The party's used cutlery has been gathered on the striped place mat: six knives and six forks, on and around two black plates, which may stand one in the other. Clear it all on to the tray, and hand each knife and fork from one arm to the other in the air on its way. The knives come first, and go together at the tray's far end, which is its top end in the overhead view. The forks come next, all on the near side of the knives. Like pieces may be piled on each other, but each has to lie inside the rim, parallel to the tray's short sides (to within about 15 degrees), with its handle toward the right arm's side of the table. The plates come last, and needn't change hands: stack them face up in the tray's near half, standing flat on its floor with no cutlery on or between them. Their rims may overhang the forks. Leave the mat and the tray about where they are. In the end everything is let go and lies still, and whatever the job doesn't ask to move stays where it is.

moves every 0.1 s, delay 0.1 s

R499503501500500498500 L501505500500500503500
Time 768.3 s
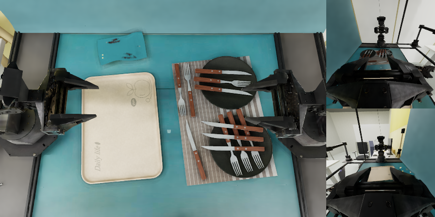C573 R544628294400499501501500600065 L460631296600506502502499400065

R498507502500501496500 L501509500500500506500
R496521510500504488500 L502528502500500519500
R494533516499506480500 L503545503500499531500
R494547528498511470500 L497560505498498545500
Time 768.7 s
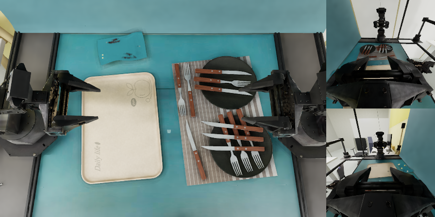C573 R543636297401514505505499600065 L460641296596527502502499400065

R496553535497513465500 L490566507498497553500
R504554541495516462463 L478560507495496558464
R511555543493516460463 L469551507493495559464
R519550538493513460476 L460535504491492559477
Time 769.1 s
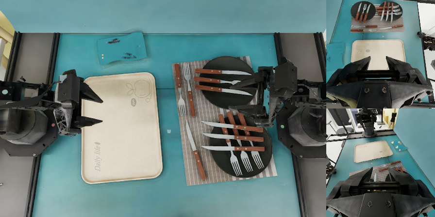C573 R545658310421558519522498598033 L454665299555583502509497400035

R524547532493508461494 L455523502490490558494
R521535526493501467500 L468508501491489550500
R515527523492497473500 L481499502492488543500
R503517527493495483500 L509499506494487528500
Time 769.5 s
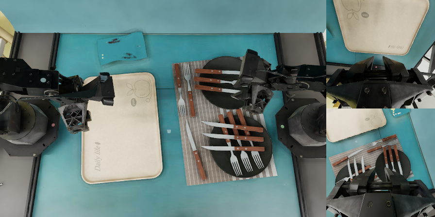C573 R554675320456589515524496597028 L441672300493600494525496403029

R493512532495495491500 L530502509496486517500
R488509538496496497500 L545509514498486509500
R488509542497496500500 L550513516499486506500
R489509543498495502500 L547517517499486504500
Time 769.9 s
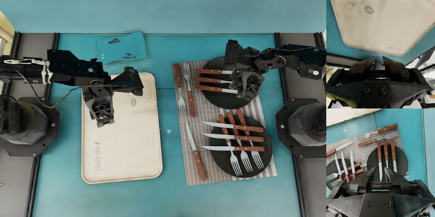C573 R553682333465594506515499599028 L454676304477596487542498409029

R490509543499495503500 L544519516499486503500
R491505535500495504500 L534516514500489502500
R491502528501494505500 L527512510500491502500
R492498517501496505500 L517504506500494500500
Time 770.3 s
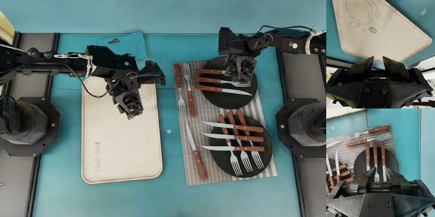C573 R551687345463593502507501600028 L466684309474595483555500417029

R494494511501498504500 L510499503500497499500
R495492506502499503500 L506494502
R495491504 L504493501
R495491503 L503492501
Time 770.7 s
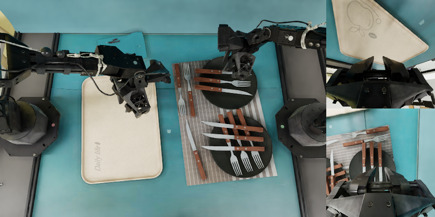C573 R551688347462593501505501600028 L468686310473595482558500418029

R495491502 L502492500
R495491502 L502492500
R496491502 L503492500
R496491502 L502493501
R498493501 L502493500
R498495501 L502494500
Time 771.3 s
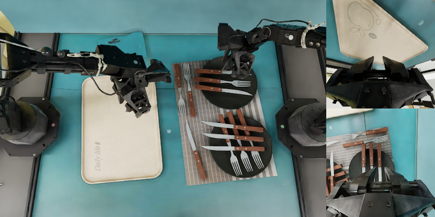C573 R550687348461592502505500600028 L468685310474595482558500418029

R499497500 L501495500
R499498500 L500498500
hold
hold
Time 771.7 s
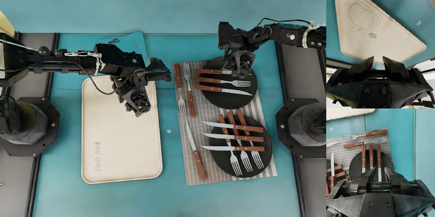C573 R550686348460592503505499600028 L468684310475595482558500418029

hold
R499500498
R498500497499499499500
R499503494
R500506493499498498500
R501515494
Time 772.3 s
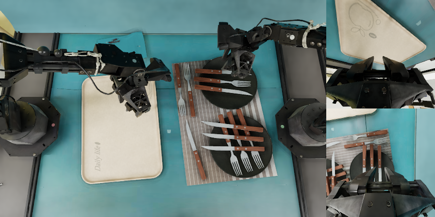C573 R549686347460592502504499600028 L468684310475595482558500418029

R503523494
R504530494
R503533495
R501527496
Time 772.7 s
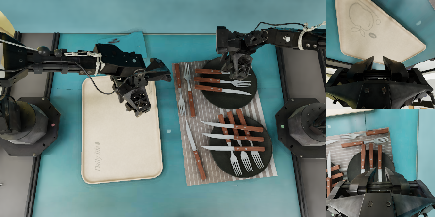C573 R549692348460592503503498600028 L468684310475595482558500418029

R500522497498501498500
R501515495
R503511494
R504509494498500498500
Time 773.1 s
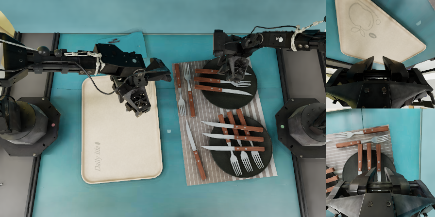C573 R548695348460592503504498600028 L468684310475595482558500418029

R504509494497499498500
R504509494498499498500
R504508494
R504507495
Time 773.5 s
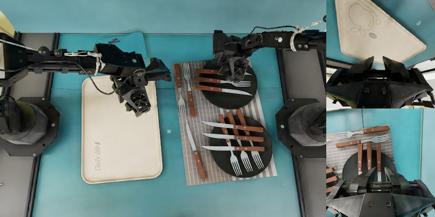C573 R548696348461592502504499600028 L468684310475595482558500418029

R502505496
R501502498
hold
hold
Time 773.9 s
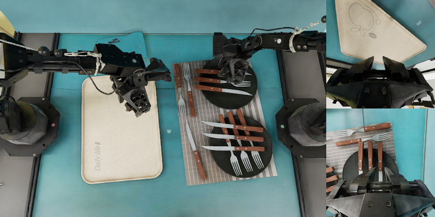C573 R549697347462592501503500600028 L468684310475595482558500418029

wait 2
R500499500500500500472
R500500500500500500472
R499499500500500500486 L500499500500500500521
R499500499500500500489 L500500500500500500521
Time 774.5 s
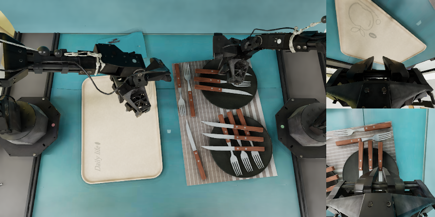C573 R549697347462592501503500600012 L468684310475595482558500418037

R500500499499500500489 L500500500500500500512
R499500501500500500489
R498493502 L500500504500499500500
R496486504 L500499509500497500500
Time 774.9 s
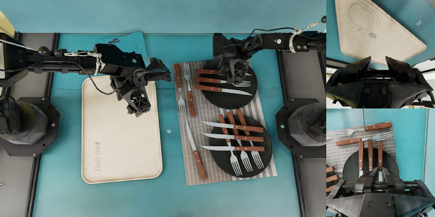C573 R549697346462593501503500600012 L468684310475595482558500418049

R496471502501501501490 L501497525501489500500
R496459502502502502490 L501495539501482500500
R484458494503515502490 L503492551501473499500
R474465486503527501490 L503492555501467499500
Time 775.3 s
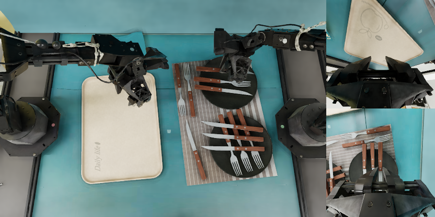C573 R548688345464593502513503599012 L468682321479595479572500431049

R462475478504534501490 L503492552501464499500
R466483482505525502490 L502496533500477500500
R464487483506527501490 L503496531500478500500
R471488490505524502490 L504499518500485500500
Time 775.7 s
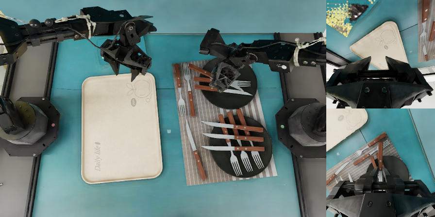C573 R538683336469593517553502585012 L468678335489596474592500461049

R462490482505531500490 L509497515500478499500
R470491488505523500490 L508499508500485500500
R462491479505530500490 L513496509501479499500
R457490476504540501490 L534494506501474500500
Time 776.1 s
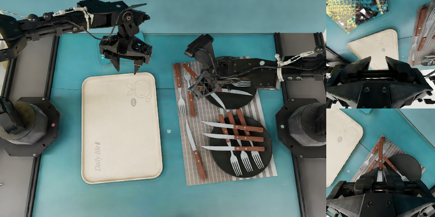C573 R527682329479593530581500559012 L470677338495596473599500483049

R451490470504546500490 L554493506501470500500
R463490478504531500490 L567492502501478499500
R476491489503519500490 L573493497500487500500
R487492500502509501490 L572496495500495500500
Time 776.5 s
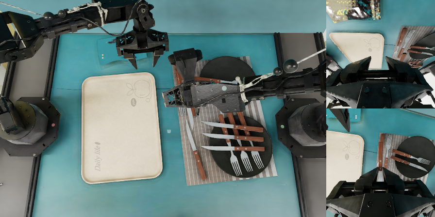C573 R515681319495593537598497519012 L491673340504597475599500515049

R493492504502504501490 L568498495
R495493504 L548507491
R495493504 L529517486
R495493504 L516520487500500499480
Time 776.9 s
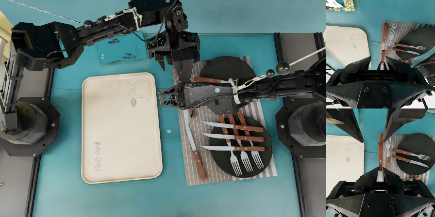C573 R514681319497592538599496516012 L508675338503597474599501516049

R495493504 L512519489500500499480
R496494503 L506513493500500500488
R498496502 L502509496
R500498502 L501505497
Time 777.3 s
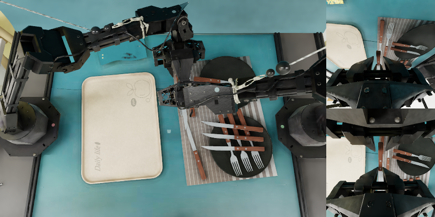C573 R513680320496592539599497516012 L511678335505597475599499517030

R500498501 L501504498
L501504498
L501504498
L501503498
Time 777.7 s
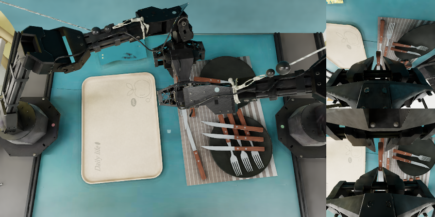C573 R513680320496592539599497516012 L511679335504597474599500517030

L501501499
hold
hold
hold
L501499500500500500470
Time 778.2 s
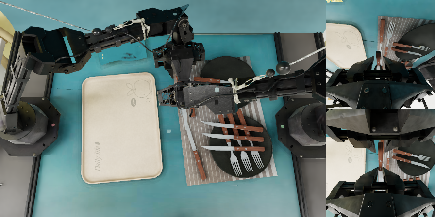C573 R513680320496592539599497516012 L511680335504597474599500516030

R499499500 L501500500500501499470
L500500500500501499483
L500500500500501499486
L500498500500501499486
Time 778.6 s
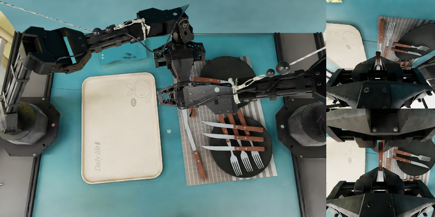C573 R513680320497592539599497516012 L511680335504597474599500516014

L500499500500501500486
R499499501500500500514
R499499501500500500513
R497496499500499500510
R496495499 L500498500
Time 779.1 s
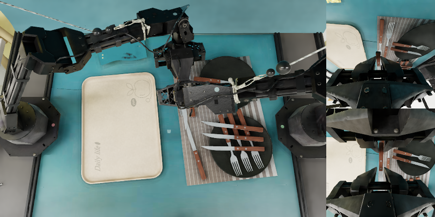C573 R512679320496592539599498516024 L511680335504597474599500516014

R500487496 L498501504
R504481492 L498502507
R516483486497490499500 L493506510500506500490
R526486480494481498500 L489508513500512500490
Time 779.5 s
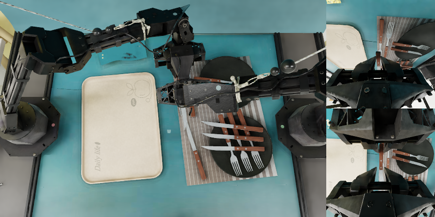C573 R513673319494592539598498519024 L511680335504597474599499512014

R545497475489467495500 L476514512499527501490
R559505469485457492500 L464520509499541502490
R567515467484452489500 L455522506499551502490
R571523468485452486500 L452519505499556502490
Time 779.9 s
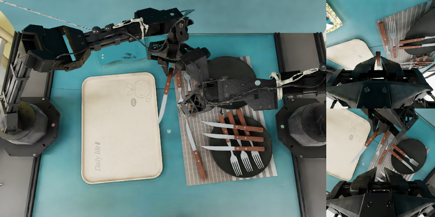C573 R530671308485597520575498566024 L500687338491596474593499464014

R572530468487452484500 L451513505500557501490
R572534467489452482500 L452511505501558500490
R564536472492461483500 L455511504501554500490
R555535476495469484500 L460510502501550501490
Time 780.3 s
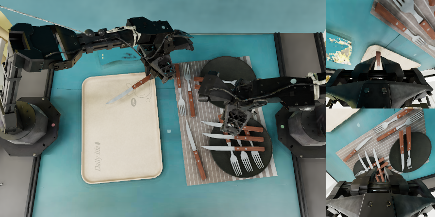C573 R553679299496600503525499597024 L484694339474596485544498410014

R534530484497481489500 L472506501502535501490
R518525491498491493500 L482502501502521500490
R510518495498497495500 L491499501501510499490
R508515496498499495500 L496497501501504499490
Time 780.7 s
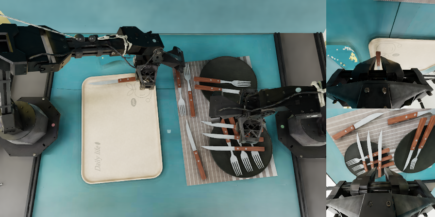C573 R559684296501600501508499600024 L476696339470595495512499401014

R508513496498499495500 L498496502
R509512497499499494500 L499496500
R509511498499500494500 L499496500
R508511497499500495500 L499496500
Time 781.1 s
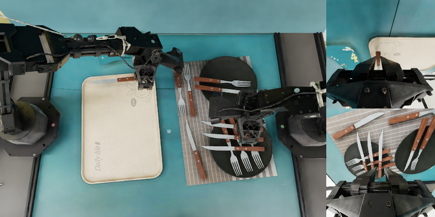C573 R559685295502600501508499600024 L476696340471596496511499401014

R506508497499500496500 L499498500
R505505498
R503502499
hold
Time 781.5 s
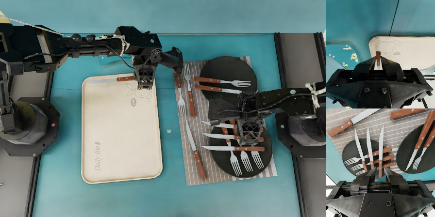C573 R561687295505600500508500600024 L476695340471596496511499401014

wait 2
R503504499500502500500 L499503499
R506508498499504500500 L496506498500499501490
R504515499499504500500 L497512498
R501519500 L499516499
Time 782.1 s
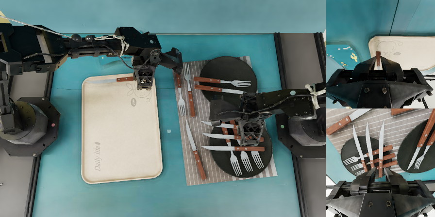C573 R563690294506600499510501600024 L475696339471596496511499401014

R497517500 L501518500
R495514501 L502519500
R496508501 L500516500
R497503501 L500512500
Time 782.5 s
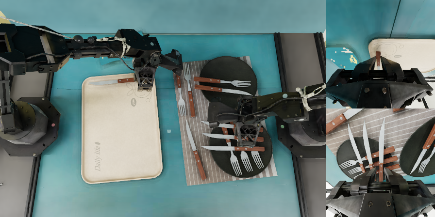C573 R562695294506600499511501599024 L476700340472596497511500401014

L501509500
L501508500
L501505500
L501503500
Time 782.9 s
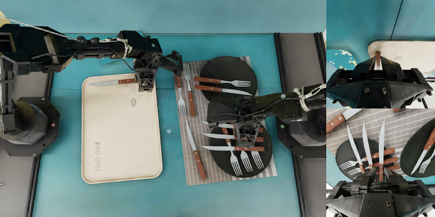C573 R562696294506600499511501599024 L476701340471596496511499401014

hold
hold
hold
hold
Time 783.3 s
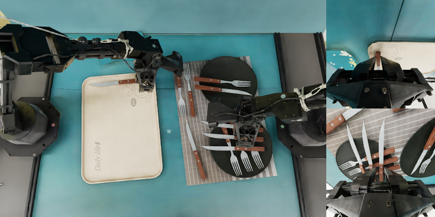C573 R562696294506600499511501599024 L476702340471595496511500401014

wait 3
R499499501500500501476 L499500500500500500514
R499499501500500501476
R500499501500500501488
R500499501500500501488 L499500500500500500492
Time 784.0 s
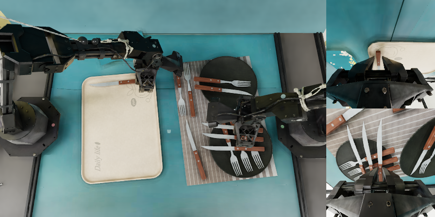C573 R561696294506600499511501599012 L476702340471595496511500401027

R500500502500500500488 L500500500499500500491
R500500501 L501500501499500500494
R498493501 L502492501
R496486500 L503485502
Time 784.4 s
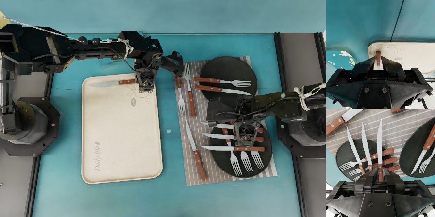C573 R561695294506600498512501599012 L476701340470595496512499401018

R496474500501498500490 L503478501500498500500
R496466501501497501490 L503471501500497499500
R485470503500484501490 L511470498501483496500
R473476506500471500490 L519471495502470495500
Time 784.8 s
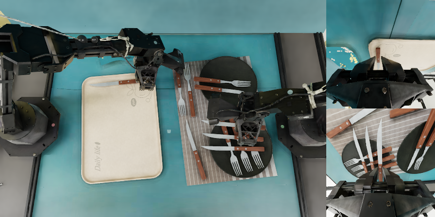C573 R559686295505600499504501600003 L477696339469595493519499402018

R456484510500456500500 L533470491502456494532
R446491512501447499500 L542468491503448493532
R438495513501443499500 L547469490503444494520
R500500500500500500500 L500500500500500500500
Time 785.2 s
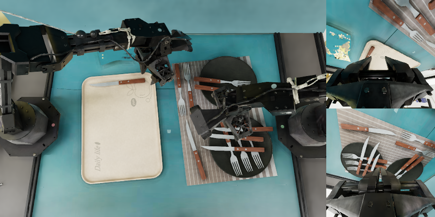C573 R542681299504600502443501582000 L490686336484597483574501432049

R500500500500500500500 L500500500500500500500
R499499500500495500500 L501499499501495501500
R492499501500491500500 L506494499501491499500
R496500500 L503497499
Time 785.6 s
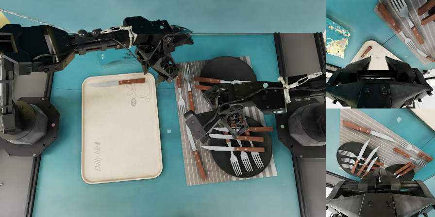C573 R542681299504600502444500583000 L490686336483597484573501432049

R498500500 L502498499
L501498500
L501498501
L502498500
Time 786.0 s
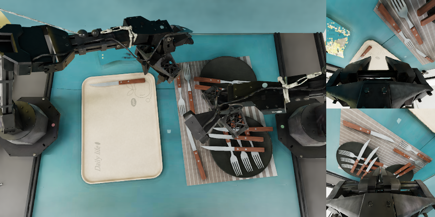C573 R542681299504600502444500583000 L490686335483597483574501432049

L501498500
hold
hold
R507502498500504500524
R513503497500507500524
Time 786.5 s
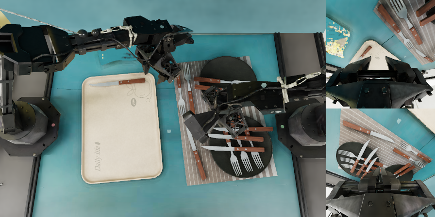C573 R542681299505600502444501583007 L490686335483597483574501432049

R533507493500517500517
R548509490500526500500
R557510487500530500500
R560512485500530500500
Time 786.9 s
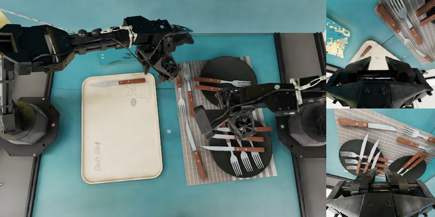C573 R555684297506600501471500596023 L490686335483597483574501432049

R548510487500523500500
R535509491499516500500
R520506495499508500500
R511504497
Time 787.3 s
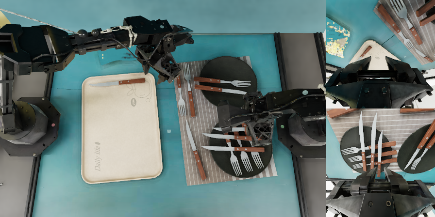C573 R568686294505600500494501600023 L490686335483597483574501432049

R507503497
R506503498
R505503498
R505503498
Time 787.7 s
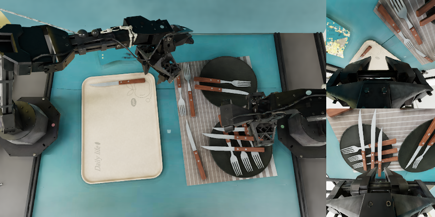C573 R568686294505600499494501600023 L490686335483597483574501432049

R503502498
R502501499
hold
hold
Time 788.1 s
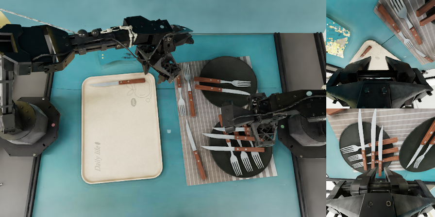C573 R569687293505600499494501600023 L490686335483597483574501432049

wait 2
R505505500501501500500
R509510500501503499500
R508517500
R503522500
R498521500
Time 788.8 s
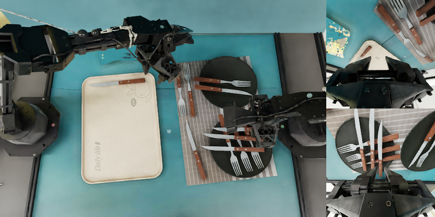C573 R571692293505600500497500600023 L490686335483597483574501432049

R495518500
R497511500
R500506500
R501503500
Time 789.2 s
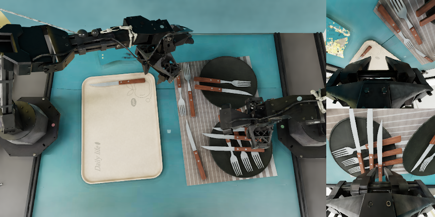C573 R570695293505600500497500600023 L490686335483597483574501432049

R501502500
R501502500
R501502500
R501502500
hold
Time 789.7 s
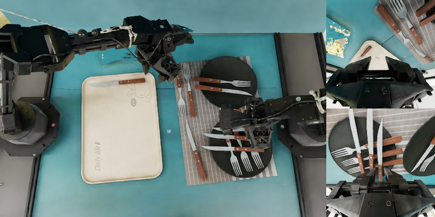C573 R570696293506600500497500600023 L490686335484597483574501432049

hold
hold
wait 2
R500500500500500500477
R500500499500500501476
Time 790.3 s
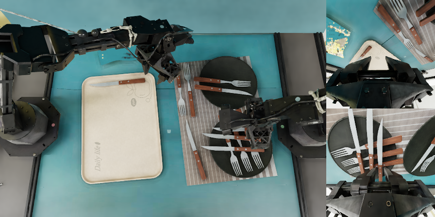C573 R570696293506600500497500600012 L490686335484597483574501432049

R500500499500500500488 L502500500
R501500500500500500489 L502499500
R500500499500500500489 L507497499500495499500
L513495497500491499500
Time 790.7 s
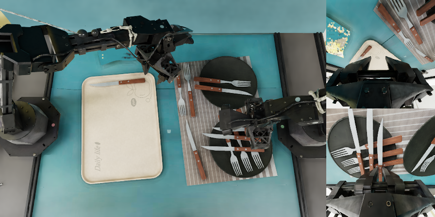C573 R570696293506600500497500600012 L490685335484597483575501434049

R497493499 L519492495500487498500
R496486499 L522492494501485499500
R496473500500499501490 L524495493501483499500
R493462501500497502490 L524497492500483500500
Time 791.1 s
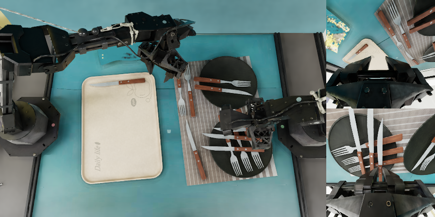C573 R571693293508600500497500600012 L497680334490598482587500450049

R477464504499485502490 L525497492500483500500
R461470508499472502490 L525497493500482500500
R439479513500458502490 L525497493500482500500
R425486517500449501490 L526497493500482500500
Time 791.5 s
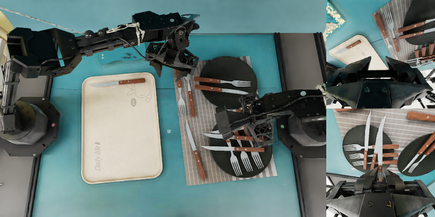C573 R560683294507600501465502594012 L505676331496598481596499472049

R418489518500444501490 L525497493500483500500
R415490520500443501490 L525497493501484500500
R417490520500445502490 L520499494501487500500
R420490519500447502490 L515502495500490500500
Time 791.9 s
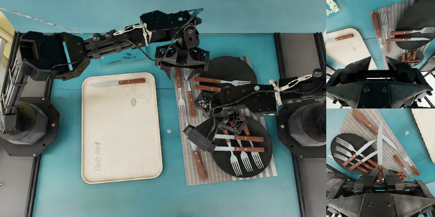C573 R532682299505600504410503544012 L513672329501598482600498493049

R437490516500459502490 L509508492500494501500
R454490513500472502490 L505514488500497501500
R473490509500486502490 L503521482
R486491508500495502490 L501524476
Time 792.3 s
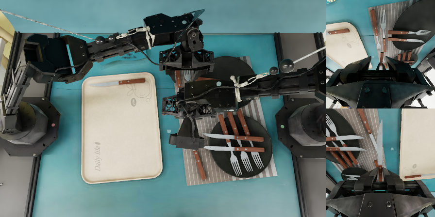C573 R515682303503600505400503504012 L515674326502598482600498499049

R493491506 L500519479500500501480
R495491506 L501512484500500500480
R495491505 L501503494500500499488
R495490505
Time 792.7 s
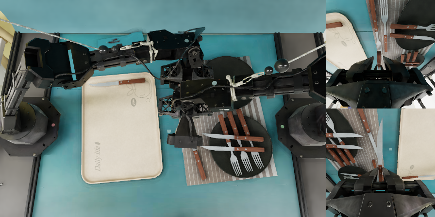C573 R514682303503600505400503503012 L515680319500598482600499498030

R497492504 L501497501
R498494503 L501497501
R499495501 L501497501
R499495500 L501498501
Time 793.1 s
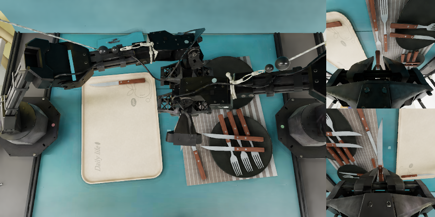C573 R514681304502600505400502503012 L515680319501598482600499498030

R500496499
R500496499
R499497499
hold
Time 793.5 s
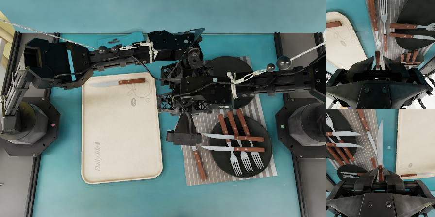C573 R514680304502600505400501503012 L515680319501598482600499498030

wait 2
L499500499
L498501499500501500500
L497502500500501500470
L497504500500500501470
L498503500500500501483
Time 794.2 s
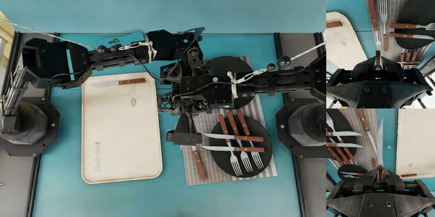C573 R514680304502600505400502503012 L515679319501598482600498498014

L498503499500500501486
L498503500500500501486
L499503500500500501486
R500500500501500500514 L499503500
R500500500500500500513 L499503500
R498497500500500500509 L499502499
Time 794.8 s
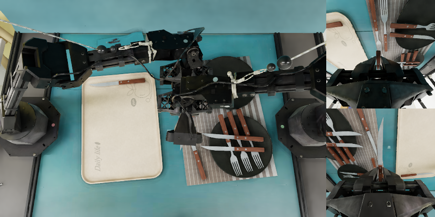C573 R513680305501600505400501503023 L515679319501598482600498498014

R497494498 L499502500
R499486495 L498504503
R502480492500502499500 L499506507
R514481489500511499500 L496508511
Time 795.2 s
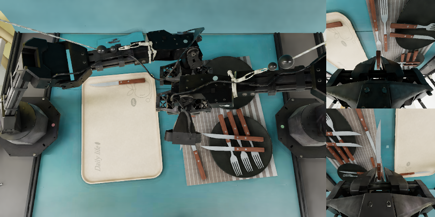C573 R513675304501600505400501503024 L515680319501598482600499498014

R525487486500520499500 L492511515
R544497483500536499500 L480514517500507500490
R558504481499549498500 L469515516501513500490
R566514478499556498500 L460513516502529499490
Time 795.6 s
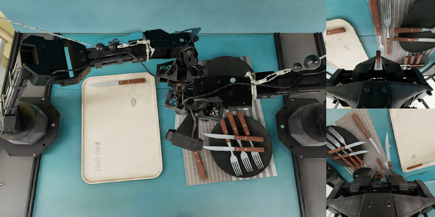C573 R524671298501600505410499544024 L509685324499598482599499489014

R568521478499558498500 L455512515503543499490
R569530478499558498500 L453514515503552499490
R569534478499558498500 L453516515503556499490
R562536481499550497500 L454515516503556498490
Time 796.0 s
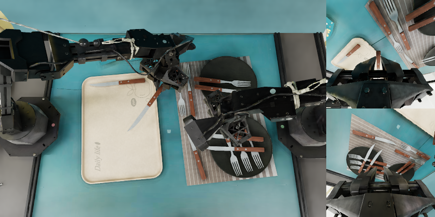C573 R547677290502600502466499594024 L493690328491599488573498432014

R555537484499542496500 L455515515503556498490
R537533491500526496500 L462513512502547498490
R523528496500513496500 L470511510501539499490
R512520499500505496500 L483507507501522499490
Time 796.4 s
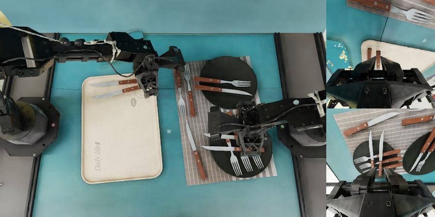C573 R559685286502600499504501600024 L480694332490599497519499402014

R508515499501502496500 L492504504501510500490
R508512500501501496500 L497503502
R508511501501501495500 L498503501
R509511501501501495500 L498502501
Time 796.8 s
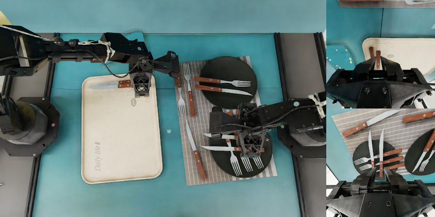C573 R559686285501600498505501600024 L478695333490599499510500401014

R508511501501501495500 L499502501
R508511501501500495500 L499502501
R507508501501500496500 L499502501
R504504501 L499501501
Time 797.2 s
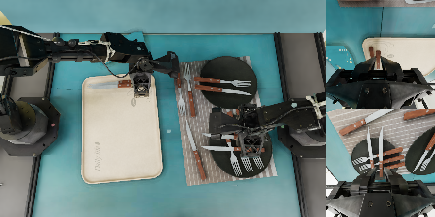C573 R560688286504600499506501600024 L478695333490599499510500401014

R503503500
R501501500
L499502499
hold
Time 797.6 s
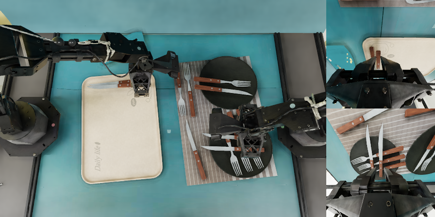C573 R561689286505600499506500600024 L478695333490599499510500401014

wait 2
R502503501 L497505499
R505507502500501500500 L495509498499500500490
R504514503 L496514499
R502519502 L498518500
R498517501 L501518500
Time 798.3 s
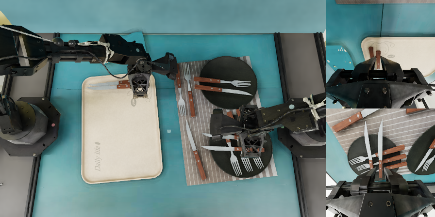C573 R562693286506600500506500600024 L477698333491600499510500400014

R495514500 L503516500
R497508500 L502511500
R498503501 L503506500
L503504500
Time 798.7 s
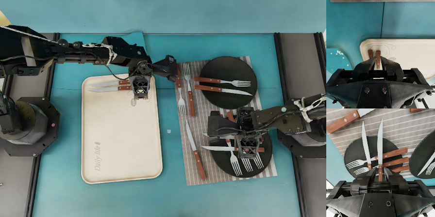C573 R561696286506600500506500600024 L477701333490599498510499400014

L502504500
L503504500
L502504500
L502504500
L501504500
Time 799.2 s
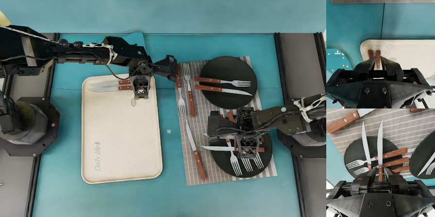C573 R561696286506600500507500600024 L477701333490599498510499400014

L501504500
L501504500
L501504500
L501504500
L501505500
R500501499500500500476 L501504500499499501514
R500501499499500500476 L501504500
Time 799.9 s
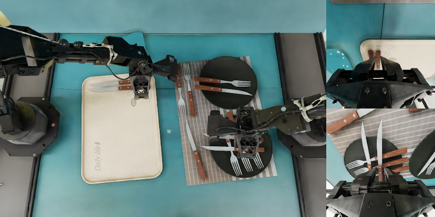C573 R561696286506600500507500600013 L477701333490599498510499400016

R500501499499500500488 L500504500
R500501499500500500488 L502501500500500500492
R500501499500500500488 L503500501500500499491
L503500501500500499494
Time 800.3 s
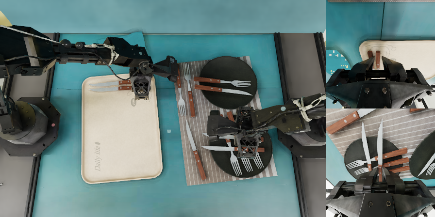C573 R561696286506600499507501600012 L477702333489599498510499401019

R498494499 L503492502
R496487499 L503485502
R495474499 L503477501500498500500
R493462500500498502490 L503471500501497500500
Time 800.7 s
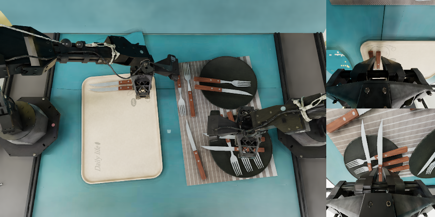C573 R562694286508600499506501600012 L478700333488599497510498401018

R482462503500485503490 L511469495501483499500
R470468506500473503490 L518471491501470499500
R453478511500459502490 L531471485500457500532
R440485515500449501490 L541469479499449501532
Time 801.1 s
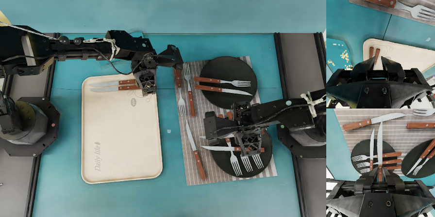C573 R554684288507600500475501597012 L483691332489599494544499410029

R433489516500443501490 L546472476497445502520
R431489516500442502490 L547473475497444502500
R432489516500443502490 L547473476497447501500
R432488516500444502490 L548472476497450501500
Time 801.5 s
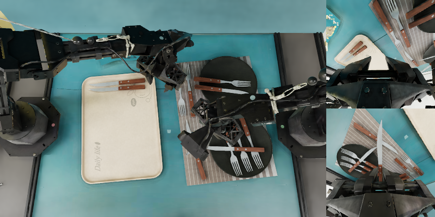C573 R531682293505600504415502552012 L499682325495599485593499463049

R444489514500454502490 L543474477498465500500
R454489510500465502490 L539477479499479500500
R472490506500480502490 L525489478499491500500
R484490502500491502490 L513501477
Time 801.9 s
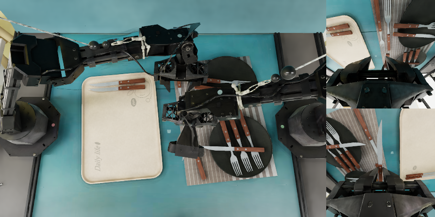C573 R516682298503600505400503506012 L513676319500598482600500497049

R492490501500497502490 L506510480500500499480
R494490501 L503514482501500499480
R495490500 L501511487500500500488
R495491501 L501504492
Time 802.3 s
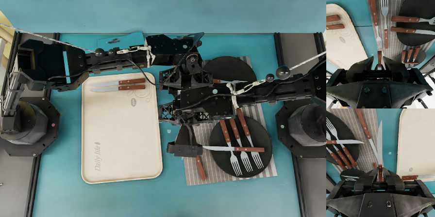C573 R515682298503600505400503503012 L515680314501598482600498497030

R495491501 L500501496
R497493500 L499499497
R498494500 L500497497
R498495500 L499498497
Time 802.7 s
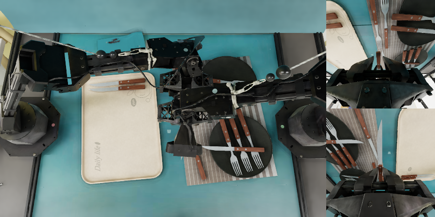C573 R514681298502600505400502503012 L515681314501598481600499497030

R499495500 L499498497
R500497500 L499498498
R500497500 L499498498
R500497500 L500497498
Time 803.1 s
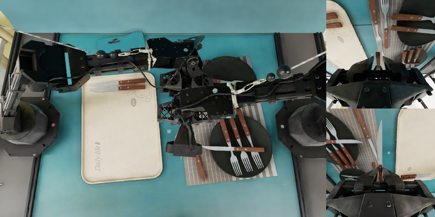C573 R514680298502600505400502503012 L515681313501598481600499498030

L500497499
L500497499
L500497500
L500497500
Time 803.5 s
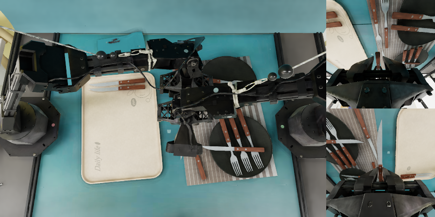C573 R513680298501600505400501503012 L514681313500598481600499498030

hold
hold
hold
L500498500
L500498500
L500498500
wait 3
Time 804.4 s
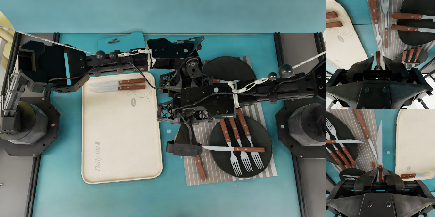C573 R513680298501600505400501503012 L514680313501598481600499497030

hold
L500500500501500500470
L500500500501500500470
L500500500500500500483
L500499499500500500486
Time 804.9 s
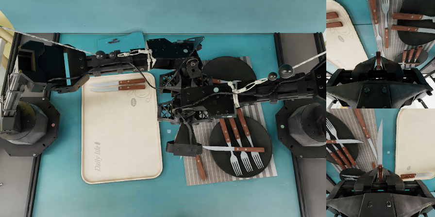C573 R514680298501600505400501504012 L514680313500598482600499498014

L500500500500500500486
L500500500500500500486
R500500499500501500514
R500500500500500500512
R497497499500500500510
R495494498 L499500500
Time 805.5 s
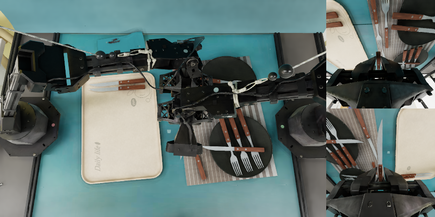C573 R513679298501600505400501504023 L514680313500598482600499498014

R497486494 L499502504
R500480492500501500500 L500503507
R513482488500511500500 L496506512
R524485485500520501500 L493509516
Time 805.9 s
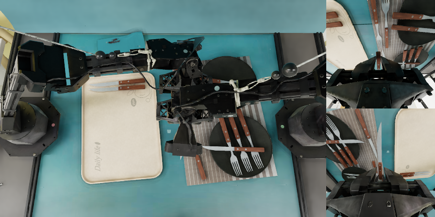C573 R514674297501600505400501509024 L514681313500598482600499497014

R542495479500536500500 L481512518500507501490
R556503476499548499500 L471512519501513500490
R564514473499555499500 L461514518502529500490
R567522473499557499500 L456516518502543499490
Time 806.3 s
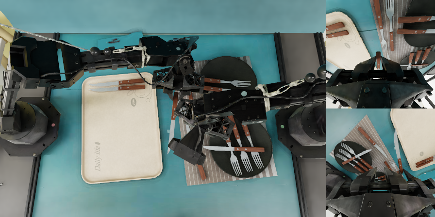C573 R531672289503600504421500562024 L505685318497599483598499479014

R567531473499557498500 L453518518502552500490
R567536473500557498500 L453518518502555500490
R559538478500548498500 L454518517501556499490
R551537483500538498500 L455519518501556499490
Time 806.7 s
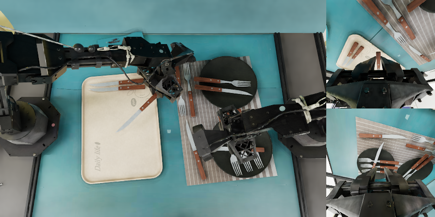C573 R553681280504600500482501598024 L489690323489599490560498420014

R532533490500523498500 L463516515501548499490
R518528495500510498500 L470513512501539500490
R508520498501503497500 L481510508501523501490
R505514500501501497500 L490508505501510501490
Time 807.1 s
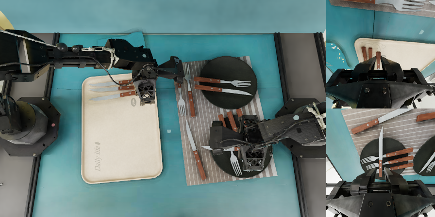C573 R560688277502600498503502600024 L479694326488599497513499401014

R505511500501501496500 L495506505
R505510500502500496500 L497505503
R506510501502500496500 L497504503
R506510501502500496500 L498505503
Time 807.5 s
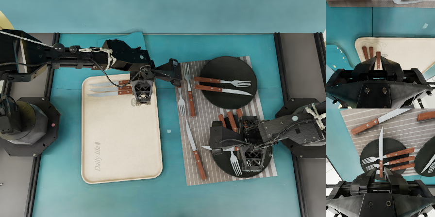C573 R560688276502600498503502600024 L479694326488599498511500401014

R505509501502500496500 L498505503
R504508501501500497500 L498505503
R503505501 L498504502
R502502501 L498504500
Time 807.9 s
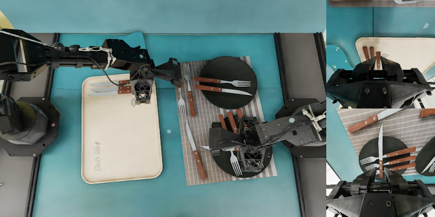C573 R561690277505600499504501600024 L479694327488599498510500401014

L498504500
L499504499
L498504499
L499503500
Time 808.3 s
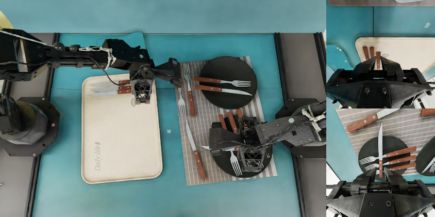C573 R561690277506600499504501600024 L478695327487599498510499401014

hold
hold
hold
hold
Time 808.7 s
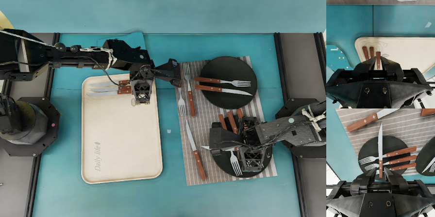C573 R561690277506600499504501600024 L478695327487599498510499401014

hold
R502504501 L499502499
R504508501 L497505499
R503514501 L497512498
R501518500 L497517499
R498517499 L500516500
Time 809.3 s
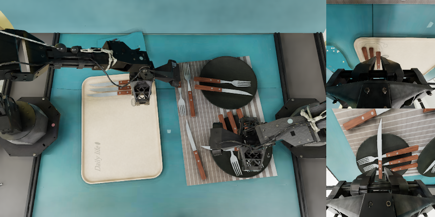C573 R562695277506600499504501600024 L478698327488599498510499401014

R495513498 L502512501
R496507499 L502507500
R497503499 L502502501
R498500499 L502500501
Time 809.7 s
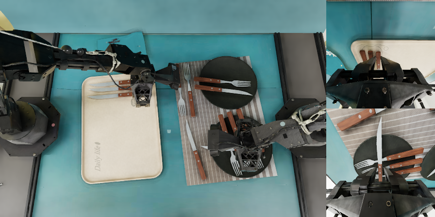C573 R562698277506600499504500600024 L478702327486599498510499401014

R498499499 L503499500
R498499499 L503499500
L502499500
hold
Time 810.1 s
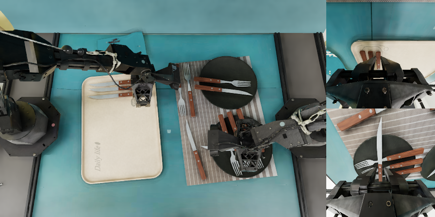C573 R562698277506600499504500600024 L478702327487599498510499401014

hold
hold
R499500499500500500476 L501499500500500500514
R498500499500500501476
R498500499500500501488
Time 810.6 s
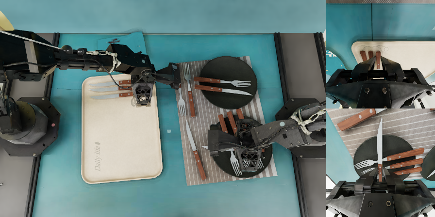C573 R561698277506600499504501600012 L478701327487599498510499401025

R499500499500500500489 L499500500500500500492
R499499499500500500489 L501500500500500500491
R498500500 L501501501500501500494
R497492499 L503492501
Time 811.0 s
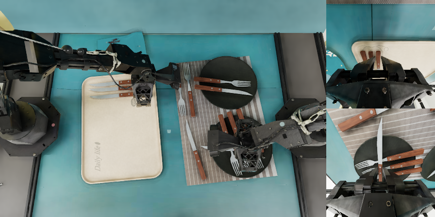C573 R561698277506600499504501600012 L479701327487599498510499401018

R496486499 L503485501
R497472500 L503477501500498500500
R497461501500499502490 L503471500500497499500
R487462507500487502490 L511469498500483498500
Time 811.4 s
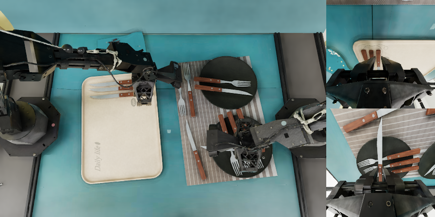C573 R560691276507600499503501600012 L479697327485599497511499401018

R476468513500476501490 L517472495500470498500
R458478522500461501490 L529471492500456499532
R445486528500451500490 L539471489499448500532
R437492532500445500490 L545473487498444501520
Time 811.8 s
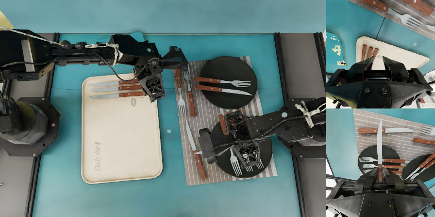C573 R548683282505600501456501590012 L487688326489599491559499419046

R435493533500444500490 L546473485498444501500
R434492533500444500490 L547473485498447501500
R435492533501445501490 L547472485498450500500
R447492527500455501490 L543475486498464499500
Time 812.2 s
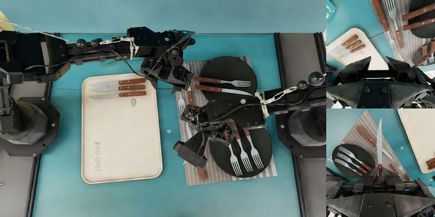C573 R524682292503600505406501535012 L504679322497599484598500478049

R458493522500465501490 L538477487499478499500
R476493514500481500490 L525491484499491500500
R488494508500493501490 L513503481
R496494505 L506512482500500499480
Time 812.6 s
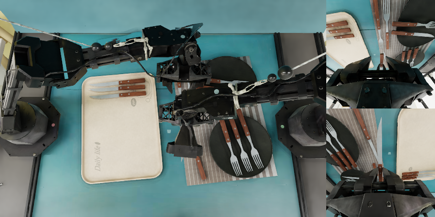C573 R514681297502600505400501504012 L513675318500598482600500497049

R499495504 L504514483500500499480
R499495504 L501512489500500500488
R499495504 L501506493
R499495504 L500502496
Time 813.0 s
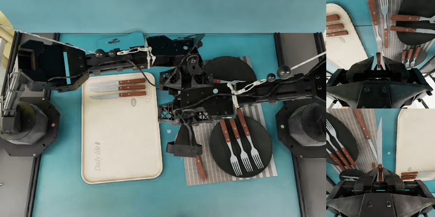C573 R514681298501600505400501504012 L515679314501598482600498497030

R499495502 L499501497
R499496500 L499500497
R499496500 L499500497
R500497500 L499500497
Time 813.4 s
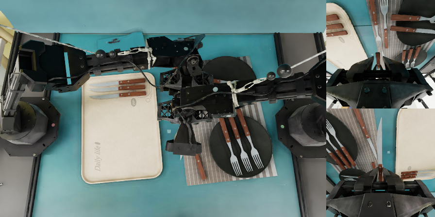C573 R514681298501600505400501504012 L515679314501598482600499497030

R500497500 L499500497
R500498500
hold
hold
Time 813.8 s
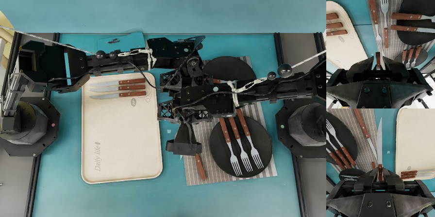C573 R513680298501600505400501504012 L515680313500598482600499497030

hold
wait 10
L501498501
L500497500500500500470
L500497500500500500470
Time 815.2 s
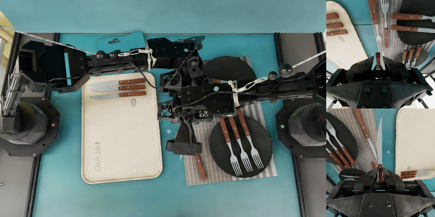C573 R513680298501600505400501504012 L514680313500598482600499497017

L501497501500500499483
L501497500500500499486
L501497500500500499486
L501497501500500499486
R500501500500500499514 L501497500
R500500500500499499513 L501497501
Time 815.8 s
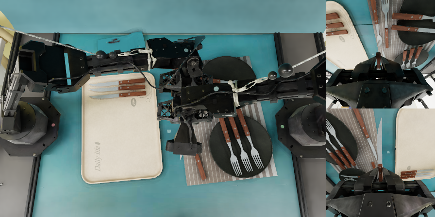C573 R513680298501600505400501504014 L514680313500598482600500497014

R499498498500500499510 L501497500
R497496496
R498490488 L501499504
R499485482 L500501508
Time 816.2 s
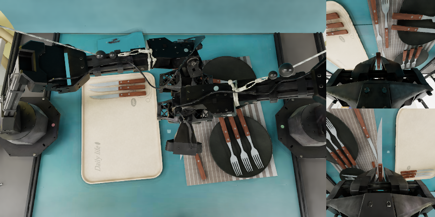C573 R513678298502600505400501505024 L514680313500598482600500497014

R504482478500502500500 L494505513500507500490
R508481478499505501500 L489508520500514500490
R524487485495519502500 L472513528500530500490
R540494492491532503500 L458516532501543501490
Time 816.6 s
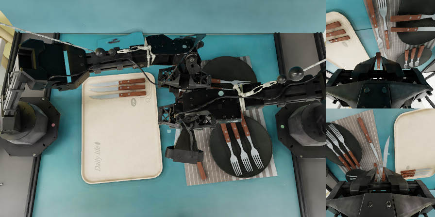C573 R516673292501600503401501515024 L511682318498598482597498477014

R552504510487545505500 L449518535501551501490
R556509526486554507500 L445519536501555501490
R556518545486559509500 L445520535501556501490
R555525554488560511500 L444521535501556502490
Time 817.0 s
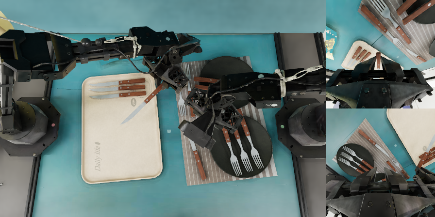C573 R535673299489599490429499570024 L493687331488599488559498419014

R542531560491560513500 L452518529501547502490
R529533561493559514500 L459515524501538501490
R515534554495548512500 L475511514500522501490
R508533548497538509500 L487508506500510501490
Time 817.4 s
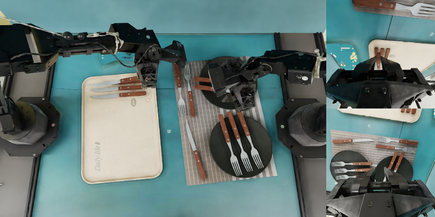C573 R546681322465594499492499600024 L479691339484599497513499401014

R504530528498523504500 L494506501500503502490
R503527513498512500500 L496505500
R503520502498504498500 L496505499
R503515499498501498500 L496505499
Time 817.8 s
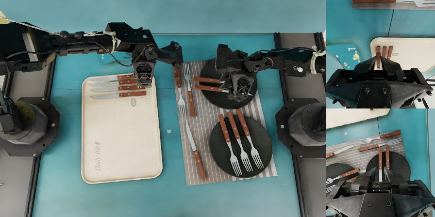C573 R546687330459591506512499599024 L478692340484599498511500401014

R504513498498501497500 L498504500
R504512498498501497500 L499502500
R505512498498500497500 L499503500
R505512497498500497500 L499503500
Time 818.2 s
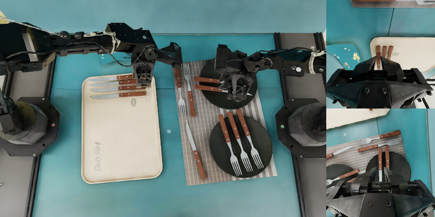C573 R546688330459591506512499599024 L478692340483599498511500401014

R503509498498500497500 L499503500
R502505499 L499502500
R501502499 L500502500
L499502500
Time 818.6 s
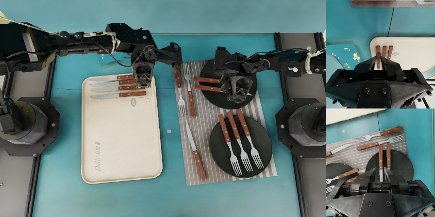C573 R547690329462592504512500599024 L478692340483599498510500401014

hold
L500502499
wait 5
R502504499 L498504499
R504507498 L496507497
R505515498 L497513498
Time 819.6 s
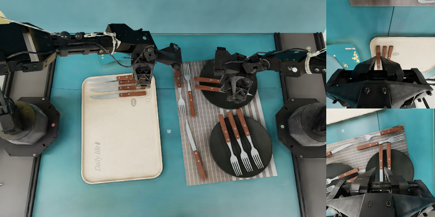C573 R548691329462592504512501599024 L477693339482598497510499401014

R503520499 L499517499
R500519501 L502515501
R496515502 L504512502
R498508502 L503506501
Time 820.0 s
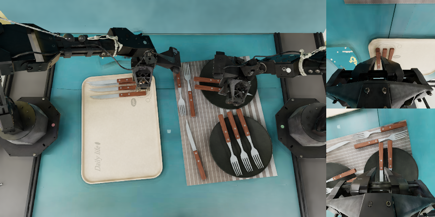C573 R548697329462592504512501599024 L477699339482598497510499401014

R499503501 L504501501
L504499501
L504498501
L504498502
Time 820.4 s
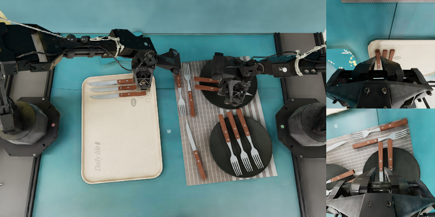C573 R547698329462593504513501599024 L477700339481598497510499401014

L503498502
L503498502
L502499500
hold
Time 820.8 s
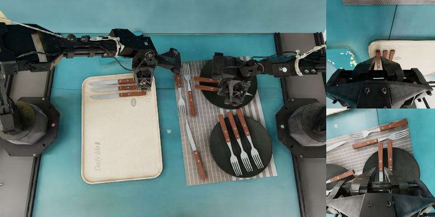C573 R547698329462592504512501599024 L478699340482598497510499401014

hold
hold
R500500501500500501476 L500499500500500500514
R500500501500500501476
R501500501500501500488
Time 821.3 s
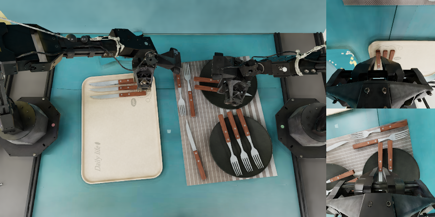C573 R547698329461592504512500599012 L478699340482598497510499401025

R502501501500500500489 L501500500500500499492
R501501500500500500489 L501500501500500500491
R500500501 L502499501500500500494
R499494501 L502492501
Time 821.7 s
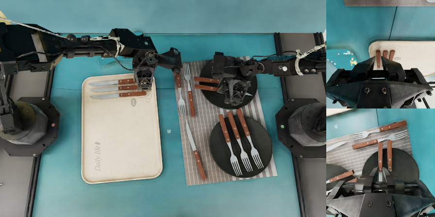C573 R547698330461592505512500599012 L478699340483598498510499401018

R497487501 L502486501
R496472502500501500490 L502479500499499500500
R494459502501502501490 L502473500500498499500
R483459498502514502490 L501473501500484499500
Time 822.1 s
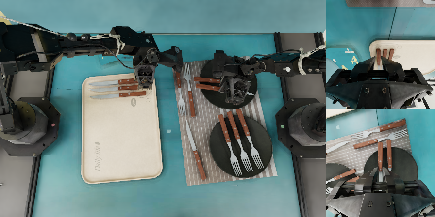C573 R548692329464593503515502599012 L478695340481598497511499401018

R472464495503526502490 L500477501500472500500
R459475490504533501490 L501479502499457500532
R463482492505524502490 L501484503500469500532
R458488491505530501490 L502483503499464500520
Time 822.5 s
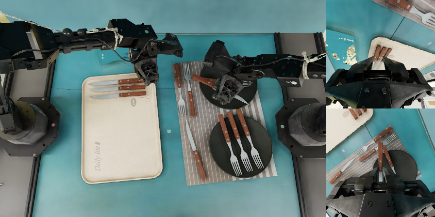C573 R539684326468593517552502585012 L478690340482598489550500413046

R450489491504544501490 L509480500499453500500
R441488486504551501490 L515477499498443500500
R443487484504547500490 L526475501498442500500
R448487487503544500490 L535475502497443499500
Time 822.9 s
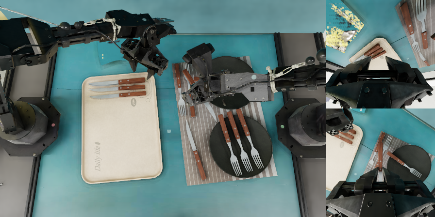C573 R522683322485593533592501538012 L483684340491597479593500463049

R464489492503529500490 L540478500497455499500
R477490495502516501490 L541483499497466499500
R487491498502506501490 L540484499498481499500
R491492499 L541484497499493500500
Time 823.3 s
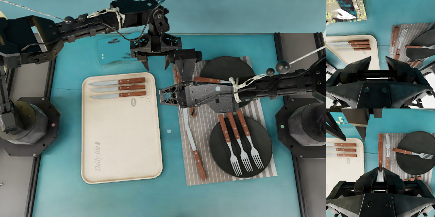C573 R514682320497593537599499510012 L497676341504597475599499511049

R493491498 L538486494
R494492498 L532490494
R494491499501499503490 L521501490
R494492499501499503490 L511511487
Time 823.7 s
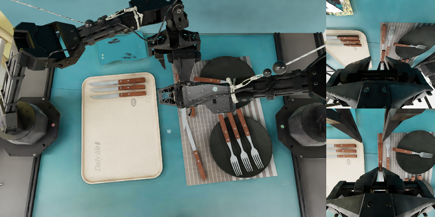C573 R513682320498593538600498510012 L508673340503597475599500512049

R495493499 L507516485499501499480
R497493499 L506521484499500500480
R498495499 L503515489499500501487
R499496500 L500508493
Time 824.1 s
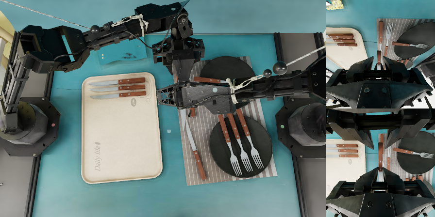C573 R513681320497592538599499510012 L511678336505597475599498512030

R499495500 L499504496
R499496500 L498502498
R499497500 L498502498
L499501498
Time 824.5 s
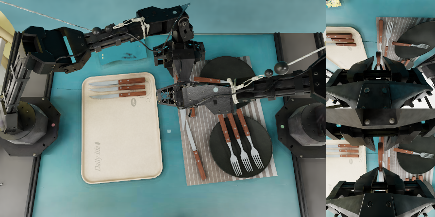C573 R512680320496592538599500510012 L511679335504597474599499512029

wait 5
L500500500
L500501499
L500501500500501499471
L501501499500501499471
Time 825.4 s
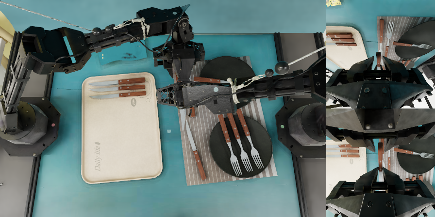C573 R512680320496592538599500510012 L510680335504596474599500512016

L501500500501501499484
L501500500501501500486
L501499500500501500486
L500500500500501500486
R500500501500499499514
R501500501500499499513
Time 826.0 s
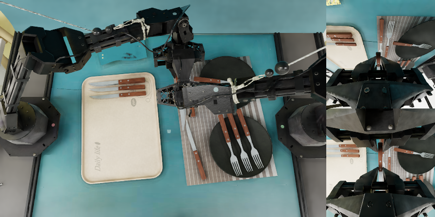C573 R512680319496592538599500511014 L510680335504596474599499512014

R499497501500500499510
R497495499
R499487496 L500501506
R503482491 L499502509
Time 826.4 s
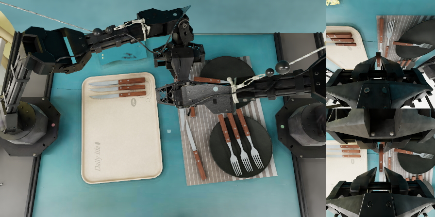C573 R511678320496592539599500510024 L511680335503596474599499511014

R508483479496498499500 L494505511500506500490
R510487470493497500500 L490506513500512499490
R514496456488495499506 L477509509500527500490
R521505444484494496506 L465512503499541501490
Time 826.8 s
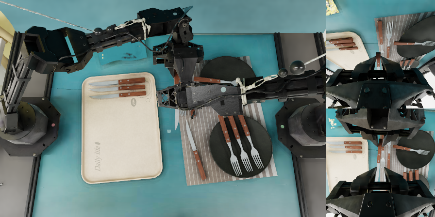C573 R513672311494594532599502513026 L508683337500596474600498492014

R523517437482493495500 L456513497499551502490
R525526435481492494500 L454508496500555500490
R525536434481492494500 L454504495500558500490
R525539435481493494500 L454505494500559500490
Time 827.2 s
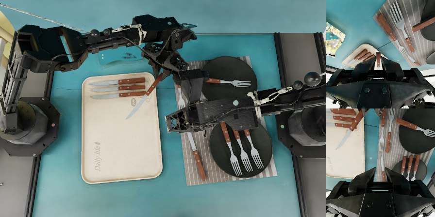C573 R520677289496599511598502522029 L492690336480596479570499429014

R524540447485494494500 L458505493501554500490
R523542459488496494500 L461505494501548500490
R515539477493498494500 L473502497501532499490
R507533489497499495500 L484499498501519499490
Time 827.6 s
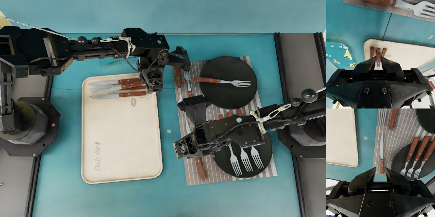C573 R525687274497600496596504527029 L479694334471595493517498401014

R505524495499500496500 L492496500501508499490
R506517498499500496500 L496495500501503499490
R508514498499500495500 L498495500
R508513499500500496500 L498495500
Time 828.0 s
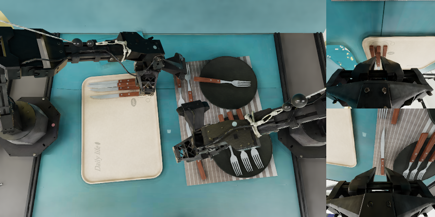C573 R524690273497600495596504527029 L478694334471595496510499400014

R508513499500500496500 L498495499
R507512499500500496500 L498494499
R506509499500500497500 L498496500
R504506499
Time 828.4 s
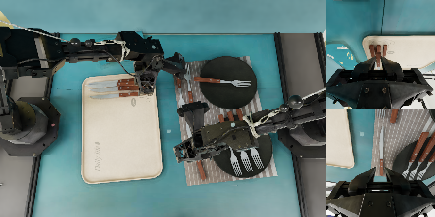C573 R526692273500600495596501527029 L477693334471596496510499400014

R502503499
hold
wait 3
R503505501 L499504499
R507511501 L498507499
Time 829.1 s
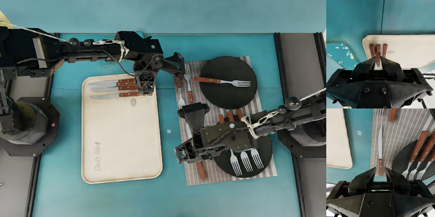C573 R527693272501600495596501527029 L477693333471596496510499400014

R505519500 L498513499
R502525500 L499517499
R498522499 L501517500
R494518498 L502518500
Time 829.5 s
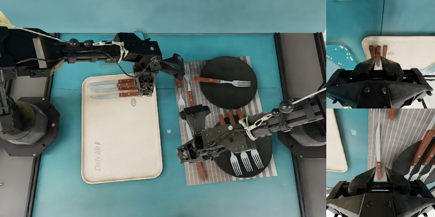C573 R528701273501600495596501527029 L477695334474596497509499400014

R495509498 L501516500
R495503499 L500512499
R495498499 L501508500
R495498499 L501507500
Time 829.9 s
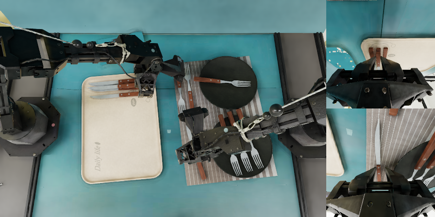C573 R528704273502600495596499527029 L477697334473596497509499400014

R496499499 L500507500
R495498499 L500507500
R496499499 L500505501
R497499500 L501504500
L501502500
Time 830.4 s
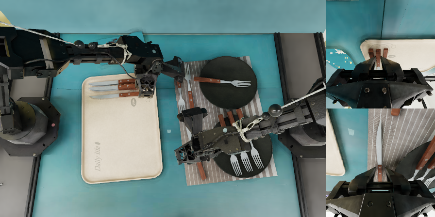C573 R527704272501600495596500527029 L477699334471596496509499400014

hold
hold
hold
R500499500499500500470 L500500499500499501514
R500499500499500500470
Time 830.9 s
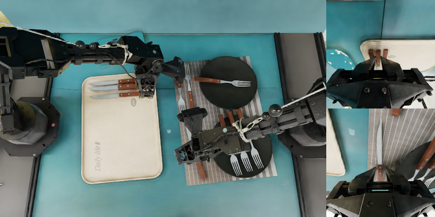C573 R527704272501600495596500528016 L478699334471596496510499400015

R499499501500501500484
R500500501500501500489 L500501500500500500492
R500499500500500500489 L501500500500500500491
R500500501500501499489 L501500501500500500494
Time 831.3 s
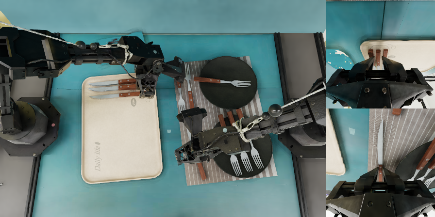C573 R527703272501600494596501528012 L478699333471596496510499400019

R498499500 L502492502
R495497500 L503485502
R496483500 L502478501
R498470500 L503472501500499499500
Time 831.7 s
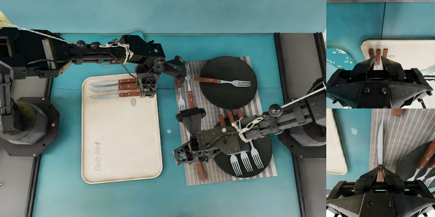C573 R526702272502600494596500528012 L478697334469595496510499401018

R499456501500499501490 L505473498501495498500
R498446501500498502490 L508476495501490497500
R497455504500488502490 L514479490501483496532
R497467507500479502490 L519478488501478495532
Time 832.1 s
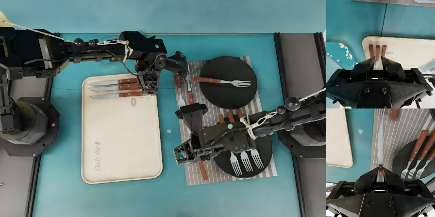C573 R526688272503600495594499533012 L480692332470595493522500402029

R493480511500464501490 L524478485501474495520
R489487513500453501490 L526478485501472495500
R486491515499445501490 L527479485501471496500
R485496516500441500490 L526482484501471496500
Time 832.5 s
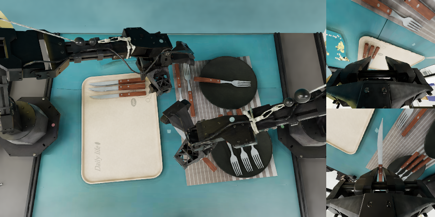C573 R523683275504600496561501579012 L488685327479597486555500417049

R485497516500440500490 L526484484501472497500
R484497516500440500490 L526485485501472497500
R484497516500440500490 L526485484501472498500
R484496516501440500490 L526485485502471498500
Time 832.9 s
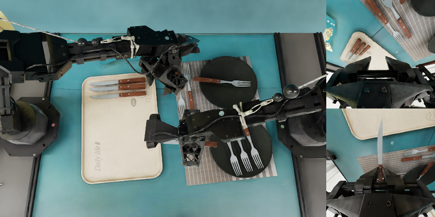C573 R518682281506600499486501599012 L497680322487597482582500443049

R484496516501440500490 L526485484502472498500
R484497516500440500490 L526485485502472498500
R484497515500441500490 L524485485502474498500
R484497516500443500490 L523486488502476499500
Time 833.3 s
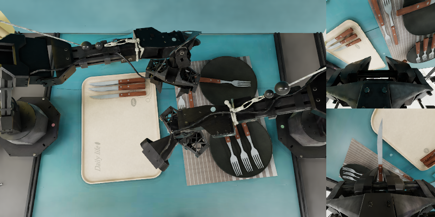C573 R512681286504600504419501559012 L506675317495598482597500476049

R487497513500453500490 L516490490501483499500
R489497511500462500490 L509494492501489499500
R493499507500477500490 L504503488501495499500
R496499504500488500490 L502510483
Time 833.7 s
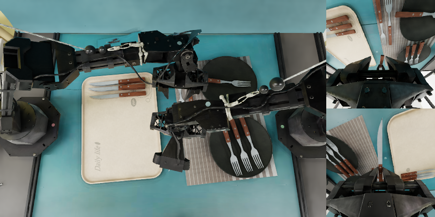C573 R509680290501600506401501511012 L510673313499598482600500493049

R498499502500496500490 L498516478
R498499501 L496517477
R498499501 L497511484500500499480
L500503491500499499480
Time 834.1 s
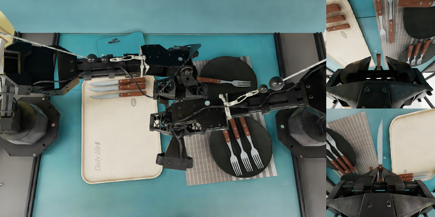C573 R508680290501600506400501508012 L510680306498598483600500493042

L500497499500499499487
L500496501
L500495501
L499495501
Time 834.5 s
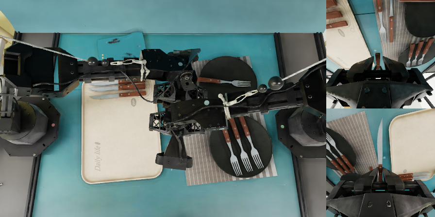C573 R508680291501600506400501508012 L510680305499598483600500493029

L500496501
L500496501
L500496501
L500496501
L500496500
L500496501
L499496501
L499497500
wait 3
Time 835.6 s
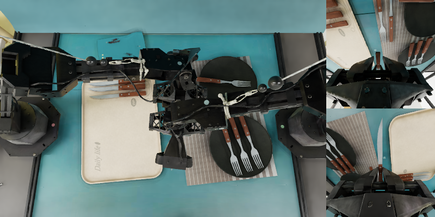C573 R508680291501600506400501508012 L510680305499598483600500493029

hold
L501499500
L501498501
L501498501500500500471
L500498501500500500471
L501498501500500499484
L501498501500500499486
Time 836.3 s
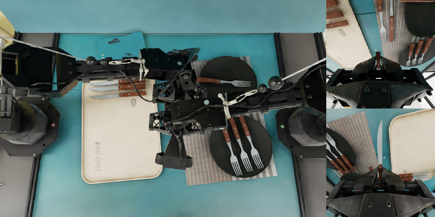C573 R508680291501600506400501508012 L509680305499598483600500493014

L501497501500500499487
L501497500500500499487
R500500499499499500514 L501498500
R500500500500500500513 L501498501
R501501500500500499510
hold
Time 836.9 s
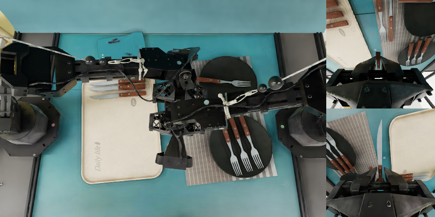C573 R508680290501600505400501507024 L510679305500598483600499493014

L499502501
L499502501
R500500498
R499498496 L499502500
R498491486 L499503504
R499487476 L499505507
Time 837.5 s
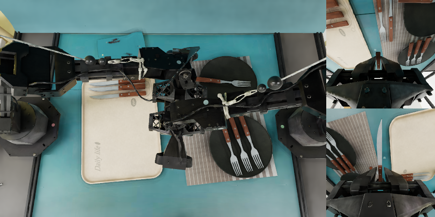C573 R508679290502600505400502508024 L510679305500598483600499493014

R499483468 L495507513500507501490
R498482466 L490510517500514501490
R507487475498505501500 L476516522499530501490
R517491485496511501500 L464520525499543502490
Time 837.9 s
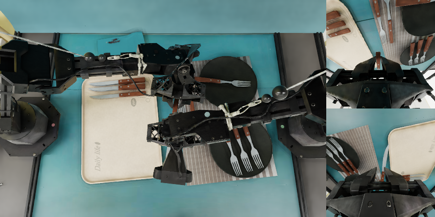C573 R508674280502600505400502509024 L506681310497598482596498473014

R534494497493523503506 L456519527500551502490
R546493505490533505506 L453517528500554501490
R552499529488542507500 L452517527500556501490
R554506549487546508500 L452518527500556502490
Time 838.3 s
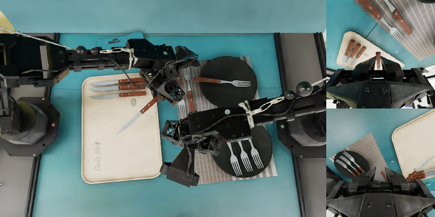C573 R522674281499600495410501544029 L490688320485598487557498418014

R556514569489549510500 L460516522501546502490
R556519577490550511500 L467513518501535502490
R549523580492550512500 L481508510501520501490
R541525581493550513500 L491505505500509501490
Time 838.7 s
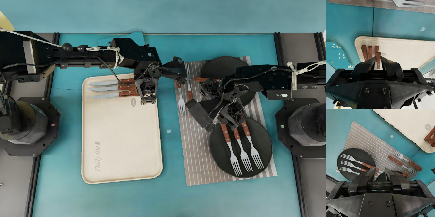C573 R540679308480597489451500587029 L479692327480598497512499401014

R526526577495545512500 L497503502
R515526573497540511500 L498503500
R508526552498528507500 L498503500
R507525533498518504500 L499502500
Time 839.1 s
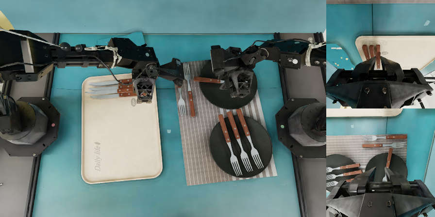C573 R546686335462593501499499600029 L478692327480598497510499400014

R504519514498508501500 L499502500
R503514504498504500500
R502510500
R502507498
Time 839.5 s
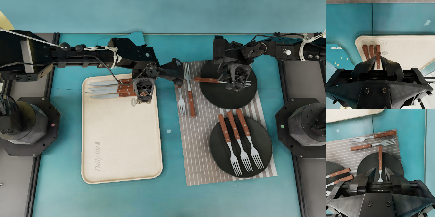C573 R546689338460592502506500600029 L478692327480598497509499400014

R504507498
R505507497
R505507497
R504507497
R503505498
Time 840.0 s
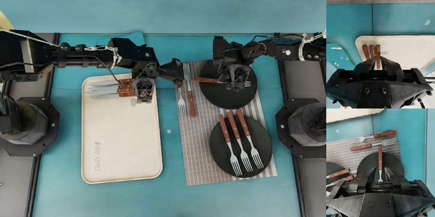C573 R546690338461592502506501600029 L478692327480598497509499400014

R502503499
R502502499
hold
hold
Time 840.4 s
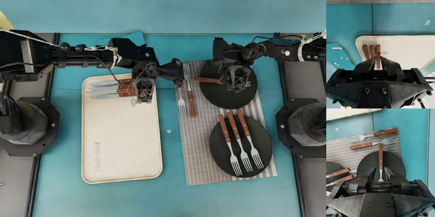C573 R547691338461592502506501600029 L478692327480598497509499400014

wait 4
R502503499 L498503499
R505507498 L496506499
R505515499 L496513499
R502520500 L497517499
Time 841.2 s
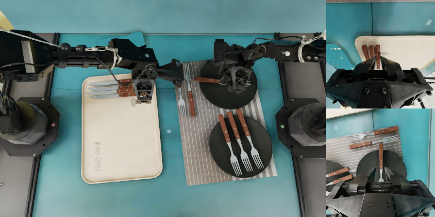C573 R548693337461592502506501600029 L478694327480598497509499400014

R499519501 L499516500
R496515502 L502513500
R496508502 L501508501
R497502501 L501503500
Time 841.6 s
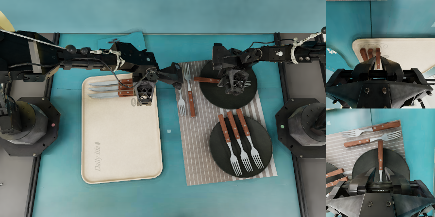C573 R548699338462592502507501600029 L478699327479598497509499400014

R498499500
R498498501
R497498500
R497498500
R497498501
R498499501
R498498501
L502499500
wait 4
R499500500501500500471 L500500500500500499514
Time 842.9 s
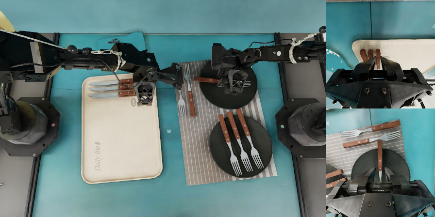C573 R548699338462592502507501600029 L478699327479598497509499400014

R499500500501500500471
R499500499501500500484
R500500500500500500489 L498500499500500500492
R500500499500500500489 L499499500500500500491
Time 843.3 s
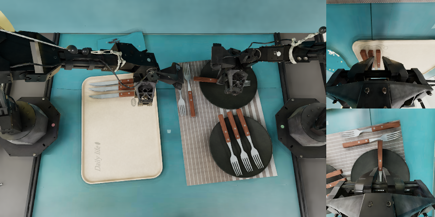C573 R547699338462592503507500600012 L478699327480598497509499400023

R500500499500500500489 L500499501500500500494
R498499501 L502492501
R496498501 L503484501
R496484502 L504476502501499499500
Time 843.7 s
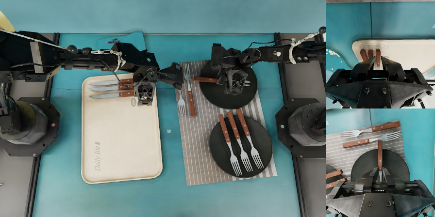C573 R547699339461592503507500600012 L478699327479598497509499400018

R498472501 L504470503501497498500
R501462496501503500490 L503472506501484498500
R503458491501507500490 L502477510501472499500
R502469480501518500490 L502478515500457500532
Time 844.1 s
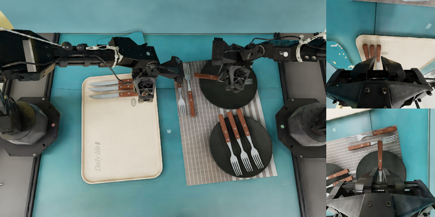C573 R547689337463593503513502599012 L478691328479597494526500403018

R501480472502529501490 L504476518499447500532
R494491469503534500490 L515474519499441499520
R493497477503523500490 L515480512499462498500
R489498479503524499490 L521481511499463499500
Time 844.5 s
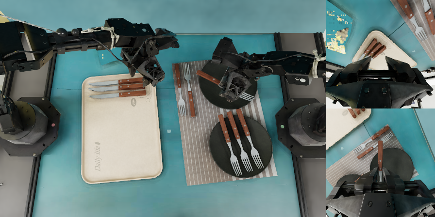C573 R545683326466593517550503587012 L480684335486597482579500438049

R493497489503520500490 L516489505499475500500
R471496486503526499490 L526488509498466500500
R451495486503537499490 L536485513497454500500
R438495489503542499490 L546480512498455499500
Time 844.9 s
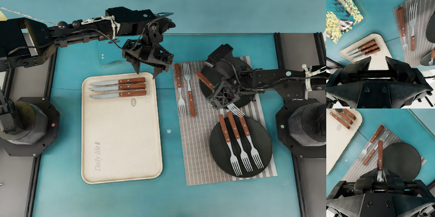C573 R537682321476593528581503558012 L488679337496597476598499480049

R434495495503542498490 L548480508498463499500
R443495502503533499490 L546483502499479499500
R452496505502524499490 L544485498499491500500
R471496504502512499490 L532498489
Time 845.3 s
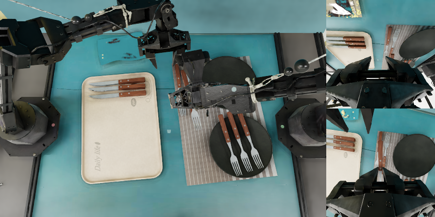C573 R516682319492593537598501519012 L504672341505597475599499515049

R486497503501505499490 L521509483
R495497502 L512517483500501499480
R498497502 L509520484500501499480
R499497503 L506516488500500500488
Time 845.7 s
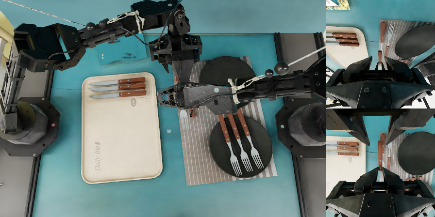C573 R513682319495593537599499514012 L509676337505597475599498515031

R498497503 L505510493
R499498503 L503505495
R499499502 L502503497
L502501497
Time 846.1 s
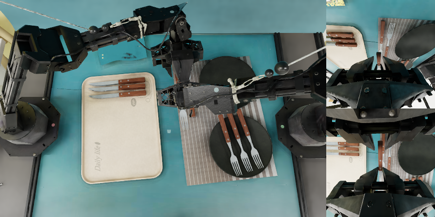C573 R512681319495592538599500514012 L509678336505597475599499515030

L502501497
L502501497
L502501497
L502500497
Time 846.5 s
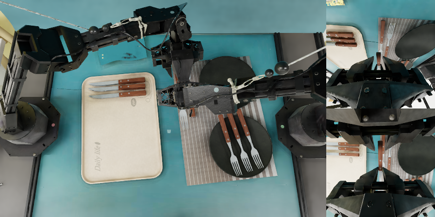C573 R512681319495592538599500514012 L510679335505597475599499515030

L502500498
hold
hold
hold
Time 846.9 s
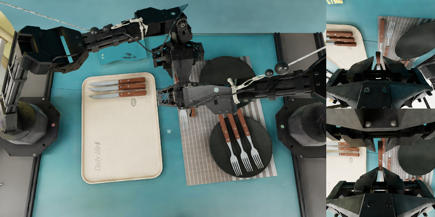C573 R512681319495592538599500514012 L510679335505597475599499515030

hold
L499500501500500500470
L500500501500500500470
L499500501500500500484
L500500500500500500486
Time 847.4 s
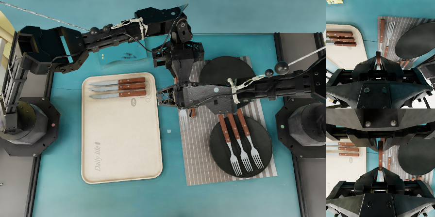C573 R512681319495592538599500514012 L510679335505597475599499515014

L500499500500500500486
L500499500500500500486
R500500500500500500514
R500500500500500501513
R498497500500500501510
R497494500 L500499501
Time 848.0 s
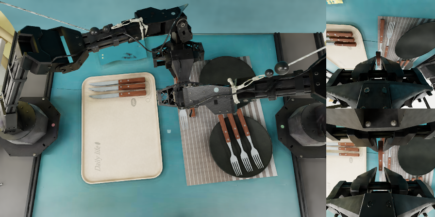C573 R512681319494592538599500514024 L510679335505597475599499515014

R499485496 L499501504
R503479493 L498503507
R517479492497500500500 L489506510499507501490
R527479491494500500500 L481508513499513500490
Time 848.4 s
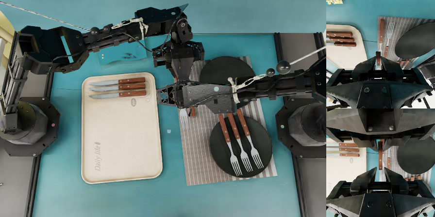C573 R513677319496593537599499513024 L510679336505597475599498512014

R542486495488500499500 L464513510498528501490
R551494500484501498500 L451515505497542501490
R555499509481503499500 L444511492497553501490
R555502514480503498500 L443509482498557501490
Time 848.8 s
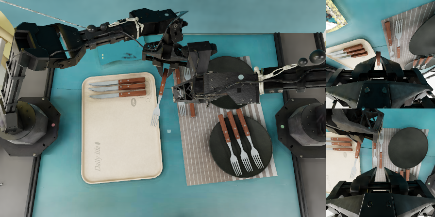C573 R528674318498598521599499514024 L495687337490595472593499464014

R543503515480503498500 L448511473498559502490
R531504514480503498500 L455512467498560502490
R518506512483503498500 L472512465499557503490
R510505510486503499500 L484511467500553503490
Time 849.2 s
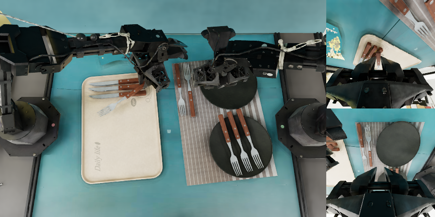C573 R540675324500600499599501511024 L480693328470594483545499411014

R504505505491501499500 L492507476500537502490
R499504503495501500500 L495503484501523501490
R499503500 L496499494501510500490
R498502499 L497497499501504500490
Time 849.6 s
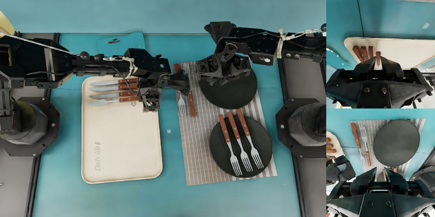C573 R541676326500600492600501509024 L479696320464593495512499401014

L497496500
L498496500
L498496500
L498496500
L498497500
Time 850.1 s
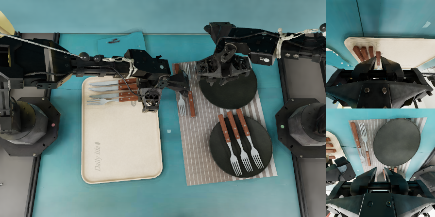C573 R540676326500600492600501509024 L479695321464593496512500401014

L498499499
hold
hold
hold
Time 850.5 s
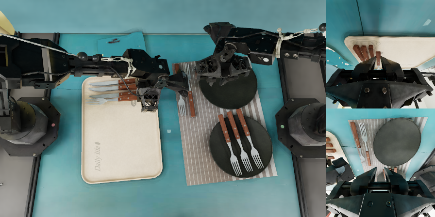C573 R540676326500600491600501509024 L478695320464593496511500401014

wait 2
L499503499
L498506498
R500500500 L498512499
L499516499
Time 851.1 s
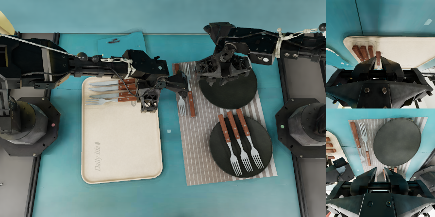C573 R540676326500600491600501509024 L478696320465594496511500401014

L501517500
L502518500
L500515500
L500511500
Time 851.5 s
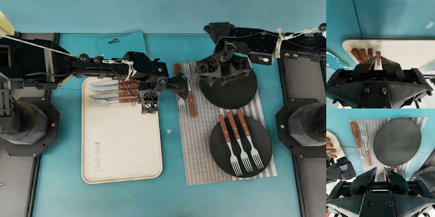C573 R540676326500600491600501510024 L478699320466594496510500401014

L501508500499500502514
L501508500
L500507500
L500507500499499501492
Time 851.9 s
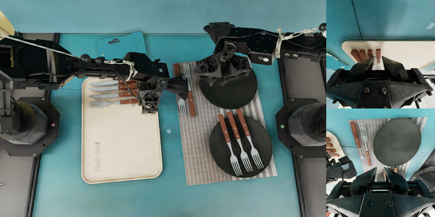C573 R540676326500600491600501509024 L479700320465594496510500401027

L500505501500499501491
L500504501500499501494
L500502501
hold
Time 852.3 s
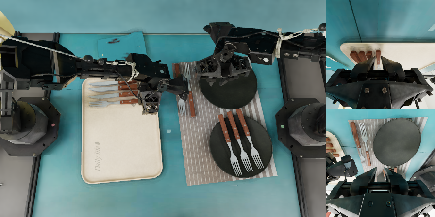C573 R540676326500600491600501509024 L479701320464593496510499401018

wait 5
L502495501
L504490501
L503481501
L502474500500501499500
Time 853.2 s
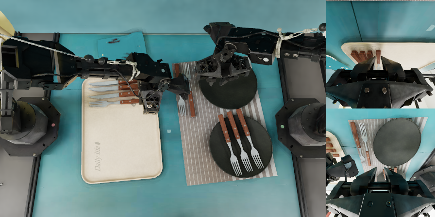C573 R540676326500600491600501509024 L479699320463593495510499401018

L497471495500513496500
L494467490500524493500
R499500500 L490468482500539490500
R499500500 L488469475499550489500
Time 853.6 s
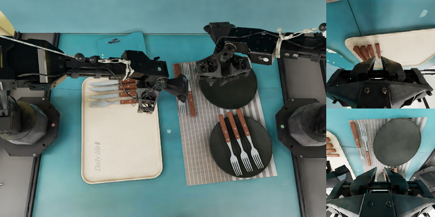C573 R540676326500600491600501509024 L477691318468595503486498401018

R487500500 L488469472497555489512
R476500500 L488470473496555489512
R466510500 L489473476495551491507
R460520498 L490476479494546493500
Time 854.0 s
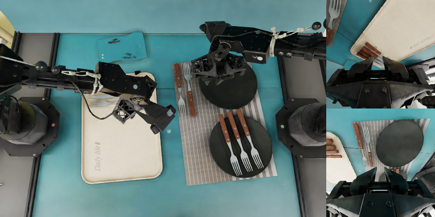C573 R535677327500600491600500509024 L473681308486598513426498433029

R466532497 L492484486496530496500
R473538496 L493491491498516497500
R481533497 L495497495499506499500
R485525499 L497498496499503499500
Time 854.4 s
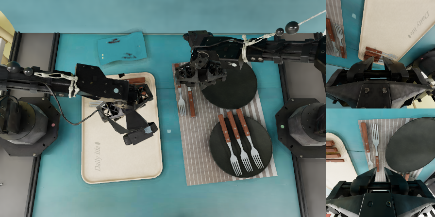C573 R526690326501600491600500510024 L472677305493599513411500455029

R490512499 L498500497
R494504499 L498500498
R495499498 L498500498
R496499498 L498499498
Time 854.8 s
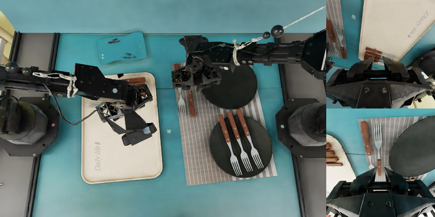C573 R524694327501600491600500509024 L471677305493599512410499456029

R496498498 L499499498
R497498498
R498499499
hold
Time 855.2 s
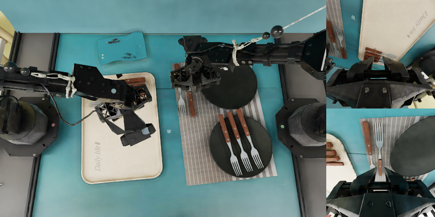C573 R523693326500600491600500509024 L471677305494599512410500456029

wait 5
R503505499
R506510497499499499500
R507520497
R507528498
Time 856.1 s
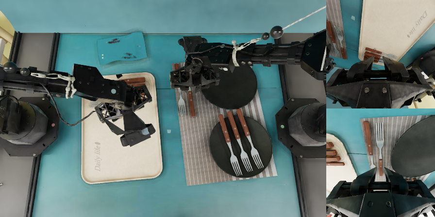C573 R523695326500600491600501509024 L471677305494599512410500457029

R503526500
R500521501
R501512501
R501506501
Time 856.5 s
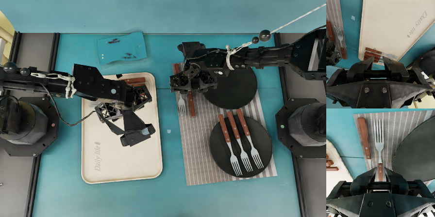C573 R523702326501600491600500509024 L471677305494599512410500457029

hold
hold
hold
hold
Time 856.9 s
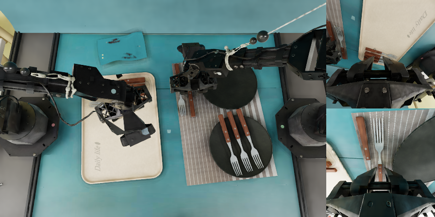C573 R523703326501600490600500509024 L471677305494599512410500457029

hold
hold
R500500501500500500476
R500500500500500500476 L499500500
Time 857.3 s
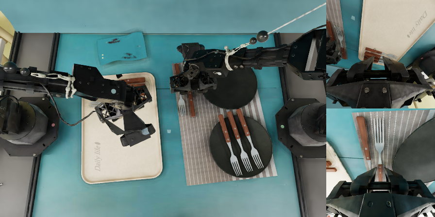C573 R523703326501600490600500510013 L471677305494599512410500457029

R499500500500500501488 L502499501500501500521
R499500500501500501488 L506499501500502500521
R499500500501500500488 L520498501500505501512
L534496502500509500500
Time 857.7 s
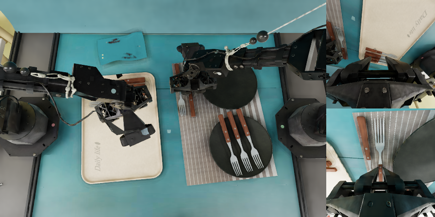C573 R523703326501600491599500510012 L473676305494599512409500459049

R498492501 L546497503500513501500
R496485501 L553497503500514500500
R496468501 L556496504501515500500
R497453500 L557495504501515500500
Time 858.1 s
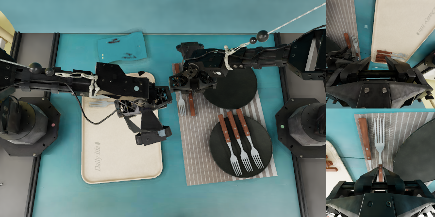C573 R523701326503600491599498510012 L490674306497599513403500476049

R490444500500502502490 L555496504501515500500
R483443499500503502490 L552496503500514500500
R473456500501505502490 L537499504500510500500
R466467500501505502490 L524503505500506500500
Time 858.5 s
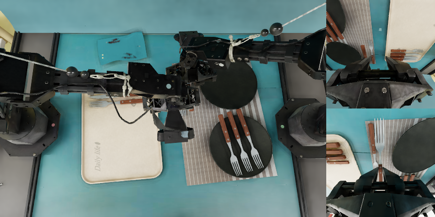C573 R518684327502600490600499507012 L507673307499599514400500493049

R473481500501503502490 L512510510
R483492499500502500490 L506518515
R492495500 L505518517500500500480
R496497499 L503518517500499501480
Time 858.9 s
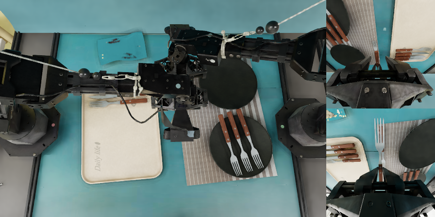C573 R511680327500600491600501504012 L510676309500599514400500497042

R498497500 L501513511500499501488
R499497499 L501506507
R499497499 L501504504
R499498499 L500504503
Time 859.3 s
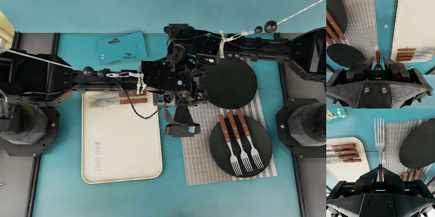C573 R510680327500600491600500503012 L511679311500599514400500496030

R499498499 L500503503
L500503503
L500502503
L499501503
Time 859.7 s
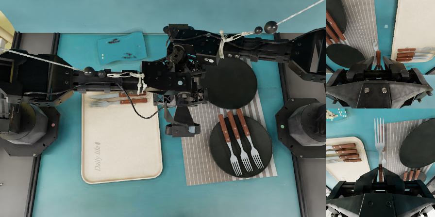C573 R510680327500600491600500503012 L511679311499599514400500496030

hold
hold
hold
hold
L500500500500500500470
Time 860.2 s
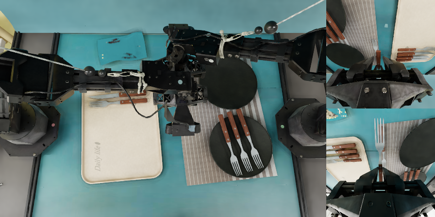C573 R510680327500600491600500503012 L511679312499599514400500496030

L499500500500500500470
L499500500500500500483
L499500499500500500486
L499499500500500500486
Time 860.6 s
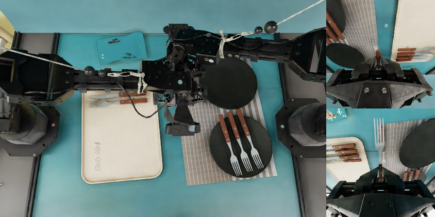C573 R510680327500600491600500503012 L511680312499599514400500496014

L499499500500500500486
R499500499500500500514
R500500500500500500512
R500499500500500500510
L500498499
L501498499
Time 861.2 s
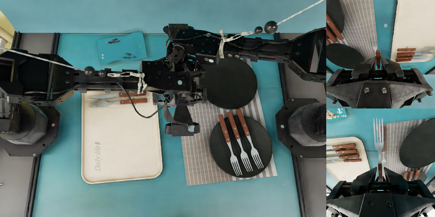C573 R510680327500600491600500503024 L510680312498599514400499496014

L501498499
R500499502 L501497499
R499498505 L500498499
R499492515 L500500496
R500488524 L500501492
R503487531 L496503490500494500490
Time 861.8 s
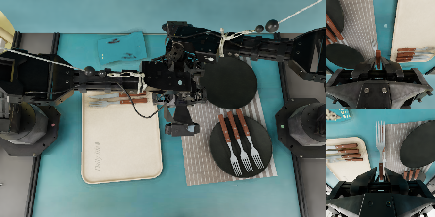C573 R509676329499600491600501504024 L510680312498599514400499496014

R504487535 L493506488500488500490
R520493527503500499500 L482509494500471499490
R535497518507499499500 L472511500501457499490
R551499508514498501506 L464512505501447499490
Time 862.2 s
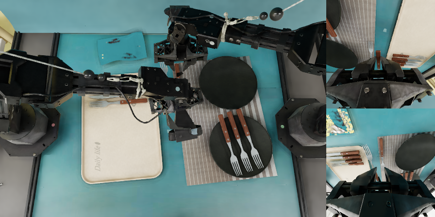C573 R514673338501600494600499504024 L504685309493599513407498464014

R560498504518497502506 L460514508501443500490
R562507500521496502500 L458515510500440500490
R560516496521496501500 L457516511500440500490
R544524491520495501500 L460515510500443500490
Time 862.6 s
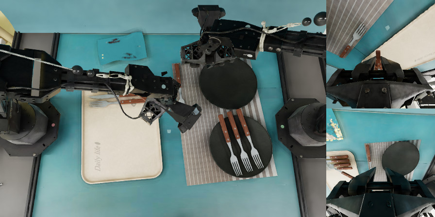C573 R535674339498598518600501506029 L490691311485599506457499410014

R530528489520495501500 L463514508500448500490
R515529491515495500500 L474510505500463500490
R507529494511495499500 L483506504500477500490
R503523500506497498500 L492503502500489499490
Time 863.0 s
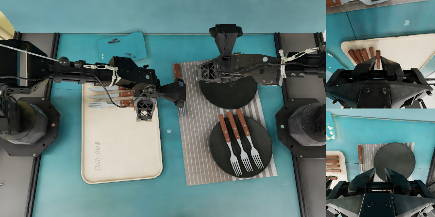C573 R540681336493593537599503510029 L480695314484599498506499400014

R502520502502498497500 L497501501500496499490
R503515501500499496500
R505512500500500497500
R505510500500500497500
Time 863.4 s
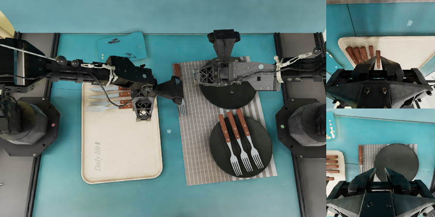C573 R539684336493592539599503511029 L479695313485599498509499400014

R506510500500499497500
R505509500499499497500
R506510499499499496500
R505507500500500497500
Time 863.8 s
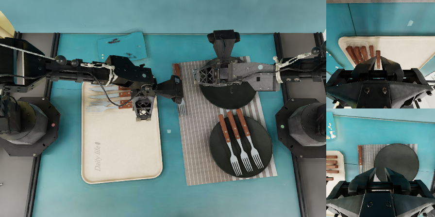C573 R540685336494592539599502512029 L479695314485599498509499400014

R504505500
R502503500
hold
hold
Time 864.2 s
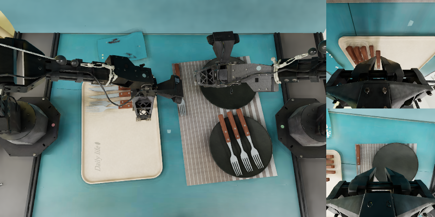C573 R541686336495592539599500512029 L479695314485599498510499400014

hold
hold
L498503499
L496506499
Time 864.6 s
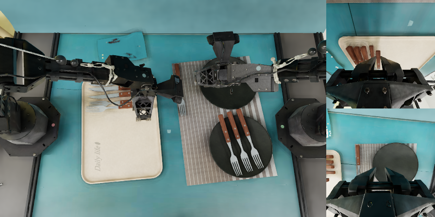C573 R541686336495592539599500511029 L479695314485599498510499400014

L497513499
L499517500
L500517500
L501518500
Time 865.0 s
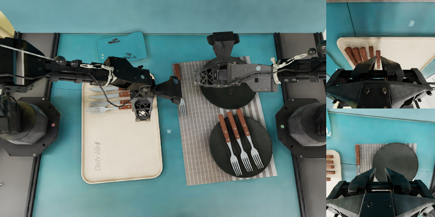C573 R541686336495592539599500511029 L479698314487599498510499400014

L500515500
L499511500
L500508500500499502514
L500507500
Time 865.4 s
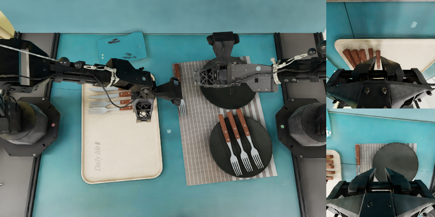C573 R541686336495592539599500512029 L479700314487599498510499401016

L500507500
L500507500499500502492
L500505500499500502491
L500503500500500501494
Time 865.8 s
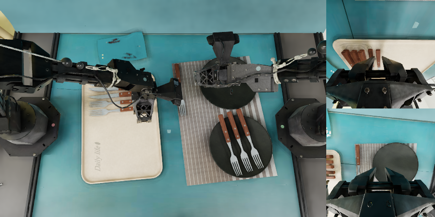C573 R541686336495592539599500512029 L479701314485599498511499401019

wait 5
L501500500
hold
L503495500
L504490501
L503481501
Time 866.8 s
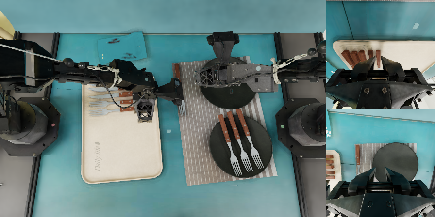C573 R541686336495592539599500512029 L479700314484599497511499401018

L502474501
L497470507500488499500
L494468514500477499500
R499499500 L491468526500461501500
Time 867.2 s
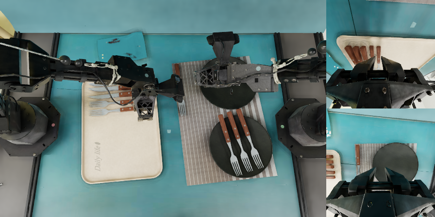C573 R541686336495592539599500512029 L478694315482598495523499403018

R498500500 L490467533499450502500
R483500500 L490467537498445502512
R467499500 L490466538498444501512
R450500500 L491468534497448500507
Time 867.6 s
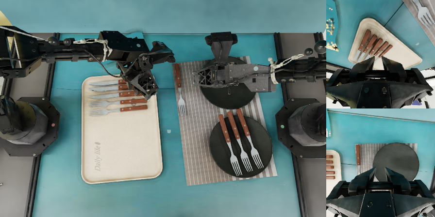C573 R537687337496592539599499512029 L473686327484597482578501438028

R442502499 L493469531497452499500
R443507499 L495477520498469498500
R447510499 L497483511499483498500
R465511499 L501489502500494498500
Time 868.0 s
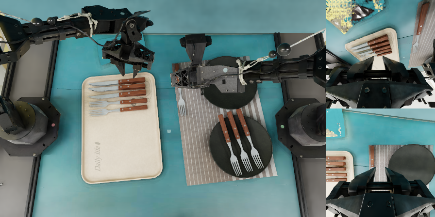C573 R519690337497592539599499512029 L470679336494596474597500478029

R480510499 L501491500501498498500
R489503500 L502492500
R491498501 L501491500
R492495501 L501492500
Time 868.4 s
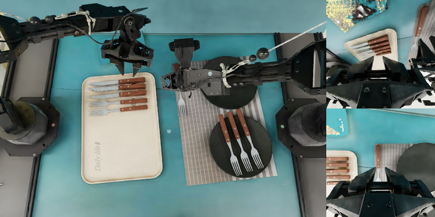C573 R515694336497592538599498512029 L470679336494596474598500479029

R494495501 L501493500
R494495501 L501494500
R495495501 L500497500
R495496500
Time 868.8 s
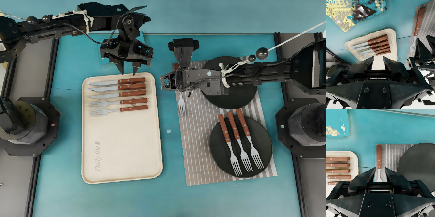C573 R514694337497592539599499512029 L471677336496597475598499479029

R497497500
R498498500
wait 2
R502503498499500500494
R504508497499501500494
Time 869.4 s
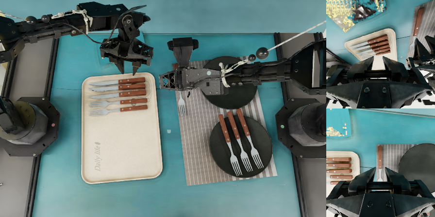C573 R514693337496592539599500512028 L471677336496597475598499479029

R504518497
R505528498
R503529499
R500523501
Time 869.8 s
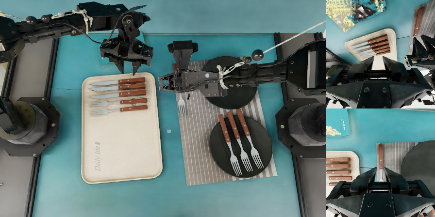C573 R513699336494592538599502510024 L471677336496597475598499479029

R502516501
R501508501
R501503501
hold
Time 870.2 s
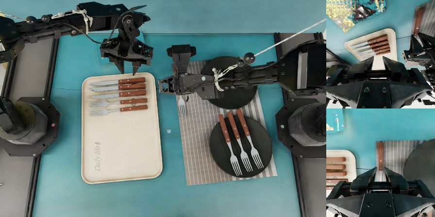C573 R513702336496592538599500511024 L471677336496597475598499479029

R502503500
R501502501
R502502501
hold
hold
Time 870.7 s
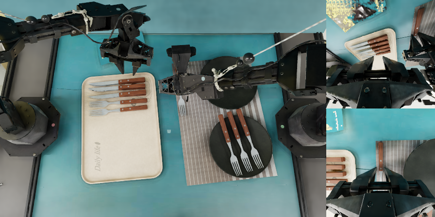C573 R513703336496592538599500511024 L471677336496597475598499479029

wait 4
R501500500500500500476
R501500500500500501476
R500500500501500500489 L500500500500499501521
R501500499500500500489 L500501500500499501521
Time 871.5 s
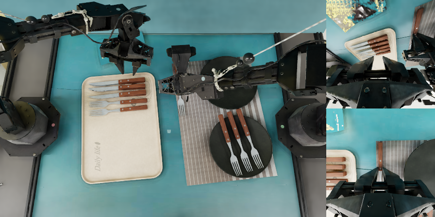C573 R513703336495592538599501511012 L471677336496597475598499480038

R501500499500500500489 L500500499500500500512
L501500500
hold
hold
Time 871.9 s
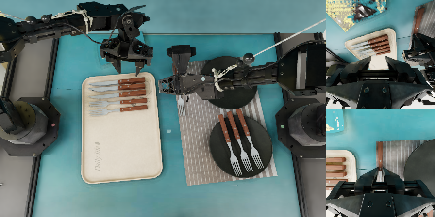C573 R513703336495592538599501511012 L471677336496597475598499480049

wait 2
R501500500
R498492500
R497485501
R497468501
R495451502
R492443490501505503490
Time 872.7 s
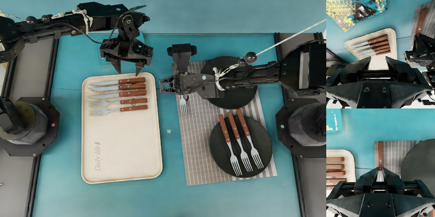C573 R514697336498593538599497511012 L471677336496597475598499480049

R491443479501509504490
R486457460501514503490 L501500501
R482469450501517503490 L501500501
R482479449500517502490 L501498505
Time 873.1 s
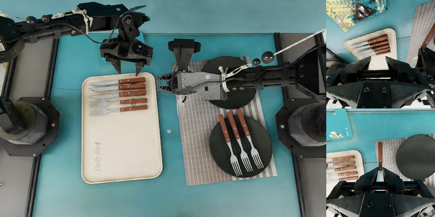C573 R512683326503592539600500493012 L471677336496597475598499480049

R483487453500515501490 L502497507
R489493472500510500490 L507495510
R492496487500504501490 L512495511
R494498497 L533496512
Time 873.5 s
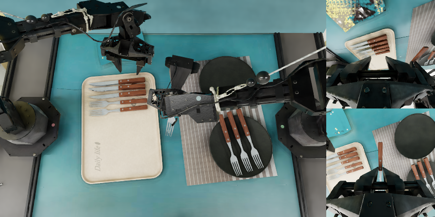C573 R508680313508592538598499480012 L473675337496597475598498480049

R495498500 L551497512
R495498501 L566497507
R495498501 L572497502
R495498500 L571498498
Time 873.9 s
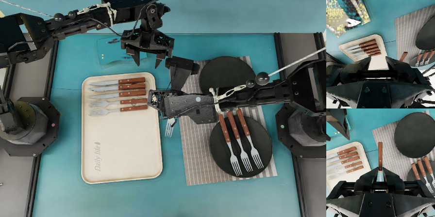C573 R508680313508592538598500480012 L493673341496597475598499480049

R495498501 L568498498
R496498501 L548504490
R498499501 L528510482
L511514476
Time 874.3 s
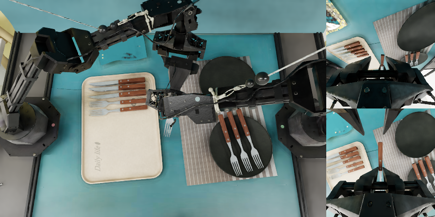C573 R507679313507592538598501480012 L510674338495597475598500480049

L502517473
L498512477500499499480
L498500484500499498480
L499493492500499497487
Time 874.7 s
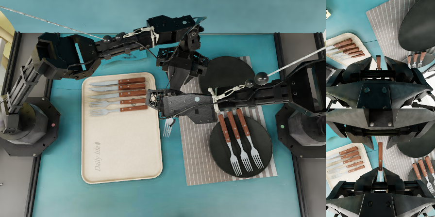C573 R507679313507592538598501480012 L511682329493596474598501479032

L500492499
L501490501
L501490502
L501489502
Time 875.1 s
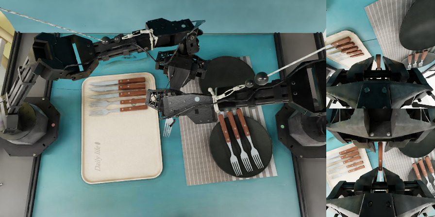C573 R507679313507592538598501480012 L510683328494596473598501479029

L501489502
L501491502
L501496501
hold
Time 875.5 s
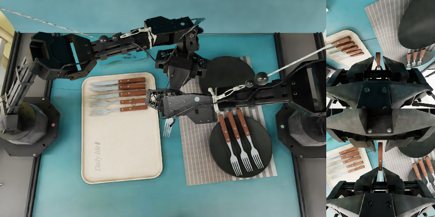C573 R507679313507592538598501480012 L511680328495596474598499480029

hold
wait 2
L500499501501500500471
L500498501501500500471
L500499500501501500483
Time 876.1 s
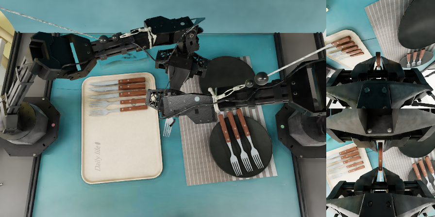C573 R507679313507592538598501480012 L511680328495596474598499480014

L501499501501500500487
L500499501500500500487
L500499501500500500487
R500501499500500499514
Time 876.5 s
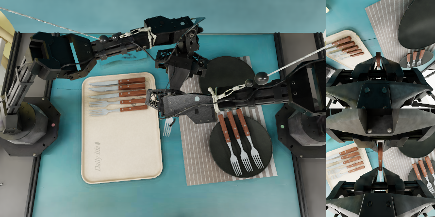C573 R507679313507592538598501480012 L510680329495597474598499480014

R500501499500500499513
R498498499500501499510
R495494498
R497486494 L500502503
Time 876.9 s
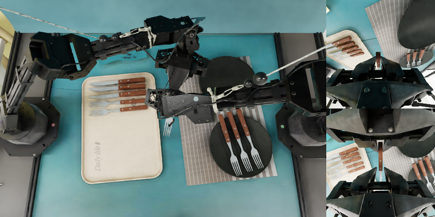C573 R506679313508592538598500479024 L511680329495597474598499480014

R500480491 L500504506
R513481484500495500500 L498507506
R524482478500492501500 L494511505
R543488469500486502500 L481518494500508501490
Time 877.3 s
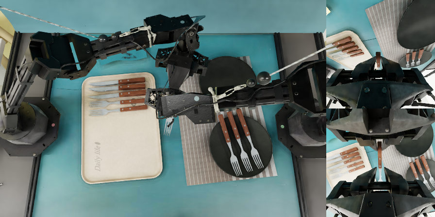C573 R510674310509592538598499481024 L511680330496597475598499480014

R556494464500482502500 L469519482500516501490
R564506462500480501500 L460518472500532501490
R568516461500480500500 L457520465499546501490
R568526462500480500500 L455522462499554502490
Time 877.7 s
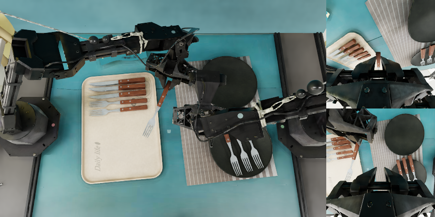C573 R530675298499592539600500502024 L499686323488597477585498448014

R567531463500480500500 L453524462500556503490
R557533471500484500500 L456522466500555502490
R548535479501487499500 L459521469500553502490
R527528490501493499500 L470516479501539502490
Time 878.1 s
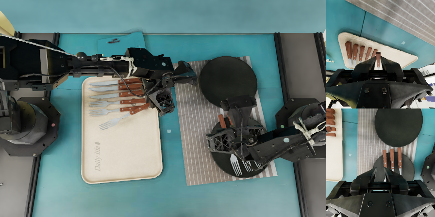C573 R550685286491592537598502521024 L485692311476597490532498405014

R511520496501496499500 L479512487501525502490
R504513500 L487509495500512502490
R505510501 L492508499500505503490
R506507502501500497500 L494507499500502503490
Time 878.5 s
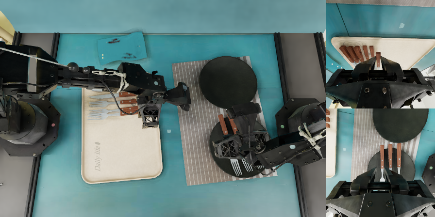C573 R551689285488592536597503524024 L481693307475597496512499401014

R506507502501500497500 L494507499500502503490
R507507502501500497500 L495507500
R506506501501500497500 L494507499499501503490
R505505501 L495507499
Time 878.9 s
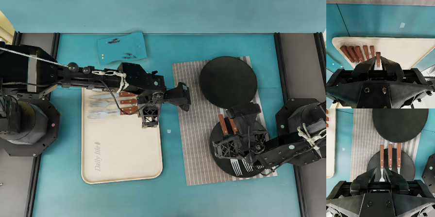C573 R551690285489592537597502524024 L481693308475597497511500401014

R504503501 L496506499
R503502501 L497506500
L498505500
L499504500
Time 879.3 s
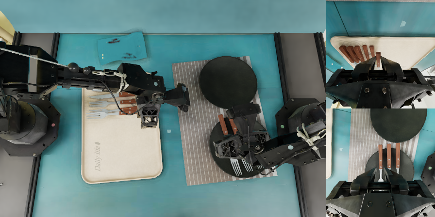C573 R552690285490592537597501524024 L480694308473596497511499401014

L499502500
hold
hold
hold
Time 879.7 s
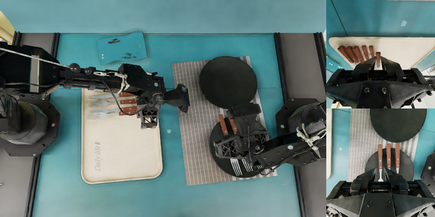C573 R552690285491592537597500524024 L480695307473596496511499401014

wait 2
R502504500 L498503500
R504508500501499500500 L496506499
R503515500 L497513500
R501519499 L499516500
R497518499 L501516500
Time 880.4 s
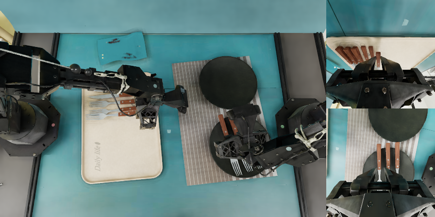C573 R553695286491592538597500524024 L479698307473596496511499401014

R494514498 L504513500
R495508498 L504507500
R496503498 L503503500
R496500499 L504499500
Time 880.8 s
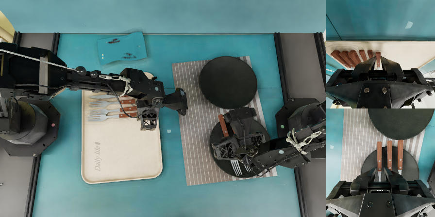C573 R553699285491592538597499525024 L479702307471596496511499401014

R497499498 L504499500
R497499499 L504499500
R497498499 L504499500
R498499499 L503499500
R498499499
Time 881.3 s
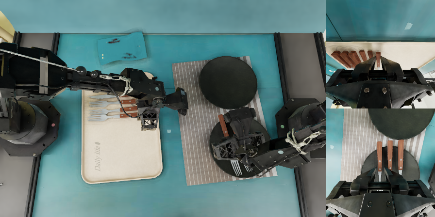C573 R553699285491592538597499525024 L480702307472596496511499401014

R498499499
hold
R498499499
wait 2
R500500500500500500476 L500500500501501500514
R501500500500500500476
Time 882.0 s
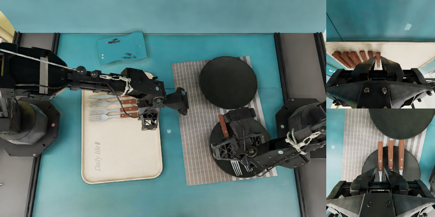C573 R552699285491592538597500525012 L480702307473596496511499401015

R501499500499500500489
R501500501500500500489 L499500499500500500492
R500499500500500500489 L500500500500500500491
L502500499500501499494
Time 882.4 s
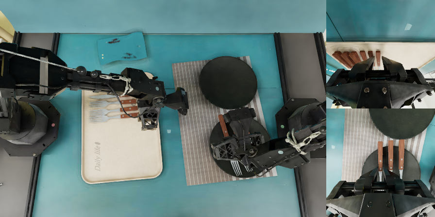C573 R552699285490592538597500525012 L480702308473596497511499401019

R499492500 L503492500
R497486500 L503485500
R496472500 L503477501500498500500
R498462501500502501490 L502470502500497499500
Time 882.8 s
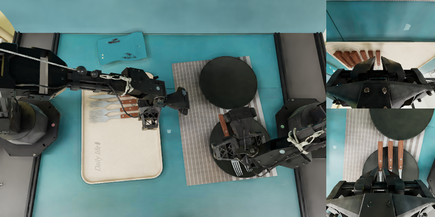C573 R552695285491592538597499525012 L480700308471596496510499401018

R482463505499508501490 L501468509500484498500
R465468508499513501490 L499470517501471497500
R445478513500518501490 L502469525501457497532
R436488515500521499490 L506466530501449497532
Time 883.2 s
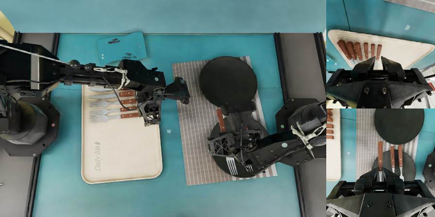C573 R542683287494592538599501512012 L480692311474596489539501408029

R431493515500522499490 L527464528500447497520
R430494515500523500490 L545463526500447497500
R442494513500519500490 L559466517500451497500
R453495511500515500490 L565470510500455499500
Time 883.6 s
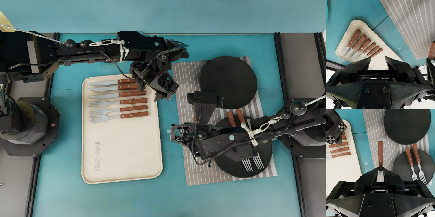C573 R518681292505592538599500487012 L493680320488597478588500453049

R472495506500509501490 L565475502499470499500
R487497503500504501490 L563478499499484499500
R495497502 L543492488500494499500
R497498501 L524502478
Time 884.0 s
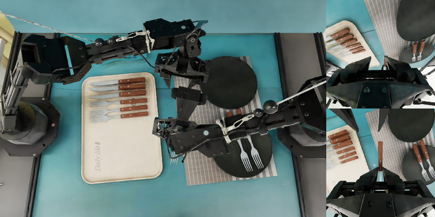C573 R512681293508592538598500480012 L514673320495597475598500479049

R497498502 L508510472
R497498502 L499515471
R498498502 L496510477500500500480
R499498502 L497500485500499499480
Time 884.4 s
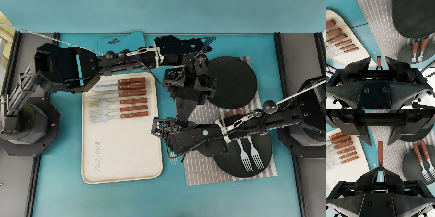C573 R512681293508592538598500480012 L515682310493597475598501478041

L499490493500499497488
L500487499500499497500
L499486501
L500486501
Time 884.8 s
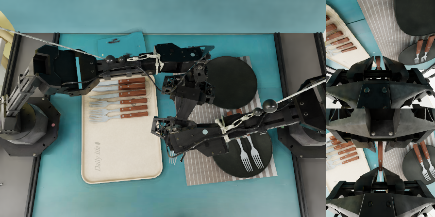C573 R511680293508592538598500480012 L515683309493596474598502479030

L500486501
L500486502501499497500
L500488502
L500493501
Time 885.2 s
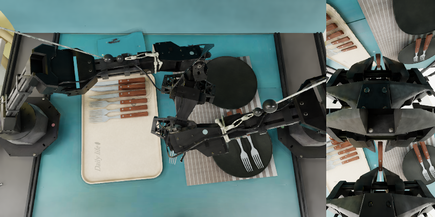C573 R511680293508592538598500480012 L515680308495597475598499479030

hold
hold
hold
hold
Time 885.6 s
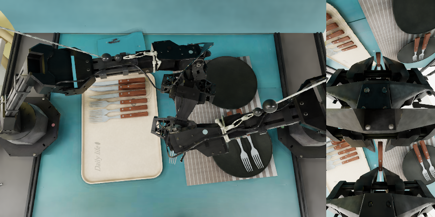C573 R511680293508592538598500480012 L515679308496597475598499479030

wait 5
L501500500
hold
L501499500499500500470
L501499500499500500470
L501499500500500500483
L501500501500500500486
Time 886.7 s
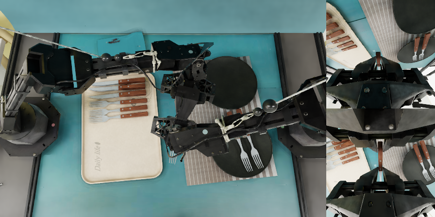C573 R511680293508592538598500480012 L515679308495597475598499479014

L501499500500500500486
L501500500500500500486
R500501499500500500514
R500501499500501500513
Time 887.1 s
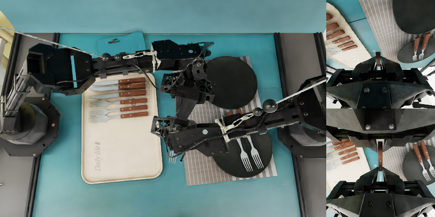C573 R511680294508592538598500480014 L515679309495597475598499479014

R498498498500501500510
R495495497 L499503500
R497488495 L499504504
R500482492 L499505507
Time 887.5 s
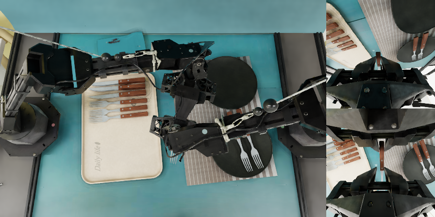C573 R510678293508592538598501478024 L515678308496597475598499479014

R515483492500495499500 L493509513499508501490
R529485491500491500500 L487513516499515501490
R550491491500485501500 L468520517498531503490
R564497492500481500500 L452525516498544504490
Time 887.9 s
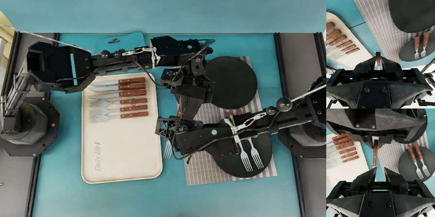C573 R519674291506592538599500485024 L511681313492596475592498460014

R572509494500478500500 L442522515498552504490
R575520495501478500500 L440516515499554503490
R574529495501478500500 L441515515499554503490
R573534495501478499500 L442516514500552503490
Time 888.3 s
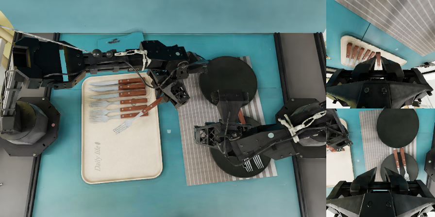C573 R544678289494592538599502510024 L492689317473595484547498412014

R559535498501483498500 L456512511500539503490
R546536500501488498500 L469508507501526502490
R525528501502494498500 L483504502501513501490
R509520500502497498500 L491501499500506501490
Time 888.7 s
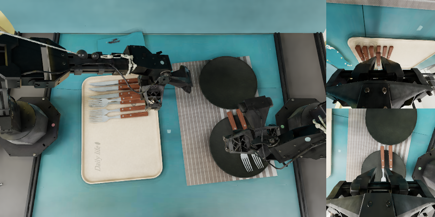C573 R560688288488593536597503525024 L480693321468595495513499401014

R503512501502498498500 L495500498500503501490
R505509502502498497500 L496500498500503501490
R506507502502499497500 L496500498
R506507502502499497500 L496501498
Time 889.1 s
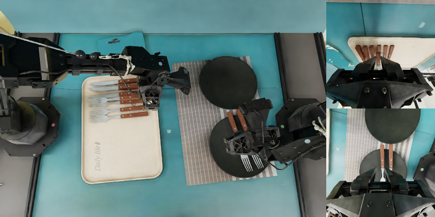C573 R559689287487592536597504526024 L480693321467594496511499401014

R506507502502499497500 L497500499
R506507502502499497500
R505506501501499497500
R503503500
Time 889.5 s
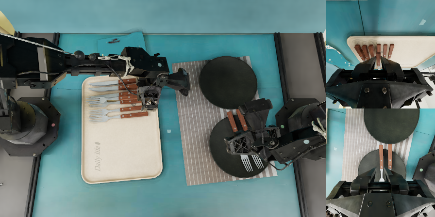C573 R560690288489592537596501527024 L479693321467594496510499400014

R502502501
hold
hold
hold
hold
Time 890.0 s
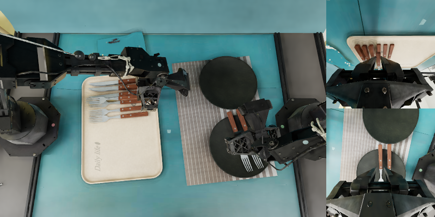C573 R561691288489592537596500527024 L479693321467594496510499400014

R502504500 L498503499
R504508500500499500500 L496507498
R503514500 L497512499
R501519500 L499516499
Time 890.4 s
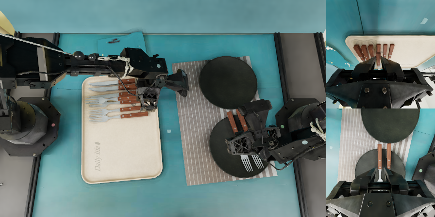C573 R562693288490592537596500528024 L478694320467594496509499400014

R498517500 L502516500
R495514499 L503517500
R496507499 L502515500
R497503500 L501511500
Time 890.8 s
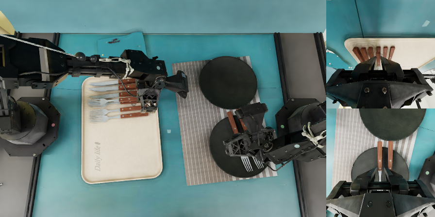C573 R561699288490592537596499528024 L479697320468595496509499400014

R498500500 L502508499
R498499500 L501508499
R498499500 L501507500
R498499500 L501507500
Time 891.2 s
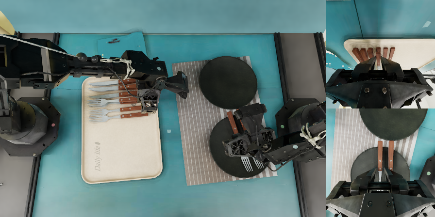C573 R561699288490592537596499528024 L479698320468595496509499400014

R498499500 L501505500
R498499500 L501503500
R498499500 L500502500
hold
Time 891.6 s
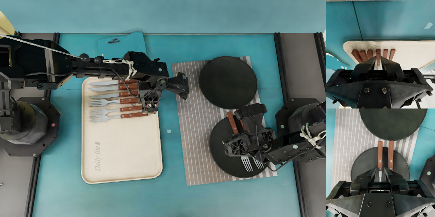C573 R561699288489592537596500528024 L479699320467594496509499400014

hold
hold
R499499500500500501476 L500500500500499500514
R499499500500500501476
R500499500500500501488
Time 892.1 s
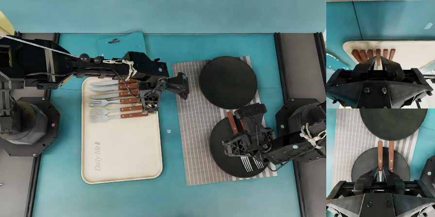C573 R560699288489592537596500528012 L479699320467594496509499400025

R501500500500500500489 L500501500500499500492
R500499500500500500489 L500501501500500501491
L501501501500500501494
R498492500 L503492501
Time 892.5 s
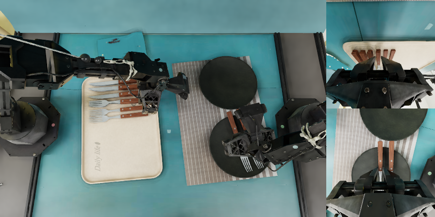C573 R560699288489592537596500528012 L479699320467594496510499400018

R497486499 L503485501
R497473500 L503478501500498499500
R498463500 L503472500500496499500
R483464503500506500490 L511470499501482497500
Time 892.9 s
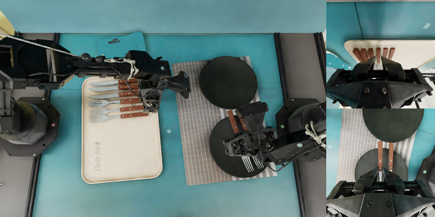C573 R560691288489592537596500528012 L480695320465593495511499401018

R468469503500511500490 L518472497501469496500
R447480506500517500490 L530471497502455495532
R434489506500520500490 L540470498502448494532
R426493507500522500490 L546471497502445495520
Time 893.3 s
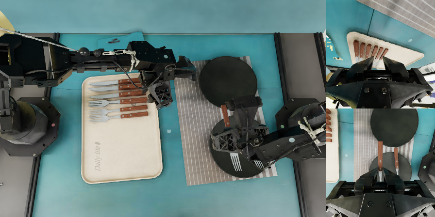C573 R544683289495592539599501511012 L489686319475595483559501419046

R423494507500523500490 L548474496501444496500
R429494507500521500490 L548474495501452497500
R435494506499519500490 L549474496501460497500
R456494503499513501490 L544476496500476498500
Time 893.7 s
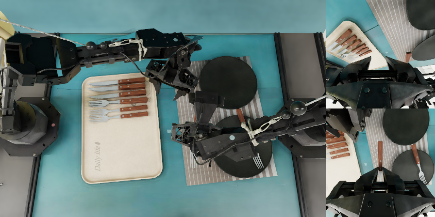C573 R518682291506592539599500486012 L506677318492597475596501471049

R474495502500508501490 L540477494500490498500
R488496501500504501490 L525490487
R494496500 L514501480
R497497501 L503510477
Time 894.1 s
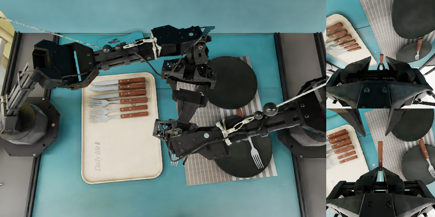C573 R513681292508592538598499480012 L516674315495597475598500480049

R497496501 L498515476
R498496501 L497512481500500499480
R498497501 L500500488500500498480
R498497501 L501489494500500497488
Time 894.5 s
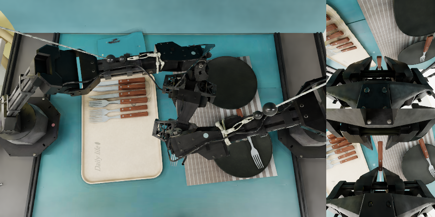C573 R512681292508592538598500479012 L515683308493596474598502479031

R499498501 L501487499
L500487500
L500486500
L500486499
L501485499
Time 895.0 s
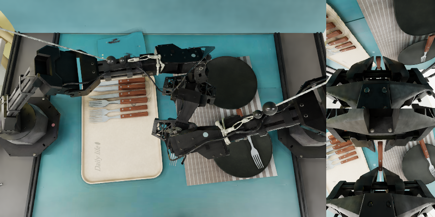C573 R512681292508592538598500479012 L515682308493596474598501479030

L501488499
L500494500
L500498500
hold
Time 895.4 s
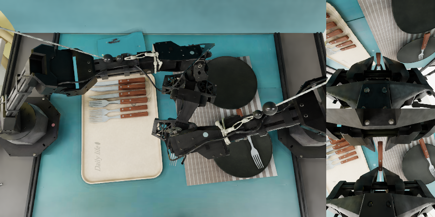C573 R512681292508592538598500479012 L515679308495597474598499480030

hold
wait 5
L500500500500500500470
R500498500 L500500500500500500470
L501500499500500500484
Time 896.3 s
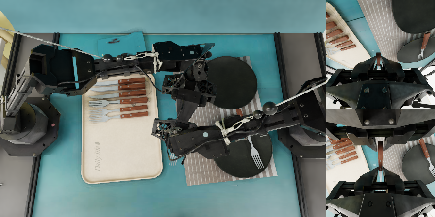C573 R512681292508592538598500479012 L516679308495597474598499480014

L501500499500500500486
L501500499500501500486
L501500499500500500486
R500499500500500500514
R500500499500500500513
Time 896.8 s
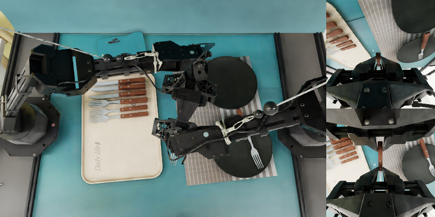C573 R512681292508592538598500479014 L516679308495597474598499480014

R497498498500500500510 L500502499
R495494498 L499502499
R496487495 L500502504
R499482492 L500504507
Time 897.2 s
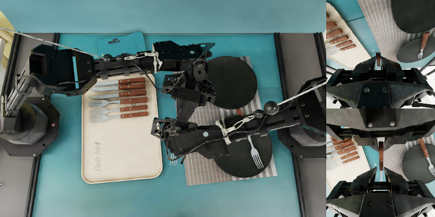C573 R511678292508592538598501478023 L516679308496597474598499480014

R513483493500496499500 L493507511500508501490
R527487492499492499500 L486513514499516501490
R550495495499486499506 L466519514498531502490
R566502497500482499506 L449523513498543504490
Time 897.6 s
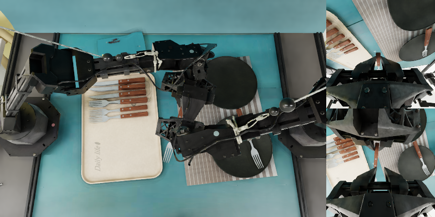C573 R519673291505592538599501484026 L511682310490596474591498459014

R576513498501480499500 L440520511498551503490
R579522499501479499500 L437517509498554503490
R580530500501478498500 L438516508499552504490
R580535501501478497500 L440516507500550504490
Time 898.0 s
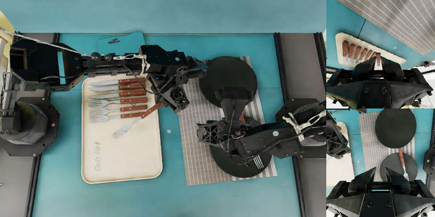C573 R546676290494592538600503507029 L491689313473595484547499412014

R571537501501481497500 L456513503500536504490
R561538501501484497500 L472509502500522503490
R540533502502490497500 L484506502500510502490
R524529502502494496500 L491503502500504501490
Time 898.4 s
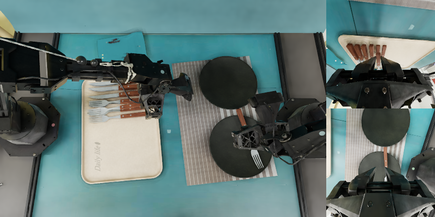C573 R566686290486592536597505526029 L480692314467594494516499401014

R512520502502497496500 L495501501
R507514502502498495500 L495501500
R506511502502499495500 L495501501
R506510503503499495500 L497501500
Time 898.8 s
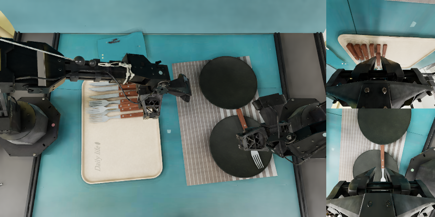C573 R567688290485592535596505527029 L479692314467594494515499401014

R506510503503499495500 L498501500
R507510503503499495500
R505507502502499497500
R504504501
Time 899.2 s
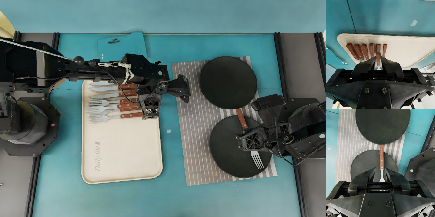C573 R568690291488592537596502528029 L479692314467594495514499401014

R502503500
hold
hold
hold
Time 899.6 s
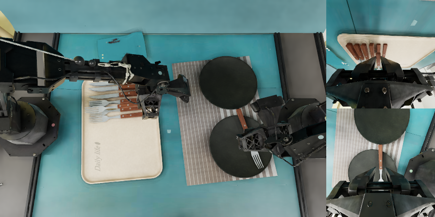C573 R569691291489592537596501528029 L479692314467594495514499401014

hold
R503503500 L498504499
R506507500500499500500 L496507500
R505514500 L497512500
R501519499 L499516500
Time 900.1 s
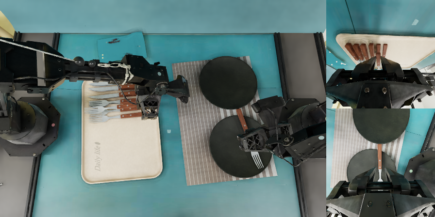C573 R570693291488592537596501529029 L478694314467594495514499401014

R498518500 L501516500
R495514500 L502516501
R496508500 L501513500
R498503501 L501509500
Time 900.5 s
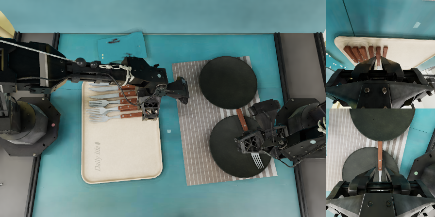C573 R569698290488592537595500530029 L479697314467594495514499401014

L502507501
L501506501
L501506500
L502506501
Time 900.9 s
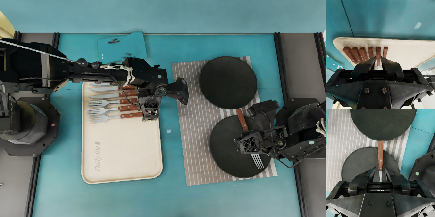C573 R569698290488592537595500530029 L479698314467594495514499401014

L501504500
L501502500
hold
hold
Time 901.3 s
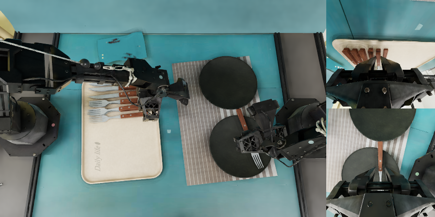C573 R569698291488592537596500529029 L479699314467594495514499401014

hold
hold
R500500499499500500471 L500500500500500500514
R499500499499500500471
R500500499500500500484
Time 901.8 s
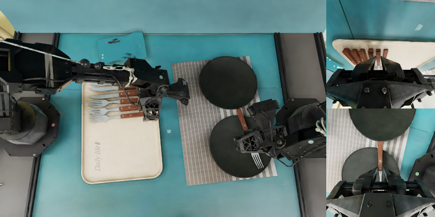C573 R569699290488592537596501529012 L479699314467594495514499401025

R500500500500500499489 L499500500500500500492
R500500500500500499489 L501500500500500500491
R500500500500500500489 L501500501500500500494
R498499499 L502493500
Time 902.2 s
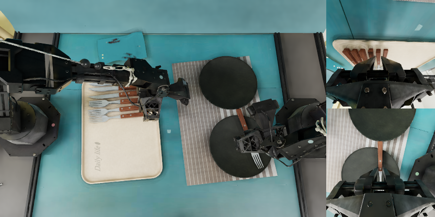C573 R569699291489592537596500529012 L480699314467594495514499401018

R495497499 L503486501
R495484499 L502478501500498500500
R497472500 L502472501500497499500
R493463500499502501490 L503470503501485497500
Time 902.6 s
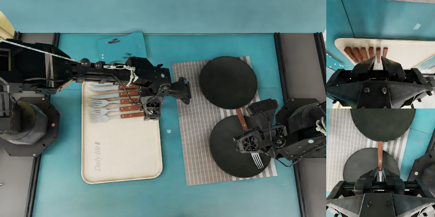C573 R568694290489592537596499529012 L480695314464593494514499401018

R490459500499504501490 L503471505502473496500
R467469499499509501490 L503471508502460495532
R447480500500514501490 L504469509502452494532
R429489500500518501490 L524467509502449494520
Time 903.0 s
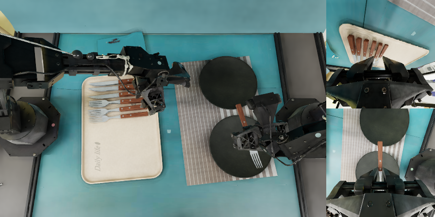C573 R559684290493592538598500520012 L481687316472595483555501417046

R421491500500520501490 L542468507502448495500
R417492499500520501490 L559468503502452496500
R417491500500521501490 L566473501502456497500
R424491500500519502490 L567477499501470498500
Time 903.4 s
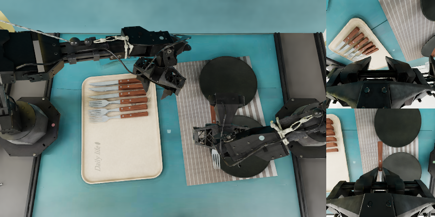C573 R531683290503592539600498496012 L498677319491596475594500466049

R432491500500517502490 L567480496500483499500
R454491500499511502490 L547492485500494499500
R472491500499507502490 L527502476
R486491500500503503490 L511510470
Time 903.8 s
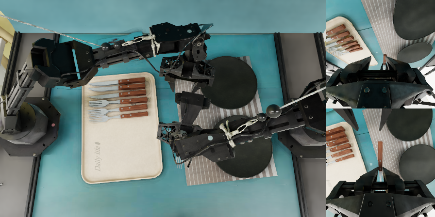C573 R514683291510592538598498481012 L515674316495597475598500480049

R493491500500502503490 L502514468
R495491500 L497513474500499500480
R496492500 L497504480500499499480
R496491499 L499492490500499497488
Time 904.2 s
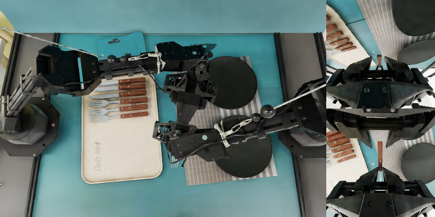C573 R513683291510592538598498480012 L516683308492596474598502479031

R497492500 L500487495500499497500
R497492500 L500485498500499497500
R498493500 L500485498
R498494500 L501485498
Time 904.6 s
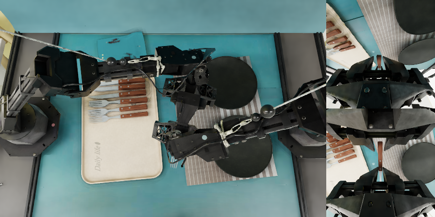C573 R512682290509592538598499479012 L515683307493596474598502479030

R498494500 L501485498
R499495500 L501489498
R500496500 L500493499
L500497499
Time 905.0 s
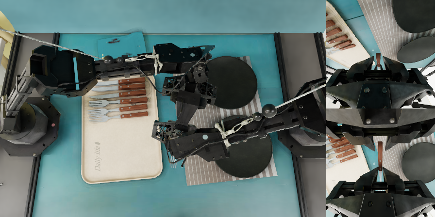C573 R512681290508592538598500479012 L516680307495597474598500480030

hold
hold
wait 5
L500499500
L500498500501500500470
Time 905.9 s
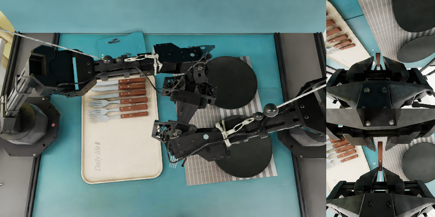C573 R512681290508592538598500479012 L516680306495597474598499480030

L500498500501500500470
L500498499500501500483
L500499499500500500486
L500499499500500500486
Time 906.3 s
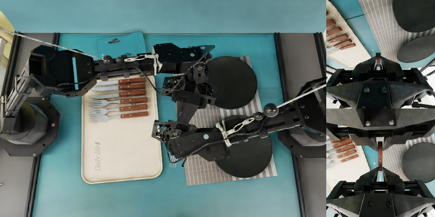C573 R512680290508592538598501479012 L515679306495597474598500480014

L501499500500500499486
R500502499500500499514 L501498501
R500501500500500499513
R498498499500500499510
R495495498
R494487494 L500503504
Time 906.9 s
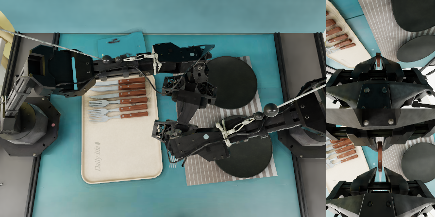C573 R512679291508592538598500478024 L516679306496597475598499480014

R496481492 L499504507
R506484486497493497500 L493508510500508501490
R515487482495487495500 L487511512499516501490
R531492471492474489500 L468517510498531502490
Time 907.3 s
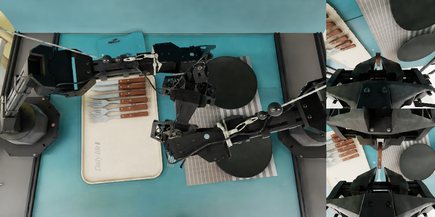C573 R513674288509593536599496485024 L514680307494597475595498470014

R544498465491465482500 L453520507498543503490
R553506458493457476500 L444521503498551504490
R559513456496452473500 L441521501498554504490
R562521455501450471500 L442522499498552505490
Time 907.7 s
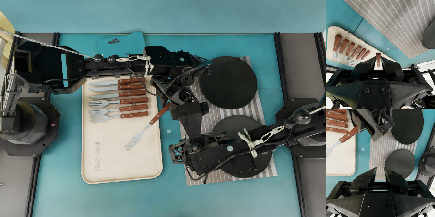C573 R530675275516593534589471535024 L496686309477595480561498421014

R562526455506449471500 L444522497499551505490
R561528457512448472500 L458517498500537504490
R560531460517447474500 L472512500501523503490
R552534467519454480500 L485507502501510502490
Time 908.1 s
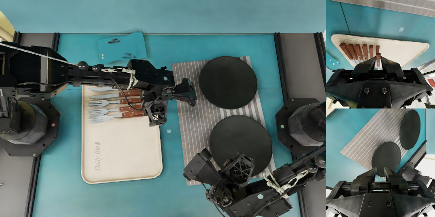C573 R551683259516583554537444574024 L482691307468594494516499401014

R544534474518461485500 L493506503501504502490
R528529486513476491500 L496506502
R516525495509487495500 L497505501
R506518501506495497500 L497506501
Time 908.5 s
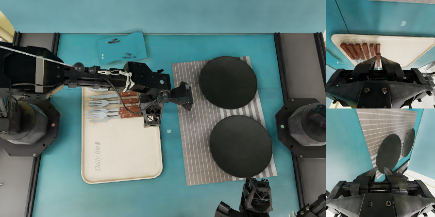C573 R562691252503572569503431572024 L481691308467594495514500401014

R503512502504498498500 L497506501
R502508502503499498500 L497505500
R503507501 L497505500
R503506501 L498504500
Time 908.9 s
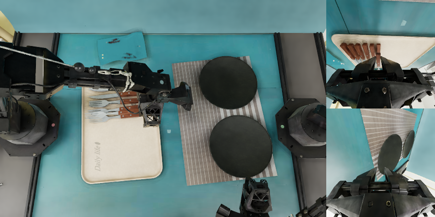C573 R562692252502571570501430571024 L480692308467594496513500401014

R502506500 L498504500
R503506501 L499503500
R502504500 L499503500
R501503500 L499502500
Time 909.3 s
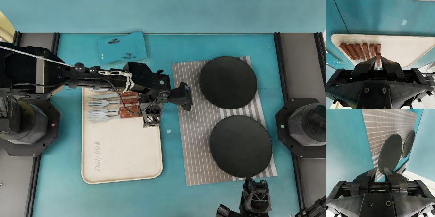C573 R563694252503570571500429570024 L480692308466594496513500401014

hold
hold
hold
hold
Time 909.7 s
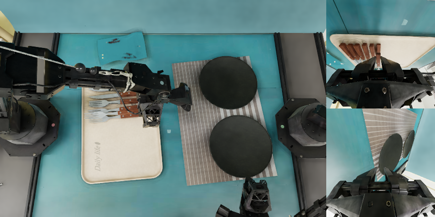C573 R563694252503570572500428570024 L480692308466594496513500401014

hold
R501502503500500500505 L499503500
R501504506500500500505 L497507499
R501508513 L497513499
R500510518 L499516500
R500510520 L502515500
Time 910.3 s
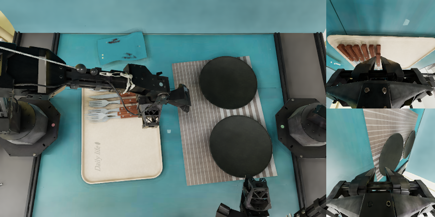C573 R564697255502570572498428570028 L479696308466594496513500401014

R499509520 L504512500
R498506514 L503507500
R498502508 L504502500
R499500504 L504499500
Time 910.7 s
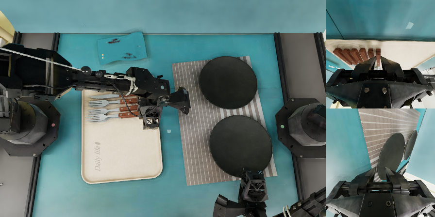C573 R563699259502570572498428570028 L479700308465593496513500401014

R499499503 L504498500
R499499504 L504498500
R499499503 L504498500
R499499501 L503498500
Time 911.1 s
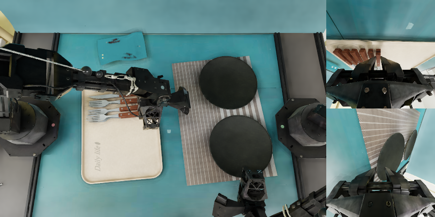C573 R563699260503570572499428570028 L480700308465594496513500401014

L502499500
hold
hold
hold
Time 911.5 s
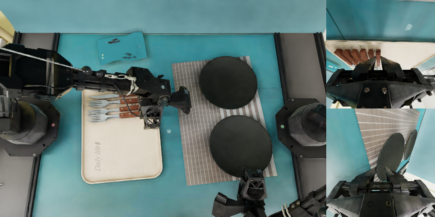C573 R563699260503570572499428570028 L480699308466594496513500401014

hold
R499499500499500500472 L500499500499500500514
R500499500499500500472 L501500500
R500499500500500500485
R500500500500500500491 L500500501500500500492
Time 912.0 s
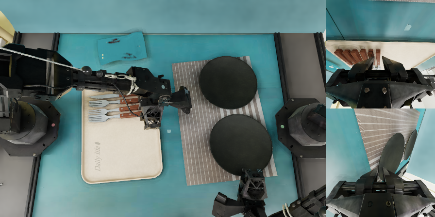C573 R563699260502570571500429570010 L481699308466594495512500401027

R500500499500500500491 L500500501500500500491
R500500500500500500491 L501500500500500500494
R498497499 L502494501
R496493498 L503486501
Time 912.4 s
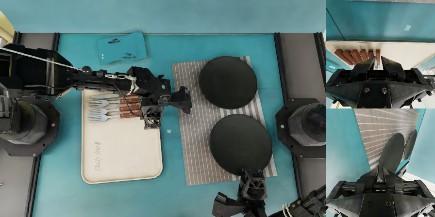C573 R563699260503570572500428570010 L481699308466594495512500401018

R497483498506500500491 L495476503
R497475497512500500491 L488467506
R499470501517498501493 L473460516
R501470505519495501495 L459461525
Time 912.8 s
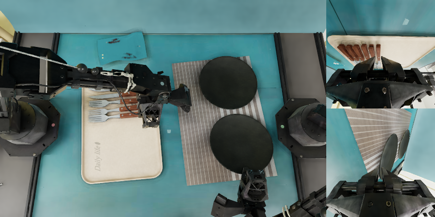C573 R562691261504561579500421561004 L477691309465594495511499401018

R500478514520486502500 L449463533
R497484522519478502500 L445464535
R481492527513467502500 L447467532501499500512
R466494526507459502497 L450470528500499500512
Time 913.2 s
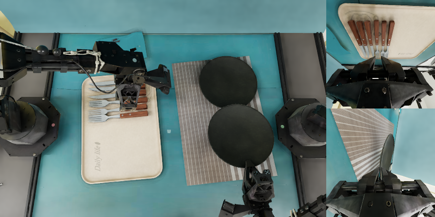C573 R561686268483544588490410543004 L460679320466594495512499401022

R442496519503455501497 L465480519500499500507
R426497511502454501497 L478489510
R413497505501454501497 L490495503
R410497501502454501497 L495498500
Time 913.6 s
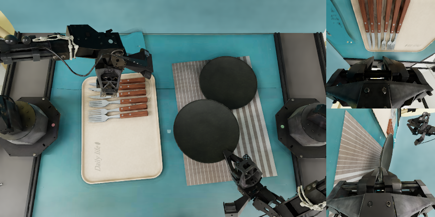C573 R537685274439543567471410531004 L451673325466594495513499401029

R409499497502456501497 L496499500
R410500495503458501497 L496499500
R413502495502468501497 L497499500
R415505495502477500497 L497500500
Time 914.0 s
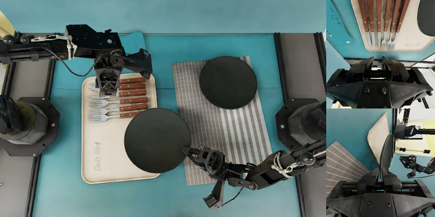C573 R506685275415542531460409514004 L451673325466594495513499401029

R430507495501487500497 L498500500
R444506494501493501497
R466505494501497501497
R480502494
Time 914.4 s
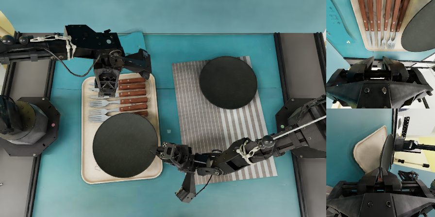C573 R487688274412543522458410510004 L451673325466594495512499401029

R489500495
R492499497
R494498498
R494498498
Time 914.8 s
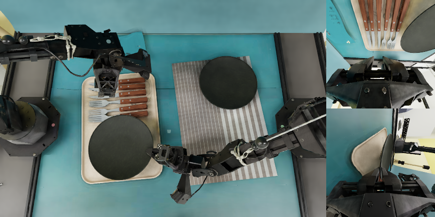C573 R485689274412543521458410509004 L450673325466594495513499401029

R495498498
R494497499
R496498499
R497498500
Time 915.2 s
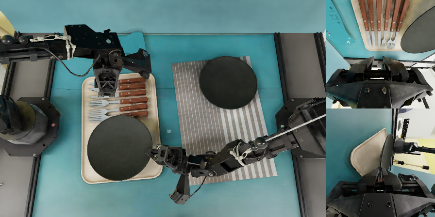C573 R484689273412543521458410509004 L450673325466594495513499401029

hold
hold
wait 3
R502502500500500498497
R503503500500500497497
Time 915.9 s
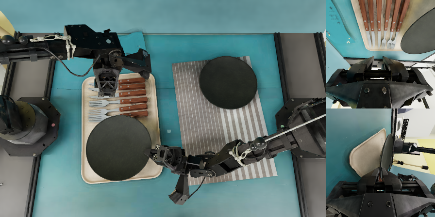C573 R484689273412542521458409508004 L450673325466594495513499401029

R503509502498500491497
R503513501496500487497
R502515502495501484497
R501515502494501484497
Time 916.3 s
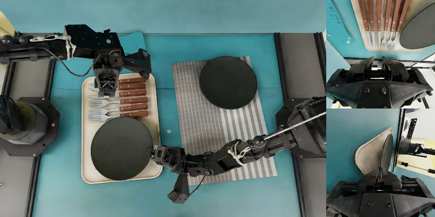C573 R485694274419554521446416508004 L450673325466594495513499401029

R499514502493502484497
R500517502493502484497
R501517501493502488520
R502516500494503492519
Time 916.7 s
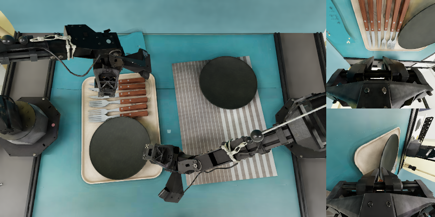C573 R483696274428567518434426511010 L450673325466594495513499401029

R503511499496502496514
R501504496497500498500
R501503496
R501503497
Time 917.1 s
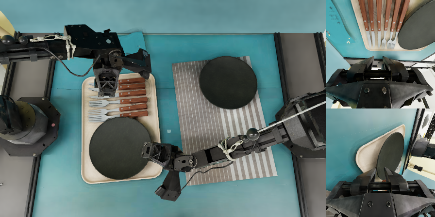C573 R484698275431569519432428513024 L450673325466594495513499401029

R504501497
R507498496
R515492495
R521485494
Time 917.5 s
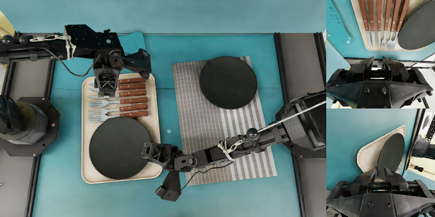C573 R485699275432571518431429514024 L450673325466594495513499401029

R523472494499501501500
R524467493
R531472503499509501500
R539478513499517500500
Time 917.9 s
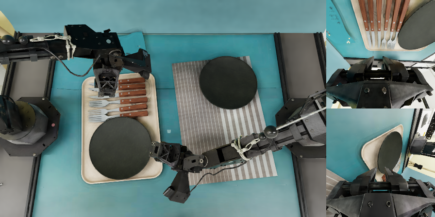C573 R492690275432570521432429518024 L450673325466594495513499401029

R556488526499529500500
R569495534499538500500
R578499540500543500505
R582501542500544499505
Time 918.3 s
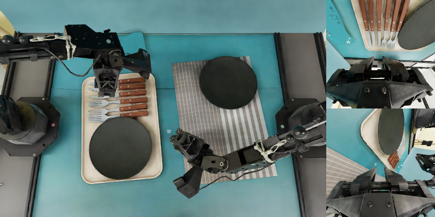C573 R513687286447570547447429546026 L450673325466594495513499401029

R584503544500545499500
R585504544500546499500
R580509542501543498500
R575513540500540498500
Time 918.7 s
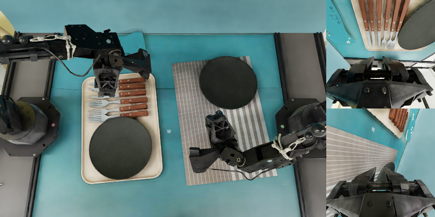C573 R541688301480570568480429567028 L450673325466594495513499401029

R559516531500530498500
R545516522500521498500
R526513511501510498500
R514510507501504498500
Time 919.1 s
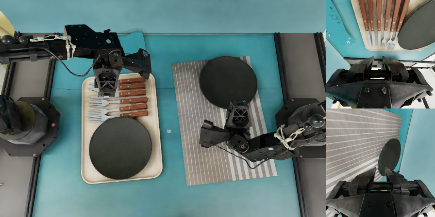C573 R555692309500571571501429571028 L450673325466594495513499401029

R508508504501501497500
R507506503501501497500
R507505503501500497500
R507504503
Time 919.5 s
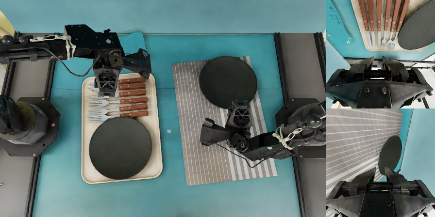C573 R556693309501571571501429571028 L450673325466594495513499401029

R506504503
R507504502
R506504502
R504503502
R502501501
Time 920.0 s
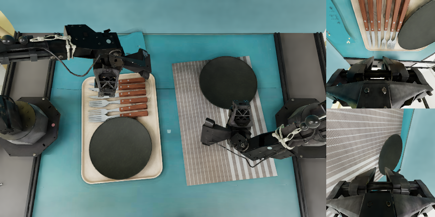C573 R557694309502570571500429570028 L450673325466594495513499401029

hold
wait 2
R501502503
R502504505
R501508510
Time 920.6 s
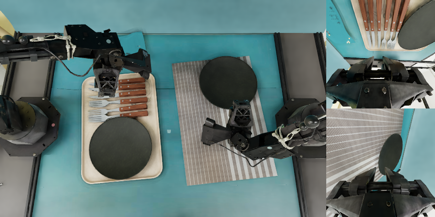C573 R557694310502570571500429570028 L450673325466594495513499401029

R500510515
R499511516
R499511516
R499507511
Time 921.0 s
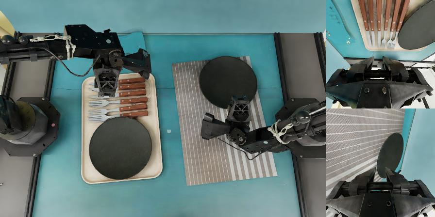C573 R557698316503570571500429570028 L450673325466594495513499401029

R499504506
R499501501
hold
R499500500500500500472
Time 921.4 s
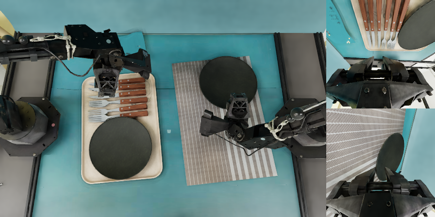C573 R557699317502570571500429570028 L450673325466594495513499401029

R500500500500500500472
R500500500500500500485
R500500500500501500491
R500501500500501500491
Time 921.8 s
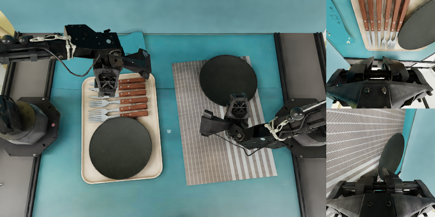C573 R557699317503570571500429570010 L450673325466594495513499401029

R500500500500501500491
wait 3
R498500500
R496494500501500501491
R495488501502500501491
R496478501509499500491
R497470500515499501492
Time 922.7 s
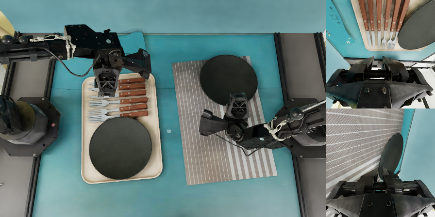C573 R557696318505567574500426567007 L450673325466594495513499401029

R493467494519495501494
R489467489520492502500
R468475479518482503500
R452484471516474503500
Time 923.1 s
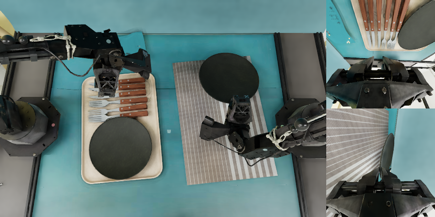C573 R554687316498549587496413549004 L450673325466594495513499401029

R433490461510464503497
R422493454505458502497
R416495450502455501497
R414494448502454502497
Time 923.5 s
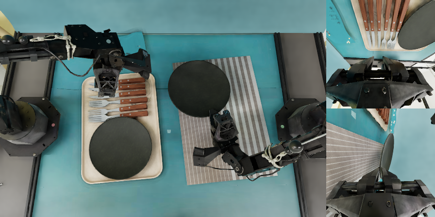C573 R530686303459543580478410537004 L450673325466594495513499401029

R414495446502454502497
R414495445502454502497
R420495451502457502497
R425495455502460502497
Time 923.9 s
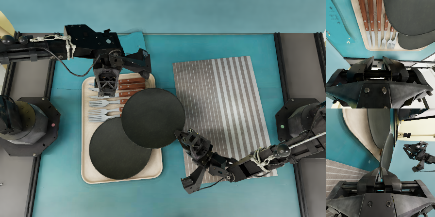C573 R501688285423543547462410521004 L450673325466594495513499401029

R443494464501470502497
R459493474501478502497
R476492484501487503497
R486490490500493503497
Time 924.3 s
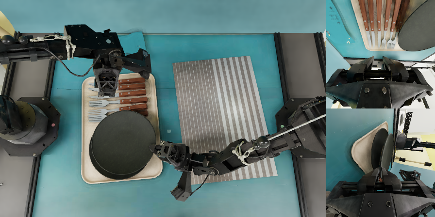C573 R486690276413544524457410509004 L450673325466594495513499401029

R492489495500497503497
R493487496500499503497
R494486497500500504497
R495488497500499503497
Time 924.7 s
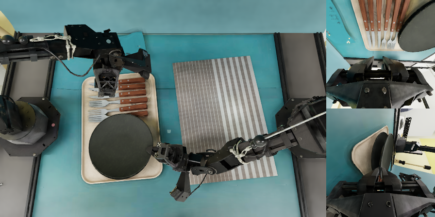C573 R486690275413545522456410509004 L450673325466594495513499401029

R495488497501499503497
R496489497500499503497
R497490498
R497491499
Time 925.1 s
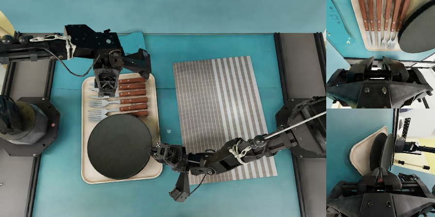C573 R485689275413543522457410508004 L450673325466594495513499401029

R498492498
R499494499
R499495500
R500496499
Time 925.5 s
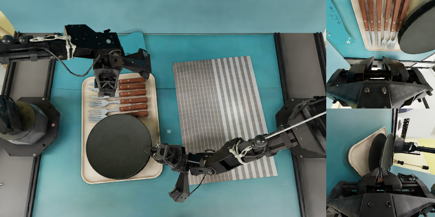C573 R484688275412542522458409508004 L450673325466594495513499401029

R500498500
hold
hold
hold
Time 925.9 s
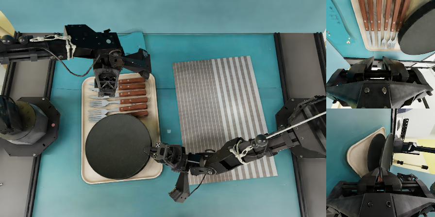C573 R484688275412542521459409509004 L450673325466594495513499401029

R502503501
R502504501500500498497
R502510500500500495497
R502516502499500492497
R499519501499500491497
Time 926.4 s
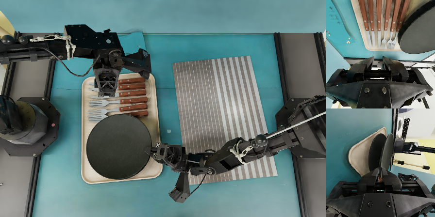C573 R485689274413545521456411509004 L450673325466594495513499401029

R497521502499500491497
R497520503499501492497
R498521503500501493497
R498517503500500495515
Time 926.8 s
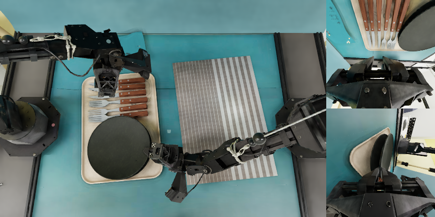C573 R483691274416551520450414511004 L450673325466594495513499401029

R500516502500500496515
R502517502501500496511
R502516502501500496500
R502516502501500496500
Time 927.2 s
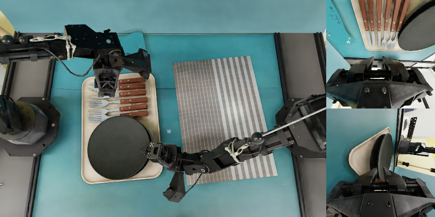C573 R482691274417551520450414512017 L450673325466594495513499401029

R502515501501500496500
R507510501
R512504499
R519499497
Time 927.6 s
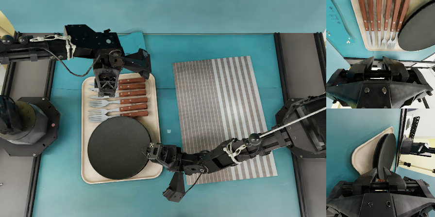C573 R483694275418554521448416512017 L450673325466594495513499401029

R525495495
R533480491
R538469489
R540460488
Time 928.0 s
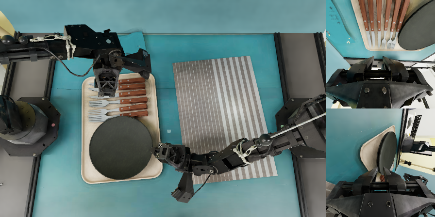C573 R492689274419554521447416511017 L450673325466594495513499401029

R540460489
R535467492
R529474494
R519487497
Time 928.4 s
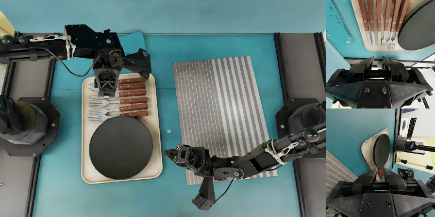C573 R503676271418553521448415511017 L450673325466594495513499401029

R511496498
R507502498
R506503498
R506503498
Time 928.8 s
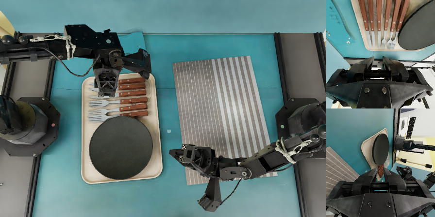C573 R504675271418553521448415512017 L450673325466594495513499401029

R505502497
R504502498
R502501499
hold
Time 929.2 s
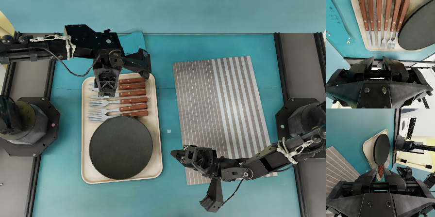C573 R505675270418554521447416511017 L450673325466594495513499401029

hold
hold
hold
hold
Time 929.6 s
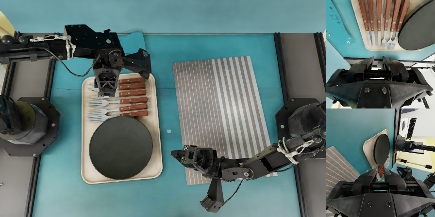C573 R505675270418554521447416511017 L450673325466594495513499401029

hold
hold
hold
hold
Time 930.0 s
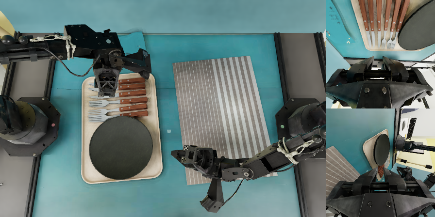C573 R505675270418554521447416511017 L450673325466594495513499401029

hold
hold
hold
hold
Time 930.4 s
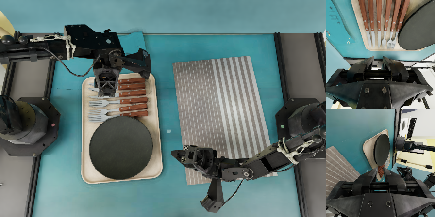C573 R505675270418554521447416511017 L450673325466594495513499401029

done
